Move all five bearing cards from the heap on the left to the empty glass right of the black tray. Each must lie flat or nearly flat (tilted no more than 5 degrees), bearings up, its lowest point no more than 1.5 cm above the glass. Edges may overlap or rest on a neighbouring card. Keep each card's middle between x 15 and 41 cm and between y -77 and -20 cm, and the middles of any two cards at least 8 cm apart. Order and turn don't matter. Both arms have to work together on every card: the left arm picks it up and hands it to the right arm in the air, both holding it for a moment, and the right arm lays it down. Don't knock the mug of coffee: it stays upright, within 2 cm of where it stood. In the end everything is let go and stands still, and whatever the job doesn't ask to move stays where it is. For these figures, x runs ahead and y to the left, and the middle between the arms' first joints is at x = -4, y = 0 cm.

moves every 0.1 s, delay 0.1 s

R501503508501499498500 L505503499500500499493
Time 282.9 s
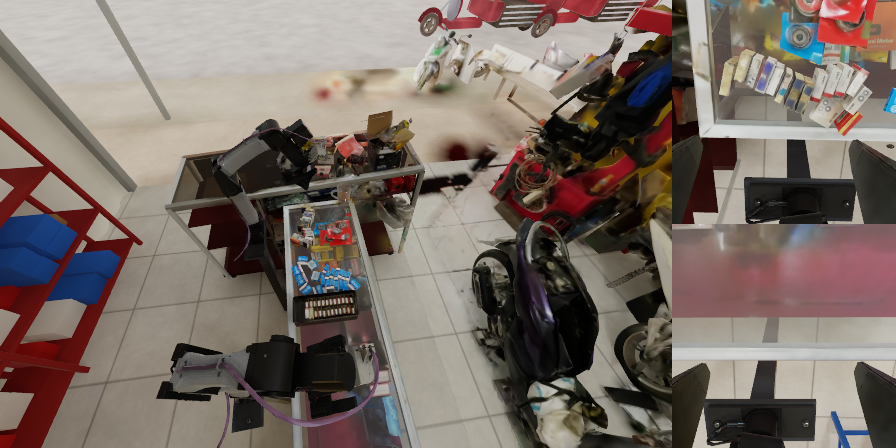C553 R500676263547588508519499402087 L470677437548587509517501401087

R502507515501498497500 L511507499500500497493
R503509526502497493500 L518511498501499496495
R500507534502496490500 L521513495500499495500
R498506537503497489500 L522513494500499494500
R499507536503498490500 L521513495500498493500
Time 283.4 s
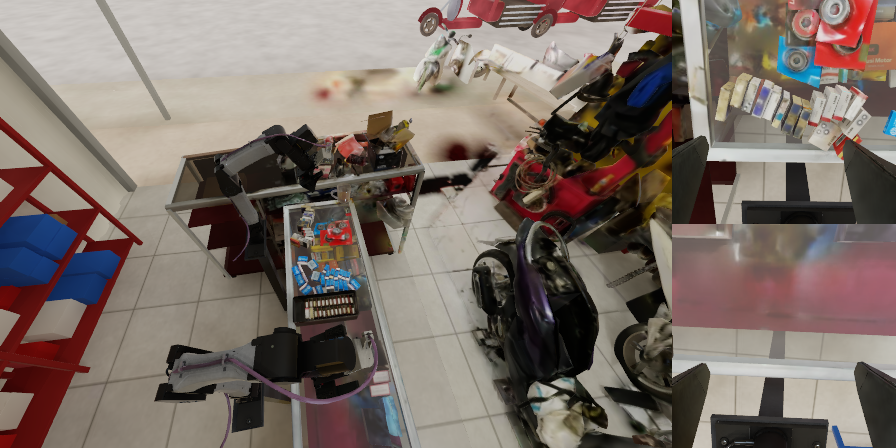C553 R501682272550585513524501403087 L477682437552585509516501401080

R500509535503498490500 L520512494501498493500
R501510534502498490500 L519511494501498494500
R500510534502499490500 L518510494501498494500
R500508532503499490500 L517511495500498494500
R499503520502501493500 L510507496500499496500
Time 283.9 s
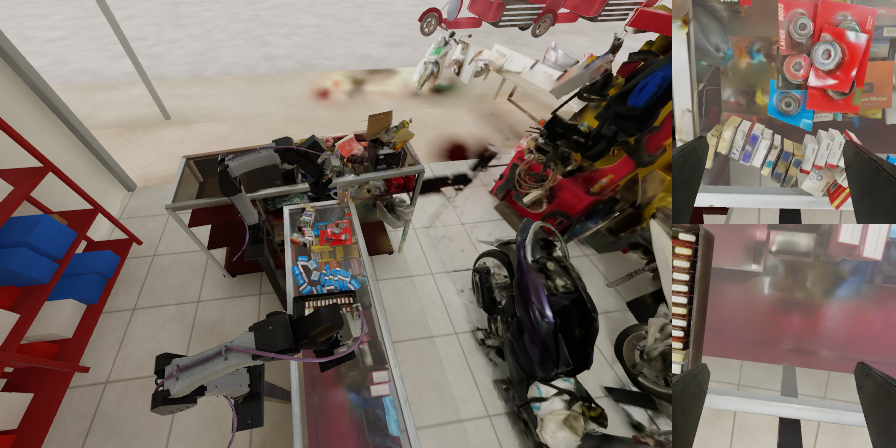C553 R502689288559578520531501405087 L488689435558581510517501401080

R500501516502501493500 L508507497500499497500
R502499517502500492500 L510506497500499496500
R501500518502499493500 L509507497500499497500
R500499514501500494500 L507506496
R500496508501500495500 L505503497
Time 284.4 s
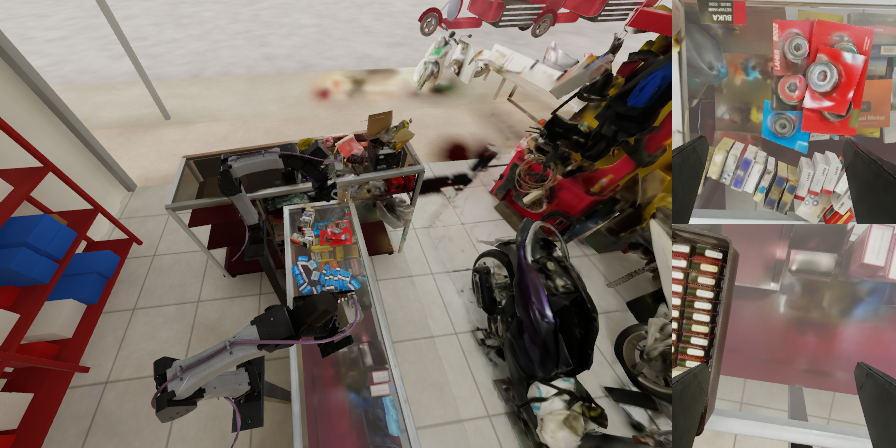C553 R503694296563575522533500406087 L492694435561578511518500402080

R500495507501500494500 L505504498
R501495508502500494500 L505505498
R500495509502500494500 L506506498500500499500
R500495509502500495500 L506507498
R500494508502499495500 L506508498
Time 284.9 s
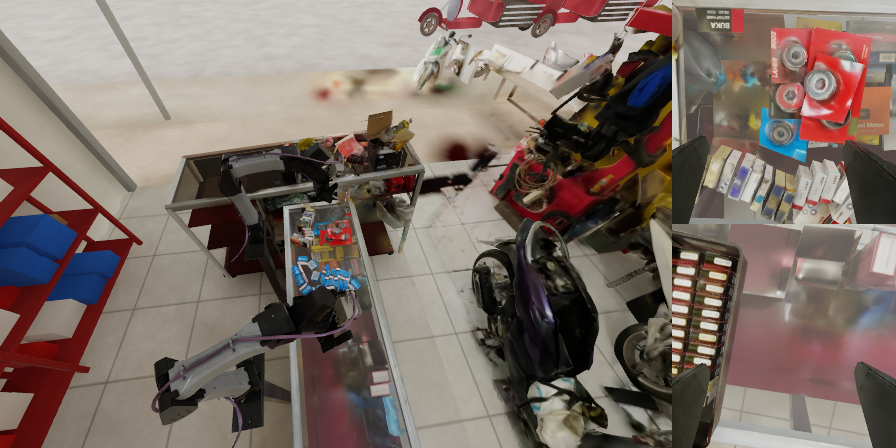C553 R503696299564573523534500406087 L494695435562577511518500402080

R500494508502499494500 L506507497
R500494506501500495500 L505506497
R499493504501500496500 L503504498
R500491502501500496500 L502503499
R500491501501500496500 L502502499
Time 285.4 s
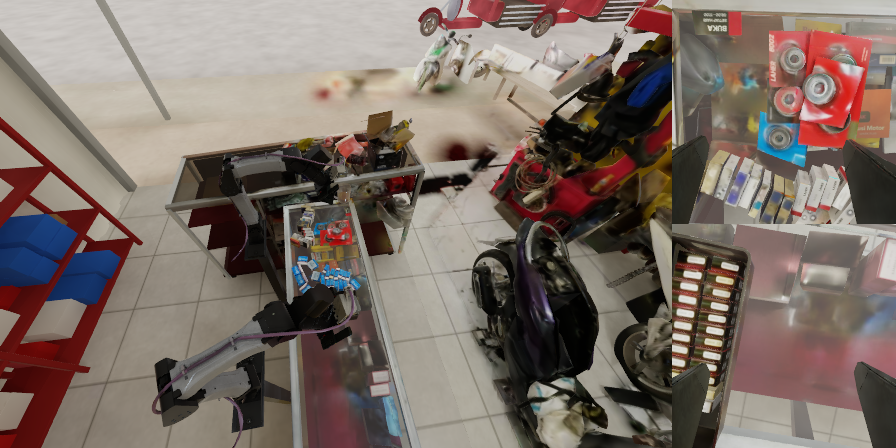C553 R503697301565572524534500406087 L495696434562577511517500402080

R500491502501500496500 L502502499
R500491502501500496500 L503502499
R500491502501500496500 L502502499
R500491502501500496500 L503502499
R500491502501500496500 L502501499
R500491502502500496500 L502501499
R500491502502500496500 L502501499
R500491502502499496500 L502501499
R499491502501499496500 L502501499
R498492506501498495500 L504508496500502502479
R497493511501497494500 L505515493499504506479
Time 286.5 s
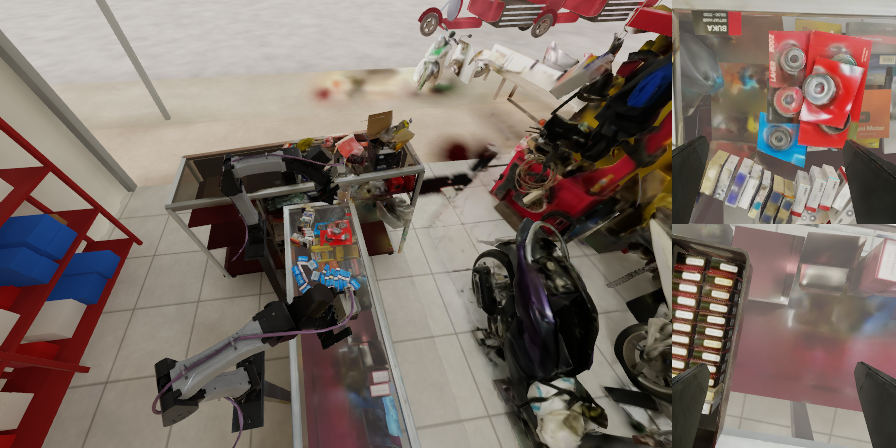C553 R503697302566571524534500406087 L495697434562577511517500402075

R495495517500495493500 L506525489498507511488
R494496519499494491500 L507531487498509514500
R493496520499493490500 L509529485498512514500
R493496519498493490500 L512523484498513512500
R494495519498493490500 L513520484497514510500
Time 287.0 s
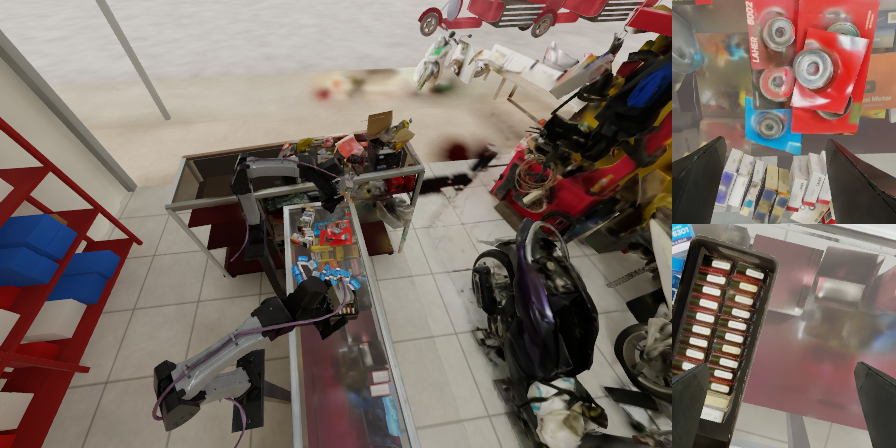C553 R501699309568568529542497409087 L496711430546589505511500401059

R494496519497493490500 L513520484496514510500
R494496519497493490500 L512522484496513511500
R494496518497493490500 L513522484496513511500
R497495511498496492500 L511513488497510507500
R498496508498497493500 L510510491497508505500
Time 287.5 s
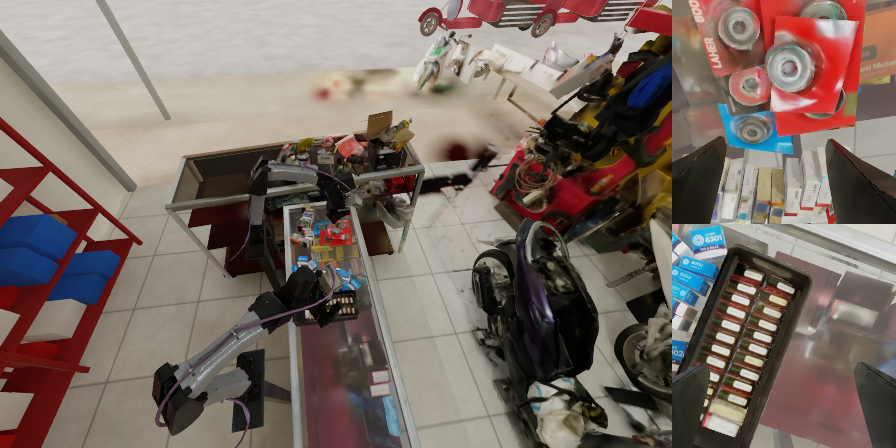C553 R498700319570562535551490414087 L500726425524597495496496400059

R499495507498497494500 L509507494497507504500
R498495507498497494500 L510508494497506504500
R499495507499497495500 L508508494497506504500
R499496504499498496500 L507503494497505501500
R500495503499499496500 L507500495498504500500
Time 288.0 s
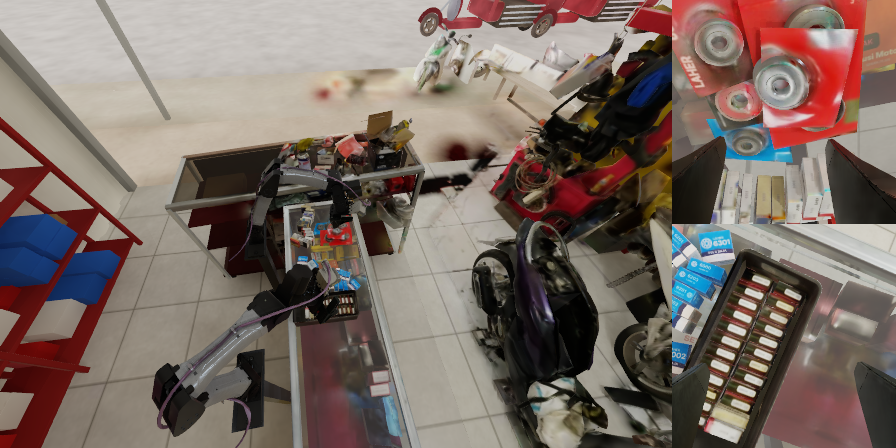C553 R498700321572560536552488416087 L501731424516598493493494400059

R500495502499499497500 L507499496498503500500
R500495502500499497500 L507501496498503501500
R501495502500499497500 L506503497498502502500
R501495502500499497500 L506503497498502502500
R500495502500499497500 L506502497498502501500
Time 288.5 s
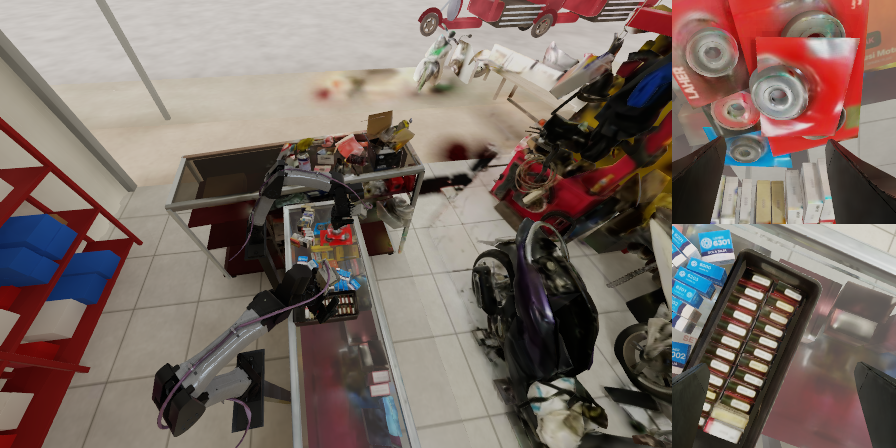C553 R498700321572560536552487416087 L501734423513599492492493401059

R500495502500499497500 L506499497498502500500
R500495502500499497500 L505496497498502499500
R501495502500499497500 L506494497498502498500
R501495502500499497500 L505494497498502498500
R500496501 L505494497498502498500
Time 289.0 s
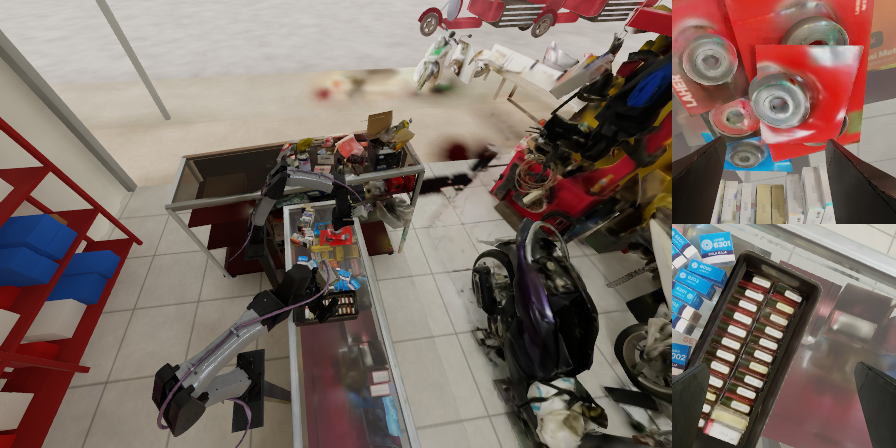C553 R498700321572559536553487416087 L502736423511599492492493401059

R500496501 L505493497498502498500
R500496501 L505494497498502498500
R500496501 L505494497498502498500
R500496502 L505494497498502498500
R500496502 L505493497498502498500
R500496501 L505494497498502498500
R500496501 L504495498
R500496501 L503495498
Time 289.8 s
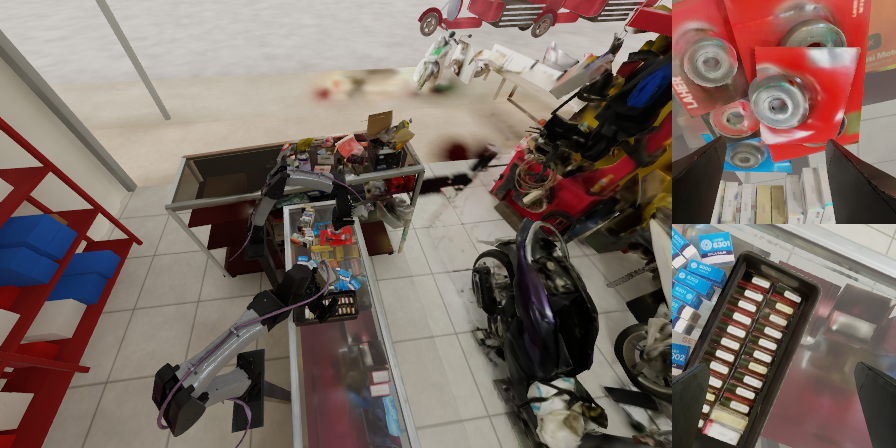C553 R498700321572559536553487416087 L502735423512599492492493401059

R500496501 L503495498
R500496501 L503495498
R500496501 L503495498
R499497501 L503496498
R499497500 L502497498
R500497500 L502497498
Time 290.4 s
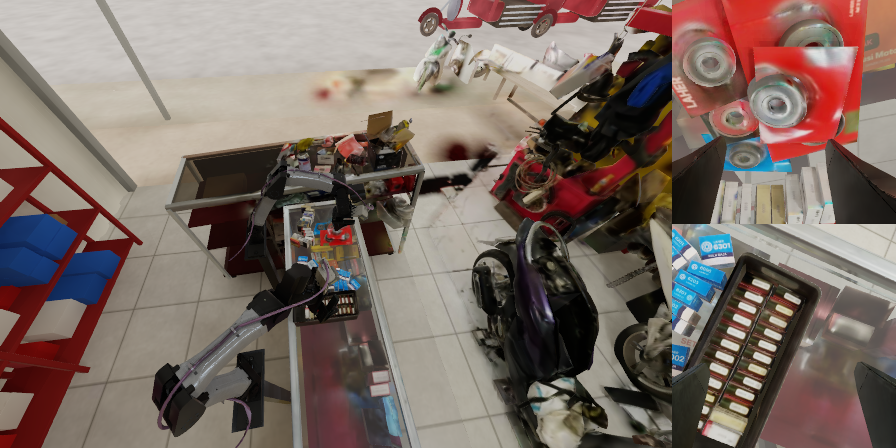C553 R498700321573559536553486416087 L502735423512599491492492401059

R500497500 L502497499
R500497500 L502497499
R500497500 L502497499
R500497500 L502497499
R500497500 L502497499
R500497500 L501498499
R500497500
R500498500
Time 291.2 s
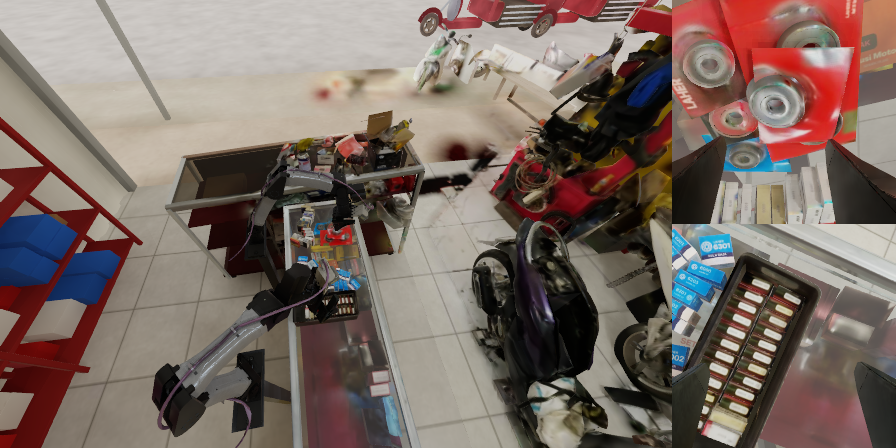C553 R498700321573558536553486416087 L503734423512599490491492401059

R500497500
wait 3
L500508499500500503500
L500514499500500505500
L500519499500500506500
L500515499500500505500
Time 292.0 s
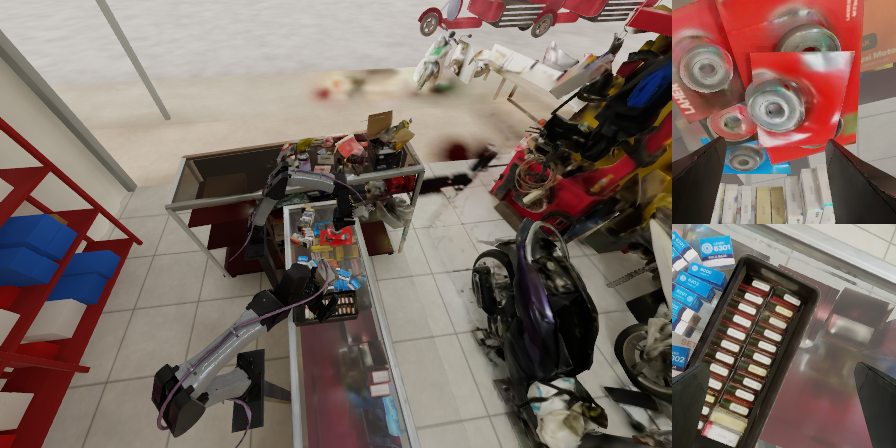C553 R498699321573558536553486416087 L503736423510599490491491401059

L500512499501500503500
L501509499501500502500
L500510499501500503500
L500512500501500504500
L500512500501500504500
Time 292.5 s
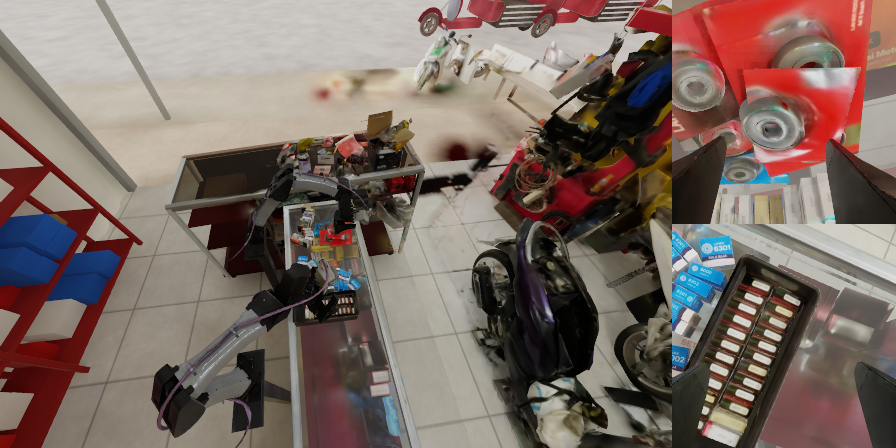C553 R498699321573558536553486416087 L503741422505599489491490401059

L500511500501499503500
L500509500
L500506501
L499504501
L499504501
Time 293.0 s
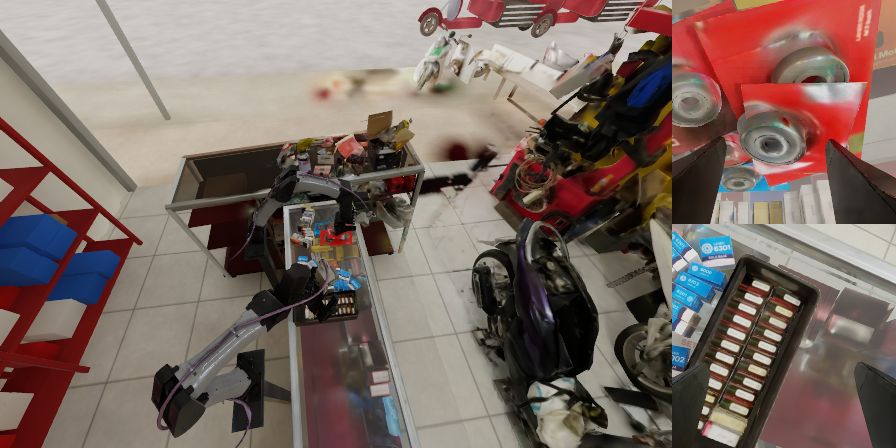C553 R498699321573558536553486416087 L503743422503599489491489401059

L499504501
L499504501
L499504501
L499504501
L499503501
L499502501
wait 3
L500501500501500501460
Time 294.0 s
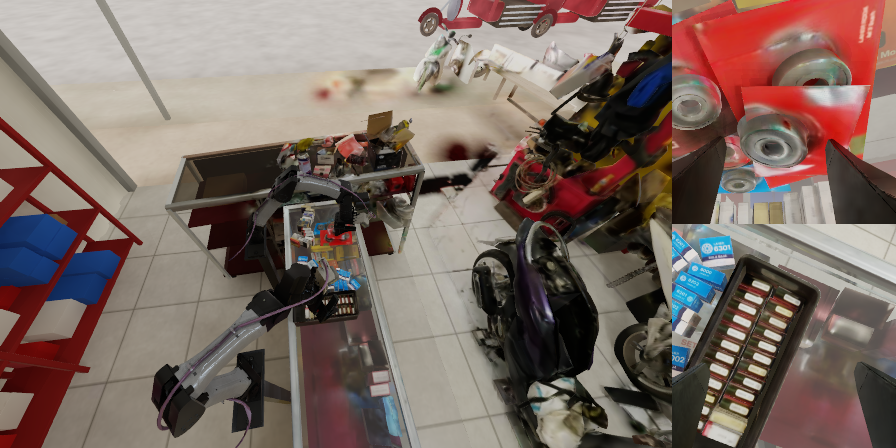C553 R498699321573558536553486416087 L502744422502599489491490401059

L500501500501500501460
L501501500501500500460
L501500500500500500462
L500500500500500500462
L501501500500500500462
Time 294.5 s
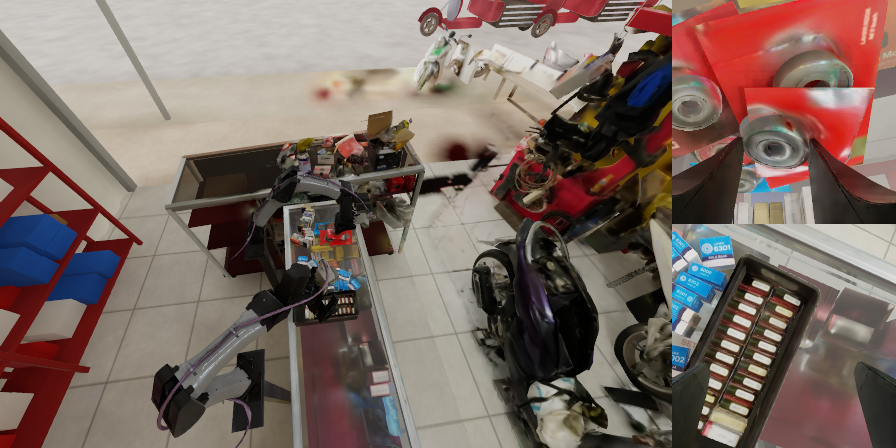C553 R498699321573558536553486416087 L503744422502600490491491401038

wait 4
R500502504499497499500 L502493499500500497490
R500504508499493498500 L503485497500500494490
R500507515498488497500 L504472493500499491490
R497513519496484497500 L506460489500497487490
R495521520494481498500 L505452480499492485490
R493529521492479500500 L503449475498488485490
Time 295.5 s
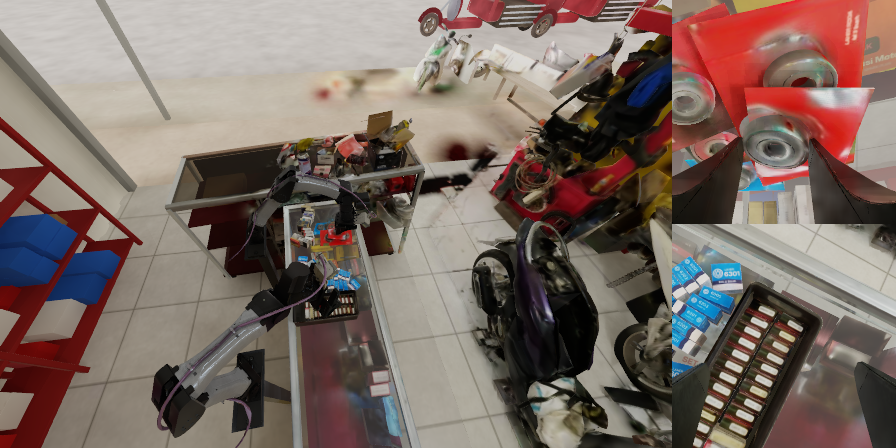C553 R500696325574551544558483421087 L504741420507599491492492401038

R493532522491478500500 L499456470496483489490
R494534523491478500500 L496463468494480492490
R494535523491478500500 L495468467493478494490
R495535523491478500500 L494468466492477495490
R497535524492478500500 L495467464491476495490
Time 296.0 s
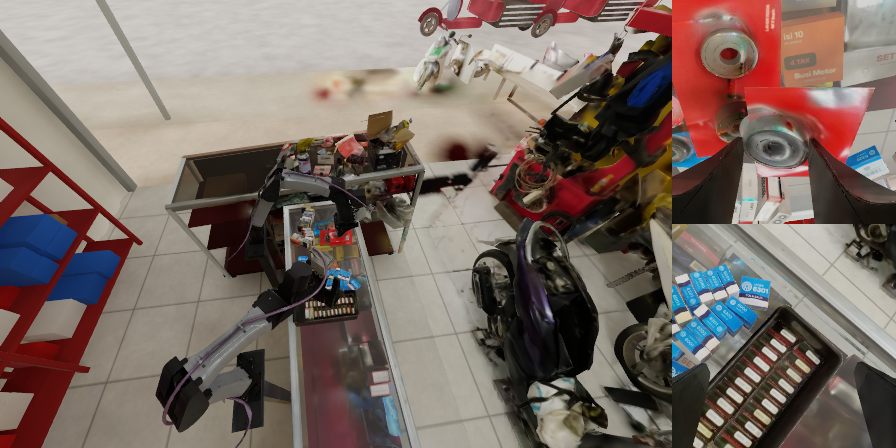C553 R500699334566549558574475437087 L505729407518598490510488401038

R499536524492479500500 L495467464490475495490
R504536522492483501500 L496469463490474496490
R510535520493487502500 L497471462490473497490
R514529516495491502500 L498474461490473498490
R516519515498494502500 L500475460490472498490
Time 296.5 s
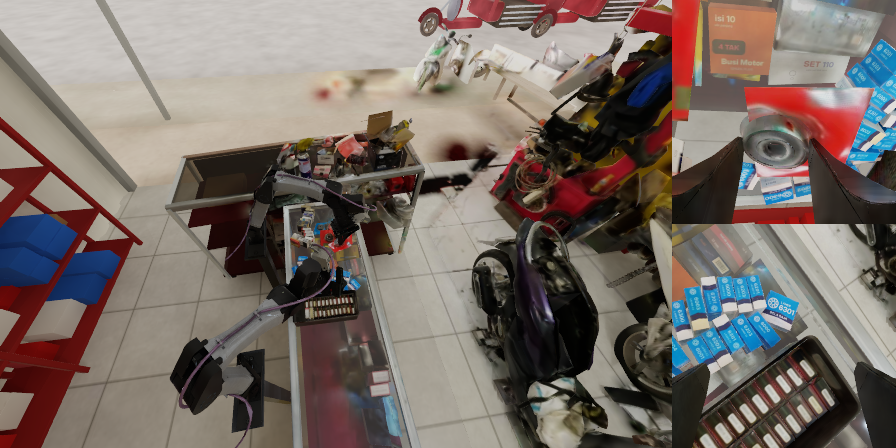C553 R501707343554552566584469456087 L504723391522597487537479409038

R511511510500496502500 L503476461490472498490
R506508506500497502500 L506478462491471499490
R503508502 L509482463491471500490
R503508502 L509488465492472501490
R503510501 L506496476494478503490
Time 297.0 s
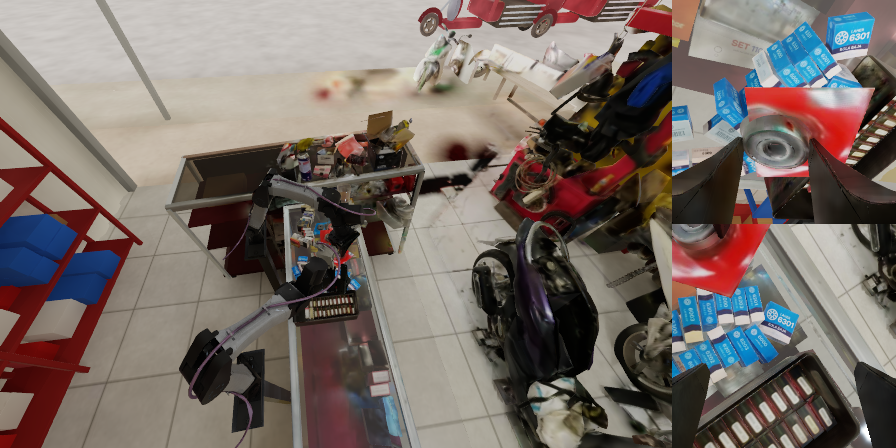C553 R504708346552552568585468458087 L505719374525596484563472428038

R503510501 L505500481495481504490
R503510501 L506499483496483503490
R503510501 L506497483496484502490
R503510501 L505496484497486501490
R503510501 L504495491498490500490
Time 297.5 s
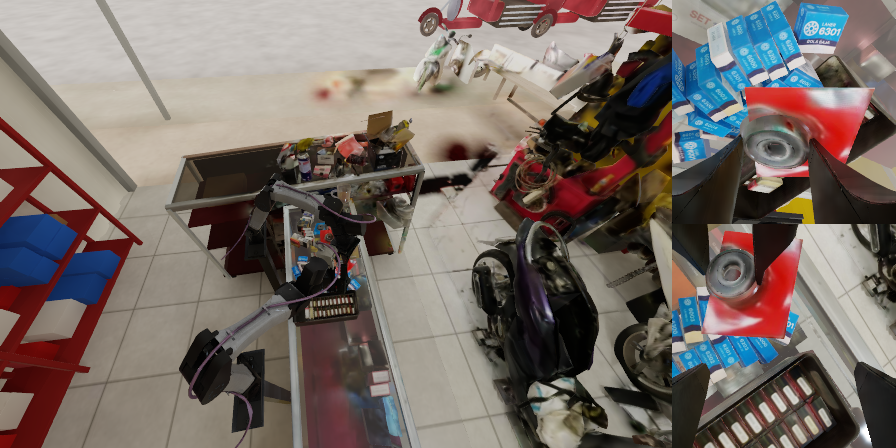C553 R504708346552552568585468459087 L507721365523596484578472444038

R503510501 L504495494498492500490
R502508501 L503495494498493500490
R500505501 L503496493498493500490
L502496492499494500490
L503496492499494500490
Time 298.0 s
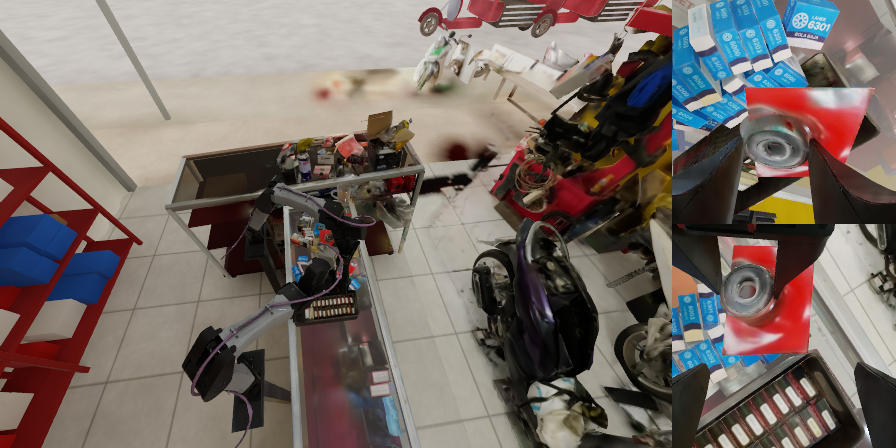C553 R505711347550553568586470460087 L508721361522596484584473453038

L503496493499494500490
L503496496499495500490
L502495499499496499490
L502494501
R500502499 L501494501
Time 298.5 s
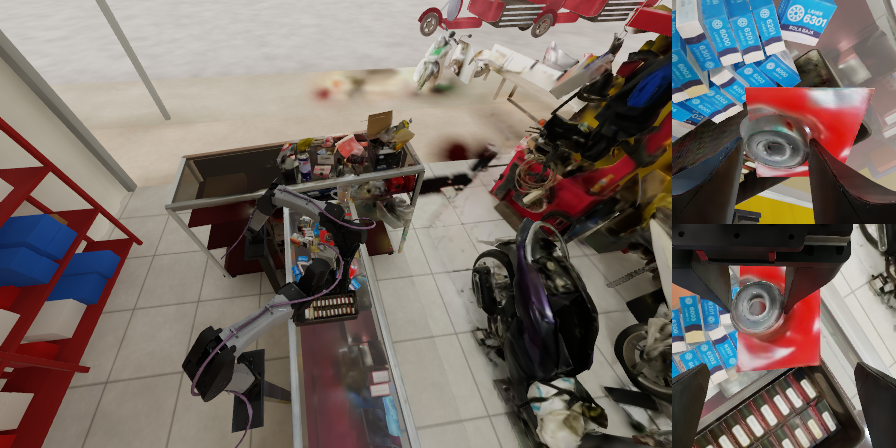C553 R505710347550553569586470460087 L508721358521596484587474458038

R500502499 L501494501
L501494502
L501494502
L501495501
L501494501
L501494502
L501494502
L501494502
L501494502
R504509503 L501499502500500499490
R507515506499501501500 L501502501501500500490
R507519507 L501505501
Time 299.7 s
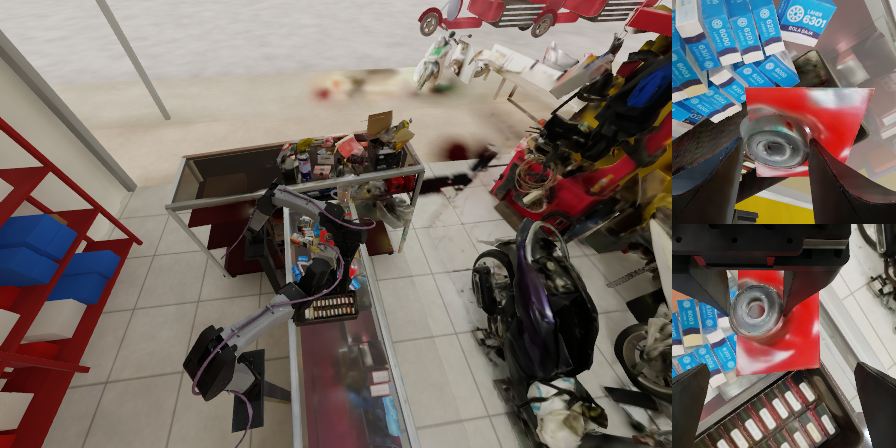C553 R506712348550553569586470459087 L508721358521596484587474458038

R504513504 L501505501
R504508503 L501504501
R504505503 L500505501
R504508503 L500505501
R504510503499502501500 L500505501
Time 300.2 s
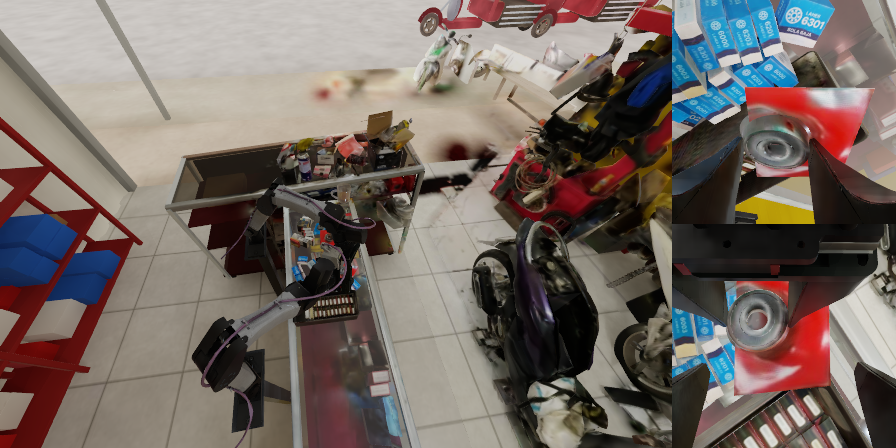C553 R508717350550554568587470460087 L508721358522596485587474458038

R504509502 L500505501
R504508503 L500505501
R504505503 L499505501
R503503501 L499505501
R502501500 L499504501
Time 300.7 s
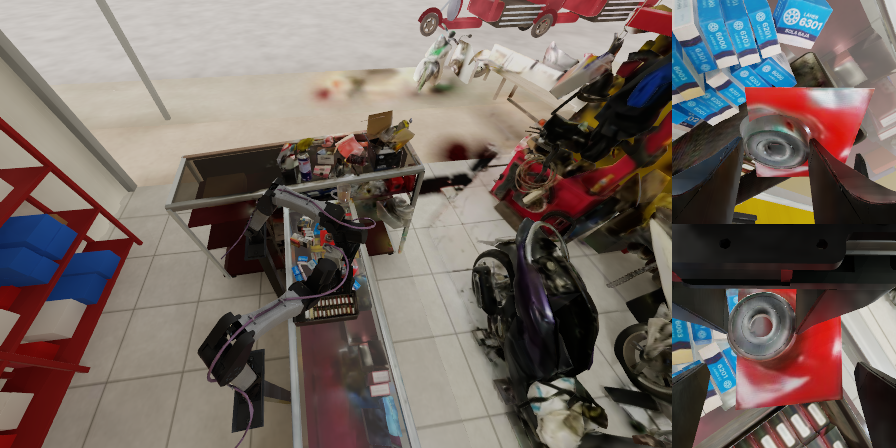C553 R509720351550555567587471460087 L509722358522596485587473458038

L498503501
L499502501
L499502501
L499502501
L499502501
L499502501
L499502501
L499502501
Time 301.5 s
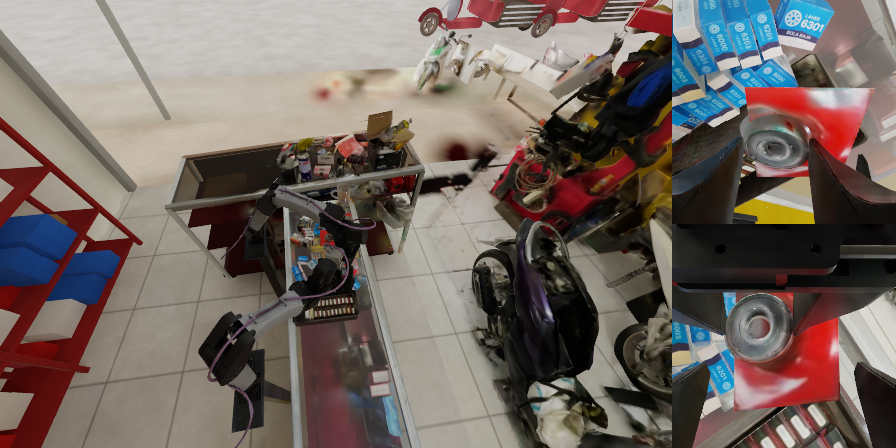C553 R509720351550554567586471459087 L509722358522596485587474458038

L499502501
hold
hold
hold
hold
R500500501500500500460
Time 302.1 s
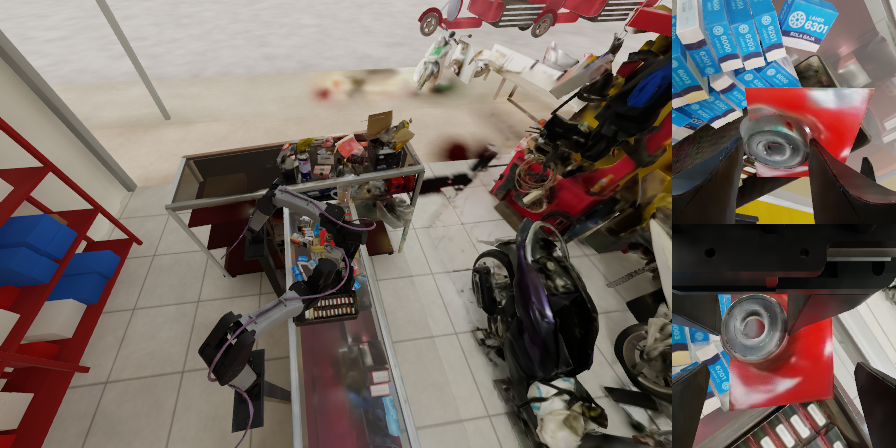C553 R509720351550554567586471459087 L508723358521597485587474458038

R500500501500500500460
R500499500500500500460
R501499500500500500460
R501499500500500500460
R500499501500500500460
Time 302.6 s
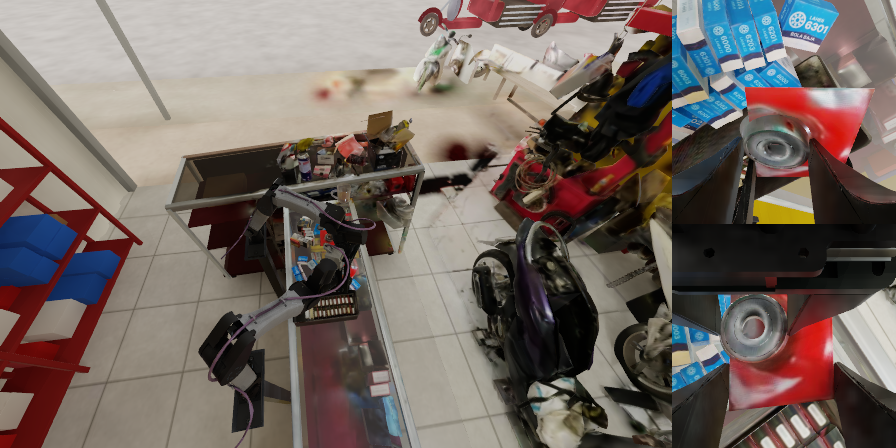C553 R509720351550555567586471459061 L508723358521597485587474458038

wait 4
L500499500500500501520
L500499499500500501520
L500499499500500500518
R501497500 L500498499
R500496500 L500497500
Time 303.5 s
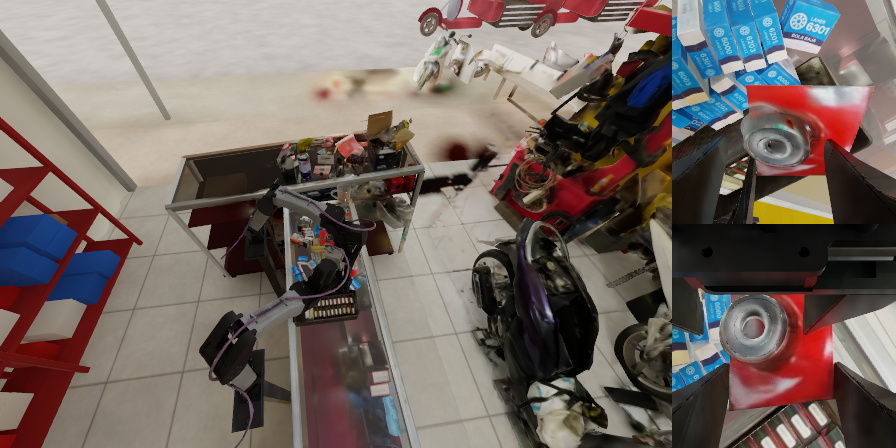C553 R509721351551555566586471459061 L508723358521597485587475458057

R500496501 L500498500
R500496501 L500497500
R500496501 L500497500
R500496501 L500497500
R498496492 L502492506
R496496484 L503486512
R497497471503505499490 L504484523503507499500
R499498459506510499490 L509483534506513496500
R503497455510515498490 L510488539509519495500
R505497454511519499490 L507495540511523495500
R505501454511521500490 L505499538513525495500
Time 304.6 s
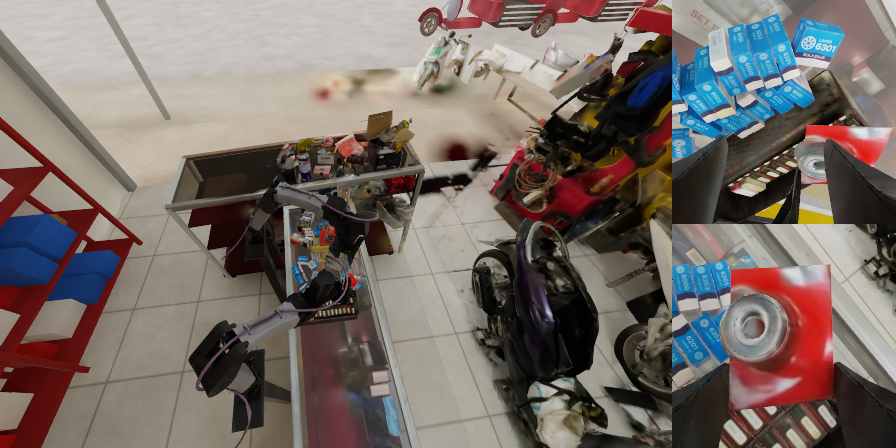C553 R511721340559550564580472447061 L509720368520597489582477448057

R506502453512522500490 L504501538514526496500
R507502452512523500490 L503502539515527497500
R507503452512524500490 L503503540515527498500
R507503453513524500490 L503503541516527498500
R507503452513524500490 L503504541516526499500
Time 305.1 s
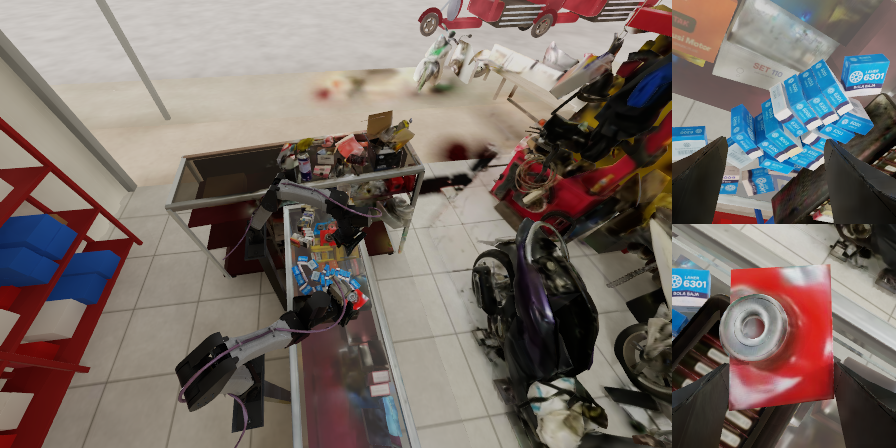C553 R515722323576540551561481423061 L510721382521598498562485423057

R507504451513524500490 L502505542516526499500
R506504452513524499490 L502507543516526500500
R506506453512523499490 L501509545516526501500
R505508453512522500490 L501508547516526502500
R504514456510518500490 L500510547515524502500
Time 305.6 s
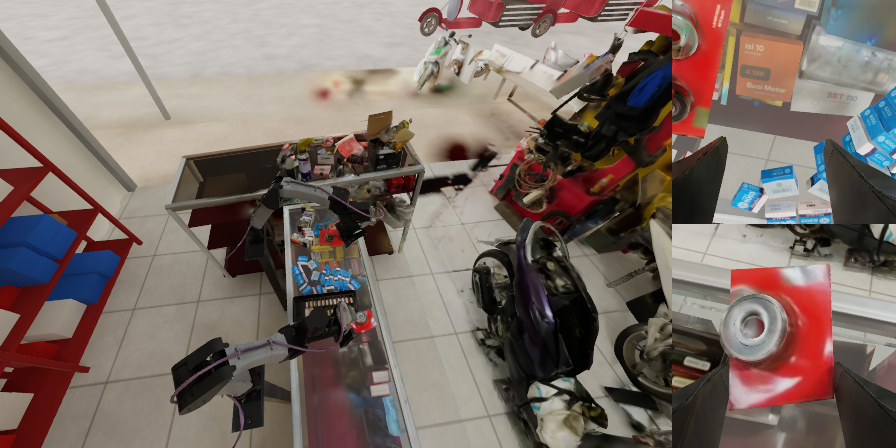C553 R521724304591532528531496405061 L511725398522597509532501405057

R503519461508514500490 L501511546513521502500
R499519474504509501490 L499506534509515502500
R498528484500504505490 L499505527506511503500
R498528491499501506490 L501507522504508503500
R499528492499500506490 L501511520504506504500
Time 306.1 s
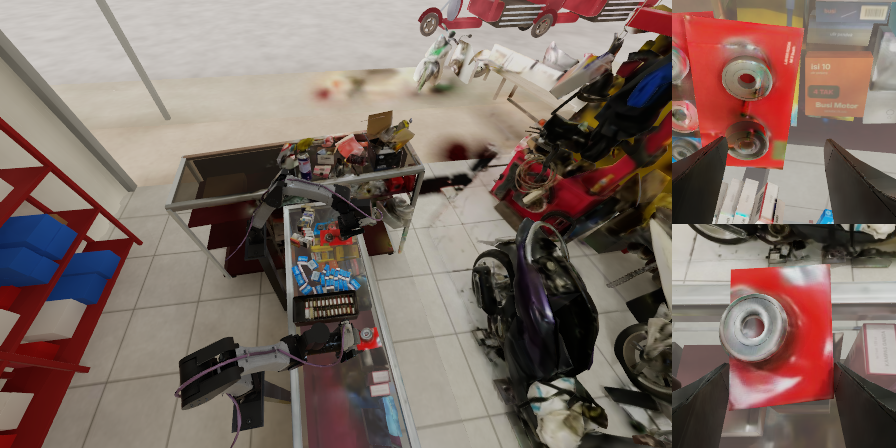C553 R524728294594530518518502402061 L511730409521597514515511402057

R498525495499499506490 L500515519503505504500
R497516498499499504490 L500513513502503504500
R497513500499498503490 L499510511502502504500
R499510501500498503490 L500509510501501503500
R500511502500498503490 L500509510501501503500
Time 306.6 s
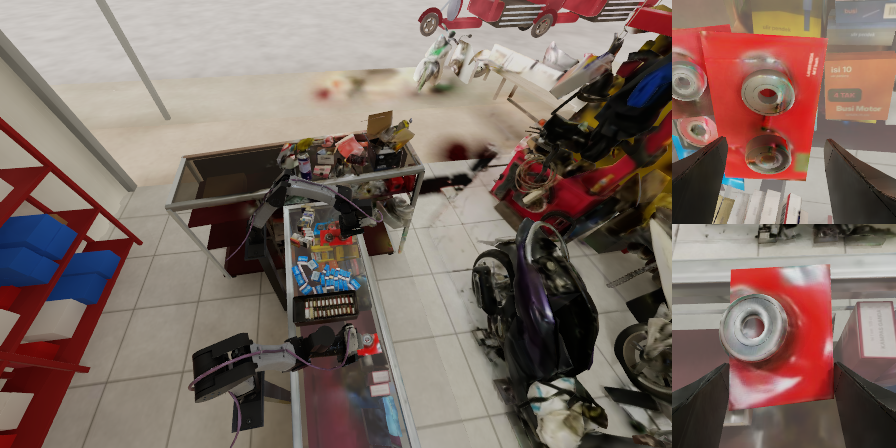C553 R525736292592536515516501401061 L511734413518597516510514401057

R501508503500498503490 L501508510501500503500
R503506504500498502490 L501509509501500504500
R504505504500498502490 L502508509500500504500
R502504503 L503503508
R500502502 L505497507
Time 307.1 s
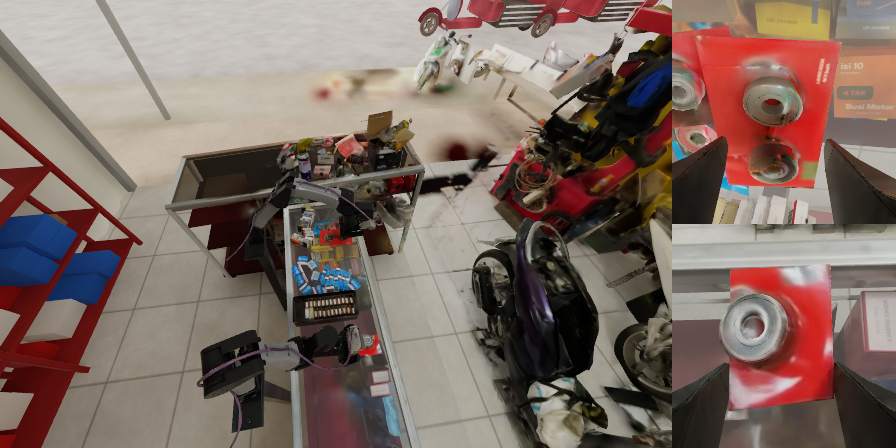C553 R526740293591540515516500401061 L510739414512598516509515402057

L505494505
L505494504
L505494504
L505494504
L505494504
L505494504
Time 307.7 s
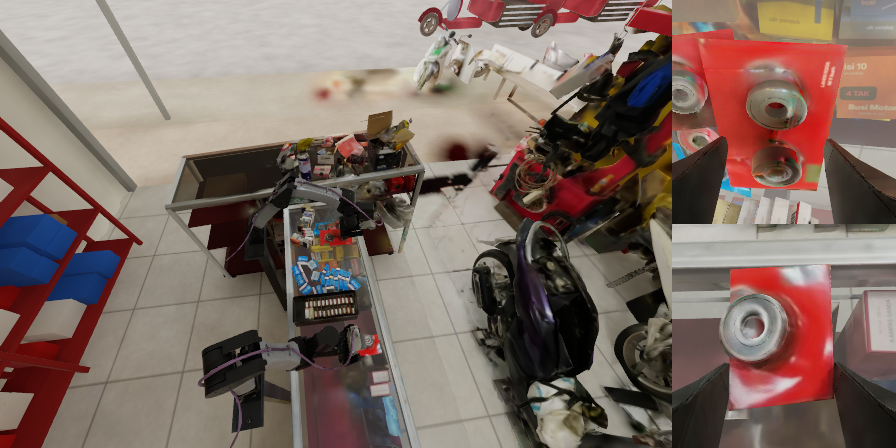C553 R526740293590540515517500401061 L510739415511598516509515402057

L505494504
L504495503
L503496502
L503496502
L502497502
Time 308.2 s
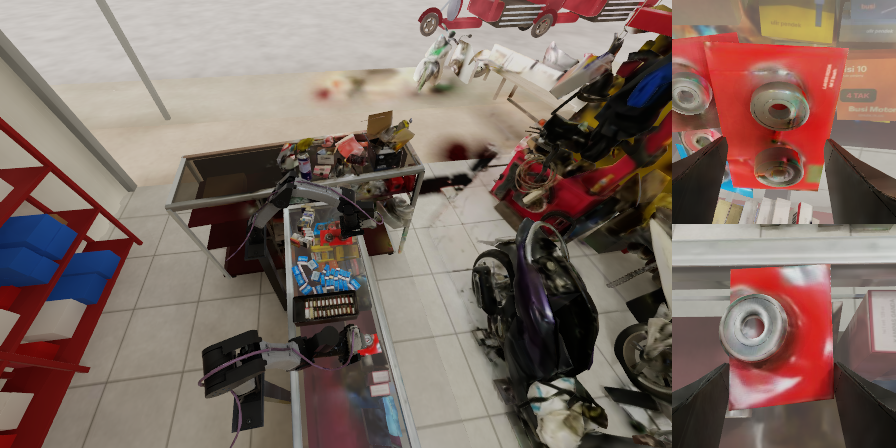C553 R526740293590540516518501402061 L511739415512598516509515402057

L502497502
L502497502
L502497502
L502497502
L502497502
L502497502
L502498502
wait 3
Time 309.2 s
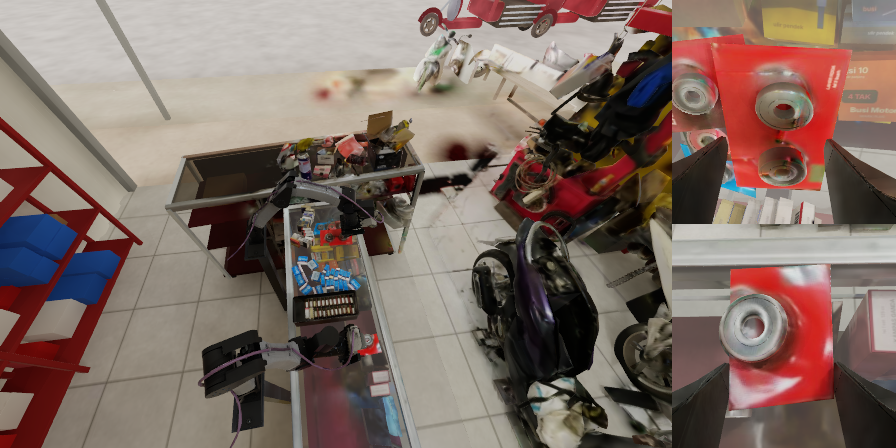C553 R526740293590540516518501402061 L511738416513598516509515402057

hold
R501505500499500503490 L500509500500500502500
R501510500499500505490 L500515500500500504500
R503510501499500505490 L499519500500500505500
R505507502500500503490 L499513500500500504500
R503510502499499504490 L499509500500500503500
R502511502499499504490 L501506500
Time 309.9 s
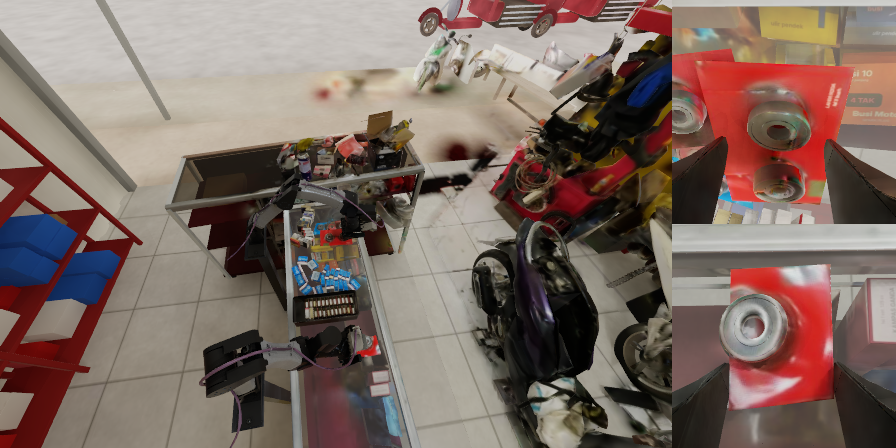C553 R525743292588545515517500401061 L511743416508598516508516402057

R503510503500499504490 L501508501499499502500
R503510503500499504490 L499510501
R503510503500500504490 L500510501499499503500
R503510503499500504490 L499510500
R503509503500500504490 L500508499
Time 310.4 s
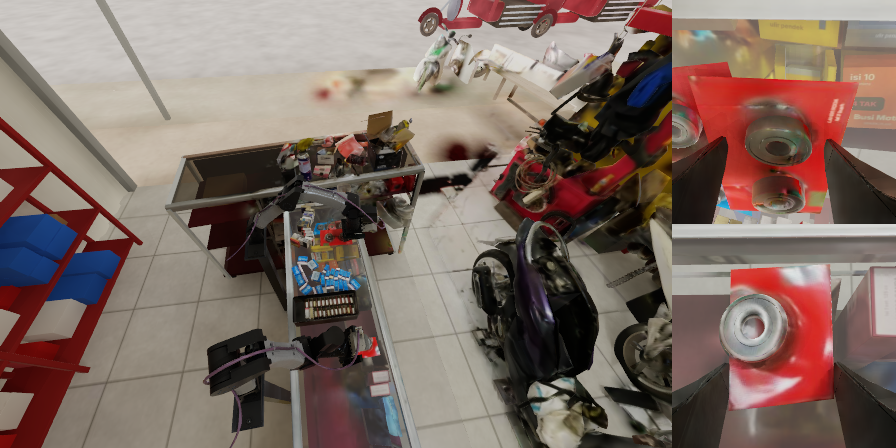C553 R525746292586549514517499401061 L511747417505599516508516402057

R502507503 L499504499
R502505503 L498502499
R502504503 L498502499
R502504503 L498502499
R502504503 L498502499
R502504502 L498502499
R502504502 L498502499
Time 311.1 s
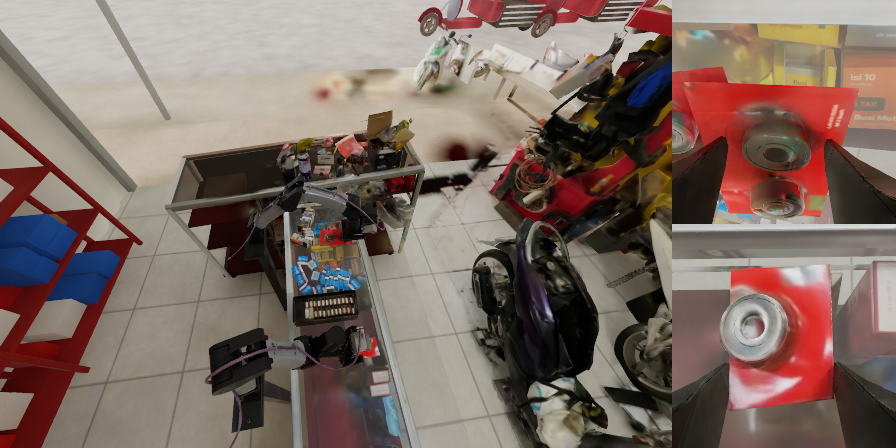C553 R525747292585551514517499401061 L511748417504599516508515402057

R501504502 L498502499
R502503502 L498502499
R502503502 L498502500
R502502502 L498502500
R501503502 L498502500
R501503502 L498502500
R501503502 L498502500
R501503502 L498502500
R501503502
R501503502
R500503501
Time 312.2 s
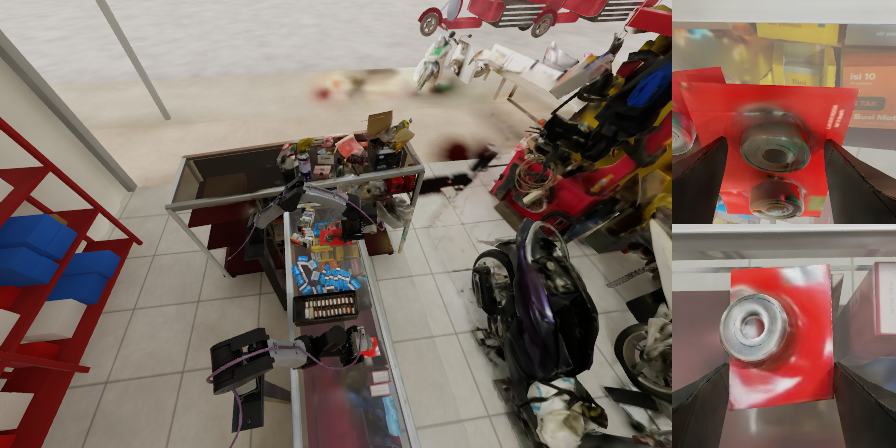C553 R526747292585552514517499401061 L511748417504599516508515402057

hold
hold
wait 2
R500501501500499500527 L500499500500500501460
R500501501500499500527 L500499500500500501460
R500501500500499500523 L501499500500500500460
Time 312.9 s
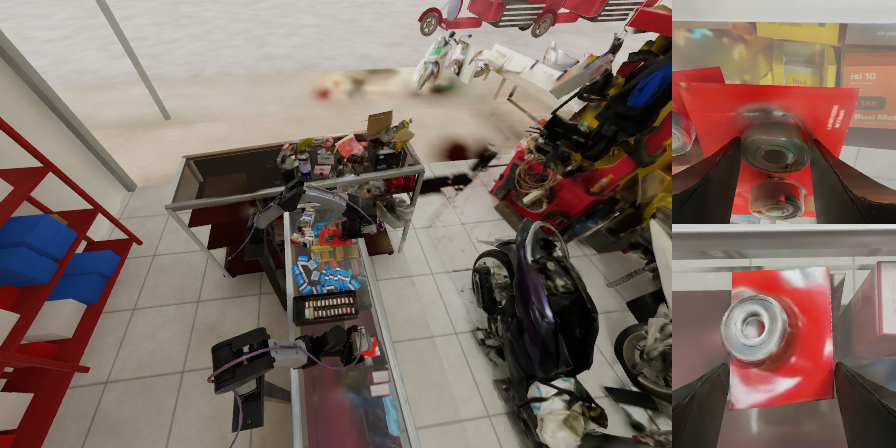C553 R526747293584552514517500401074 L511748417503599516508515402040

L502499500500500500460
L501499500500500500460
hold
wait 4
R499502500
R499502500
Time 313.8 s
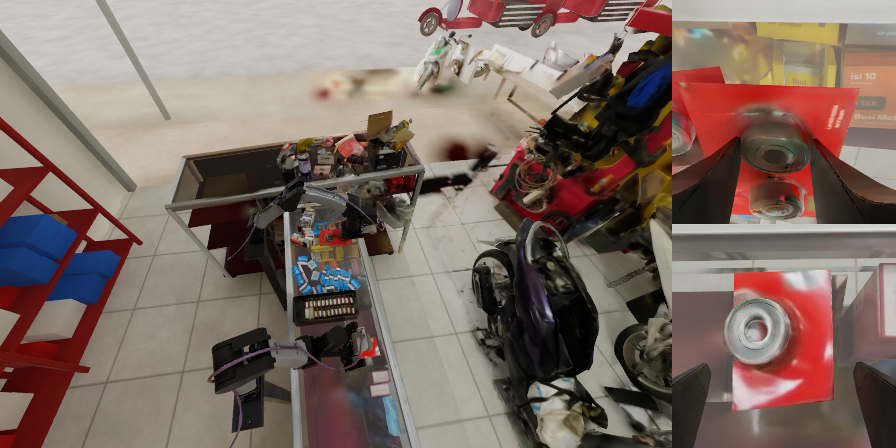C553 R526747293584552515518500402086 L511748417503599516508515401040

R498501500
R498502499
R498502499 L502499500
R498502499
R498502500
R498502499
R498502499
R498502499
R498502499
R498502499
R499493500500500497500 L501493499501500498490
R500484500501500494500 L503486498501500496490
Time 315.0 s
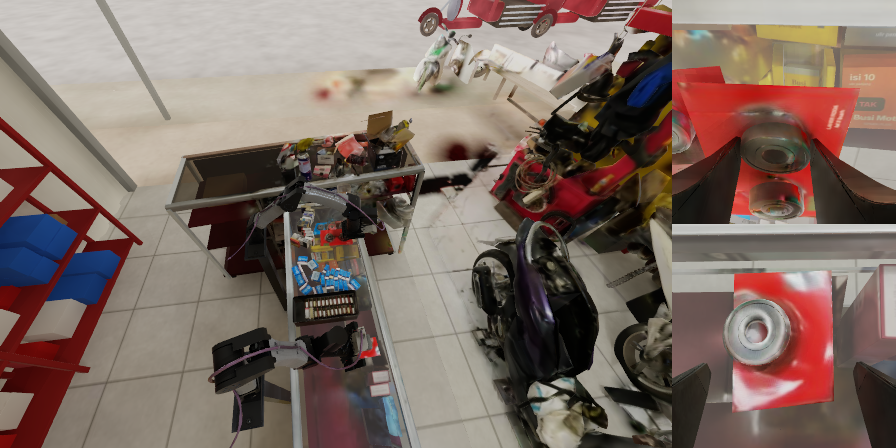C553 R526747293585551515518500402086 L511748416504599515508515401040

R500471500502500491500 L504476495500500492490
R501458500503500488500 L506465492500499489490
R500448501504501488500 L504456486499496486490
R496449500503501490500 L502450481497493484490
R490452499501500494500 L499451476495491485490
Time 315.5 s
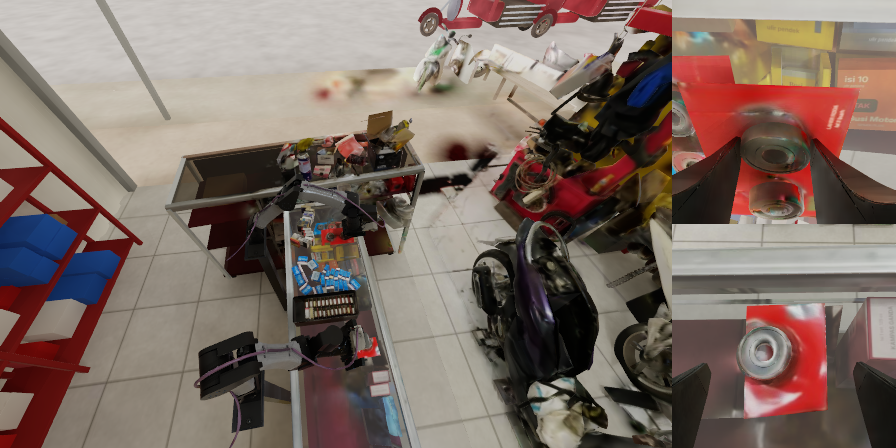C553 R527736293589542517518502402086 L512743416509598515512514402040

R488452501500499495500 L495457471493489487490
R487451510498496495500 L492463468491487489490
R487449520497492495500 L491466467490486489490
R485454528495488495500 L491465466489485489490
R484459531494486495500 L491464465488484490490
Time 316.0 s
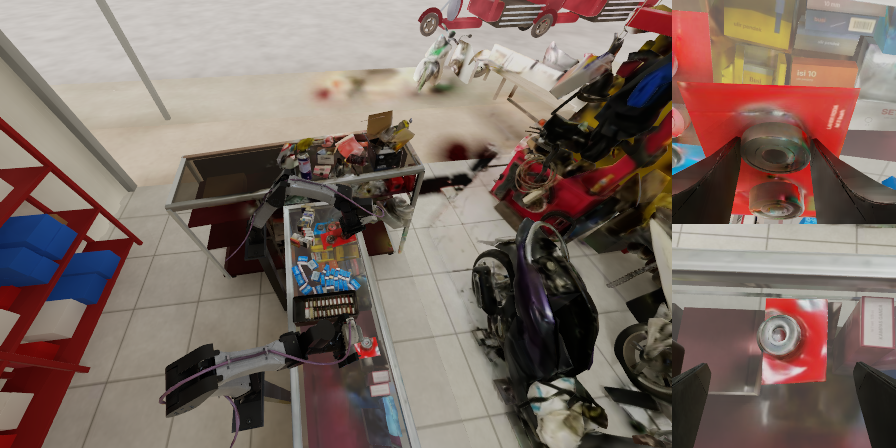C553 R520724295587544521524499403086 L512731407521597510528504404040

R482466535492484496500 L491466464487483491490
R481470537491483496500 L490468463486482492490
R481471538491483496500 L489472462485481494490
R480471538492483496500 L490474461485481495490
R480470537492483496500 L491478460485481496490
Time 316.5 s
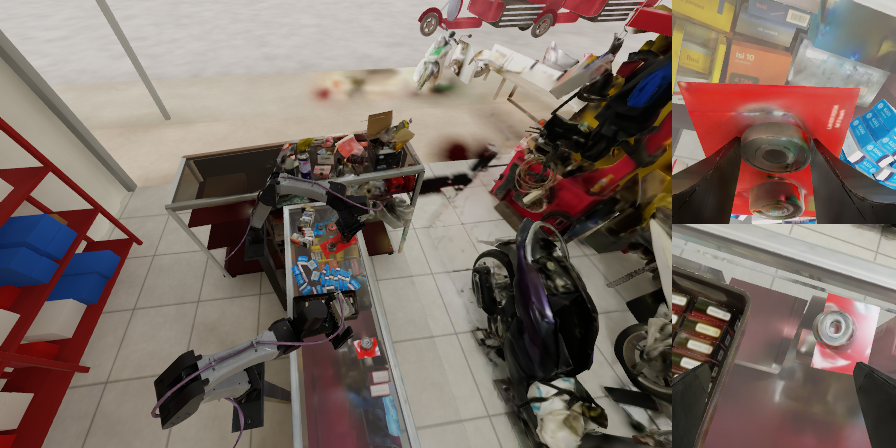C553 R511719309579550535546488412086 L512723396528596502548488413040

R480471537492483497500 L491480460485481498490
R480473537492482497500 L492483460486481500490
R481476538492482497500 L494485461486480501490
R479480538491482499500 L497487460486480502490
R478481538490482499500 L501489459486480502490
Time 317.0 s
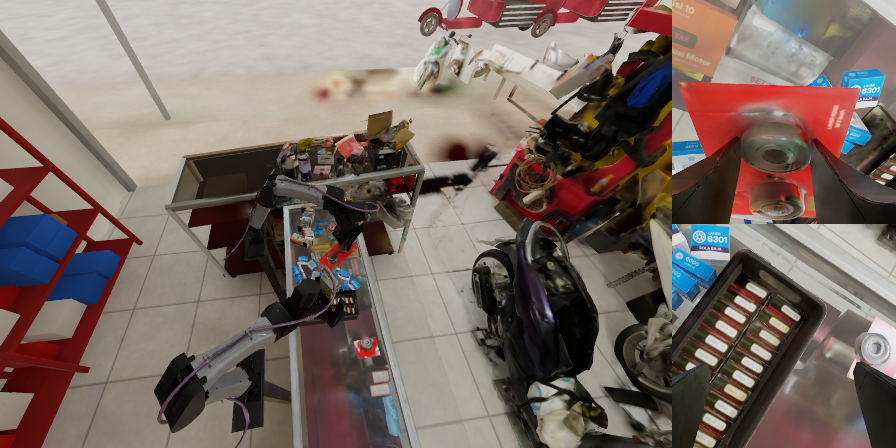C553 R502713323569556546566478428086 L510721383527596495567478429040

R480480540491481499500 L502495459486480504490
R482481539492482499500 L500502461487481506490
R487484529496487498500 L499503470490486505490
R493487526497489498500 L499500475492489504490
R497489524497491499500 L499496478493491503490
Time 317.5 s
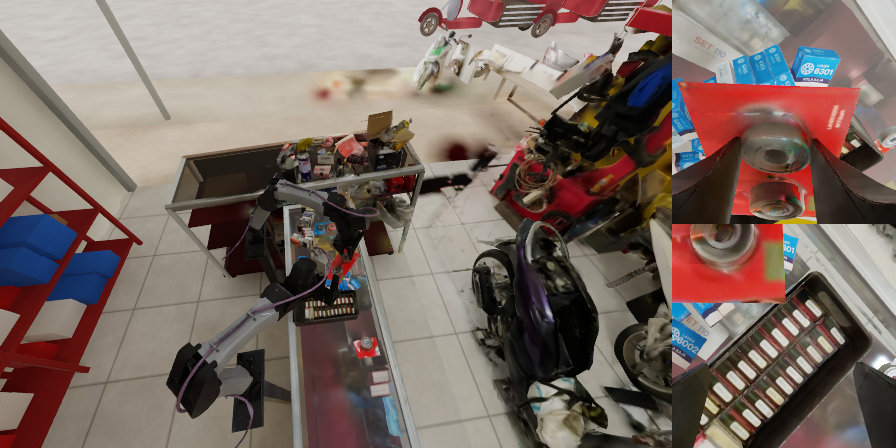C553 R496710336557564552580472446086 L512721372525596489582473449040

R498490526497491499500 L499496478494492503490
R497491522498492499500 L498497480495494502490
R499492517500494499500 L497497483496497501490
R501492513501496499500 L497496487497498501490
R502492512501497499500 L497496489
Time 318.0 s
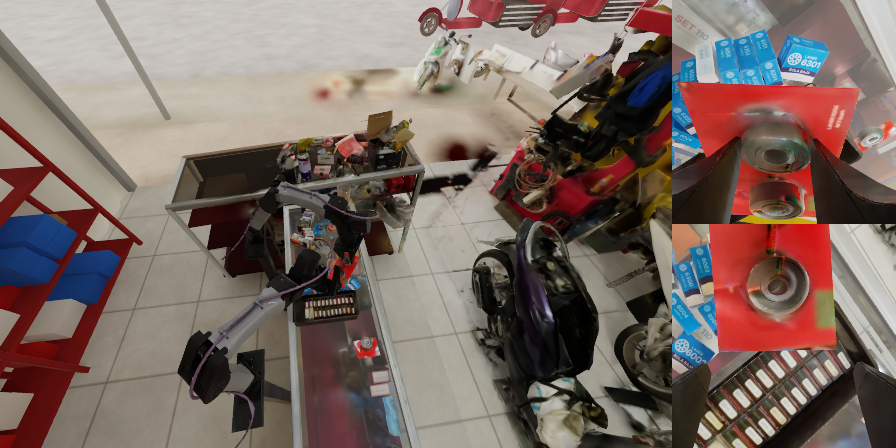C553 R497710342553566553584470454086 L512721368523596487587474458040

R504492511 L497496490
R505491511502498498500 L497497490
R506491510502499498500 L496497490
R505489509503499498500 L496497490
R503488508503499498500 L496497490
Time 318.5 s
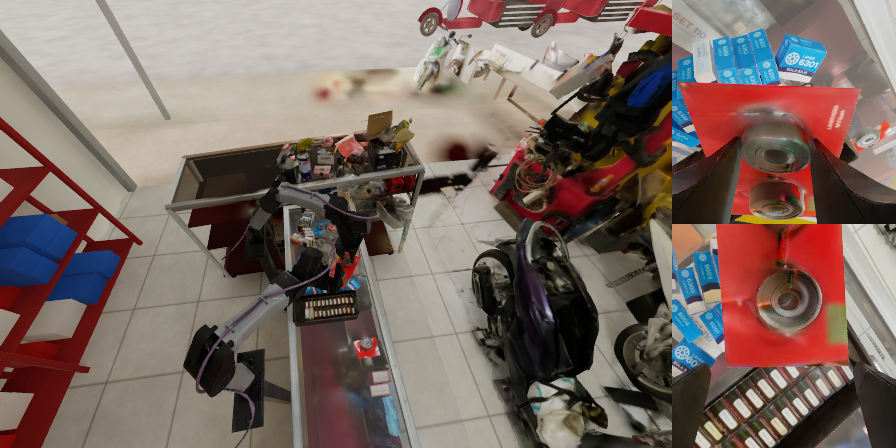C553 R498712345552568553585470456086 L513721368523596487587474459040

R502487507503499498500 L496497490
R502487506503499498500 L496497490
R502488506503499498500 L496496490
R501488505503499498500 L497497492
R502488505503500498500 L498497495
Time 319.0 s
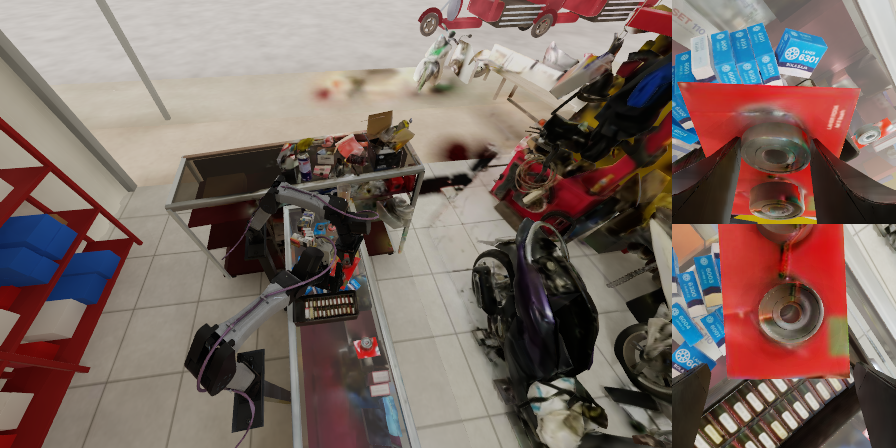C553 R498712345551567553585470457086 L512721366522596486587474458040

R502488505 L499497497
R502488505 L499497498
R502488505 L499497498
R502488505 L499497498
R502488505 L499497498
R501490504 L499497498
R500494502 L499497498
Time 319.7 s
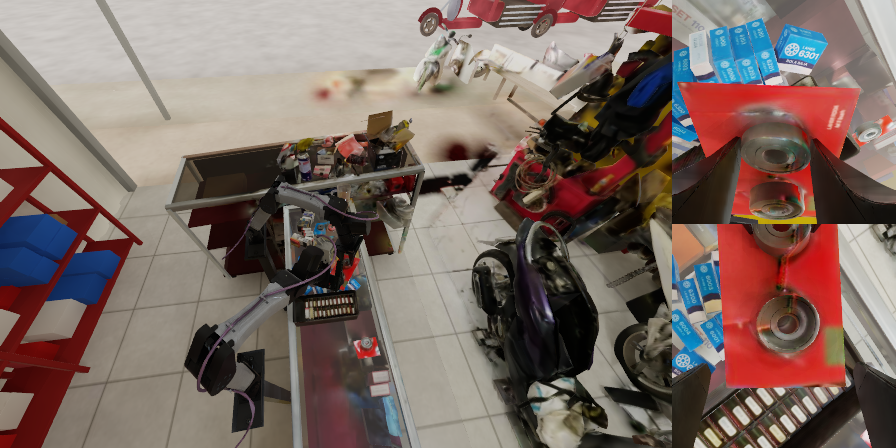C553 R499710346552566554585470456086 L512721366522596486587474458040

R500497500 L499497498
R500497500 L499497498
R500497500 L500497499
R500497500 L500497500
R500497500 L501498501
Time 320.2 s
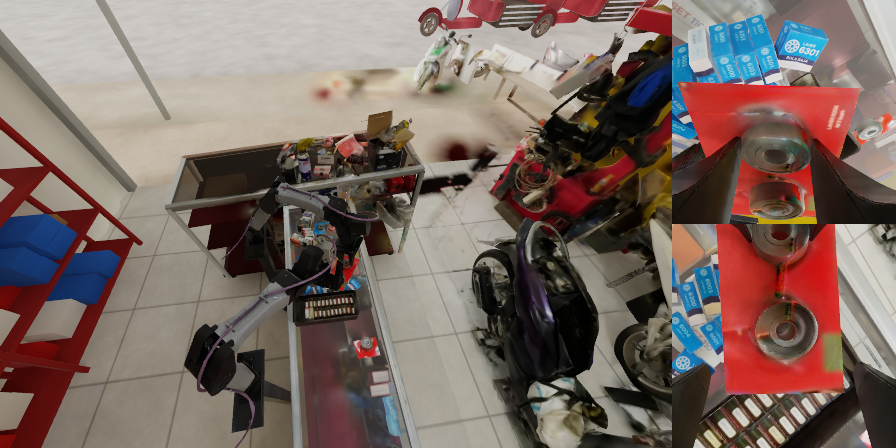C553 R499710346552566555584470456086 L512721365522596485587474458040

R500497500 L500498501
R500497500
R500497500
R500497500
R500498500
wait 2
R504505503498500502480 L501503501
R507510506497500503480 L501506501500500501490
R509516507495499504488 L500508501
R504520502494499505500 L500509501
R504519501495499505500 L500509501
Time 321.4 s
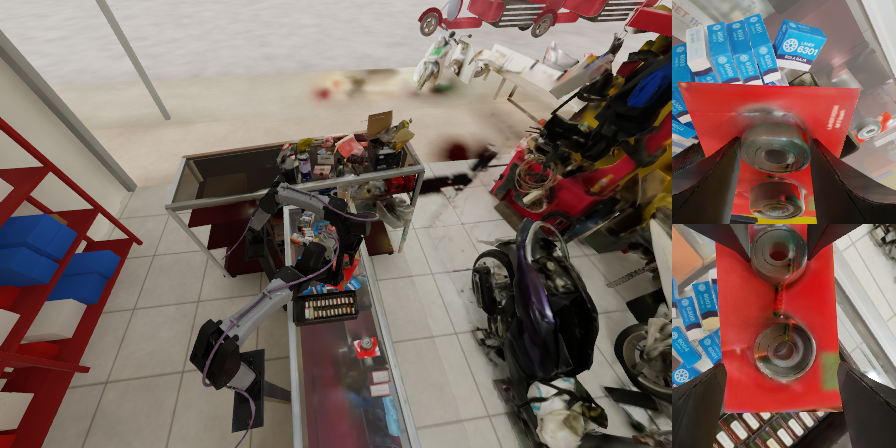C553 R501710349552566554585470456067 L512721365522596485587473458040

R504515502496499504500 L499509502
R504515502496499504500 L499509502
R503517501495499504500 L499509502
R503517501495499504500 L499509502
R503516501495499504500 L499509502
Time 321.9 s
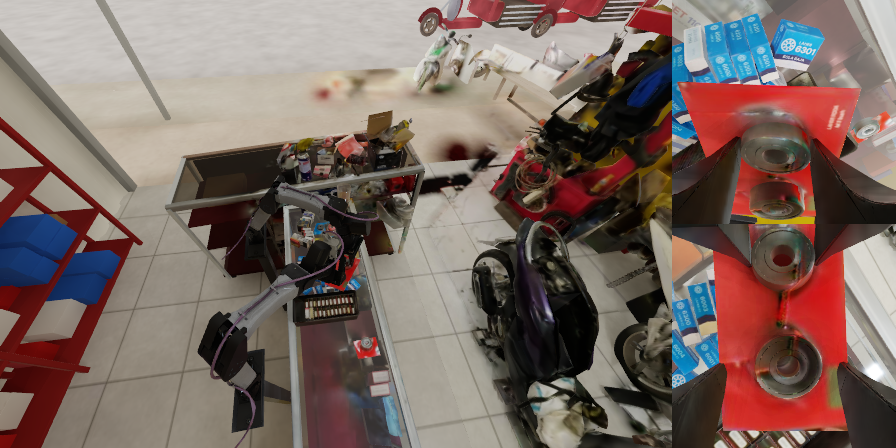C553 R503713351550569552585471457066 L512721365523596485587473458040

R503515500495499504500 L499509502
R501513499496499504500 L498509502
R500511498497499503500 L498509502
R499510497497499503500 L498509502
R499509497497499503500 L498509501
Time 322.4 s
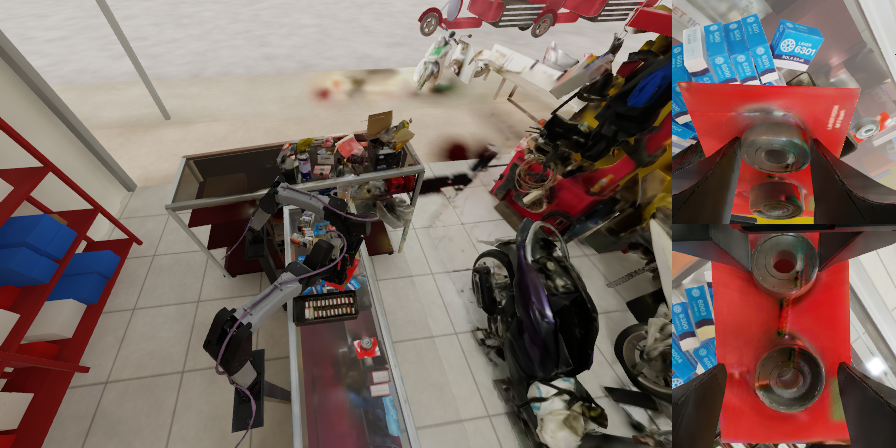C553 R504715352549571551586471457066 L512721365523596485587473458040

R499509497497499502500 L498509501
R499510497498499502500 L498509502
R499510497497499502500 L498509502
R499510497497499503500 L498508502
R499510497497499502500 L498508502
R499510497498499502500 L498508502
R499510497497499502500 L498508502
R499510497497499503500 L498508502
R499510497497499502500 L498508501
R499510497498499502500 L499507501
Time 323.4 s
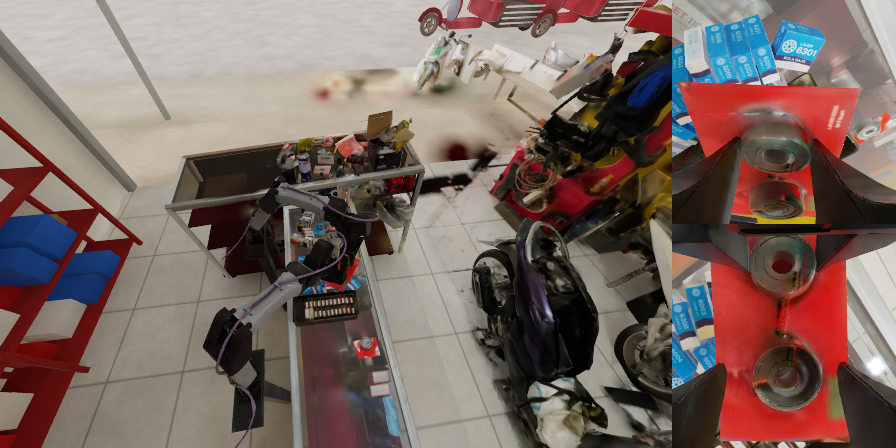C553 R504715352549571551586472457066 L512722365522596485587473458040

R499510497497499502500 L499505501
R499511497497499503500 L500505501
R499510497497499502500 L500505501
R499510497497499502500 L500504501
R499511497497499502500 L500504500
R499510497497499502500 L499504500
R499511497497499502500 L500504500
R499510497497499502500 L500504501
R499510497497499502500 L500504501
R499510497497499502500 L500504501
R499510497497499502500 L500504500
R500512496497499502500 L500504500
R500512495498499502500 L499504500
R499511495498499502500 L500504500
R498510496498499502500 L500504501
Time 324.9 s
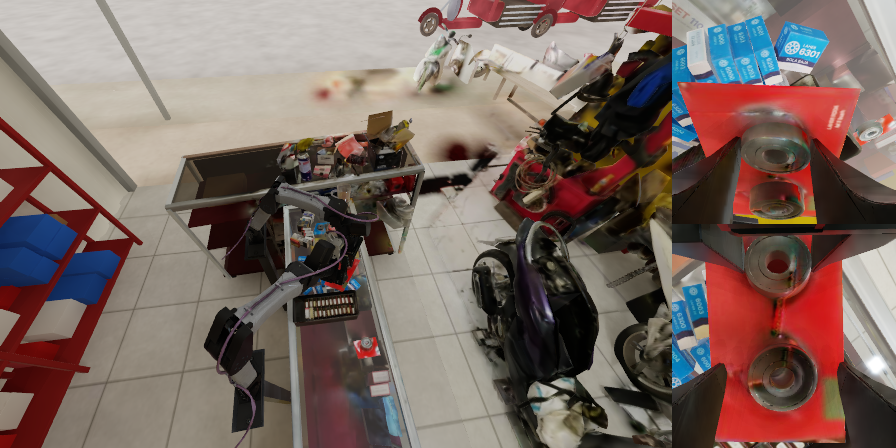C553 R504716351548572550586472458066 L512722365522596485587474458040

R497510496 L500504501
R498510496 L500504500
R497510496 L499504500
R498510496 L500504500
R497510496 L500504500
R497510496 L500503500
R497510496 L500503500
R497510496 L500503500
R497510496 L500503501
R498509496 L500503501
R499506498 L500503500
R499504499 L500503500
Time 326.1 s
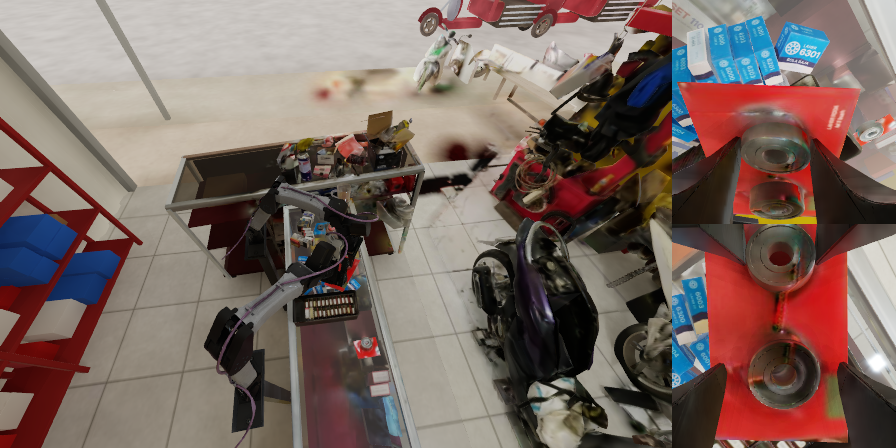C553 R504717351547573550587472458066 L512722365522596485587474458040

R499503499 L500503500
R499504499 L500503500
R499503499 L500503500
R499503499 L500503500
R499503499 L500503501
R499503499 L500503500
R499503499 L500503500
R499503499 L500502500
R499503499 L500502500
R499502500
R500502500
L500502500
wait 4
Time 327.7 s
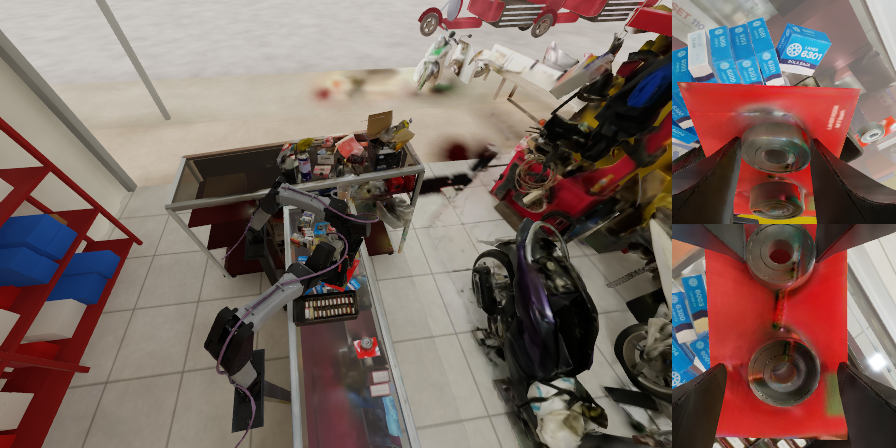C553 R504718350547573549587472459066 L512723365521597485587474458040

hold
hold
R500500500500500500460
R500500500500500500460
R500500500500500500460
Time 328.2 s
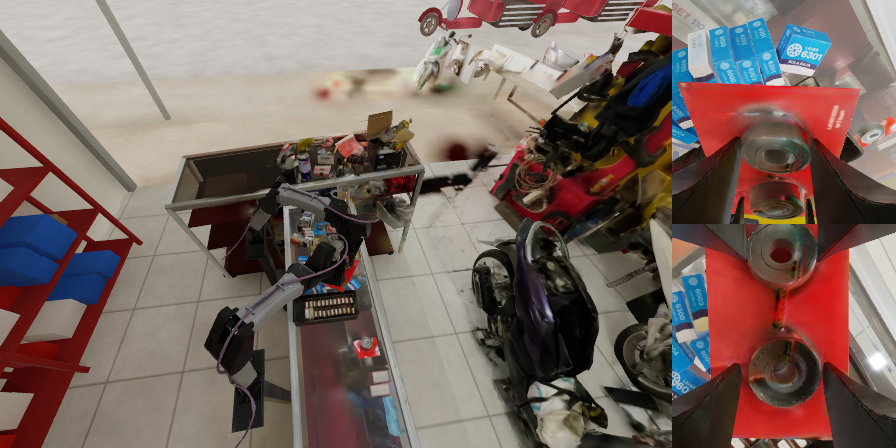C553 R504718350547573549587472459046 L512723365521597485587474458040

R499500501500500500460
R499500501500500500460
R499500500500500500460
R499500500
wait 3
L500500500500500500514
L500500500500500500510
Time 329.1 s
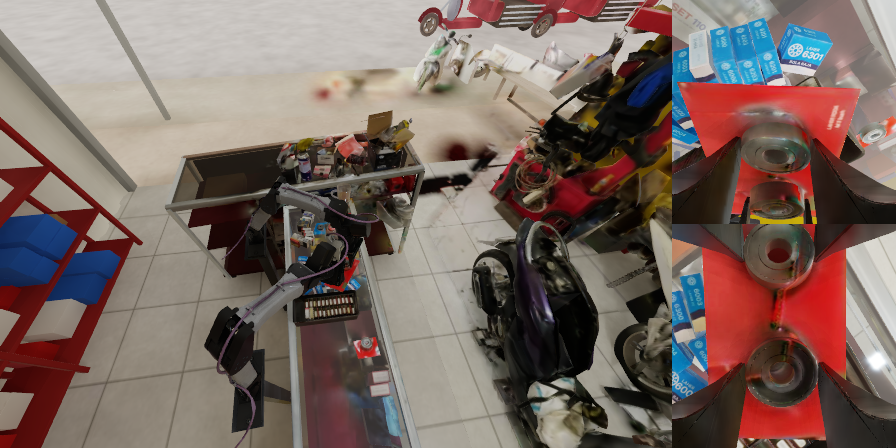C553 R504718350547573549587472459042 L512723365521597485587475458040

L500500500500500500509
R501496502
R501495502
R501495502 L499500502
R501495502 L499500502
R502495502
R500495493 L501495507
R497495485 L502490513
R493495473505505499490 L503487524503504500500
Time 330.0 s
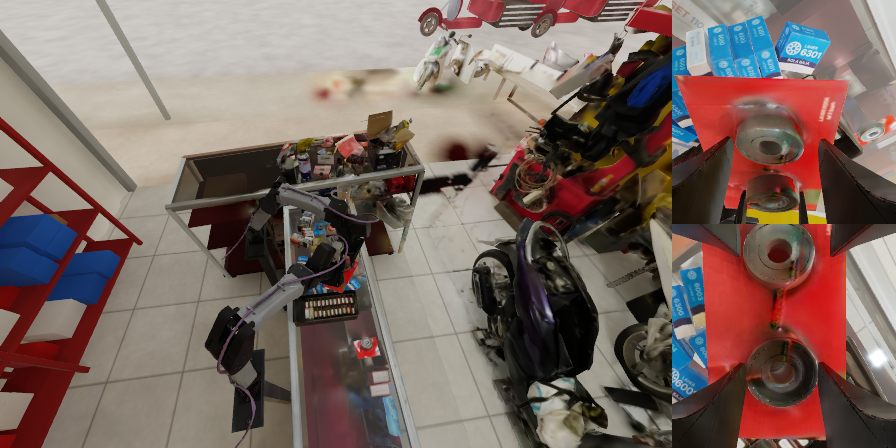C553 R503721349546575548587473459042 L511723365520597485587475458050

R493487465509510496490 L507484535504508497500
R494480462513515494490 L508489541506514496500
R494481462515518494490 L505494543508518496500
R495487459514521495490 L503496543509522495500
R495491457514524495490 L502499543510524495500
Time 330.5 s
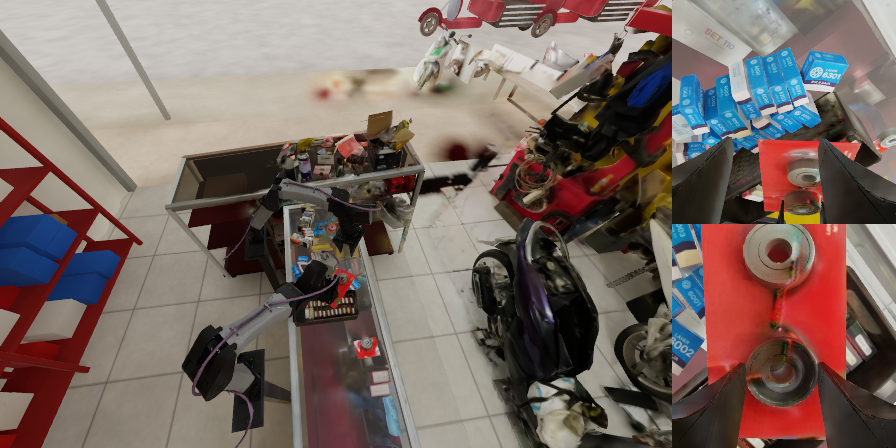C553 R498723335552570549582476448042 L512720378519597487583477449050

R496491457514525495490 L500500545511524496500
R497490456515526495490 L499501547512525497500
R498490456515526494490 L498502548513525497500
R498490456515526494490 L497503548513525498500
R498491456515526494490 L497504548513524498500
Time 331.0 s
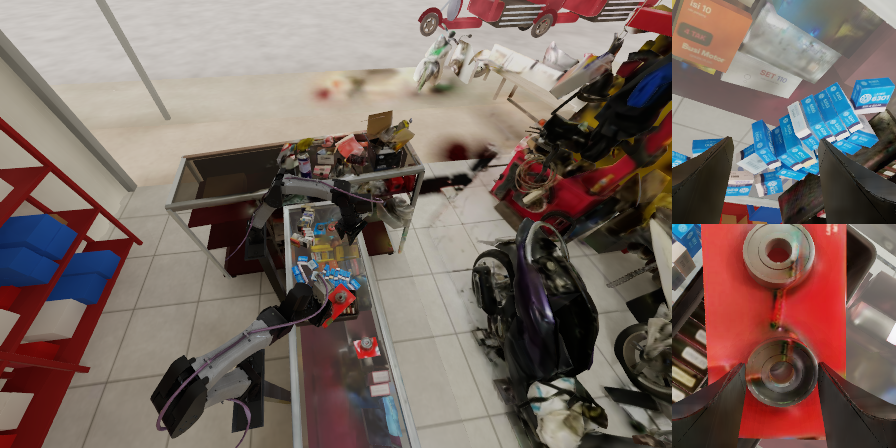C553 R493724319567561543564483425042 L512721394519598492565481426050

R498492455515526494490 L496505548513524499500
R498492455515526494490 L496507549513523500500
R498493455515526494490 L497506549512523500500
R497495456515525494490 L497508548511521500500
R496498455514524495490 L497511548511520500500
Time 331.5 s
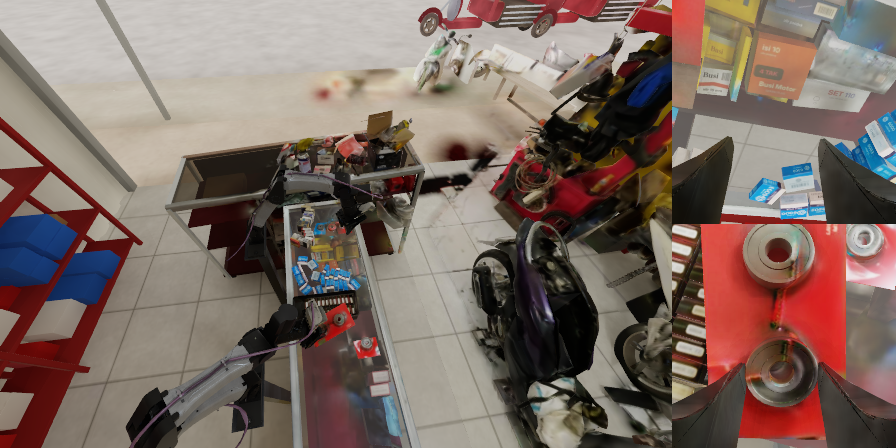C553 R490725302580551532540494409042 L511723410519598498544489411050

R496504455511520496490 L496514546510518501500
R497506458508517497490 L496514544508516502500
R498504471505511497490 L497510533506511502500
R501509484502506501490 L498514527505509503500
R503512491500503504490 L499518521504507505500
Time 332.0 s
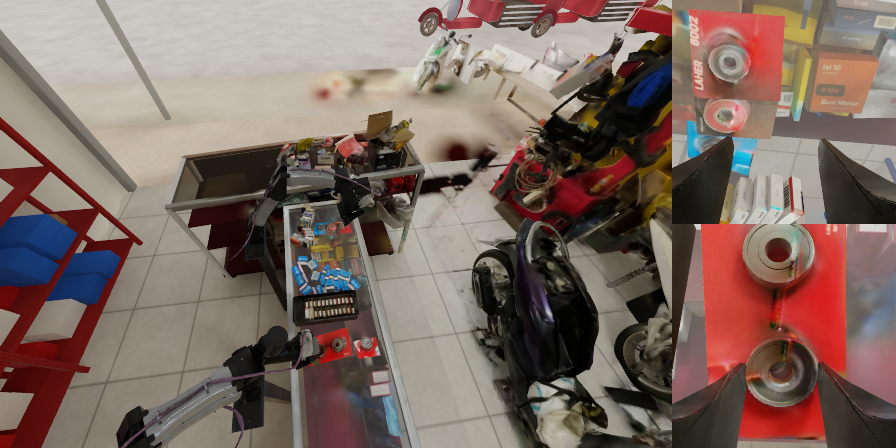C553 R488728287587546519520503402042 L511727424519598502528496404050

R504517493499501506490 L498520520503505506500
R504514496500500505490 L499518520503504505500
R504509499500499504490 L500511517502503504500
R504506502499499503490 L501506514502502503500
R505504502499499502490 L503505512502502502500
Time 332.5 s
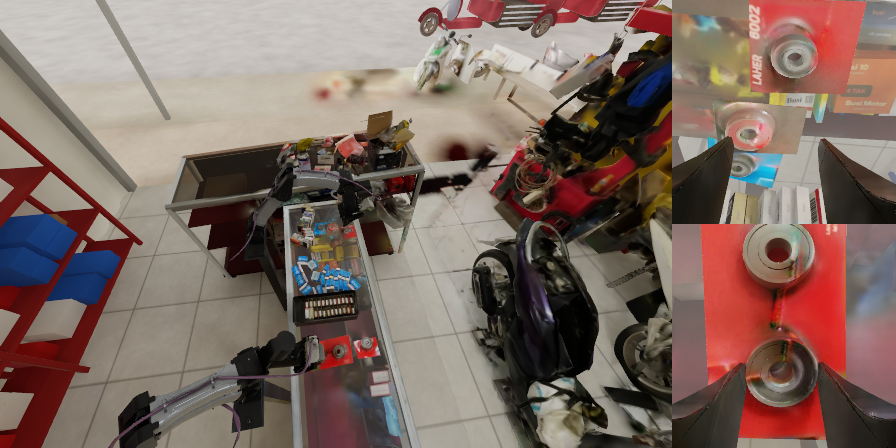C553 R489736284582555516518503402042 L509735429511599501523499403050

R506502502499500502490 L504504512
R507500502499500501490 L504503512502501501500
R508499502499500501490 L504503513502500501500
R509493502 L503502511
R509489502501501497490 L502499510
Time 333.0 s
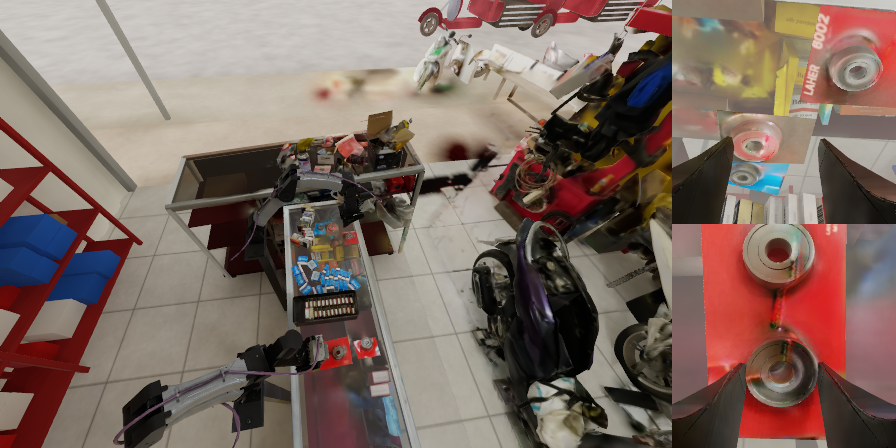C553 R488741284577562515518501402042 L510738430509600501523499403050

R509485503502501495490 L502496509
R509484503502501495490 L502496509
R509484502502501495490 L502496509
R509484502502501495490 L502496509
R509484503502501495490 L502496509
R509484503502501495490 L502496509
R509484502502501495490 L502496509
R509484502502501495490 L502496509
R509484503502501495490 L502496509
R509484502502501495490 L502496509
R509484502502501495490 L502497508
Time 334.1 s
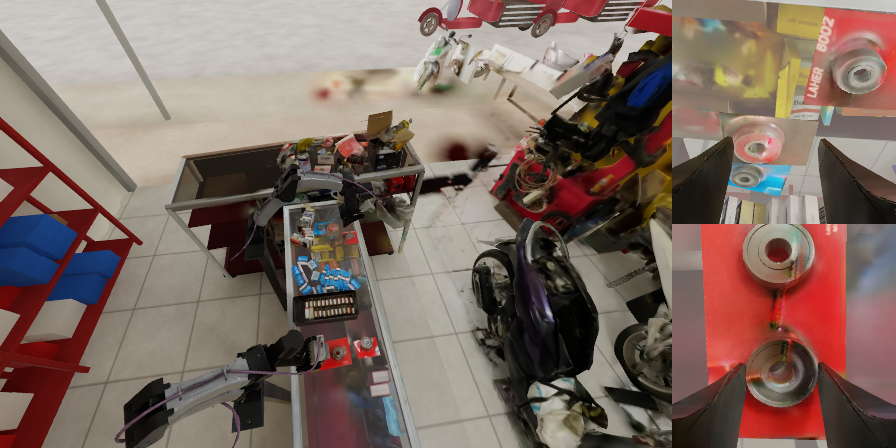C553 R488742284576563515518501402042 L510738431509600501523499403050

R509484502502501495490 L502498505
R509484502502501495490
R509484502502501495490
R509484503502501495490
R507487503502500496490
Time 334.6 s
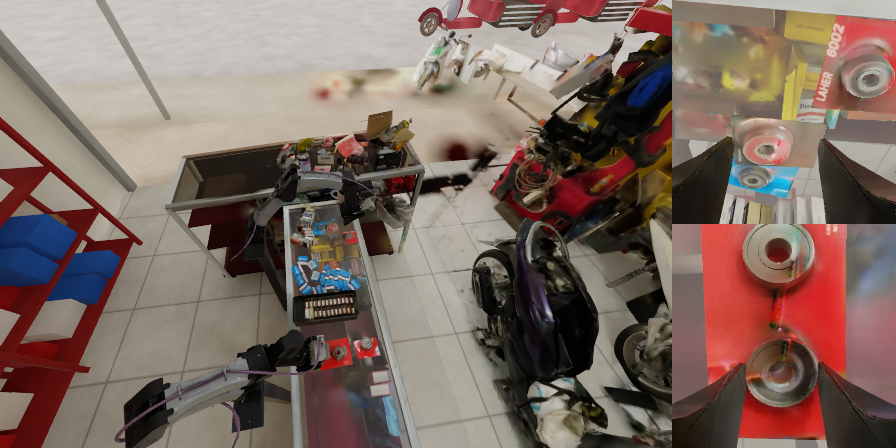C553 R490740285578561515518501402042 L511737433510599503523501403050

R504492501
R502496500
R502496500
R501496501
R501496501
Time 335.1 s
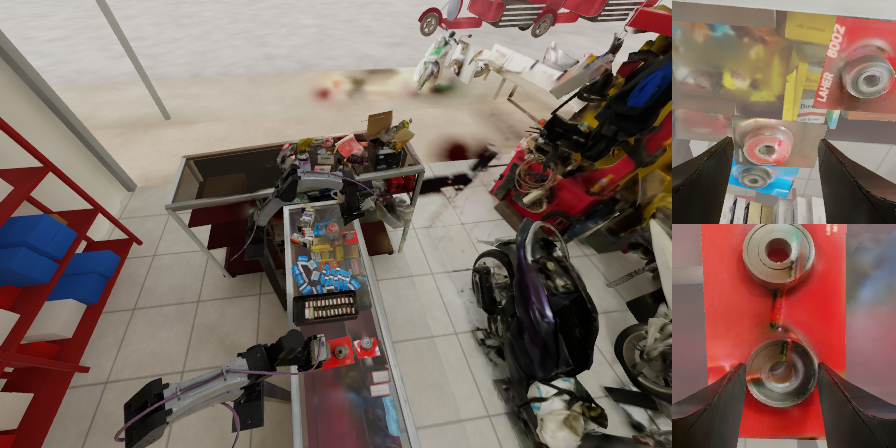C553 R490739285578560515518502402042 L511737433510599503523501403050

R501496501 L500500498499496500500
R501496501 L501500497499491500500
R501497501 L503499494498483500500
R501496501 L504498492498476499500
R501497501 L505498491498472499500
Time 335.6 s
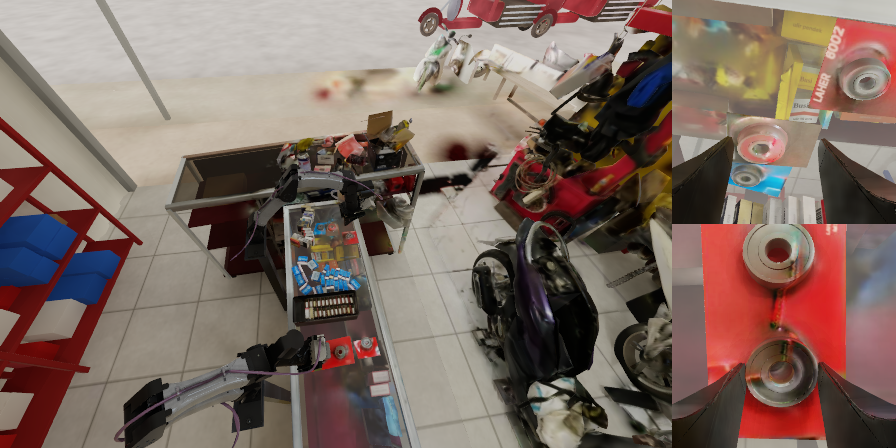C553 R490739285578560515518502402042 L511737432509600503530500405050

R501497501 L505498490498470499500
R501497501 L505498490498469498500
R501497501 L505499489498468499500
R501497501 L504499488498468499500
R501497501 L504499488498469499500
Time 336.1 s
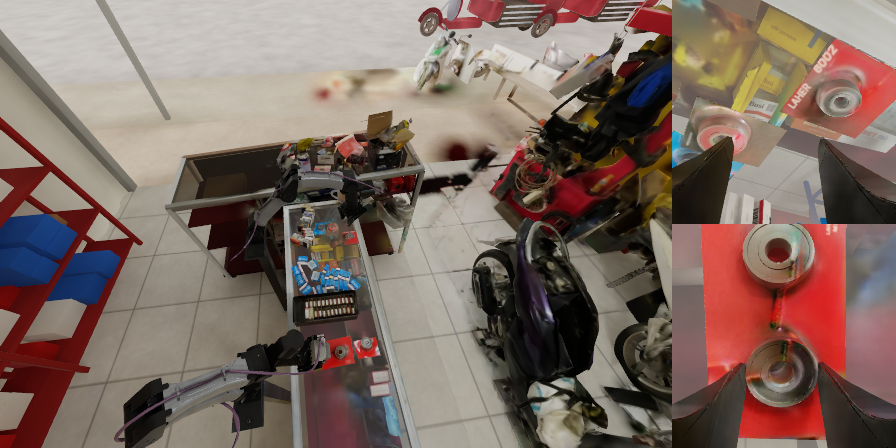C553 R490739285578560515518502402042 L513737430509599504561498421050

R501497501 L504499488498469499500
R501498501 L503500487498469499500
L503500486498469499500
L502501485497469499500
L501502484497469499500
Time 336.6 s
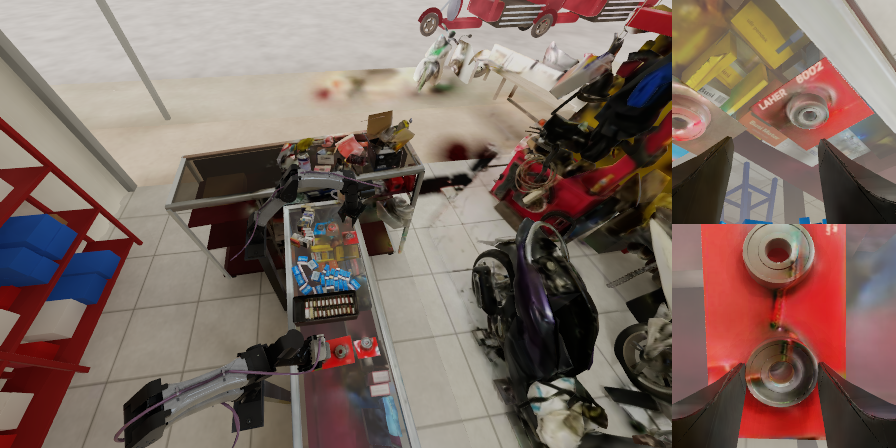C553 R491738285579560515518502402042 L515737428509599505586495449050

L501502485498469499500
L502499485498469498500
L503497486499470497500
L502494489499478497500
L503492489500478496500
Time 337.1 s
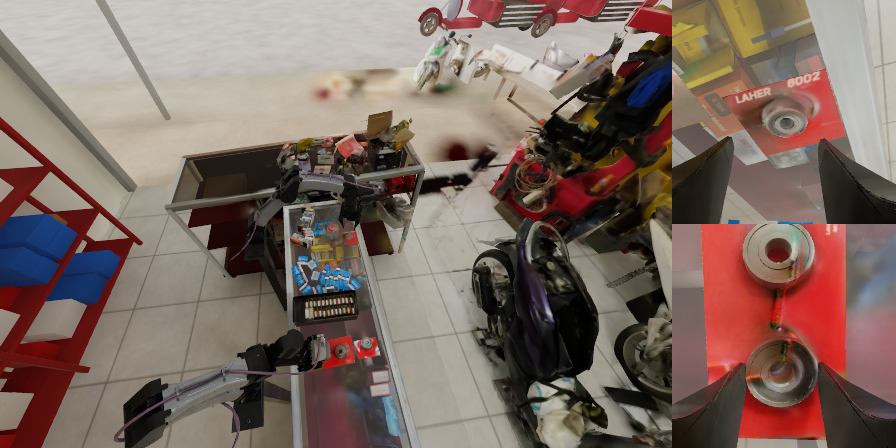C553 R491738285579560515518502402042 L516741424505600505598496482050

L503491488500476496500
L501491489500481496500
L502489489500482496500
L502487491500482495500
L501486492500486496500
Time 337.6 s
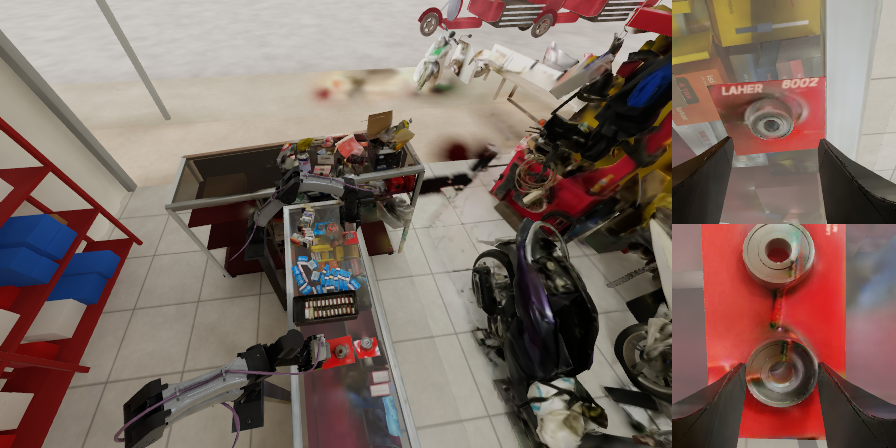C553 R491738285579560515518502402042 L517743422504600506600496505050

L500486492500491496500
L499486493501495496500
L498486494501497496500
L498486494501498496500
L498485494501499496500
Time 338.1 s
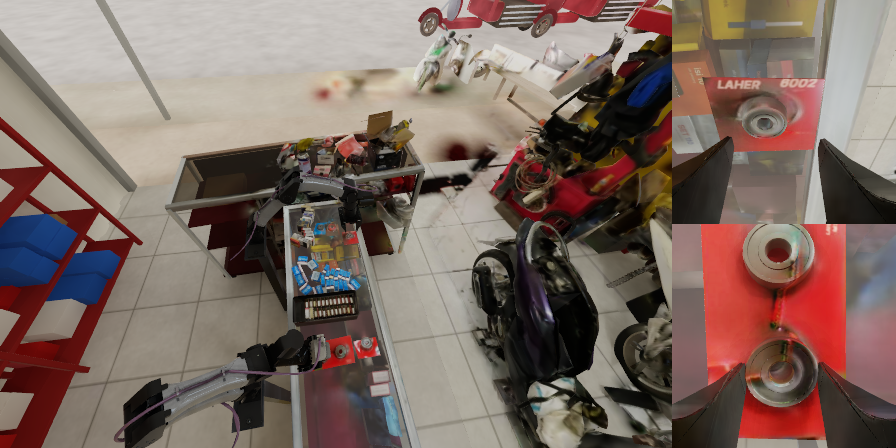C553 R491738285579559515518502402042 L518743421504600506599495515050

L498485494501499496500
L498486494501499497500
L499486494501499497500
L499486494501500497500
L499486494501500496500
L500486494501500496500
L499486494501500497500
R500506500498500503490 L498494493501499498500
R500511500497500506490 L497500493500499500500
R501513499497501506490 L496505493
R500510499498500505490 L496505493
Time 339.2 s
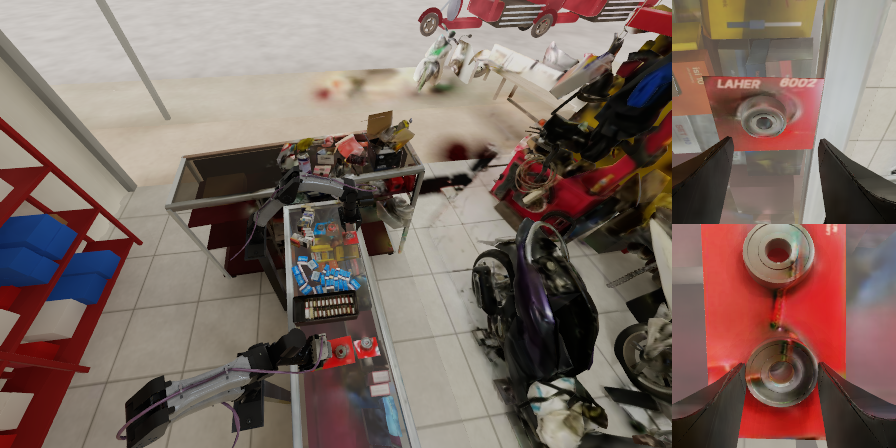C553 R491740285577563514518500402042 L518743421504600507599495516050

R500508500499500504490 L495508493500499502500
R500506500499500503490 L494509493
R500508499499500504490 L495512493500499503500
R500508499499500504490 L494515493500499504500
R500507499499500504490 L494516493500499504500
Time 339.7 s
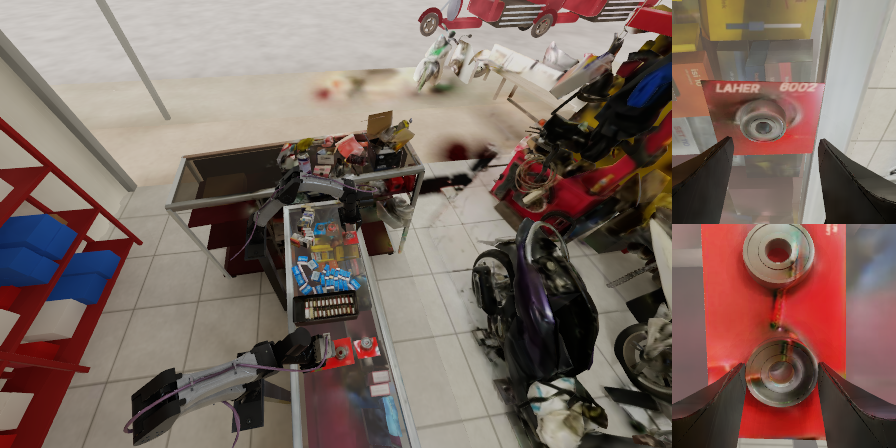C553 R491743285573567513518499402042 L518744421504600507599495516050

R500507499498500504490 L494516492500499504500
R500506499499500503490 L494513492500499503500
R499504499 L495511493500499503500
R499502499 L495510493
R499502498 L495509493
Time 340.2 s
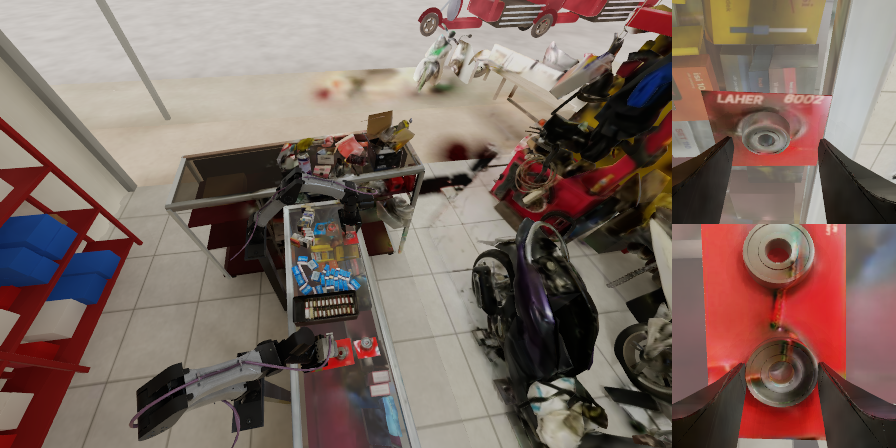C553 R491745285570570512518499402042 L517747421502600506599497517050

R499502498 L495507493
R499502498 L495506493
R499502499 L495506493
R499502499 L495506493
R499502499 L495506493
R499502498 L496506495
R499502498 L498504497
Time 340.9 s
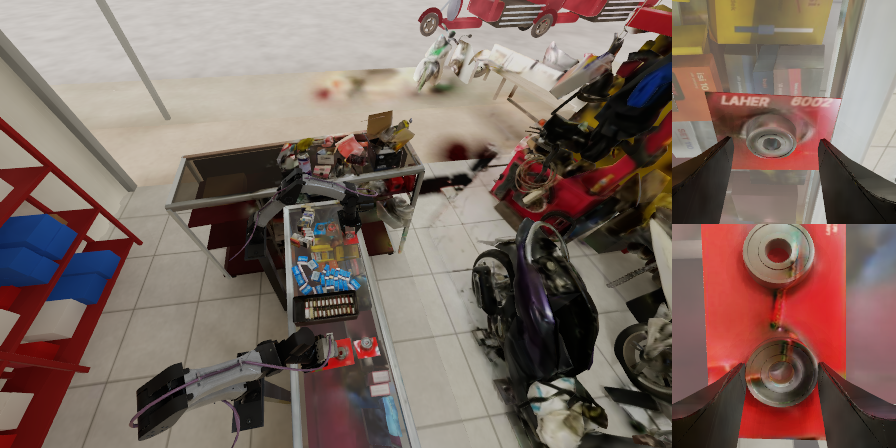C553 R491745285570570512518499402042 L516748420500600506599499517050

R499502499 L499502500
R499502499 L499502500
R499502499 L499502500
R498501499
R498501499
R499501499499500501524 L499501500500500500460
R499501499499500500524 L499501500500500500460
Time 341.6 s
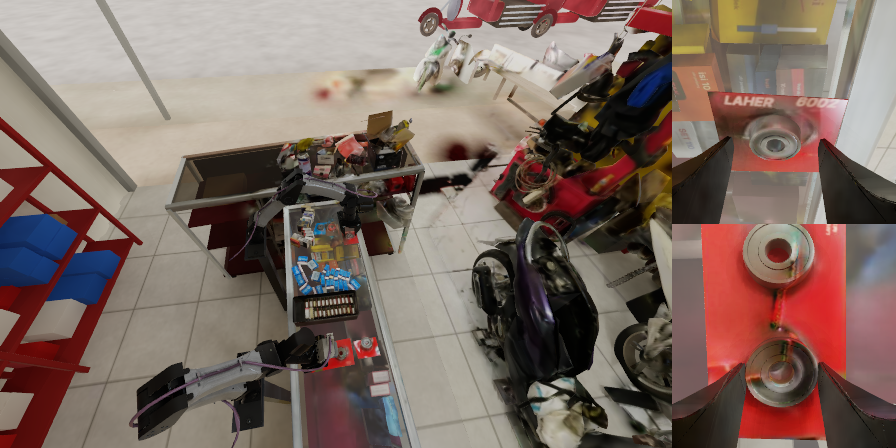C553 R491745285570570512518499402043 L516749419499600506598499517041

R499501499499500500522 L500500500500500500467
R497504498 L500500500500500500470
R496504498 L500500500500500500470
R496505497 L500499500500500500470
R497504497
R496505497
R496504497
R496505497
R496505497
R496505497
R496505497
R496505497
R496505497
R497504497
R497504497
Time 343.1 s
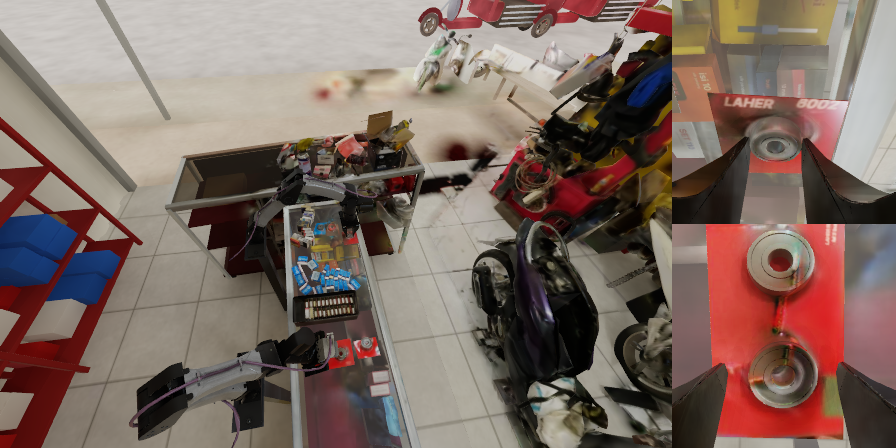C553 R492744285571569512518499402065 L516749419499600506598500517030

R497504497
R496504498
R496504498
R498496498501501497521 L502493499500500497490
R499488499503500493521 L503486497500500495490
R500476500505500488512 L504475494500501492490
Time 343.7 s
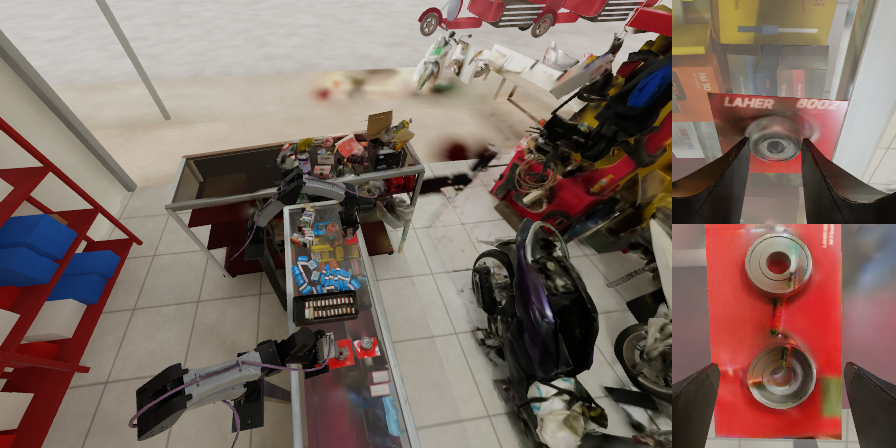C553 R492743285573567512517499402080 L516749419499600506598499517030

R499471500505500485500 L505465492500501489490
R498469500503499488500 L504456486500503487490
R498470500502499491500 L502451482499504487490
R498470503499498496500 L499454478498506488490
R502461509499496496500 L496459475497507490490
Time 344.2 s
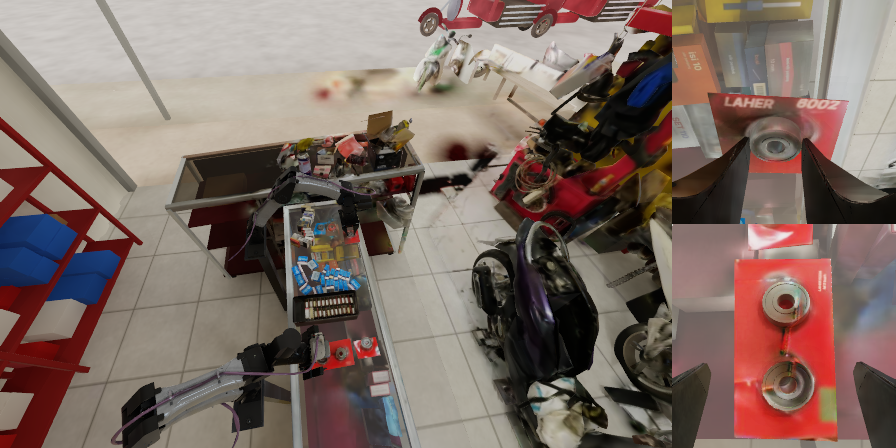C553 R493730286583553517518503402086 L517740415509599507598490514030

R504461520498492496500 L494464473496508492490
R503467527496488496500 L493465471495509492490
R501477533494485497500 L491465470495510492490
R500485535492483498500 L490464469495511493490
R500489537492482497500 L490464468496511492490
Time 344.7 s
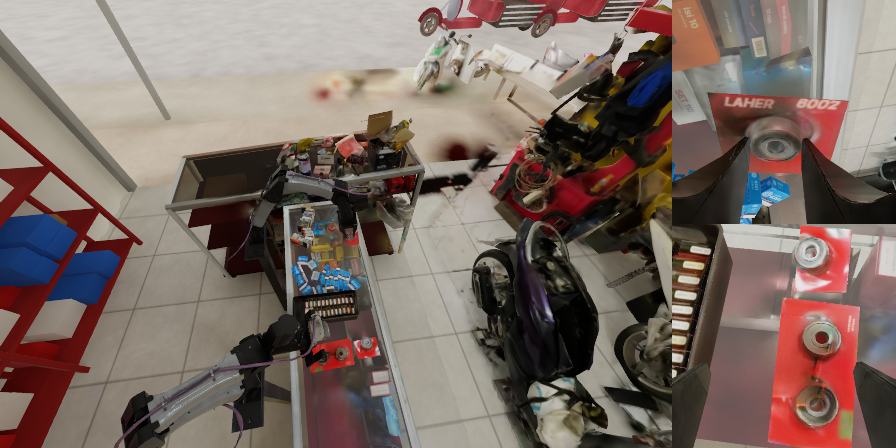C553 R494717296583549528532500405086 L516731405517598504598483506030

R500489539492481496500 L490466468496512493490
R500489542493480496500 L488468467496512494490
R500488543493479495500 L488470467496512494490
R500489544493478496500 L489472465496513494490
R498490545493478496500 L489472465496513495490
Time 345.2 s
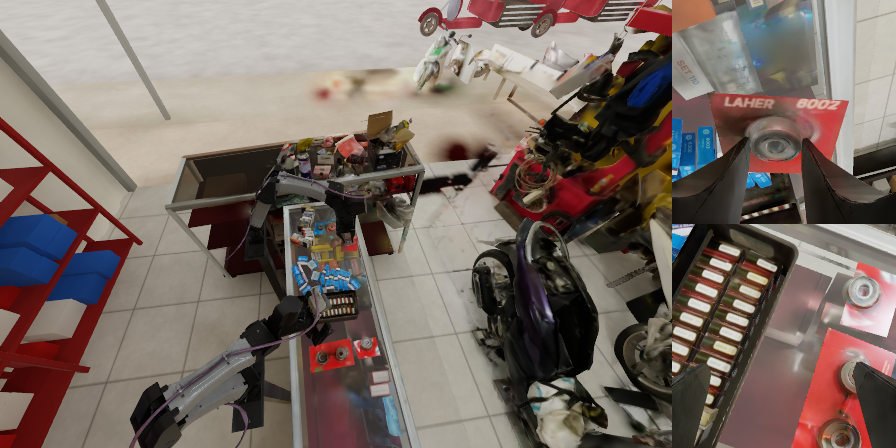C553 R495714311577550540552488416086 L514724393523597499597477493030

R498490546494477496500 L489475464496513495490
R497490546494477496500 L493476464496513495490
R497490546494477496500 L495477463496513494490
R497490547494476496500 L497478462495514494490
R498491547494477496500 L498484462496514496490
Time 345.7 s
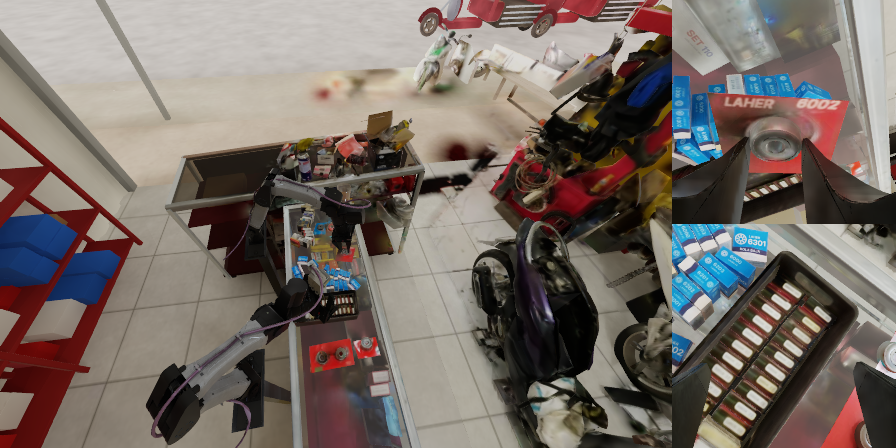C553 R496712327567551554571478433086 L509722379522597494595477479030

R499492546495478496500 L499487464496513496490
R498494534497483497500 L500492474497510498490
R501496529498486498500 L499498478497509500490
R503498526499488499500 L500498479497508500490
R505499526499489499500 L499498479497508499490
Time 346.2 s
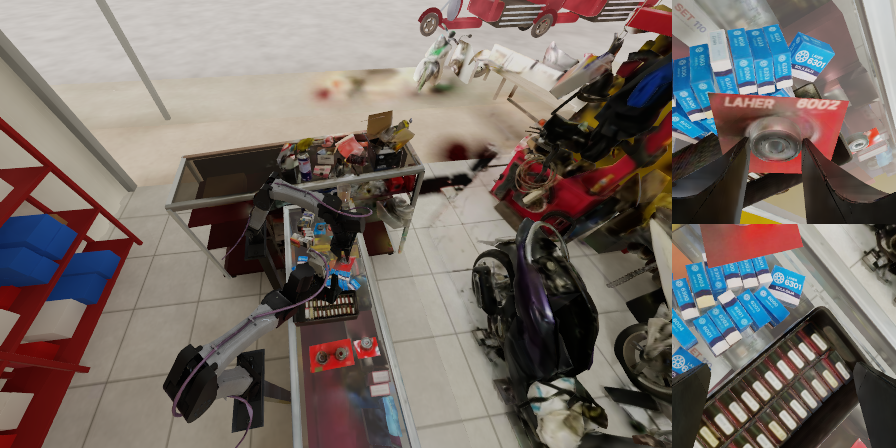C553 R497710340557552563581471450086 L509720368524597490591474468030

R504500522499491500500 L499496480497508499490
R504500518500493500500 L500496483497507499490
R505499515501495500500 L502495485497506499490
R505500512501496500500 L501496487498506499490
R506501510501497500500 L501495487498506499490
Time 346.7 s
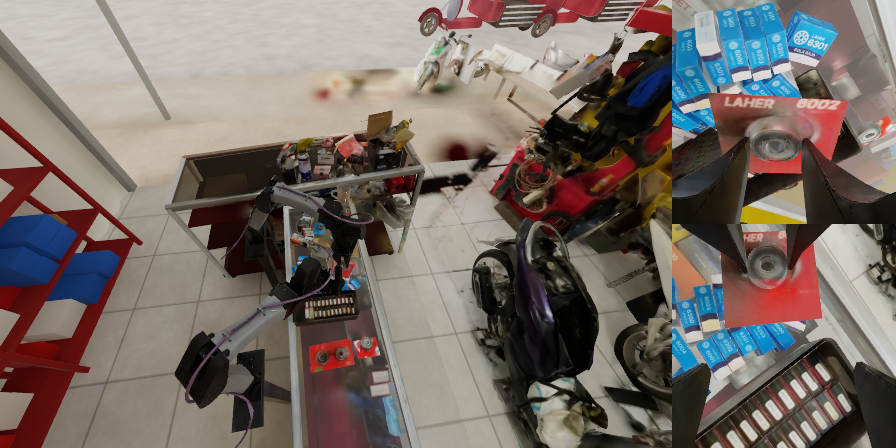C553 R500711346554553566584470456086 L509721363523597488589474463030

R506501510501497501500 L500495488498506499490
R506501510501497501500 L500495488497505499490
R504500508501497501500 L500495490497504499490
R503499506 L500495492497504499490
R502498504 L501495494497503499490
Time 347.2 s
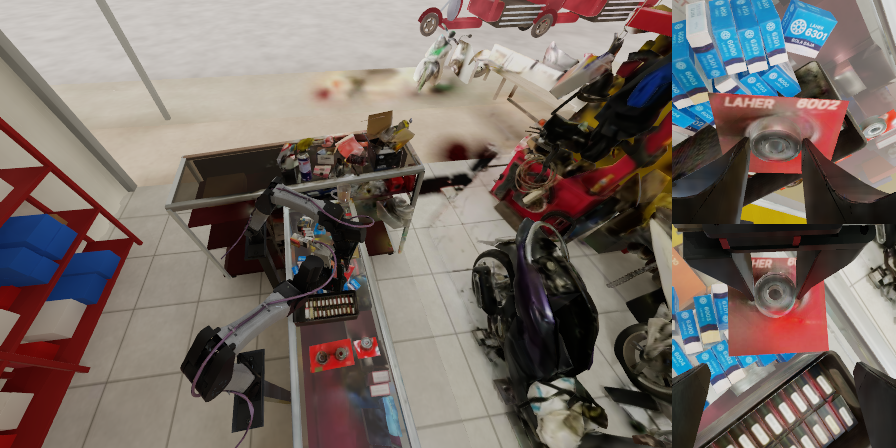C553 R501712348553553566585470457086 L508721360523597488588474460030

R502498504 L501495494498503499490
R502498503 L501495495498503499490
R502498503 L501495494497503499490
R502498503 L501495494497503499490
R502498503 L501495495497503500490
R502498503 L501495495498503499490
R502500503 L502495495498503499490
R501501502 L501494495498503499490
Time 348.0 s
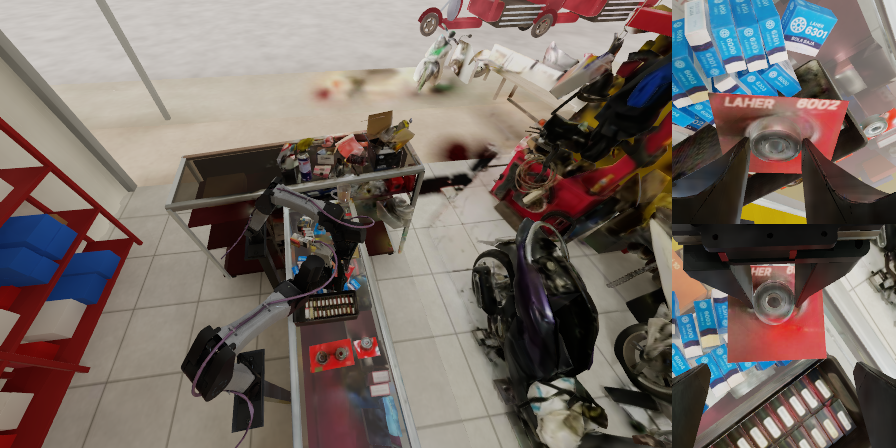C553 R502711349552553567585470457086 L508721360523597487588474460030

L501494495497503499490
L501494495497503499490
L501494495497503500490
R504507503 L501496495498503500490
R506513505501499501500 L501498495498503500490
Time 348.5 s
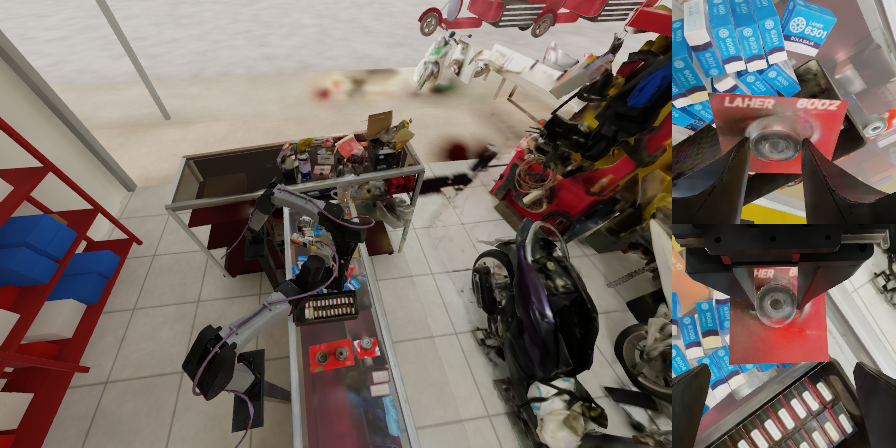C553 R502711350551553568586471458086 L508721360523597487588474460030

R507517505 L501500496498503500490
R503514502 L500499496498503500490
R501514501 L500498495498503500490
R501513501 L500498495498503500490
R502515501499499502500 L500498495498503500490
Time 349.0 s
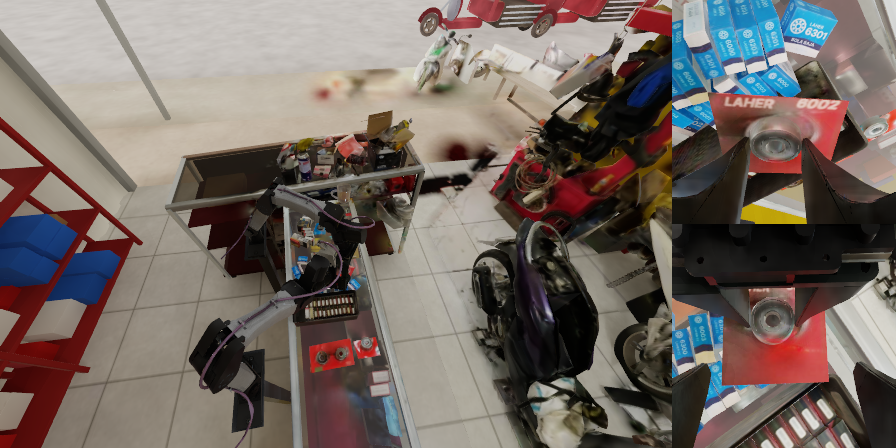C553 R505714352551551569586471458086 L508722360522597488588474460030

R501517500 L500497495498503500490
R501516500 L500497495497503500490
R501515501 L500496496498502500490
R500514500499499502500 L501496496
R499512498 L501496497
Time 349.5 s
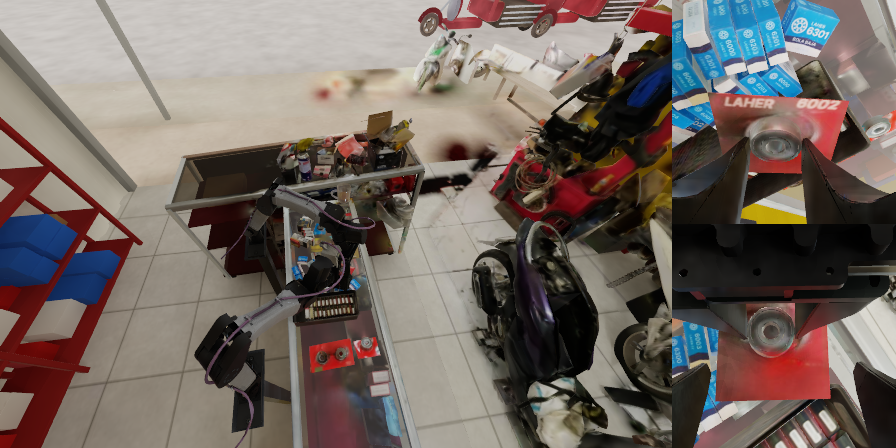C553 R506718353550551570587472459086 L508722360522597487588475459030

R498509497 L501496497
R497508497 L500496497
R497508498 L500496497
R497508497 L500496497
R497508497 L500496497
R497508497 L500496497
R497508497 L500496497
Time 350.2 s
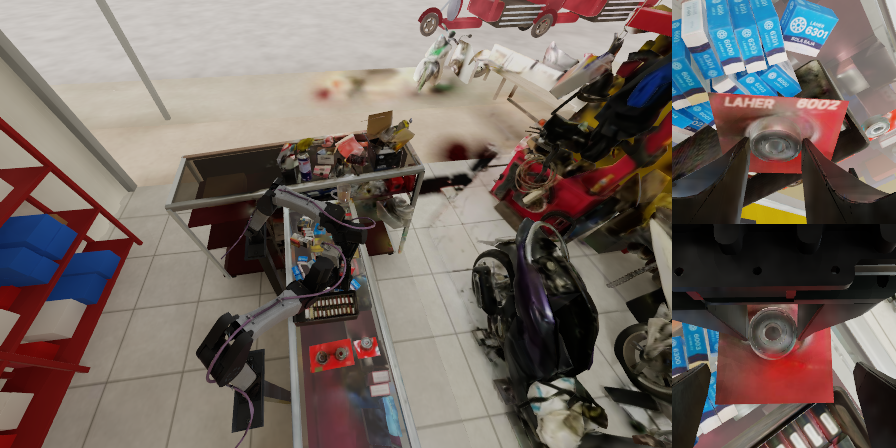C553 R507718354549552570587473459086 L509722359522597487588475459030

R497508497 L500497498
R497508497
R497508497
R498507498
R499504499
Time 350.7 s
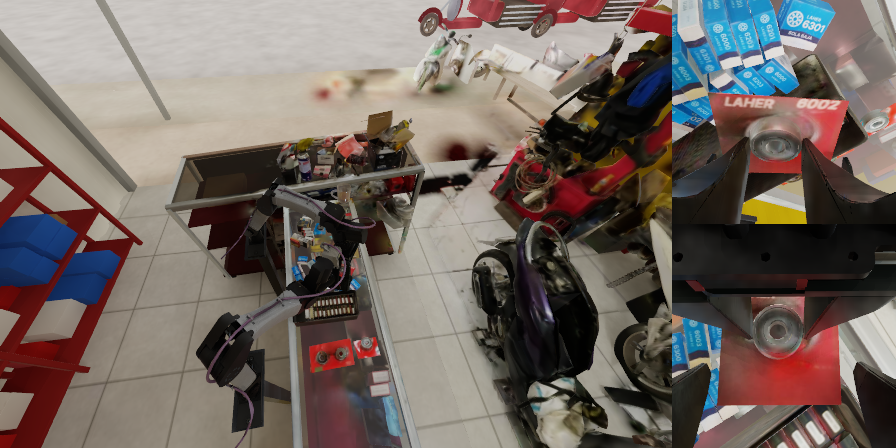C553 R506719353549552570587473459086 L508721359522597486587474459030

R499503499
R499502499
R499502499
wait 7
R500500500500500500460
R500500500500500500460
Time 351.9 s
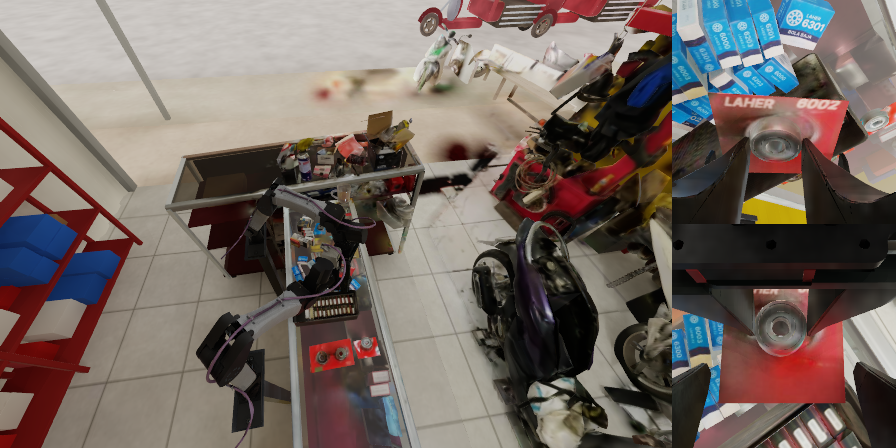C553 R506720353549553570587473459079 L508721359522597486587474459030

R500500500500500500460
R500500500500500500460
R500500500500500500460
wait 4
L500500500500500500529
L500500500500500500529
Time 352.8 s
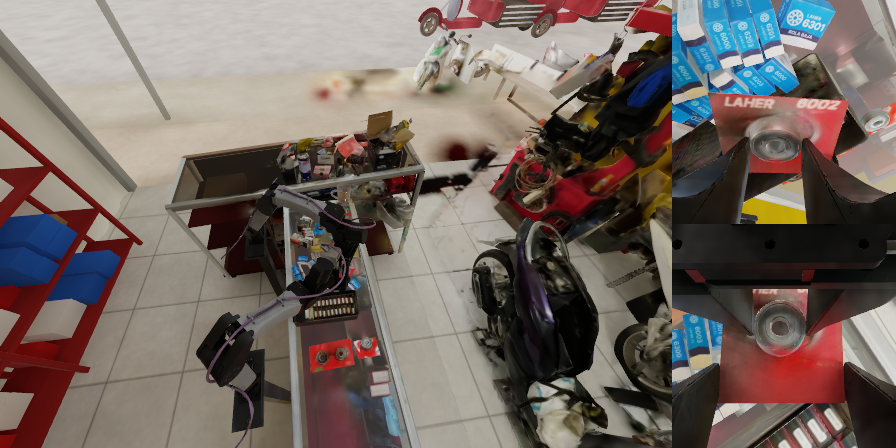C553 R506720353549553570587473459072 L508721359522597486587474458031

L500500500500500500525
hold
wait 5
R498500493 L501496505
R496500485 L503491510
R498498473503505499490 L502489521500498500500
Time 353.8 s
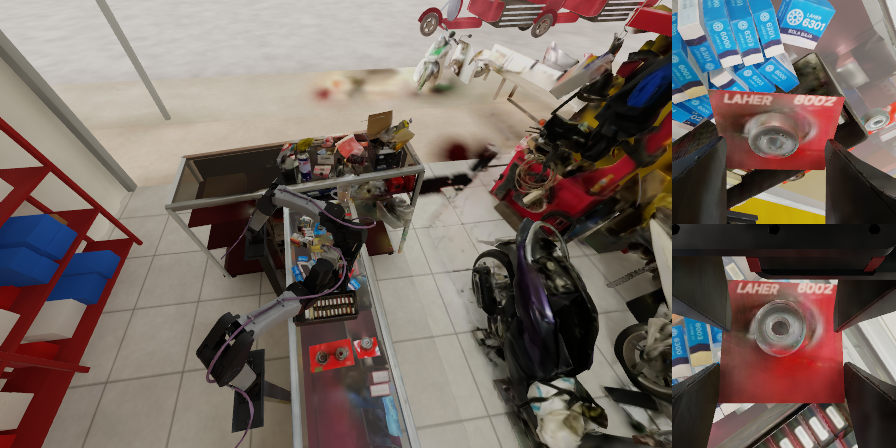C553 R505722352548554569588474460072 L508721359521597485587474458058

R502489466507509497490 L502490529500496500500
R507483463510513495490 L500494539501493500500
R509485461510516496490 L495494543501491500500
R510491460509519497490 L491494542501490500500
R512493459509521498490 L491491541501489498500
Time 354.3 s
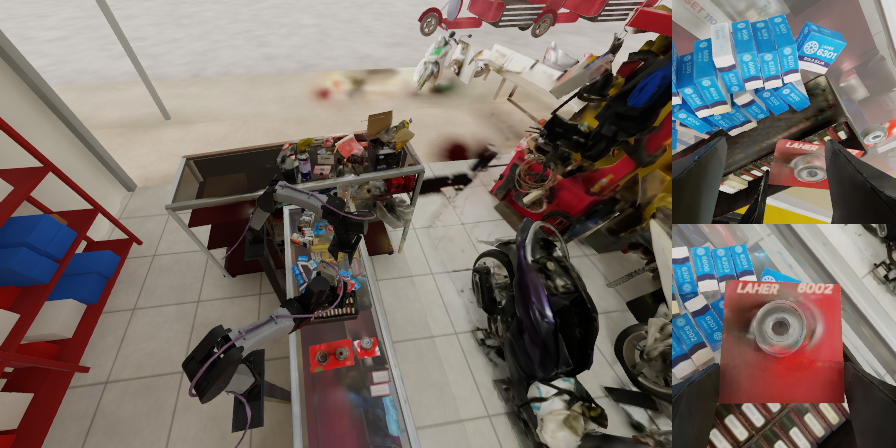C553 R506723338557549566582475449072 L508721369519597487590478463058

R513492458510522498490 L491493541501488498500
R514491457511522497490 L491496542502487498500
R514491457511522497490 L491498543503486498500
R513493457510522497490 L491499543503486498500
R513493457510523497490 L491498543503485498500
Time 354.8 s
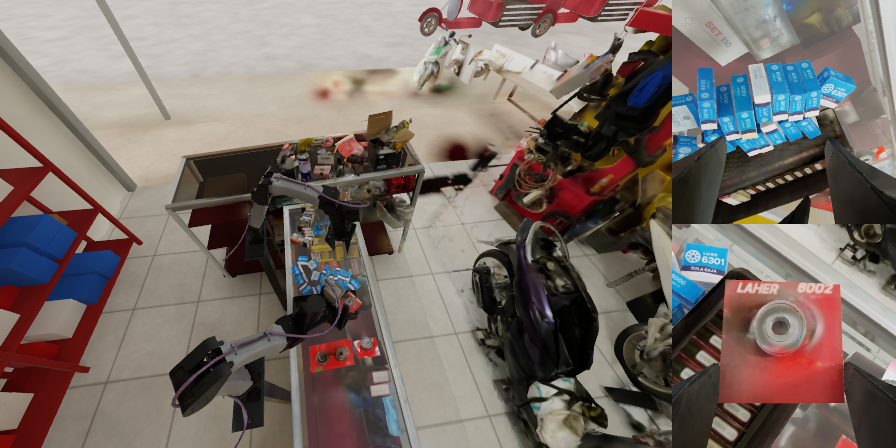C553 R511724322573541555566479428072 L505722382520598490594478474058

R512493457511523497490 L490498543503485498500
R513493456511522497490 L490499543503485498500
R512494456510521497490 L490500543503485498500
R512495456509519497490 L489500543503486498500
R511495457509518497490 L489501543504486498500
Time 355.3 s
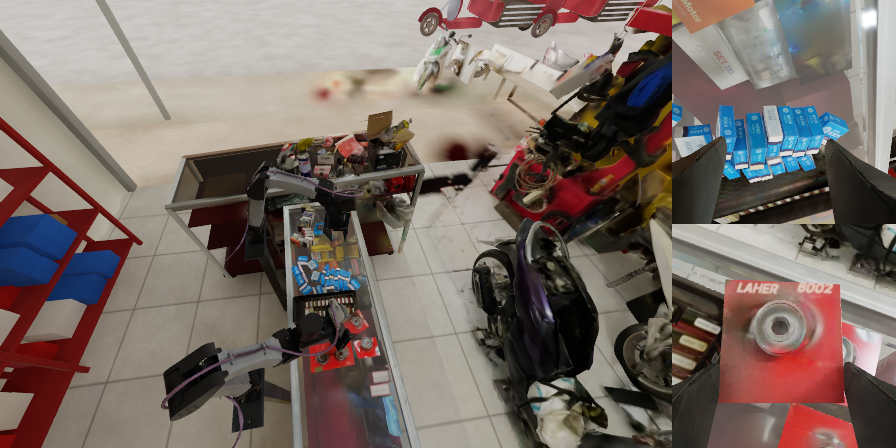C553 R515726306586534539546486412072 L503724396521598495597479489058

R511496458508516497490 L488501543504486498500
R510496460508514497490 L488502542504487498500
R510497460507511497490 L488503542503487498500
R509498462506509498490 L488505542503488498500
R508500466505506498490 L487506541503489499500
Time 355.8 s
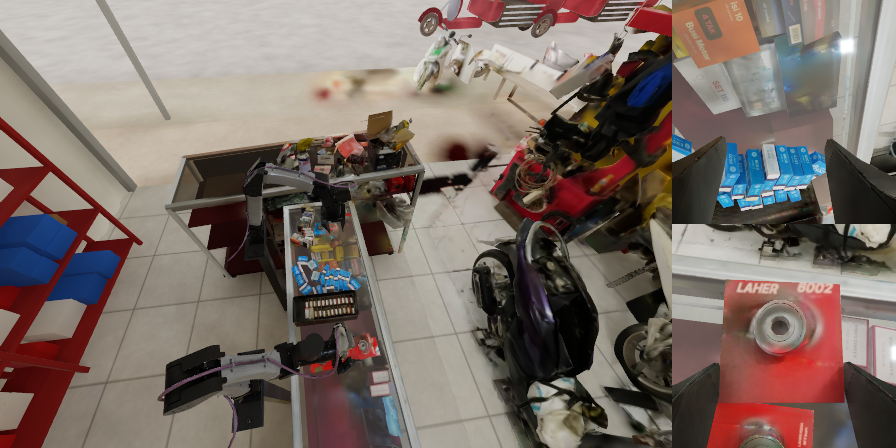C553 R521727285593529521524492403072 L500727412522598501598478504058

R508503468505504499490 L486507539503491499500
R509508469504502500490 L487509538503493499500
R508512472504501502490 L487510536503494500500
R505508484503499501490 L488507526503496500500
R505509491502498502490 L490509520502497502500
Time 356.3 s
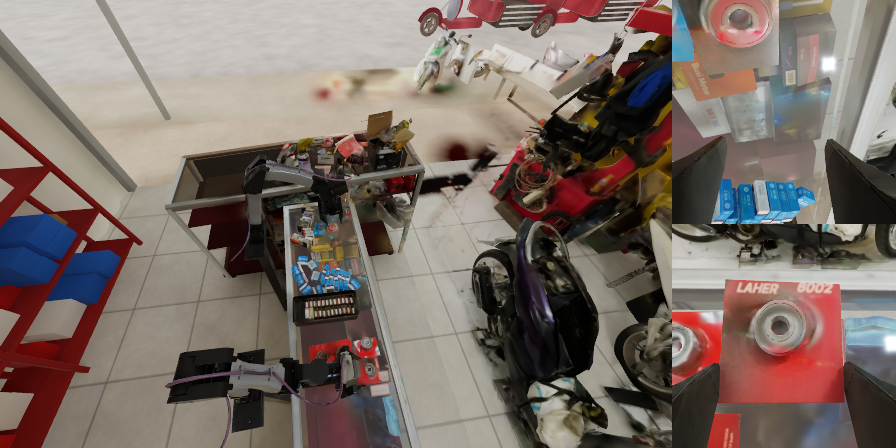C553 R524730272595528515517496401072 L498731423521598503597479513058

R507509493502498502490 L491512517502498504500
R508511492501500503490 L492515518501498505500
R510505493501500501490 L492518517501498506500
R512499497500499500490 L494516514501498505500
R513496498500499499490 L495511512501499504500
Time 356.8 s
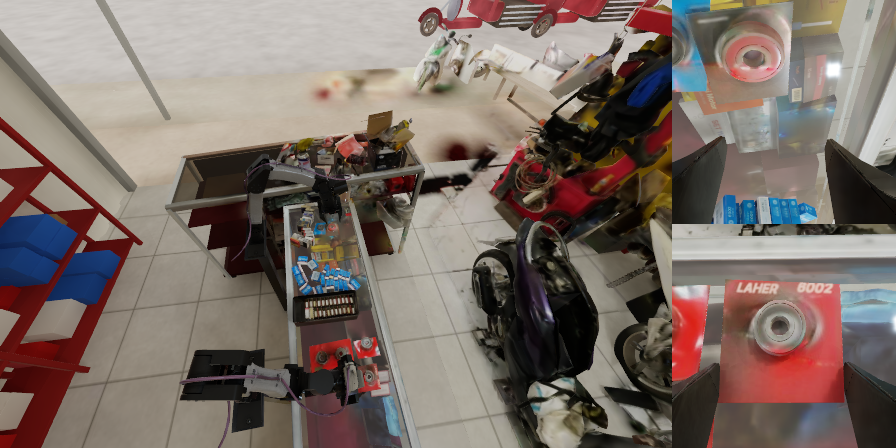C553 R525737268592535516517500401072 L496735428517598503597482514058

R513494500500499499490 L496509511501499504500
R512496500500500500490 L497509512501499504500
R512497500 L498508512501498503500
R512498500499500500490 L498507512501498503500
R511495500 L498504511502498502500
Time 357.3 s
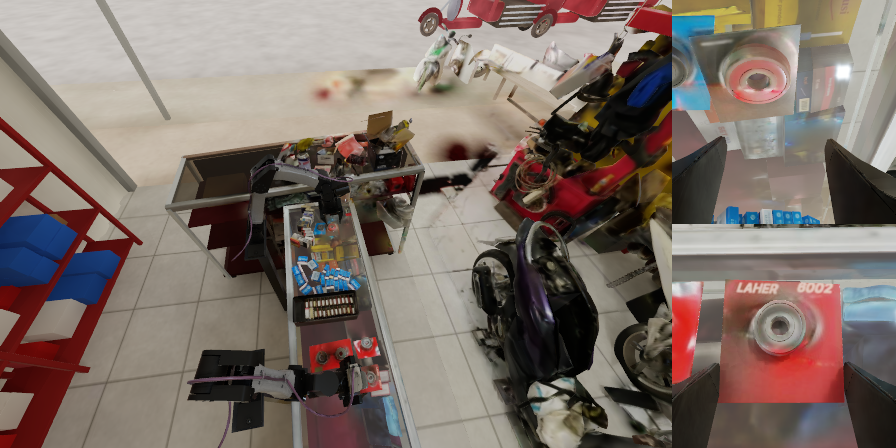C553 R526740268591538516518500402072 L496739429513599502598486514058

R511490500 L498502510
R509490500 L497500509
R508491500 L497500509
R508491500 L497500509
R508491500 L497500509
R508491500 L497500509
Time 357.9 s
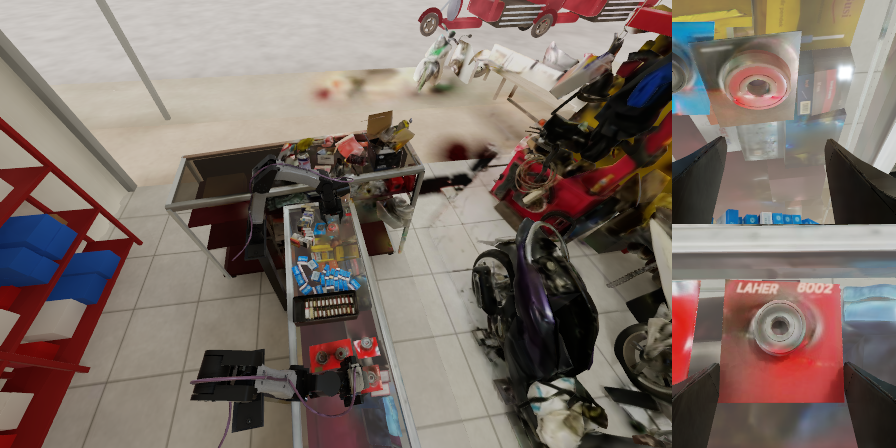C553 R527741268591539516518500402072 L496739429513599502598487514058

R508491500 L498500508
R508491500 L498500505
R507492500 L499500503
R504495499
R502498499
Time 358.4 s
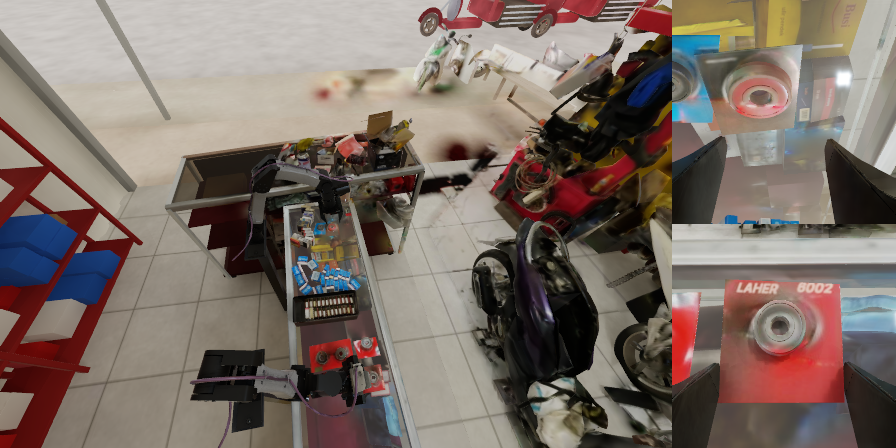C553 R528739268591538516518500402072 L496740431512599504598488515058

hold
R501498500
hold
R501499499
R501498499
R501498499
R501499500
hold
R501498500
R502505499500501502490 L498507501499500504500
R502509499500501504490 L497513502499500507500
R502513499500501505490 L498518503500499508500
R502508499500501504490 L499515502500499506500
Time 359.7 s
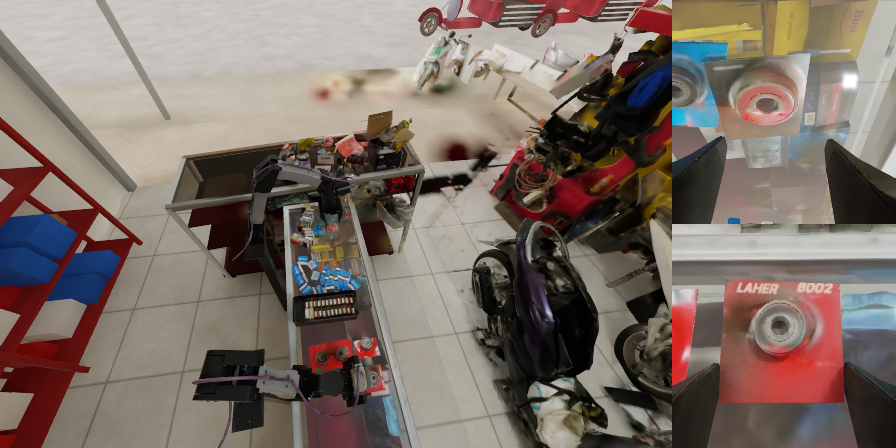C553 R529741268590540516518500402072 L495741432507600504599492515058

R502506499500501503490 L499511501500499505500
R502505498500501502490 L501509501500499504500
R502507498499501502490 L500510502500499505500
R501508499499501503490 L499512501500499505500
R502507499499501503490 L499511501500499505500
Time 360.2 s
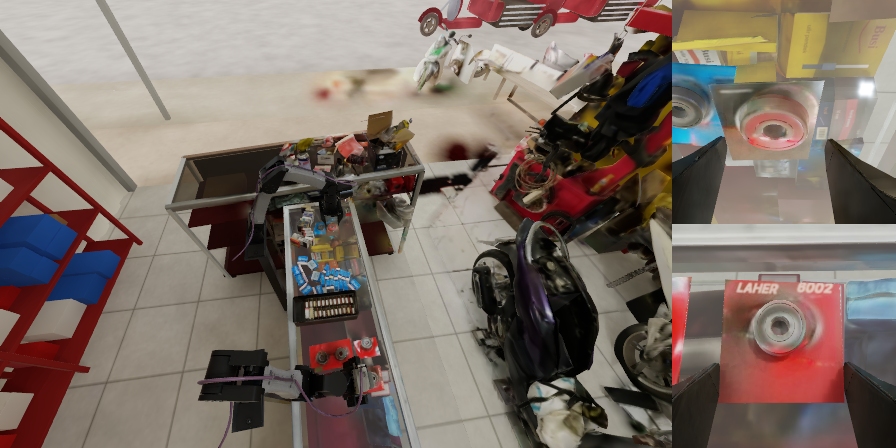C553 R529744268588544516518501402072 L494746433500600503599500515058

R502506498 L500510502500499505500
R502504499500501502490 L500509501500499504500
R501503499 L501506501
R502500498 L500504500
R502500498 L501503500
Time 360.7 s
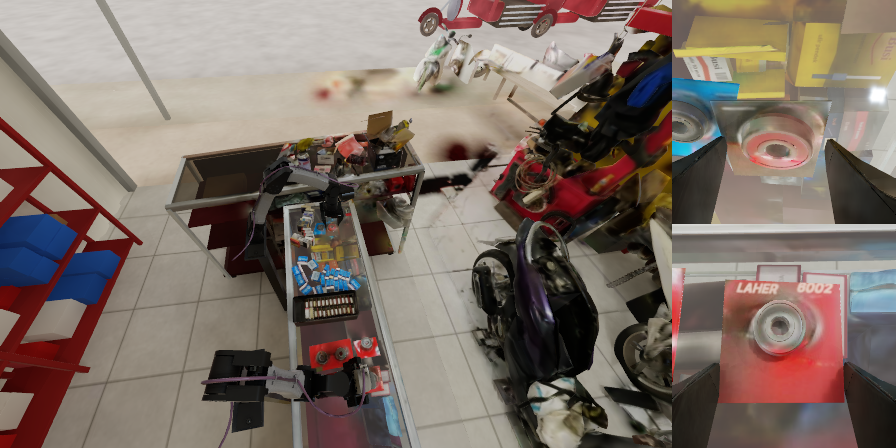C553 R529746268587547516518501402072 L494748433495600503599504515058

L501503500
L501503500
L501503500
L501503500
L501503500
L500503500
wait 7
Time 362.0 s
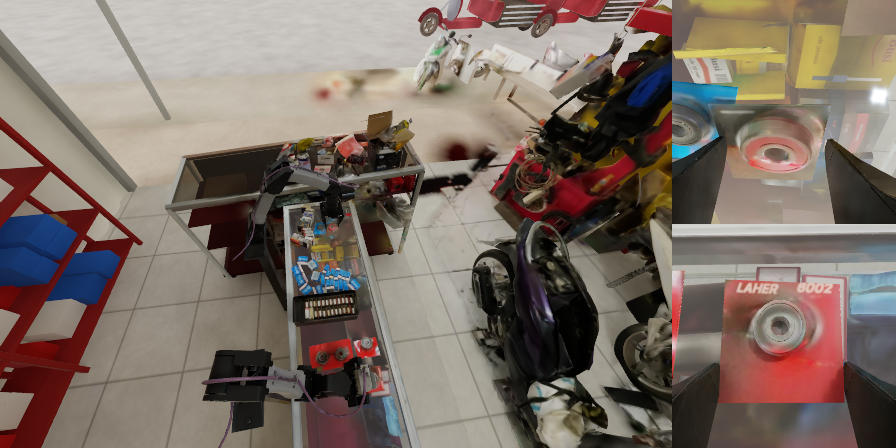C553 R529746268587547516518501402072 L494749433494600503599505515058

hold
R500500500500500500515 L501500500500499500460
R500500500500500500515 L501500500500499500460
R500500500500500500513 L500500500500500500460
L500499499500500500460
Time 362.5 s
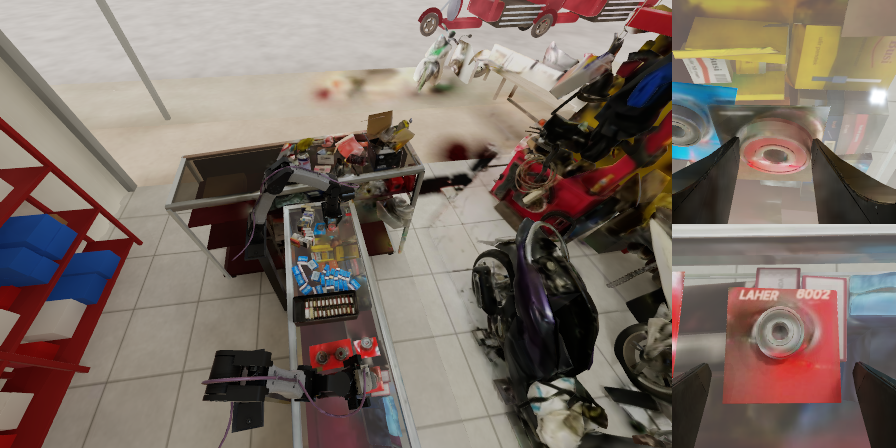C553 R529746268587547516518501402086 L494749433494600503599505516042

L500499499500500500460
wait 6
R500492500500500497500 L502493498501500497490
R501484500500500494500 L503486497501500494490
R501471503500499490500 L505475494502501490490
R500458506500498486500 L505464491503501487490
R493456513499496487500 L506458485502503486490
R484463521498494491500 L505460477501505488490
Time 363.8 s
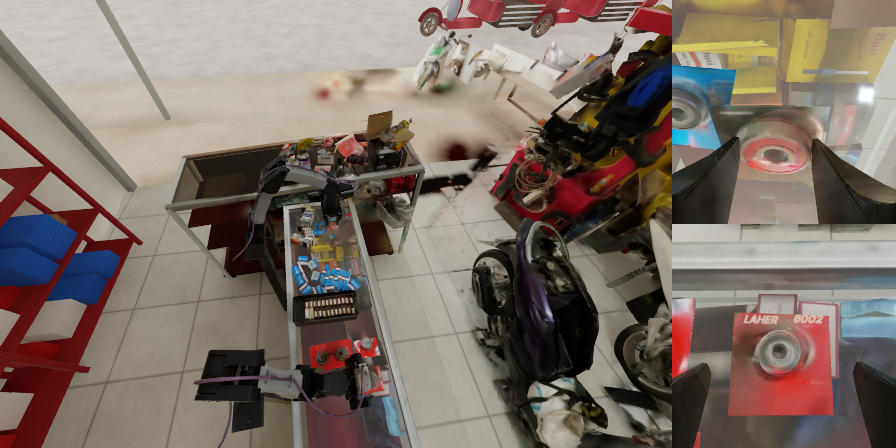C553 R531738268591539517518499402086 L495744433501600505599499517042

R478472528497492495500 L503468471499506491490
R475477529496492497500 L502471468498507493490
R474479529495492498500 L502472466497508494490
R474480529495492498500 L504470464497508494490
R476481529495491498500 L508466463496508493490
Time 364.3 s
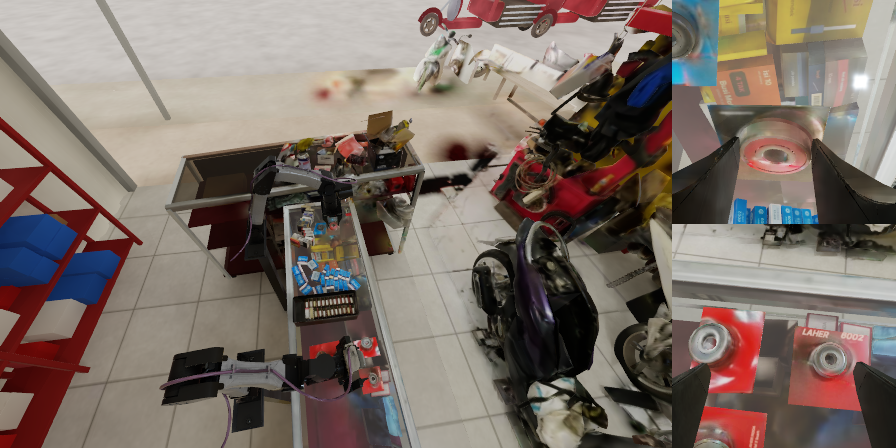C553 R524726280590535526529496404086 L496735424507600506599492509042

R477482529494491498500 L509464463496508492490
R479482531494490498500 L509464463496508492490
R482477532494489496500 L508465463496509492490
R485474533494489495500 L507466462495509492490
R485473534494488494500 L506467462495509493490
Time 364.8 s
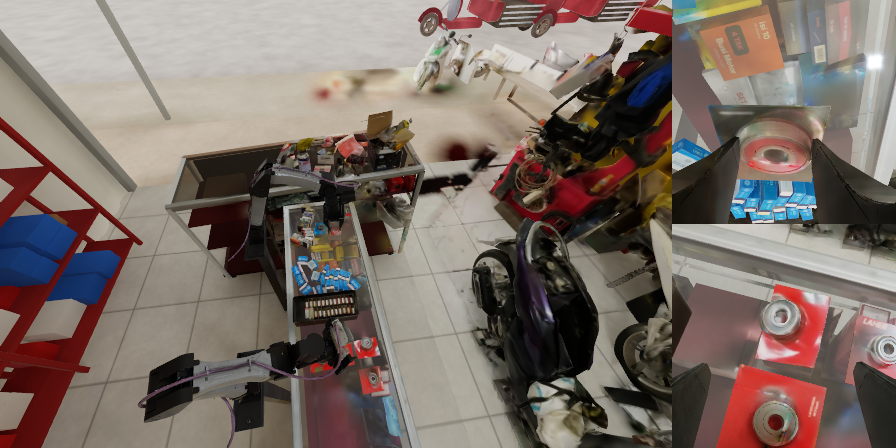C553 R513722293584540536543491410086 L499727411510599503599490499042

R486476536494487495500 L506469460495509493490
R486478536494487495500 L507472459495509493490
R486479537494487495500 L506477459495509494490
R486482537494486496500 L505482459495510495490
R486484537494486497500 L506487458495510496490
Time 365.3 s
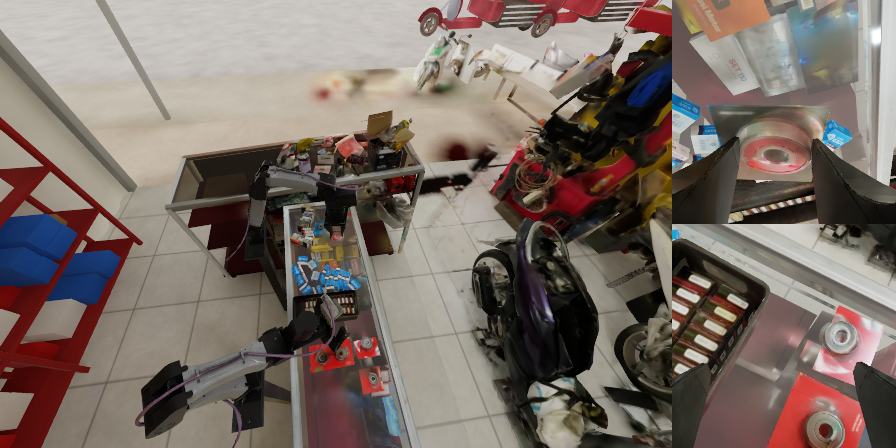C553 R506716308576542549559484421086 L502719398516599499598484488042

R486486537494486497500 L505493457495510497490
R485487538493485497500 L505498457495510498490
R485487538493485497500 L505500458495510498490
R486487538494485497500 L506501458495510498490
R486487538494485497500 L507501457495510497490
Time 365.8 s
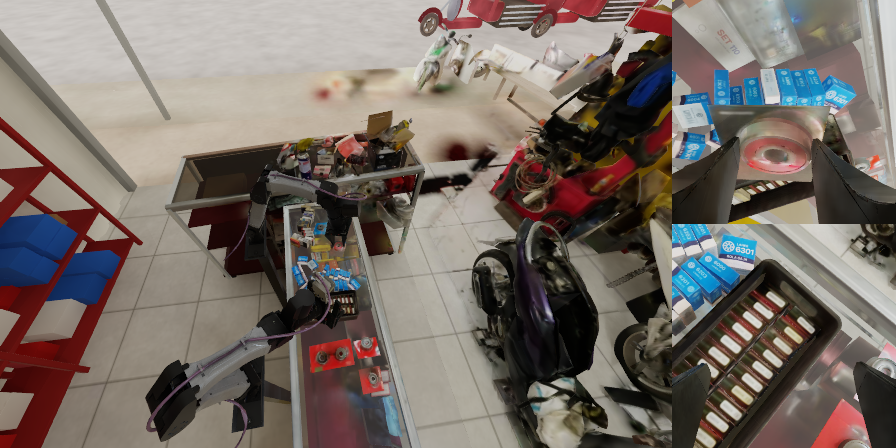C553 R499712325564547560575478438086 L504718382518598495595481475042

R486488539494485498500 L508501457495510496490
R487489539494485498500 L507501458495510496490
R491491528496489497500 L505499468496508497490
R497494525498491497500 L504499472496507497490
R500496523498492498500 L505498474496506497490
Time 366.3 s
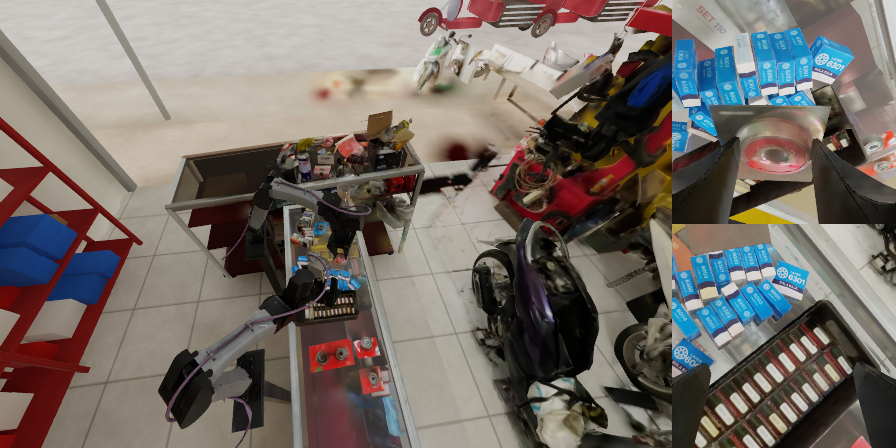C553 R496710337555552565583474450086 L506720371520598491592478467042

R501497524498492499500 L505499473496507497490
R499496521499492499500 L504499475496506498490
R500497517500493499500 L503499478496506498490
R500498514500494499500 L502498481496505498490
R501498513500495499500 L502497481497505498490
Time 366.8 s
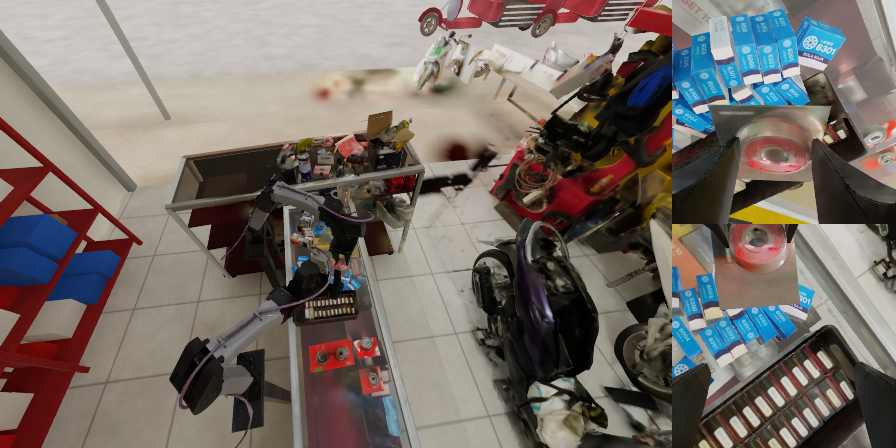C553 R498711343553554566585472455086 L508721365521597489590476463042

R502497512501496499500 L502497481497505498490
R503496512502496498500 L501498481497505498490
R504497512502496498500 L500499483497505498490
R503495510502496498500 L501498485497504498490
R501494508502496498500 L501497488497504498490
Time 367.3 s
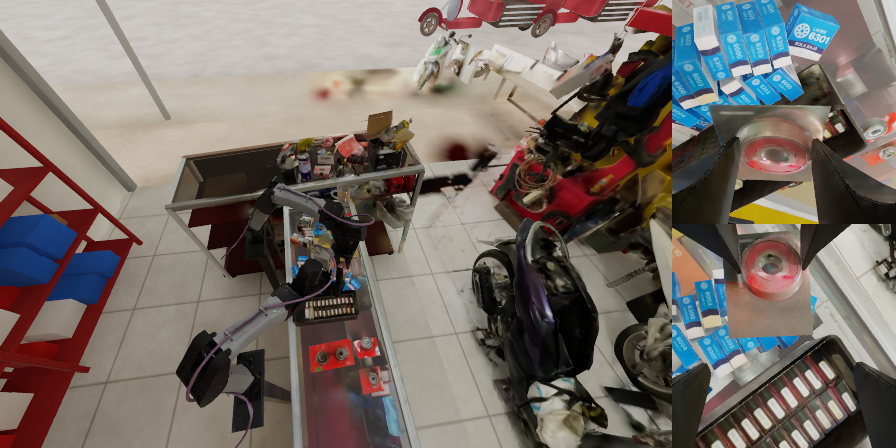C553 R500713345552555566585472456086 L508721362522597488588475461042

R500492507502497498500 L500497489497504499490
R500492506502497498500 L500497489497504499490
R500492506502497498500 L500497490497504499490
R500494505502497499500 L499497490497504499490
R500493505502497499500 L499497490497503499490
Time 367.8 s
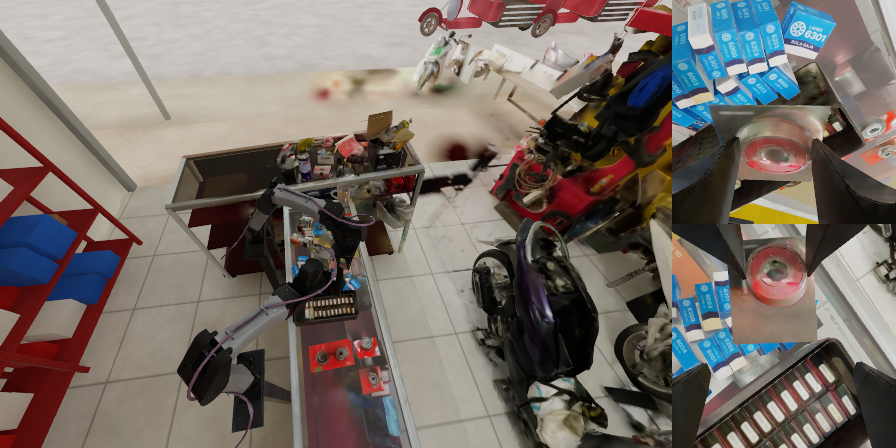C553 R500713346552554566585472456086 L509721361522597488588475460042

R500494506502497499500 L499498490497503499490
R499494506502497499500 L499497490497503499490
R499495505502497499500 L499498490497503499490
R499494505502497499500 L499497490497503499490
R499495505502497499500 L499498491497503499490
R499495505502497499500 L499498491497503499490
R499494505502497499500 L499498490497503499490
R499495505502497499500 L499498491497503499490
R499494505502497499500 L499501491497503500490
R499495505502497499500 L499504491498503501490
R499495505502497499500 L499504490498503500490
R499495505502497499500 L499502491498503500490
R502502510502496499500 L499499491497503500490
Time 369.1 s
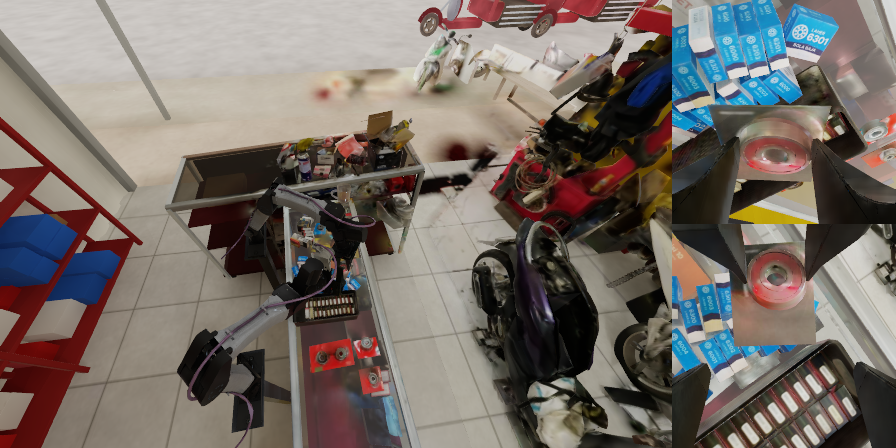C553 R500712346551554566586472457086 L509722361522597488588475460042

R505507513502495499500 L498499490497503500490
R506513512501495500500 L499499490497504499490
R504509508501496500500 L499499491497503499490
R504506506501497500500 L499499491497503499490
R504506506501497500500 L498499491497503500490
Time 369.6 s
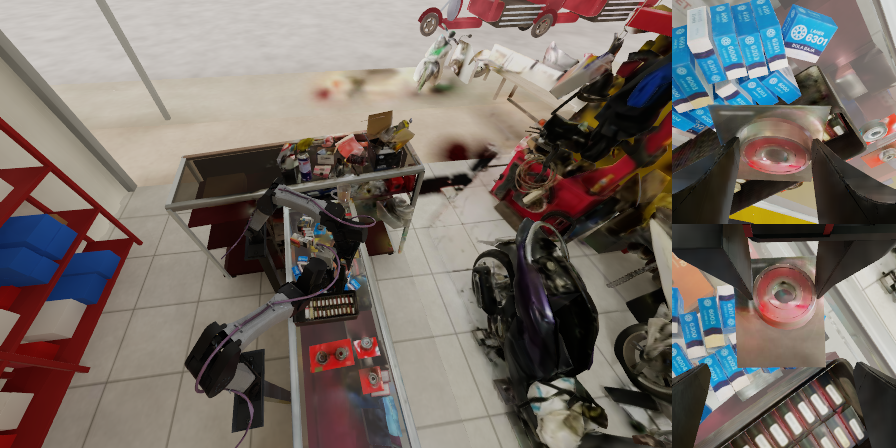C553 R502716350549553569587473459086 L509722361522597488588475460042

R504508506 L498499491497503500490
R504507505 L498499491497503500490
R504505505501497499500 L498499491497503500490
R504505505501497499500 L498499491498503500490
R504506505 L498499491498503500490
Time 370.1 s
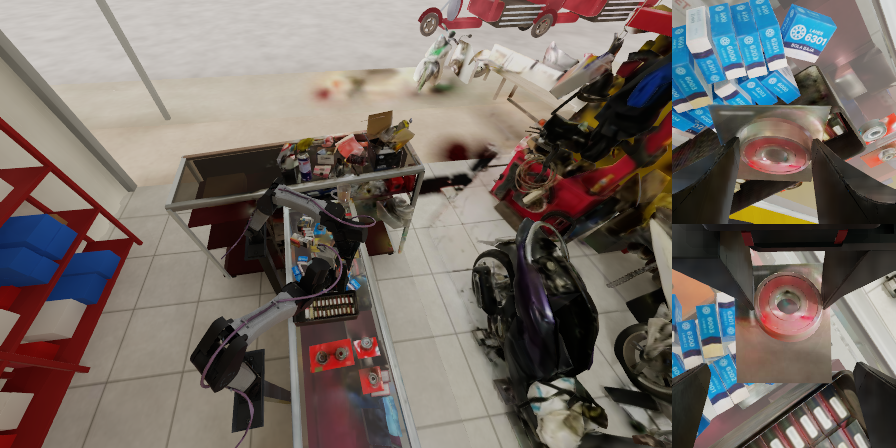C553 R503718352548553570588473460086 L509722361522597488588475460042

R502505503 L498499492498503500490
R501502502 L498498493498503500490
L499498493498503499490
L499498493498503499490
L499498494498503499490
L498498494498503499490
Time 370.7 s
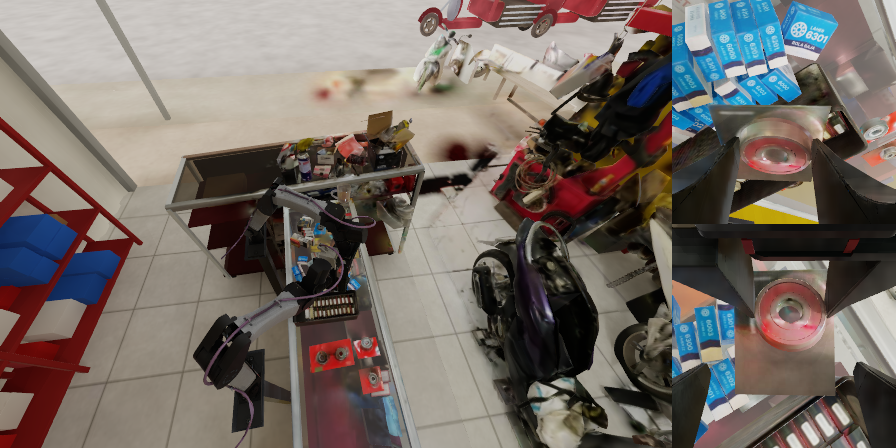C553 R504720353547553570588473461086 L509722360522597488588475460042

L498498494498503499490
L498498494498503499490
L498498494498503500490
L498498494498503500490
L498498494498503500490
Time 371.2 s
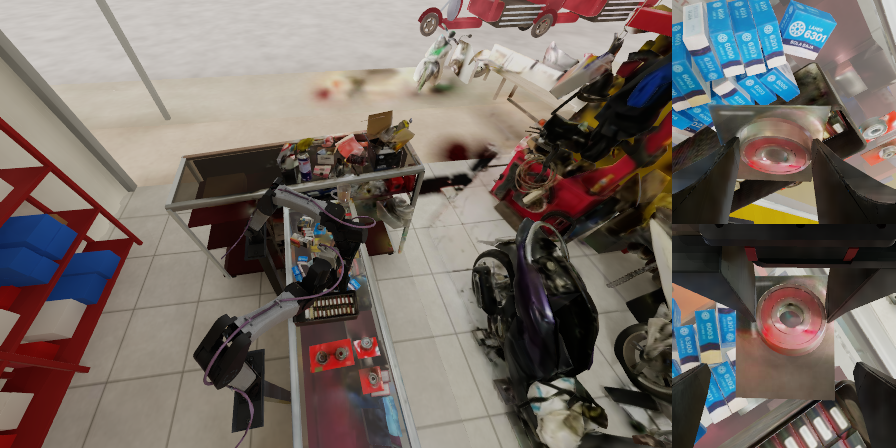C553 R504720353547552571588473462086 L509722360522597487588475460042

L498498494499503499490
L498498495499503499490
L499498495
L499498496
L499499496
L499498496
L499499496
L499498496
L499498496
L499498496
L499498496
R500501499500500501460 L499498496
R500501499500500501460 L499499496
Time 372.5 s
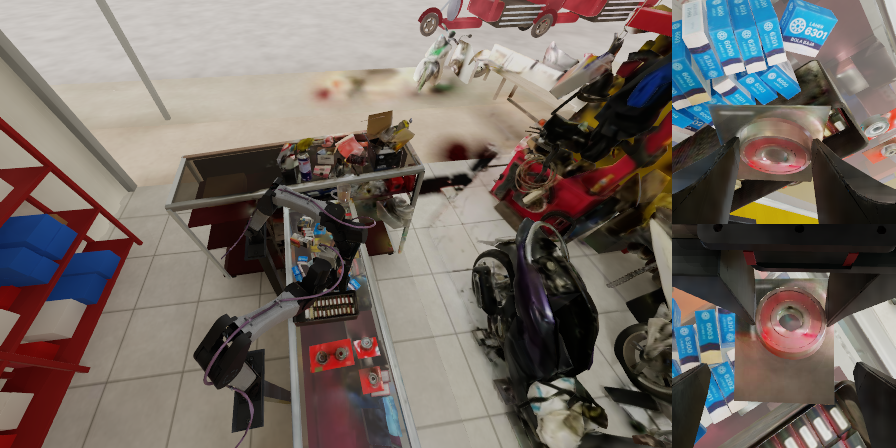C553 R504720353547552571588473462078 L509722360522597487588475459042

R500501500500500501460 L499499497
R499501500500500501460 L499499497
R499501500500500501460 L499499497
R499501500500500501460 L499499497
L499499497
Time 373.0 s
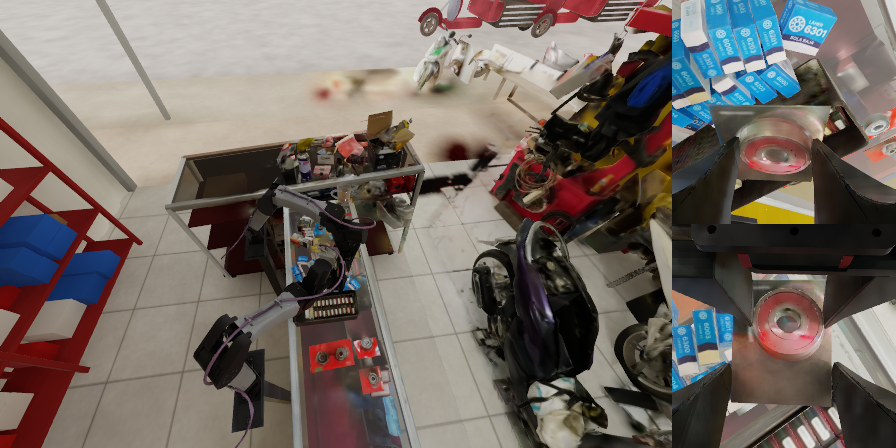C553 R504720353547552571588473462060 L509722359522597486587475459042

L499499497
L499499497
L499499498
L499499498
L499499498
L499499498
L499499498
L499499498
L499499498
L499499498
L499499498
L499499498
L499499498499501500514
L499499498499501500507
L499499498499501500506
R501497501 L499500503
R500497502 L500500505501497501500
R500497501 L500500505501497501500
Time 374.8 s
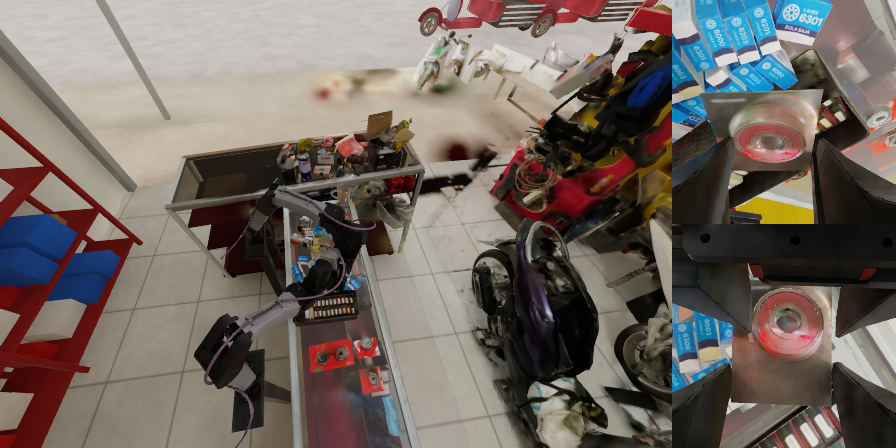C553 R504721352547553571588474461060 L508722358522596484586473456049

R501497501 L500500505501497501500
R501497501 L500500505501497501500
R501497501 L500500505500497501500
R499497493 L501496510
R497497485 L502491515
R497498472502504498490 L501488524502501500500
R501494461504509496490 L502484534503504497500
R507488458507514494490 L500485540505510494500
R510487457508517494490 L494486541507514493500
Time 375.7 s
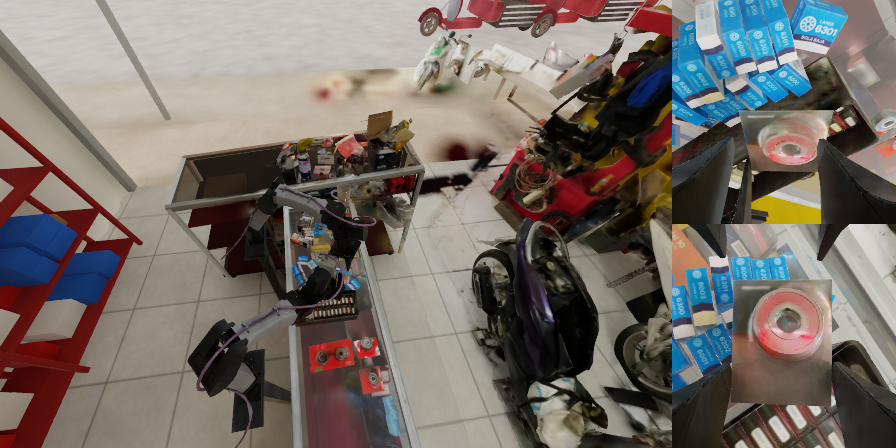C553 R503724344548554570588476458060 L508721363519597485586476455049

R511492455507520494490 L488492542509517494500
R512495453506522495490 L487498542510518494500
R513495452506523495490 L487503544512519494500
R514494451506524495490 L487504545513519494500
R514494451507524494490 L487503546513519494500
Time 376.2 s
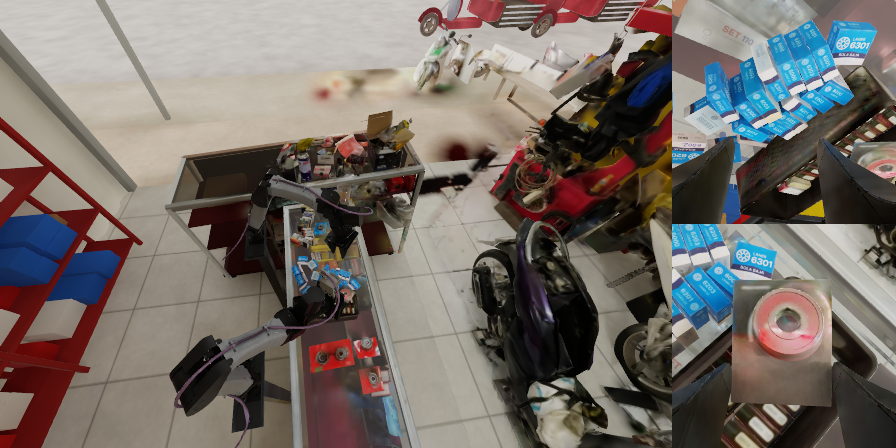C553 R506724329564546562576478438060 L503720376522597488573475437049

R514494451507524494490 L486502546513519495500
R513496450506524495490 L486502546513519495500
R513496450506524495490 L486503546514520495500
R512495450506523495490 L486504545514520496500
R511495450506523495490 L485504546514519496500
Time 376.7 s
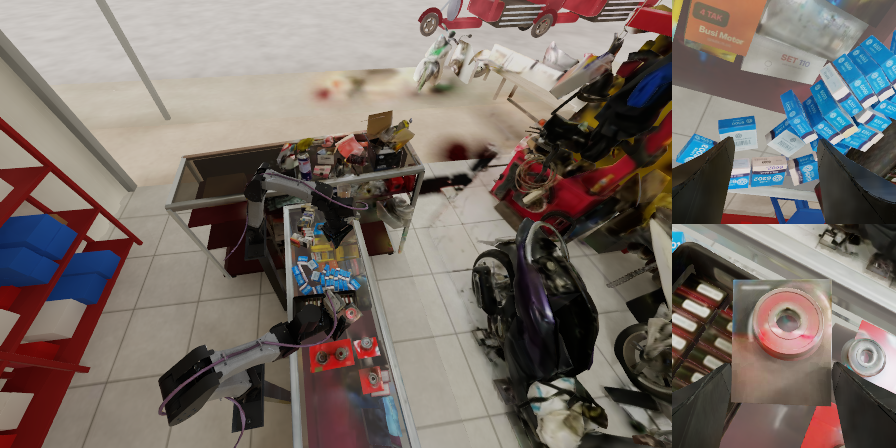C553 R510725312580540546556482419060 L498721390525597493555480419049

R511496450506521495490 L486504546514519496500
R510496451505520495490 L485504546514519497500
R509497451504518495490 L485504545514518497500
R508497452504516495490 L484506545513518498500
R508498453503514495490 L484506544513516498500
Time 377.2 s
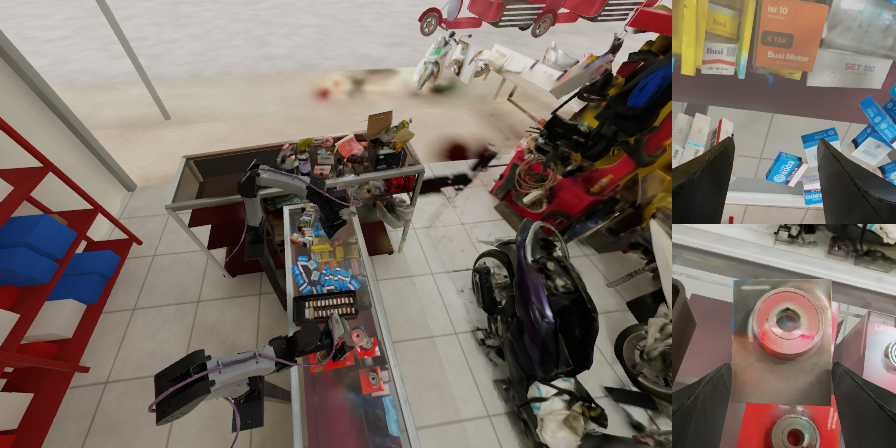C553 R515726295589535528534487407060 L492724404528596499534489407049

R507498455503511496490 L484507544512516499500
R506499458502508496490 L484508543512514499500
R505498460502506496490 L484509543511513499500
R505499462502505497490 L484512542510512501500
R505501463501505497490 L485514541509511502500
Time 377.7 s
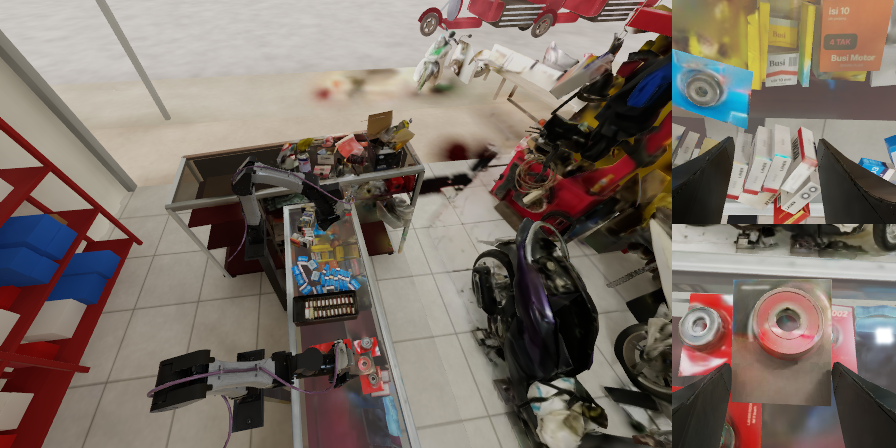C553 R519727275594532514517492402060 L487727418530595503518498402049

R505503464501504497490 L488519536506509505500
R504507464500504499490 L489524532504507508500
R503508464500504500490 L494526525502505510500
R504506464499503499490 L495532520500503513500
R507504465499503498490 L497523513500502509500
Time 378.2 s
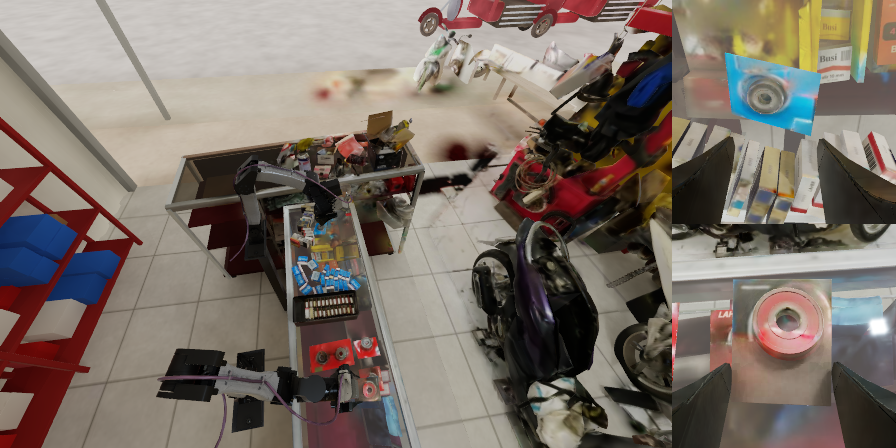C553 R522729259595531505507497400060 L484734429523597506509504401049

R508503467499503498490 L499510509500501504500
R508499478 L502501507
R511496482498500498490 L502500506
R514496484497500498490 L502500507
R514498483497501499490 L502500507
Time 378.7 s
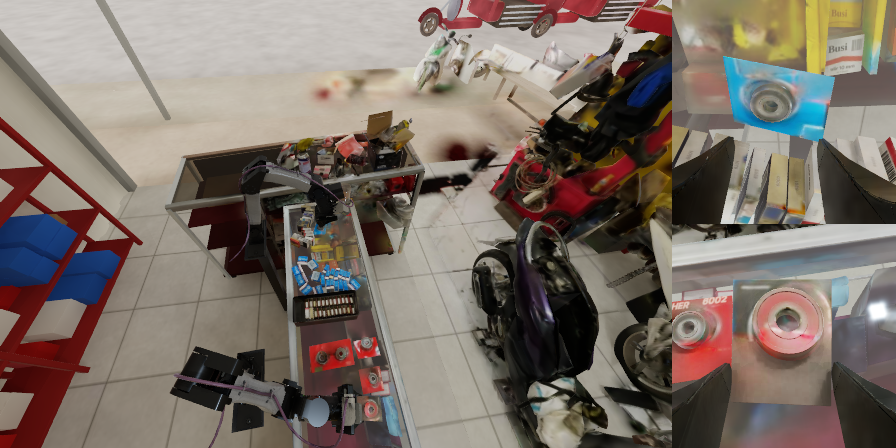C553 R524734248594534502502500400060 L483739430518598505507503400049

R511498485497501499490 L502500507
R510497489497501499490 L502500507
R510497492496500499490 L502500507
R509498494496500499490 L502500505
R509498494496500499490 L501501503
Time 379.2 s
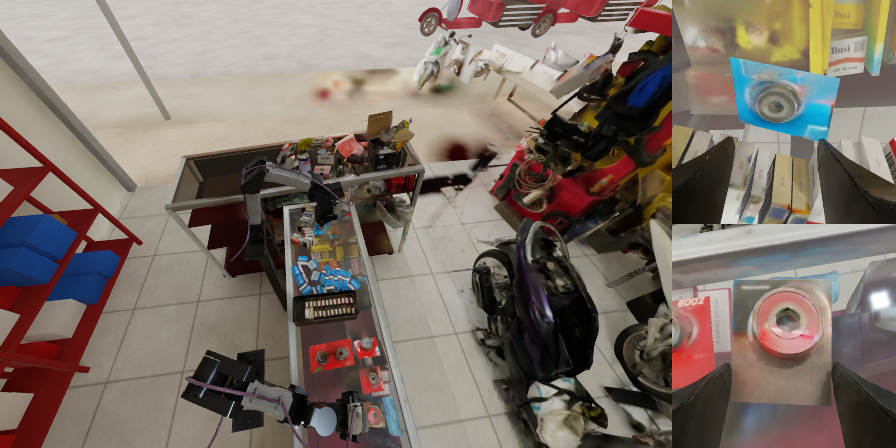C553 R526738245593538502501502400060 L483738432518598505508504400049

R508498494497500500490
R509498494496500500490
R508495495496500499490
R506495495496500498490
R505493496496500498490
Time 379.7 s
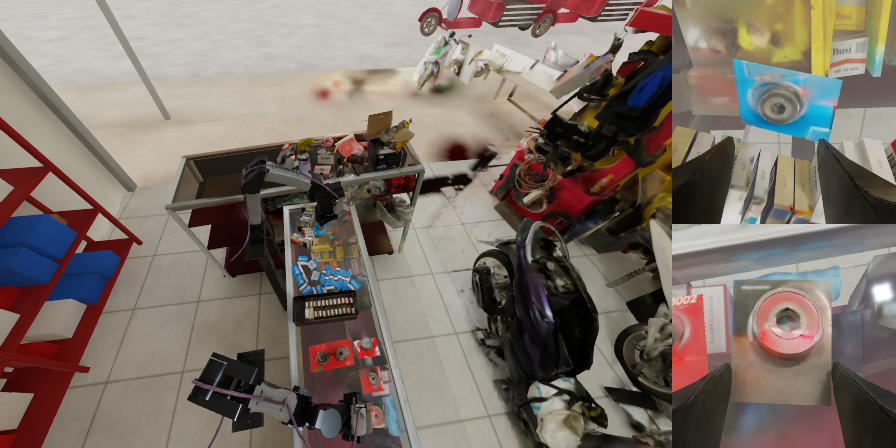C553 R527740245592540502501503400060 L483738432518598505508504400049

R505492496496500497490
R505491496496500497490
R505492496496500497490
R505492496496500497490
R505492496496500497490
R505491496496500497490
R505491496496500497490
R505491496496501497490
R504492496497501497490
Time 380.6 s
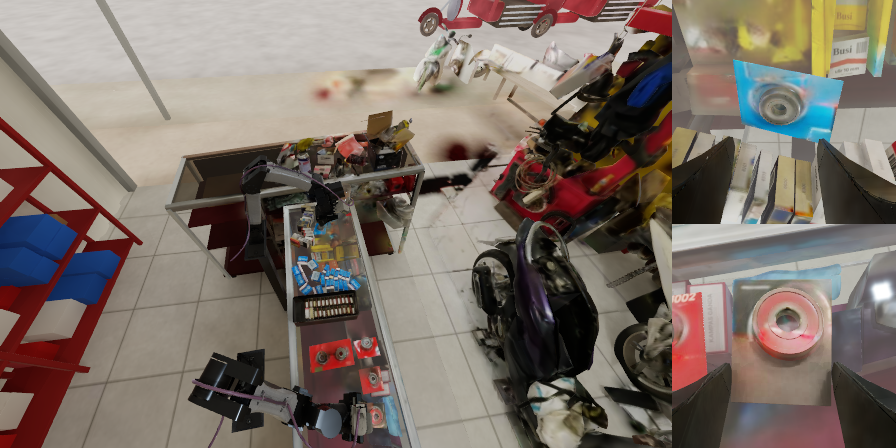C553 R527741245591541502501502400060 L483739432518598505508504400049

R504492495497501497490
R505498495497501499490 L500508500499500503500
R505503496498501501490 L499515500498500506500
R506506496498501502490 L498519500498500507500
R505502496497501501490 L497513499498500505500
R504502496497501501490 L499509499498500504500
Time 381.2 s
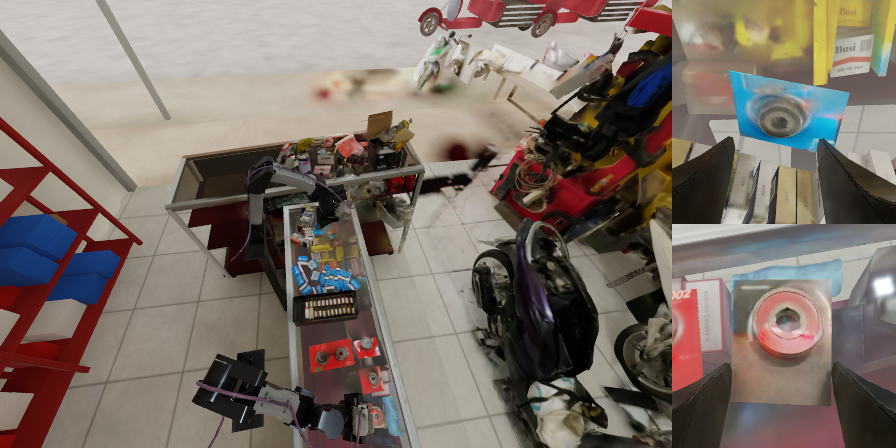C553 R528743244590543502501503400060 L483743432512599504508503400049

R504502496497501502490 L500507499498500503500
R504504496497501502490 L500510498498500503500
R504503496497501501490 L498510498498501503500
R503503496497501501490 L499509498498501503500
R504502496497501501490 L500509498498500503500
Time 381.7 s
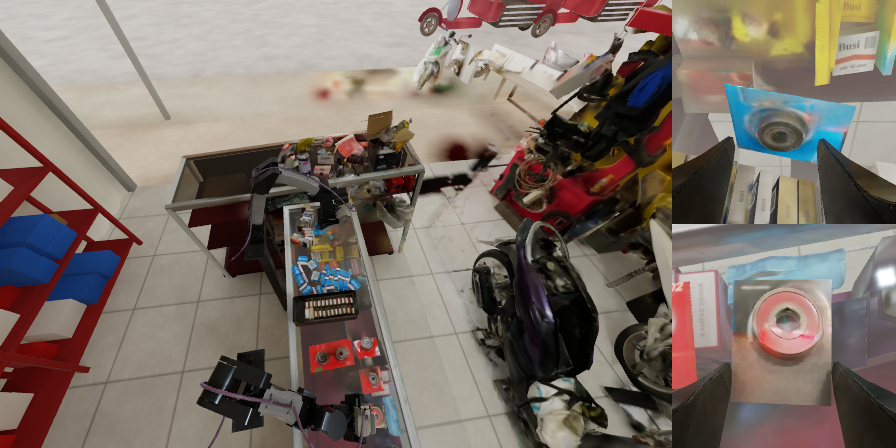C553 R528746244589546503502503400060 L483747433507600503508502400049

R504500496497501501490 L500508497498500503500
R504499496497501500490 L499505497
R503498497497501500490 L500502497
R503498497497501500490 L500500497
R503497497497501500490 L500500497
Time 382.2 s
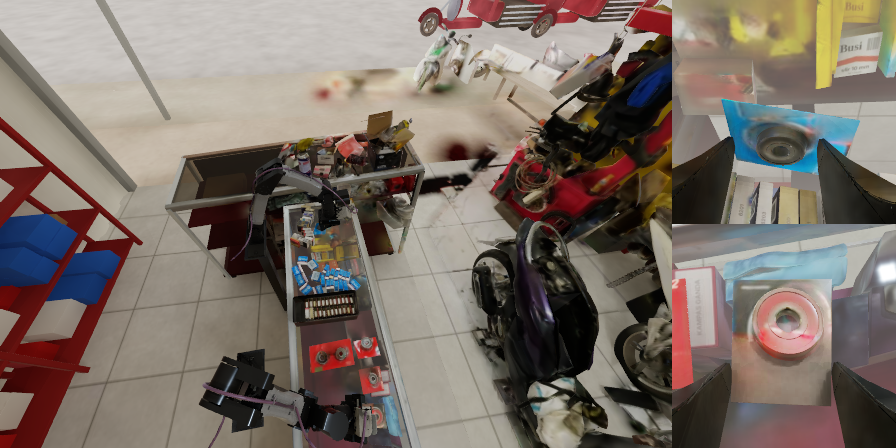C553 R529747244588547503502504400060 L483749433505600502507502400049

R503498497497501500490 L499500497
R503497497497501499490 L499501497
R502498497497501499490 L500500497
R502498497497501499490 L499500497
R502498497497501499490 L499501497
R502498497497501499490 L499501497
R502498497497501499490 L499501497
R502498497497501499490 L498501497
R502498497497501500490 L499501497
R502498498 L498501497
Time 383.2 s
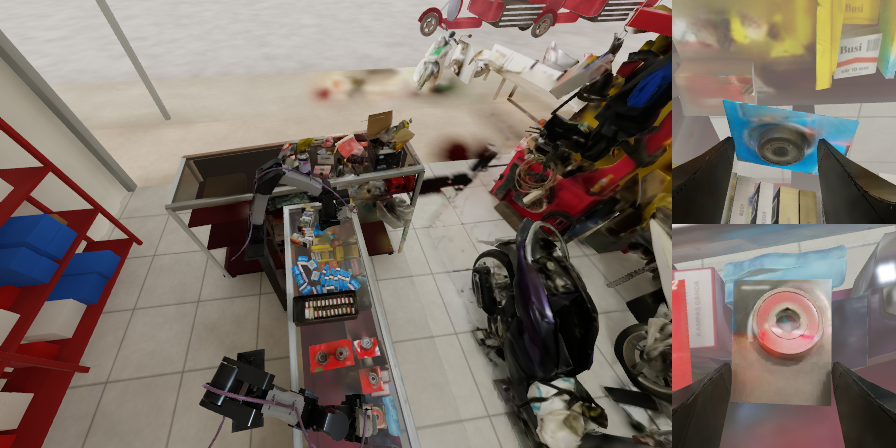C553 R529747244588547503502503400060 L483749433505600502507502400049

R502498499 L499501497
R502498500 L499501497
R502498501 L499501497
R502498501 L499501497
R502498501 L499501497
R502498500 L499501497
R502498501 L499501497
R502498500 L499501497
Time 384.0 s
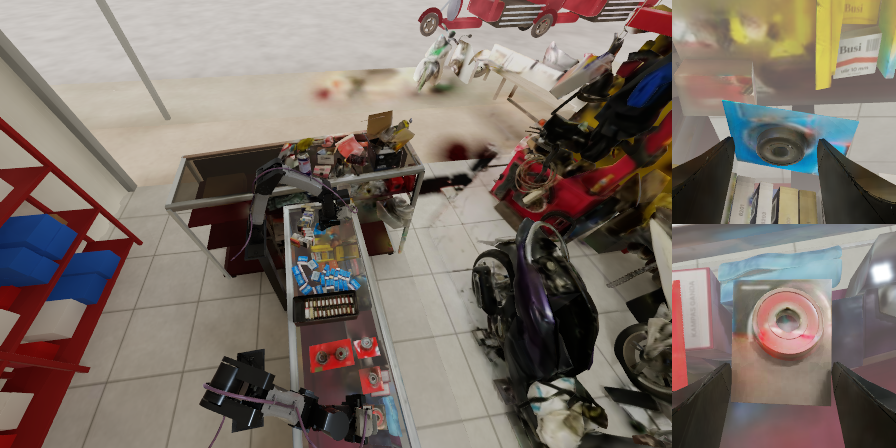C553 R529747244588547502501501400060 L483749433505600502507502400049

L499500498
R501498500 L499500498
hold
hold
R500499501500500500526 L499501499499500500460
R501499501500500500526 L499500499499500500460
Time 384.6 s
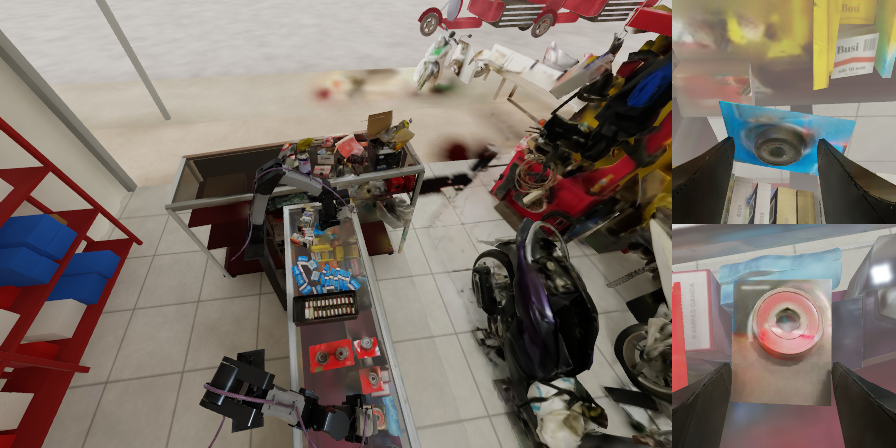C553 R529746244588547502501501400061 L484749432505600501507501400040

R500499500500500500523 L499501499499500500469
L499500500500500500472
L498500500500500500472
L498500500500500501472
hold
hold
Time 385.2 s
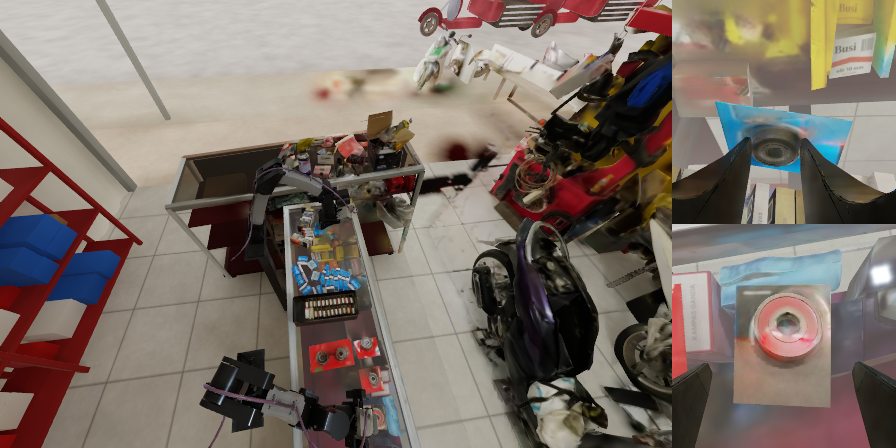C553 R529746244588547502501501400085 L483749432505600501507500400028

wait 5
R501491500499500497500 L503493500501500497490
R502482500499500493500 L505487500501500494490
R502469503498499489500 L509475498502499489490
R501462507497498487500 L512464497503499485490
R493467519497496490500 L515457490502496484490
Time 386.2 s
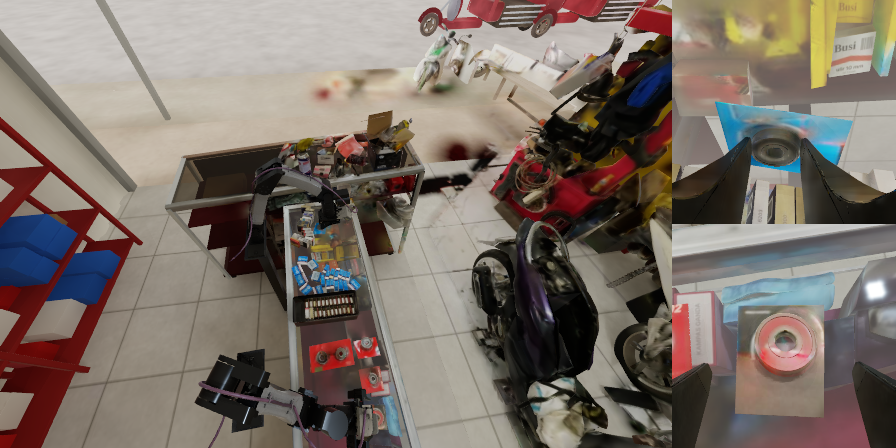C553 R531740243592540501501499400085 L484747432507600501507501400028

R487476529498494494500 L516459483501494485490
R483484535498492498500 L516465475499491489490
R480490535497492500500 L515466471497489491490
R480493536496492501500 L515466469496487492490
R480494535496492502500 L515466468495486492490
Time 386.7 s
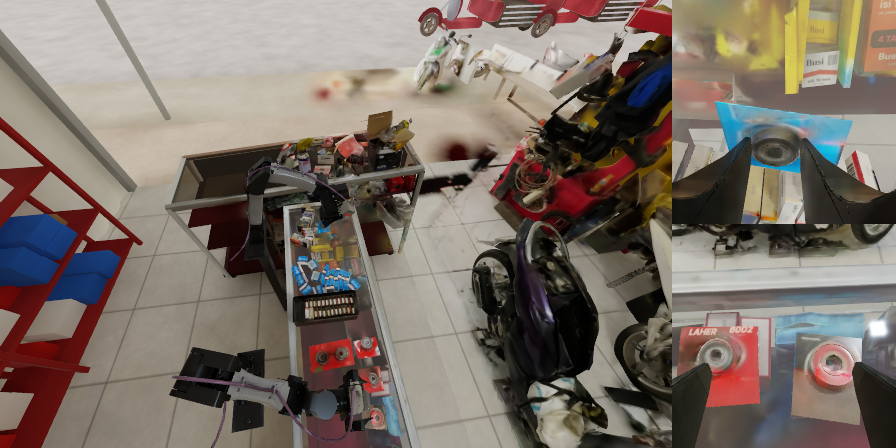C553 R527727258594532511514494401085 L489736425518598502517499401028

R480495534496493502500 L516466466495485493490
R480495533496493501500 L515468466494485494490
R481496533496493501500 L515470465493484494490
R481497532496493502500 L514474465493484496490
R481497532496494502500 L513477464493484497490
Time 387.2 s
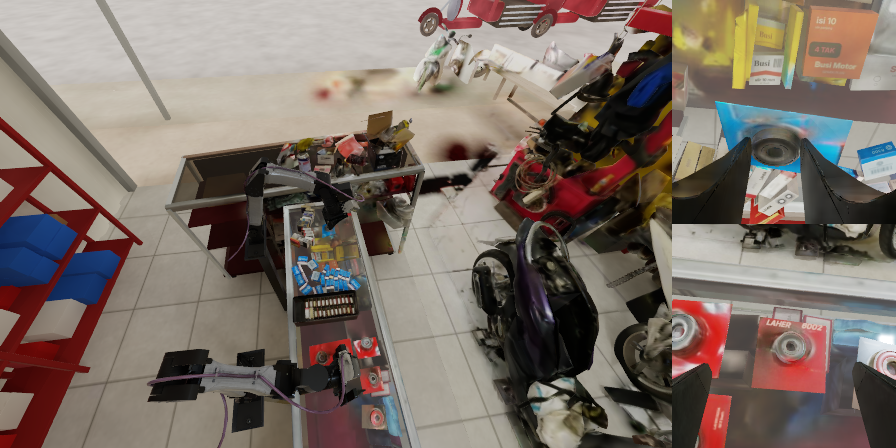C553 R521722272592533522526490404085 L494726415522597500531493405028

R482494532496494501500 L513480463492485498490
R485491532496493500500 L512485462492484499490
R487489531496493500500 L512486462492484500490
R490486532496493499500 L511488460492483500490
R491483534496492498500 L511490459492483500490
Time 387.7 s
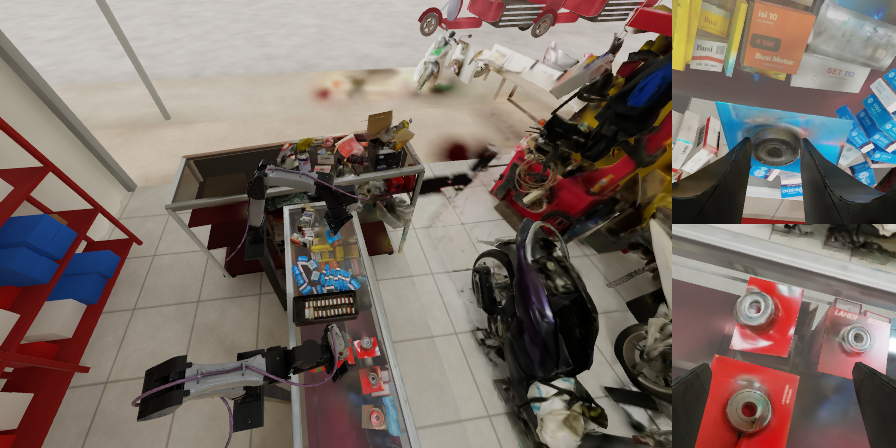C553 R513721287586539532540486409085 L499719402524597496547485413029

R492483534496491498500 L509493459491483500490
R491484534496491498500 L509495459491482501490
R492485535495490498500 L508498459491482502490
R492487536495489499500 L508500458492482502490
R493490536494489500500 L506502458492483502490
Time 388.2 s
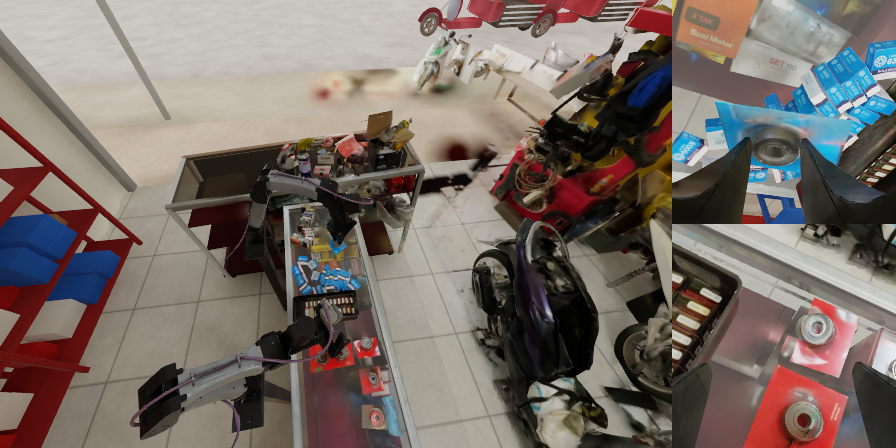C553 R507716303580541544554481418085 L503717387524597492563478425029

R492493537494488500500 L506502458492482502490
R492493538494488500500 L507502458492482502490
R492492538495487500500 L508502458492482502490
R492492539495487500500 L508503458492482502490
R491493539495487500500 L508503458491482502490
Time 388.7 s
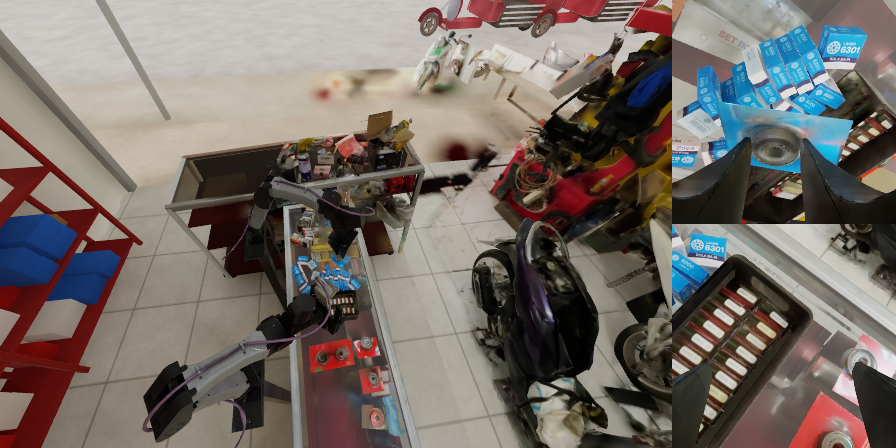C553 R503712319571545555569476432085 L506719372523597489577475441029

R490494541494486501500 L508502461492484502490
R490494541494486501500 L507501465493485501490
R492494542495486501500 L505499476495490500490
R493495540496486501500 L503498485496493500490
R495498530497489501500 L503497491497496499490
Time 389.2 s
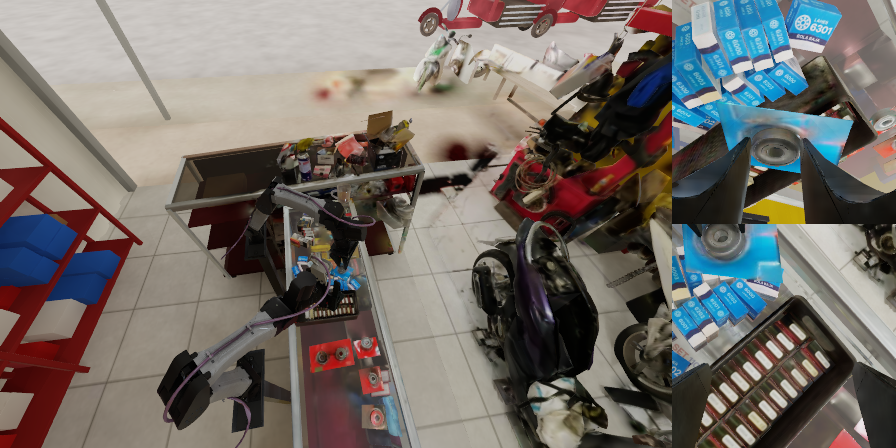C553 R499709335560550562580471447085 L508721361521597486586474456029

R499501527498491501500 L503497492498498499490
R502503525498492501500 L502498493
R503505525498493501500 L501498493
R502505522498493502500 L500499494
R502505517499495502500 L500499494
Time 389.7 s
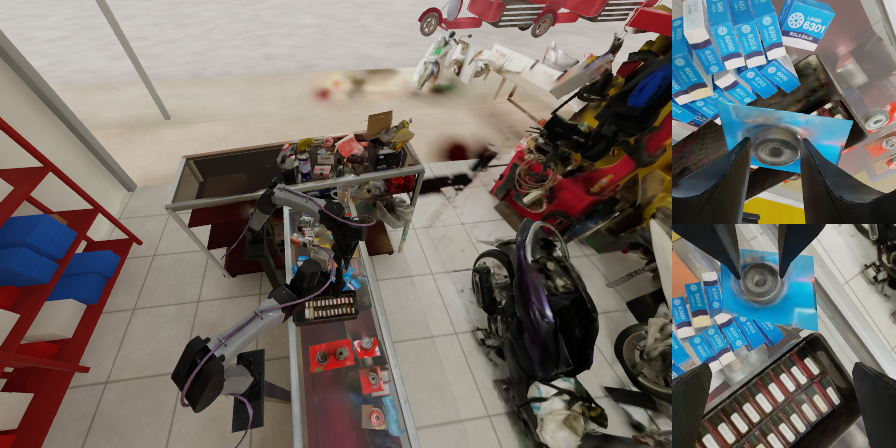C553 R501708344554553565584470455085 L508720360522596485587474458029

R503505514500496501500 L500499494
R504506512501497501500 L500499494
R505505512501497501500 L500499494
R507503512 L500499494
R508502512 L500499495
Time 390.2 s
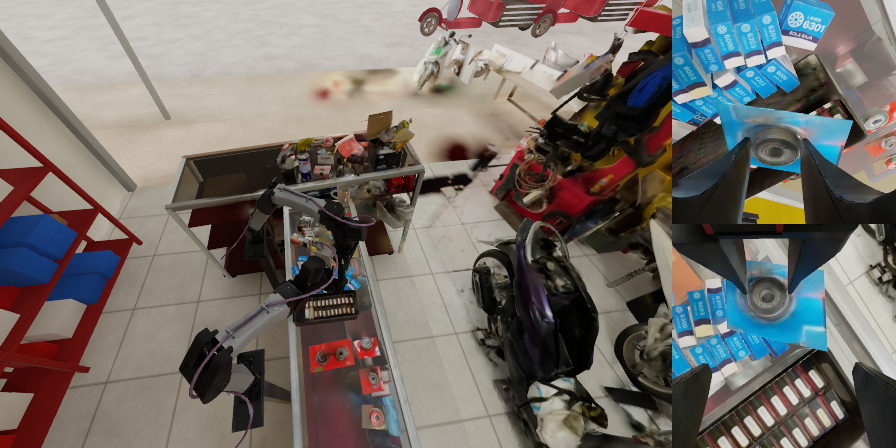C553 R502710347552554566585470457085 L508720360522596485587474458029

R506502509 L501499496
R504502507 L501499496
R503501506 L501499496
R503501506 L500500496
R504501505 L500500496
R504501505 L500500497
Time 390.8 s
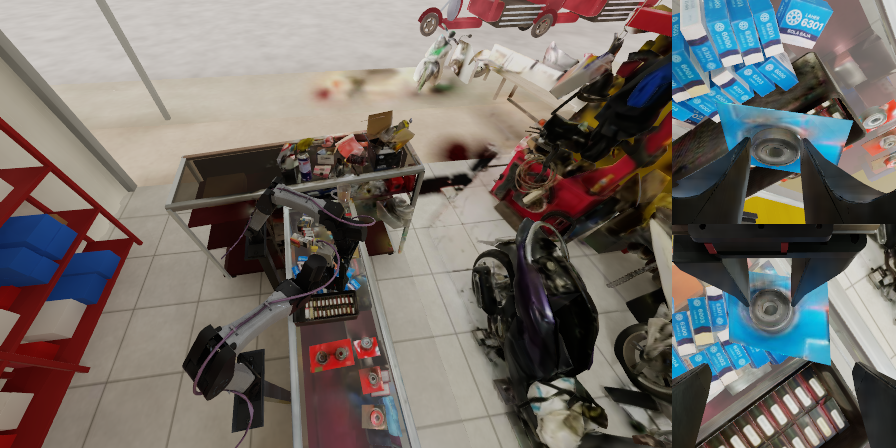C553 R503711348552554566586470458085 L508720359522596485587473459029

R503501505 L500500498
R503501506 L500500498
R503501506 L500500498
R503501505 L500500498
R503500505 L500500498
R503500505
R503500505
R503500505
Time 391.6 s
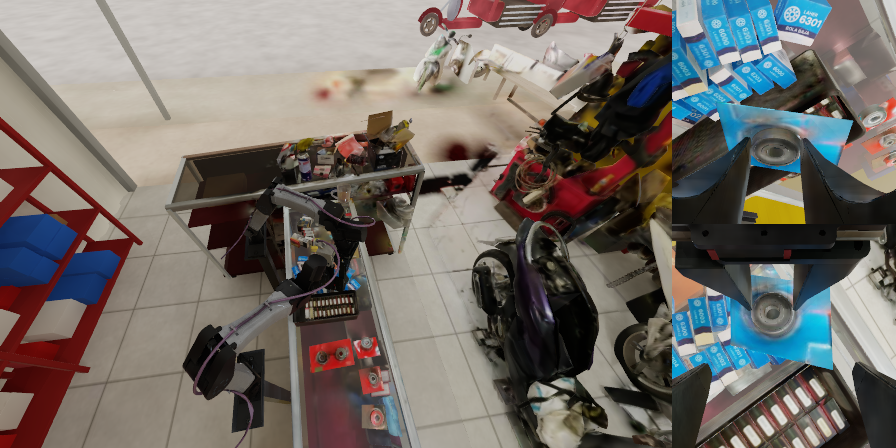C553 R503711348551554566586470458085 L508720359523596485587473458029

R503500505
R502501504
R502502502
R502501501
hold
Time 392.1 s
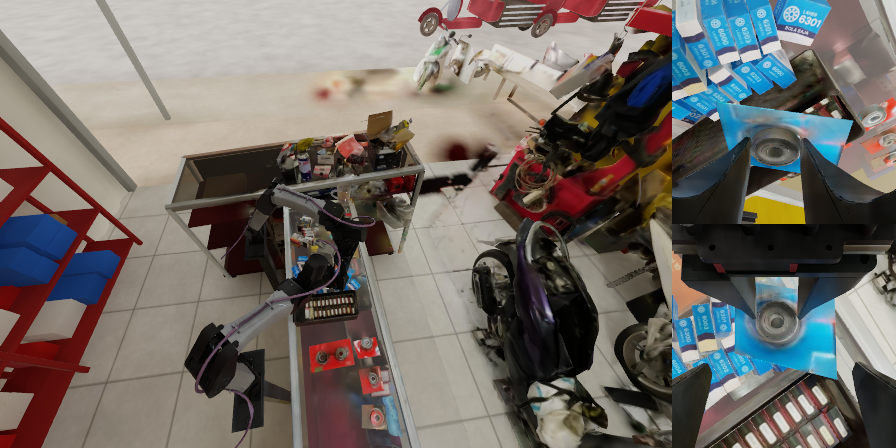C553 R503711350550554568586471459085 L508720359523596485587473458029

hold
R505506502 L500503500
R508513505 L500505500501500501490
R508517505499501502500 L499507500
R504515502 L498507501
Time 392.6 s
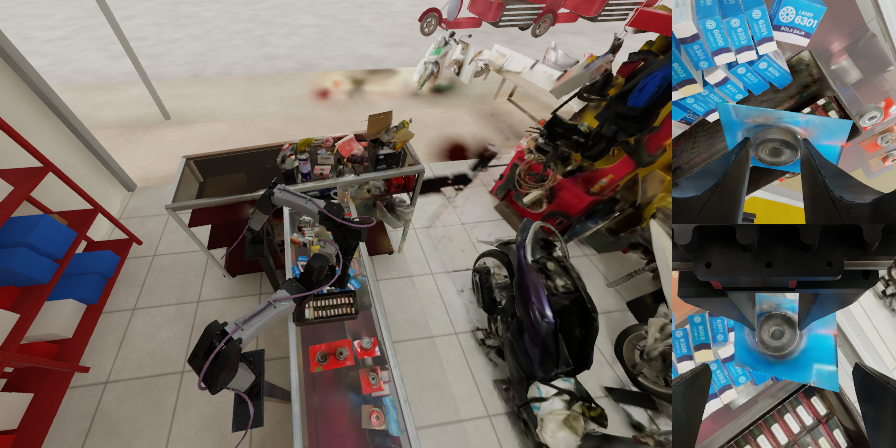C553 R505713352550553568586471459085 L509720358523596484587472458029

R504510502 L498504501
R505506503 L498501502
R505508503 L498501502
R504509502 L498501502
R504509502 L498501502
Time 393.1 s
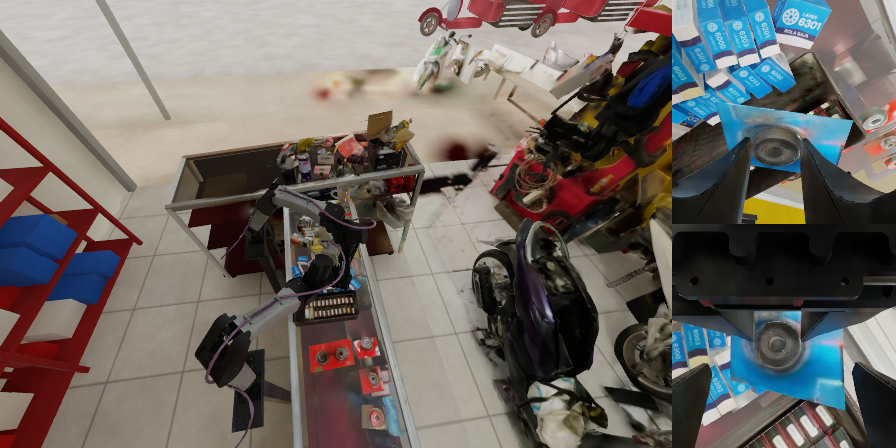C553 R506717353550554568587471459085 L509721358522596485587473458029

R504509501500500502500 L498501502
R503508501 L498501502
R502505500 L498501501
L498501501
L498501501
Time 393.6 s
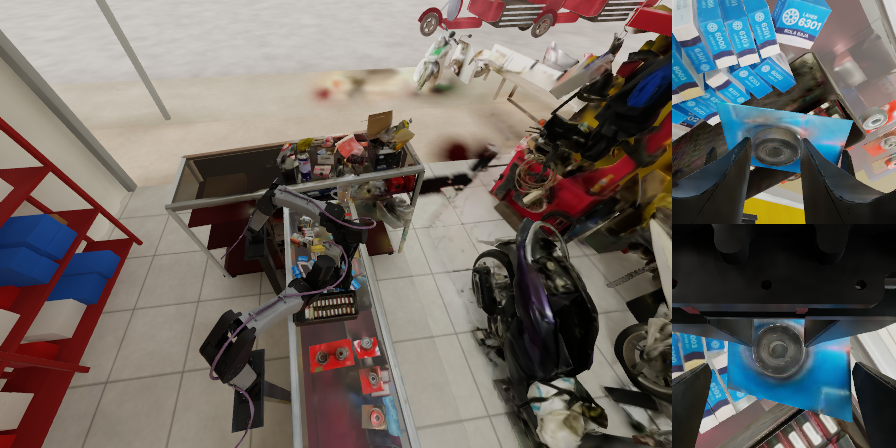C553 R507720354549555568587472460085 L509721358522596485587473458029

L498501501
L498501501
L498501501
L498501501
L498501501
L498501501
L498501501
L498501501
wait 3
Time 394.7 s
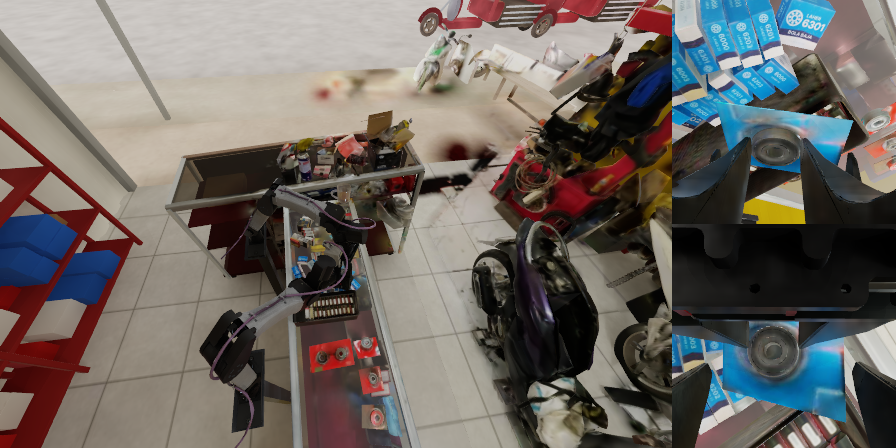C553 R508720354549555568587472459085 L509722358522596485587474458029

hold
R500500500500500500460
R500500500500500500460
R500500501500500500460
R500500500500500500460
R500500500500500500460
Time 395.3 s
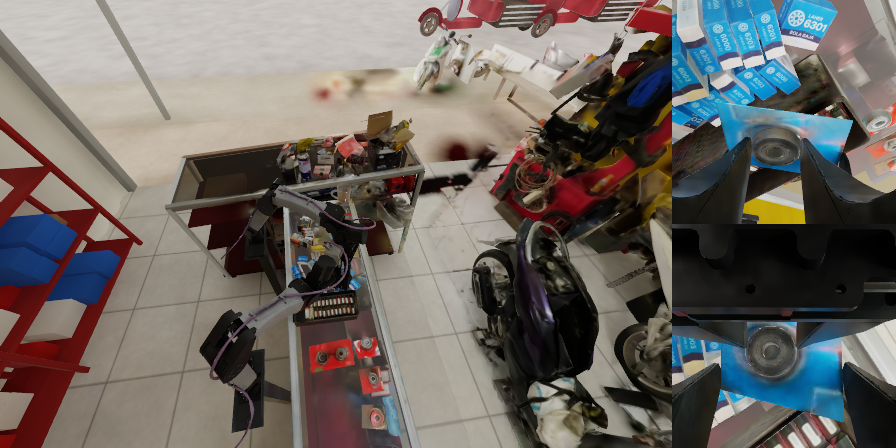C553 R508720354549555568587473459072 L508722359521597485587474458029

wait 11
L500499500500500500521
L500499500500500500521
L500498500500500500519
hold
hold
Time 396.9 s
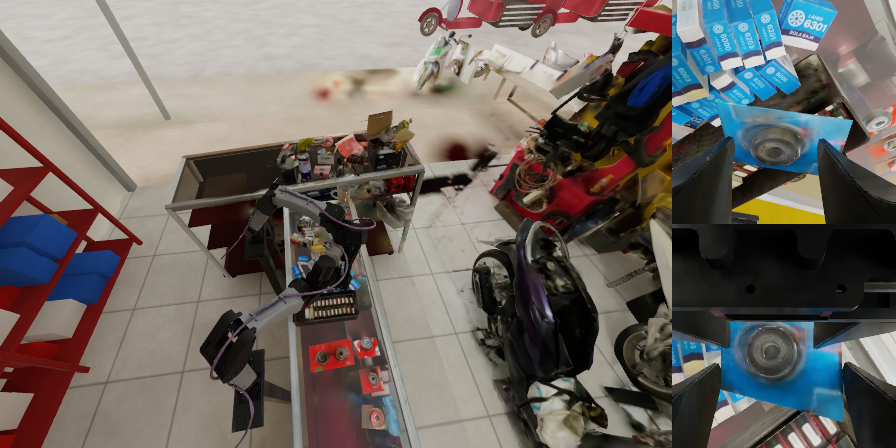C553 R508720354549555568587473459072 L508722359521597485587474458049

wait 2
L501498500
L502498499
R498500492 L503495504
R496500484 L504491508
R495501471501505499490 L507485514
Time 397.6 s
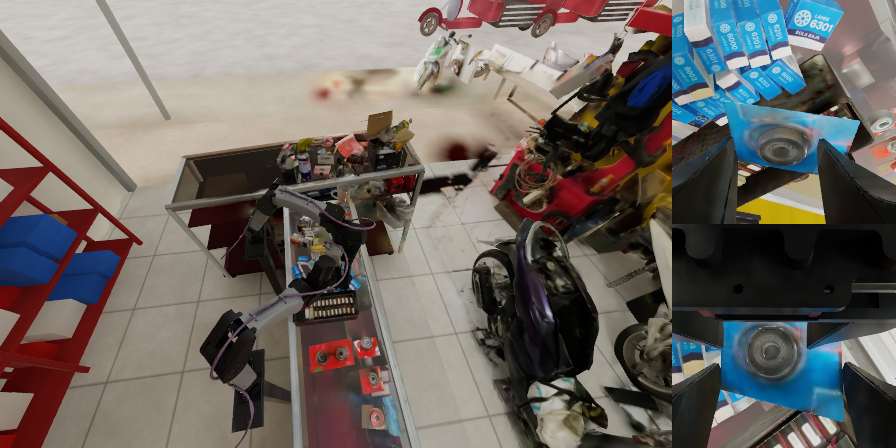C553 R508720353549555568587473459072 L507722359520597486588476458049

R493501460502510498490 L511481519499499497500
R494499454504515497490 L516482526499497497500
R497499451505519496490 L516483528499496497500
R500503448505522497490 L517485528499496497500
R501505448504523497490 L517488528500496498500
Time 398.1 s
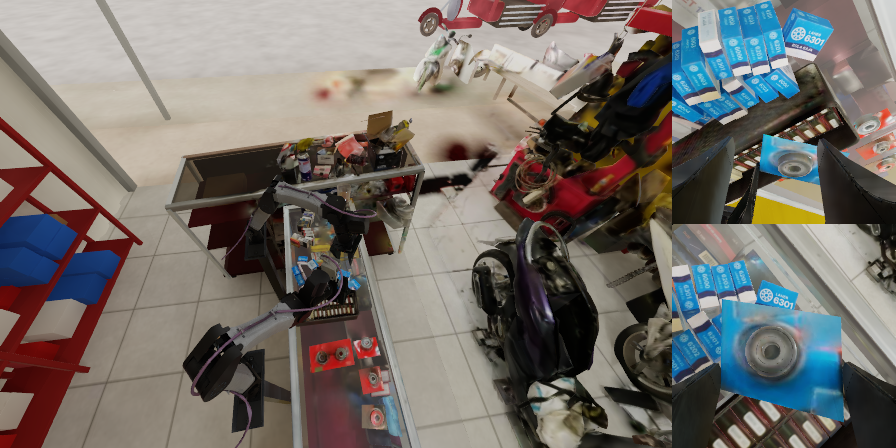C553 R507720339560548563579473445072 L510717367520597486590476463049

R502506447504524497490 L517489528500495498500
R501505447505525497490 L518493528500495498500
R501505446505525497490 L518499528501495500500
R501505445505526497490 L518501528501495500500
R501506445505526497490 L518505525501495501500
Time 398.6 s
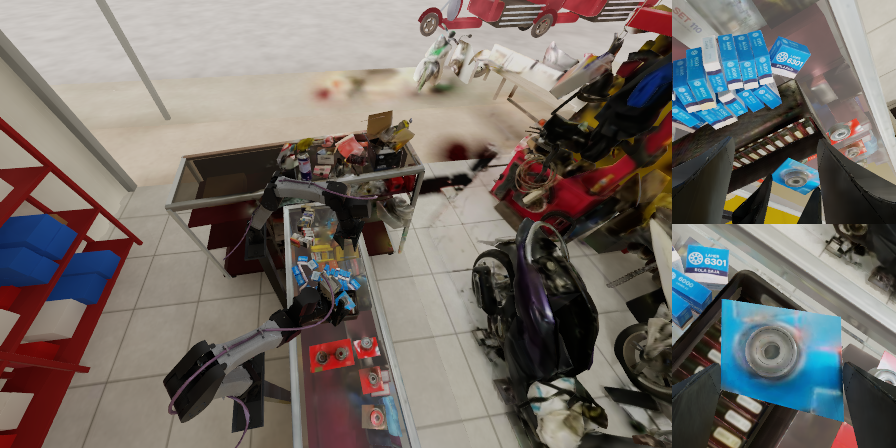C553 R507721323576542549562475426072 L514710376525596487591472470049

R501506445505526497490 L516510523501496502500
R500507445505525497490 L513512516501498502500
R499507445505524497490 L509513510
R498507445504522497490 L507513506
R498507446504521497490 L506513505
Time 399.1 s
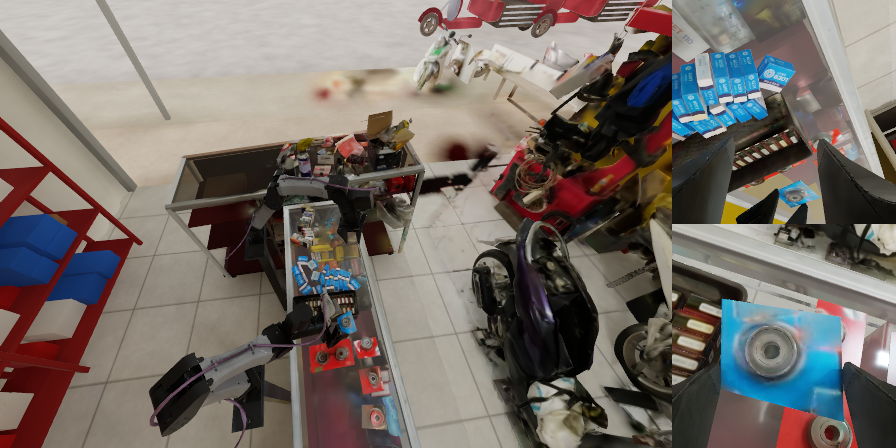C553 R509722305589535529537480409072 L517708382526596488592472474049

R498507448503519498490 L506513505
R497509449503517498490 L506513505
R496509450503514498490 L506513505
R495510451502512499490 L506513505
R494510454502510500490 L506513505
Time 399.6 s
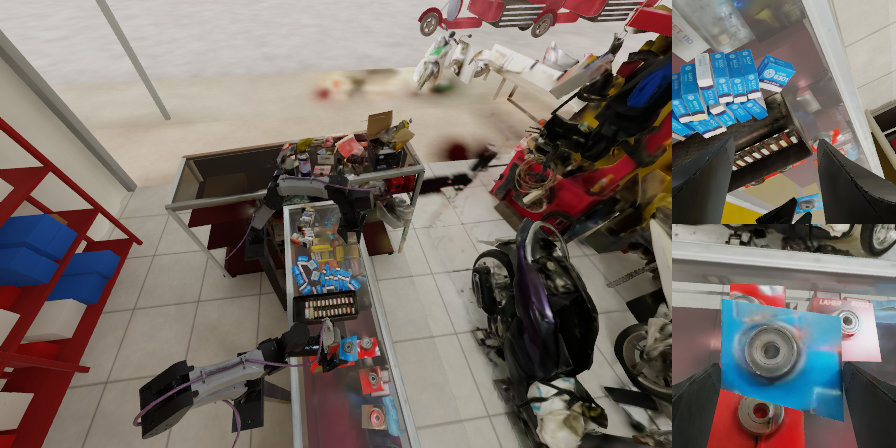C553 R510723285595530508514484402072 L517708382526596488592472474049

R494510459502507500490 L506513506
R493511461501505500490 L506513505
R493512462501504500490 L505511505
R494511464501503500490 L505509504
R494512465501503500490 L505508504
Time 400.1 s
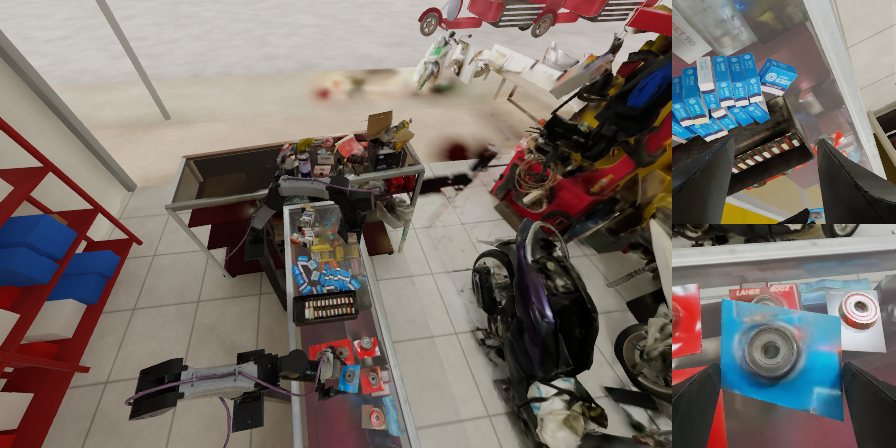C553 R511724263596528493496489401072 L518710382525596489592473474049

R494512466500502501490 L505508504
R493513467500502501490 L505508504
R494514467500502501490 L505508504
R494517468501501502490 L505508504
R494519469501501503490 L504507504
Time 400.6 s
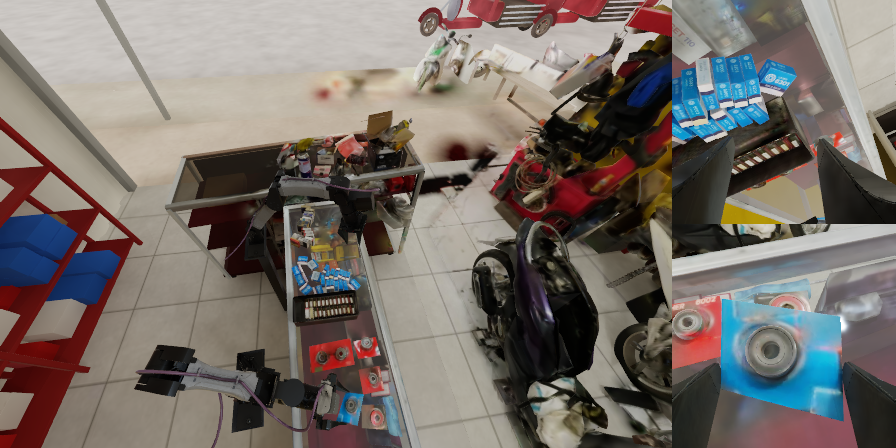C553 R511724247596524484486492401072 L518710382525596489593473474049

R494518470502501503490 L503505503
R495519471502501504490 L503505503
R496519470502502504490 L502505503
R501520473503501505490 L502505503
R505519475503501505490 L502505503
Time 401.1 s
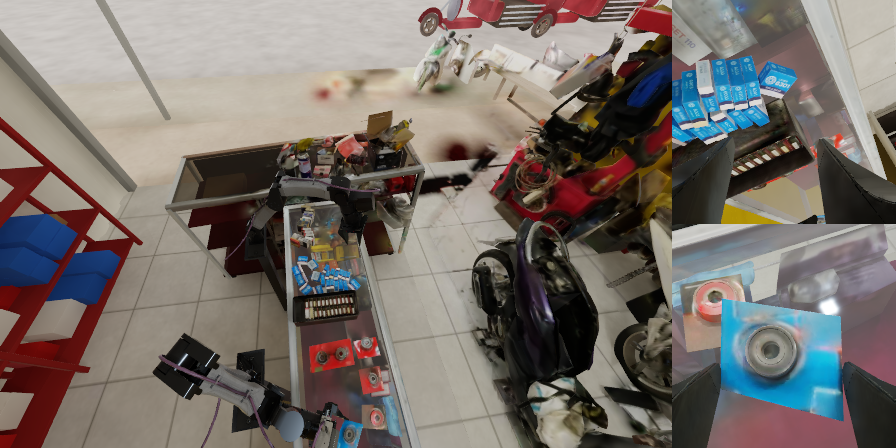C553 R510731231593529477477497403072 L518710382525596489593473473049

R505512485501499504490 L502505503
R504514493501498505490 L502505503
R505515497501498506490 L502505503
R505518497501498507490 L502505503
R503516497501499506490 L502505503
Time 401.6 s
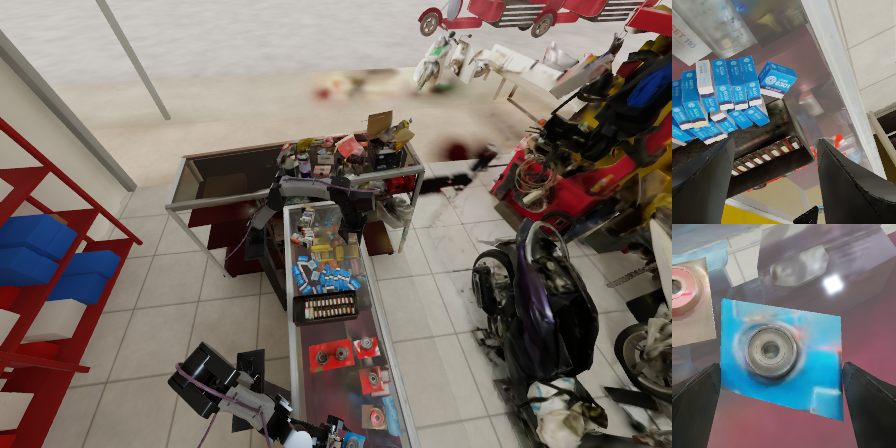C553 R512738225590537478476500403072 L518710382525596489593473473049

R501511499500499504490 L502505503
R500510500500499504490 L502505503
R500509499500499504490 L502505503
R501509499500499504490 L502505503
R500510500500499505490 L502505502
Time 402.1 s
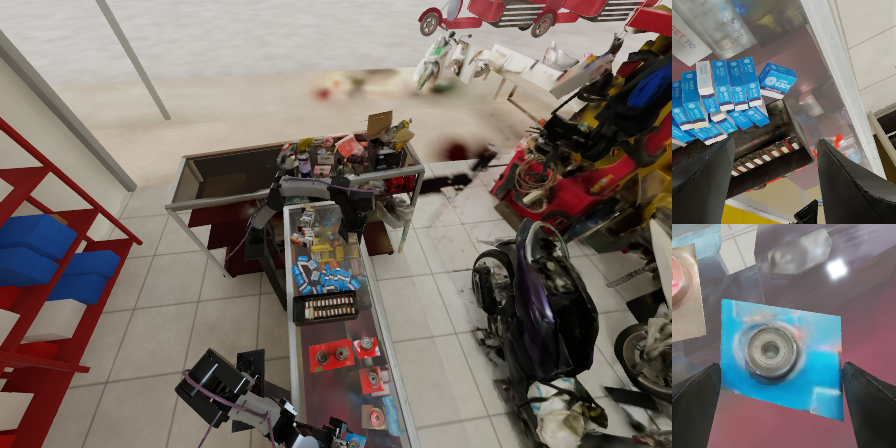C553 R513742224588542479476502403072 L518710383525596489593473474049

R500511500500499505490 L502505502
R500511500500499505490 L502505501
R499508500500499504490 L502505502
R498505501499499503490 L502505502
R498503501 L502505502
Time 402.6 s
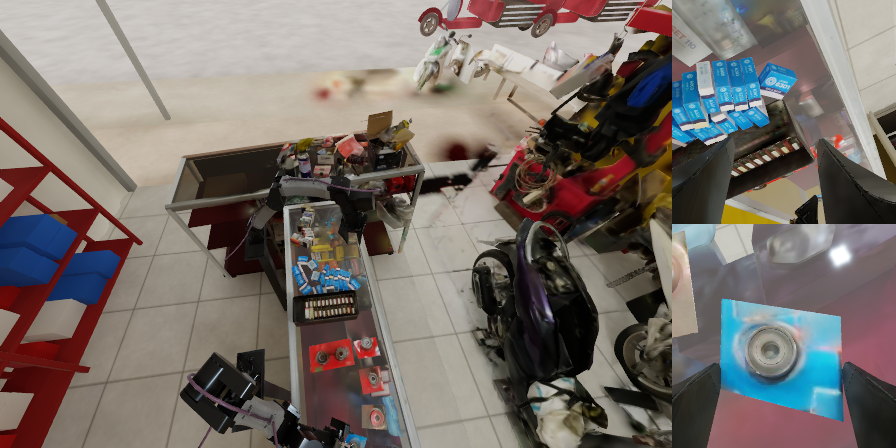C553 R514746224586546480476503403072 L518710383525596489593473473049

R498503501 L502505501
R498503501 L502505501
R498503501 L502504501
R499502501 L502502501
R499502501 L501502501
L501502501
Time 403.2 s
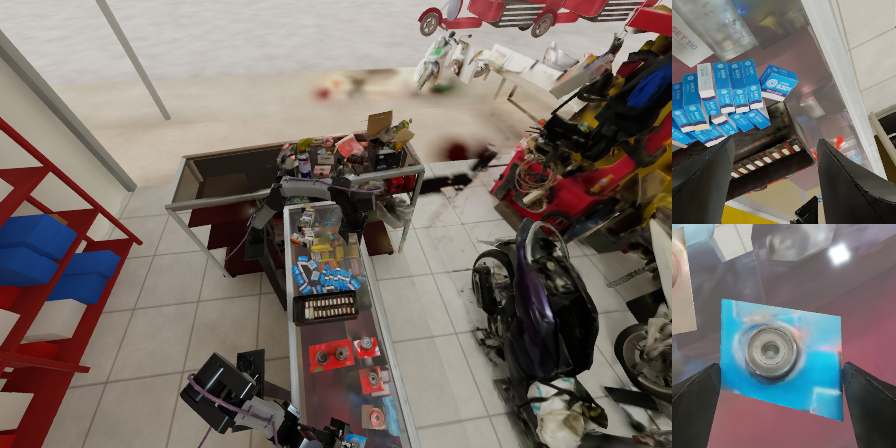C553 R514746224586547480477502403072 L519711383524596489593474473049

L501502501
L501502501
L501502501
L501502501
L501502501
L501502501
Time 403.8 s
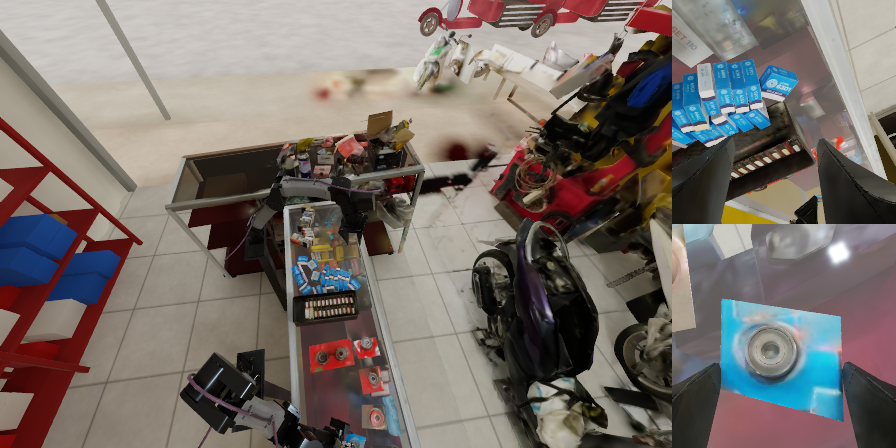C553 R514746224586547480477501403072 L519711383524596489593474473049

L501502501
hold
hold
R500500500500501500515
R500500500500501500515
R500500500500500500513
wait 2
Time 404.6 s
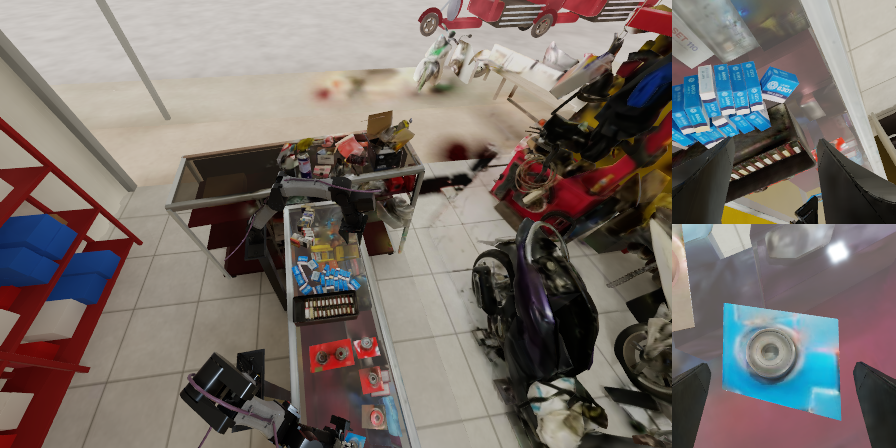C553 R514746224586547480477501403086 L519712383524596489593474473049

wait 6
R500493500499500497500
R501486500498500495500
R502474499496500491500
R503464499494501487500
R501461500494500486500
R496467502496500487500
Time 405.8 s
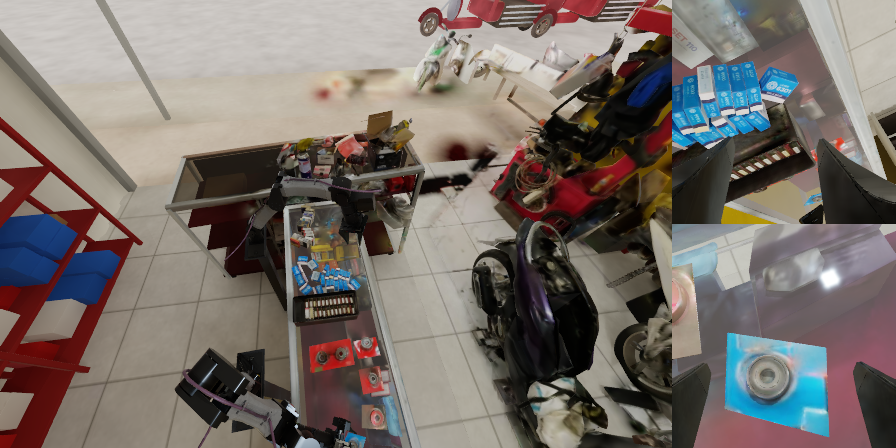C553 R516737222590537477477498403086 L519712383524596489593474473049

R489471504497500490500
R485473507499500492500
R480478508501499495500
R478486509502499498500
R484496508503499499500
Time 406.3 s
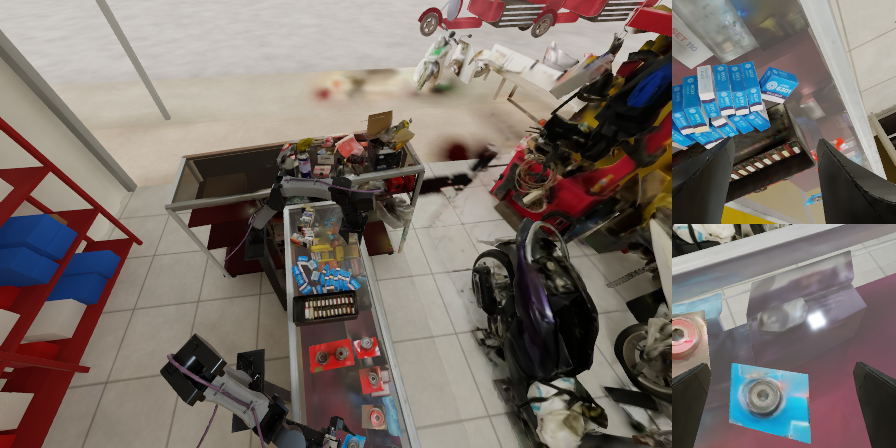C553 R513724222594524474475494403086 L519712383524596489593474473049

R491502508502498499500
R494508506503498501500
R494509506503498501500
R495508506503499501500
R495507506503499500500
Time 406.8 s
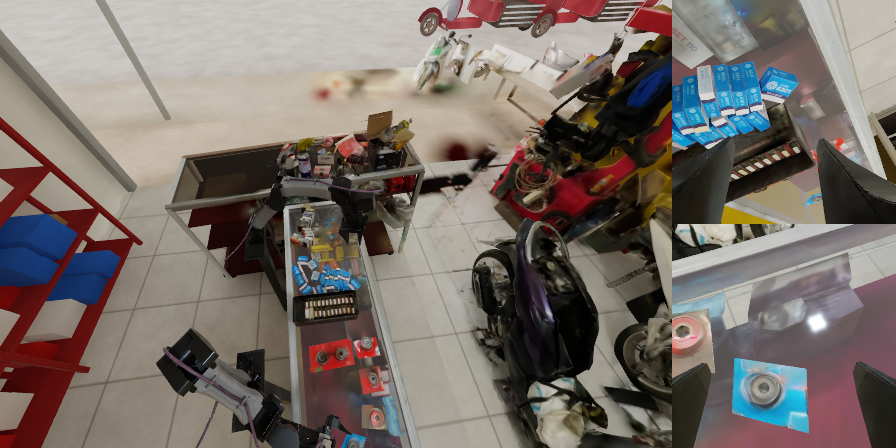C553 R511721223594523475475494403086 L519712383524596489593474473049

R495507505503499500500
R495507505503499501500
R495507505
R495507505
R495505505
R496506505
R496505505
R496505505
R496505505
R496505505
R496506505
R496506505
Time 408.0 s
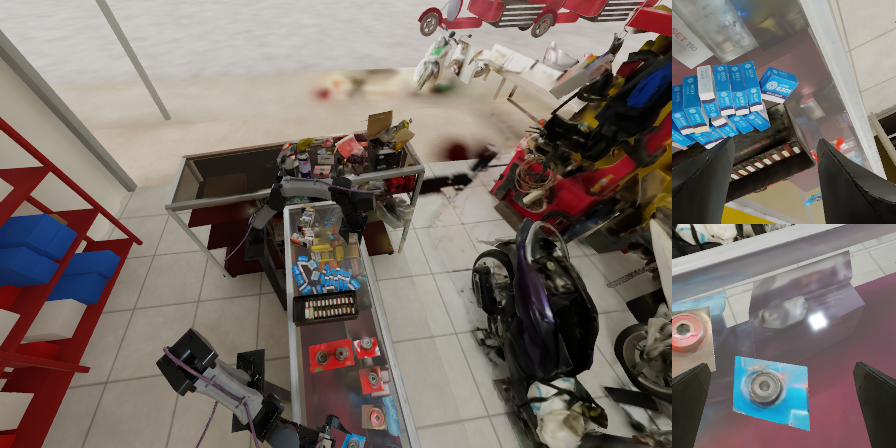C553 R511722223594524475475495403086 L519712383524596489593474473049

R497504503
R498503502
R498503502
R498503502
R498503502
R498503502
R498503502
R498503502
R498502502
hold
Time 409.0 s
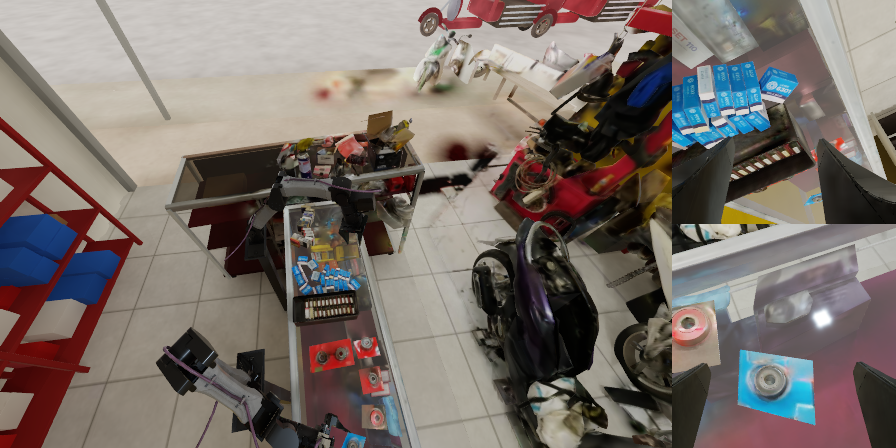C553 R510723224594525476476496403086 L519712383524596489593474473049

hold
hold
hold
hold
hold
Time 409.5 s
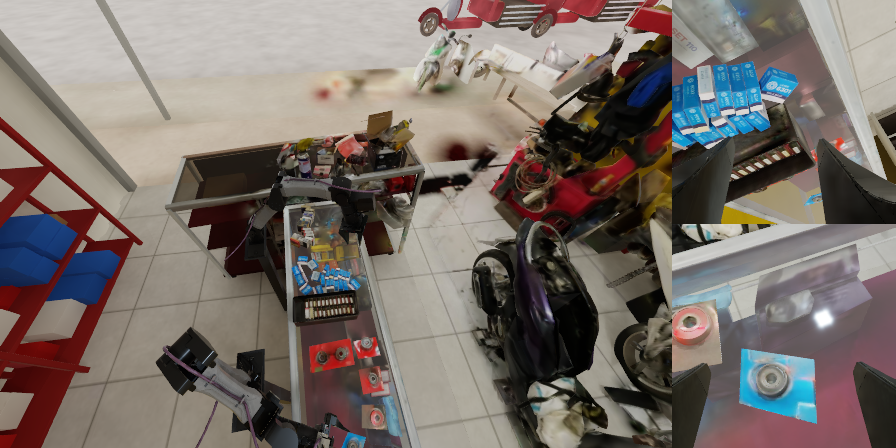C553 R510723225594525476476496403086 L519712383524596489593474473049

hold
hold
hold
hold
hold
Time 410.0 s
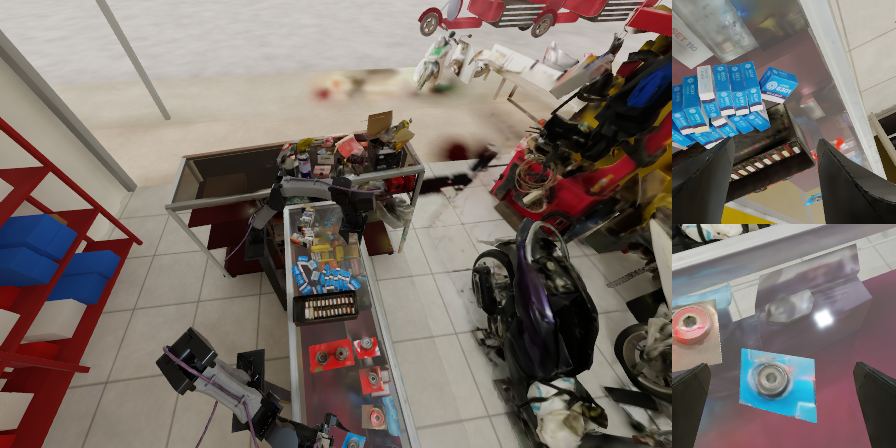C553 R510723225594525476476496403086 L519712383524596489593474473049

hold
hold
hold
hold
hold
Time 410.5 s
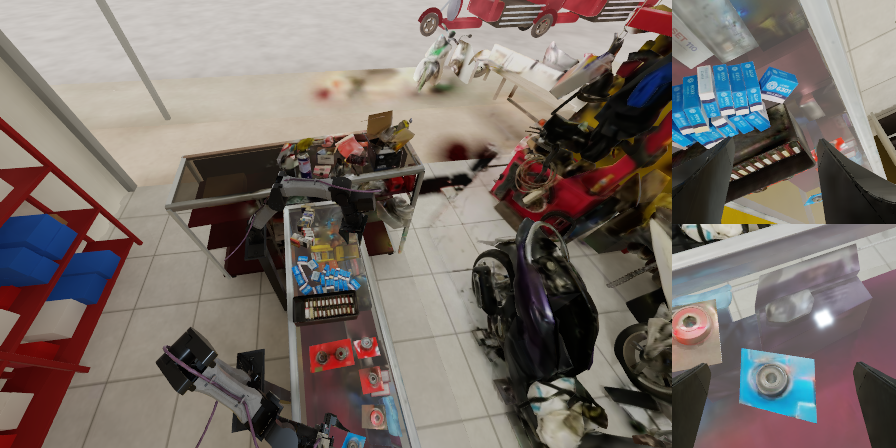C553 R510723225594525476476496403086 L519712383524596489593474473049

done
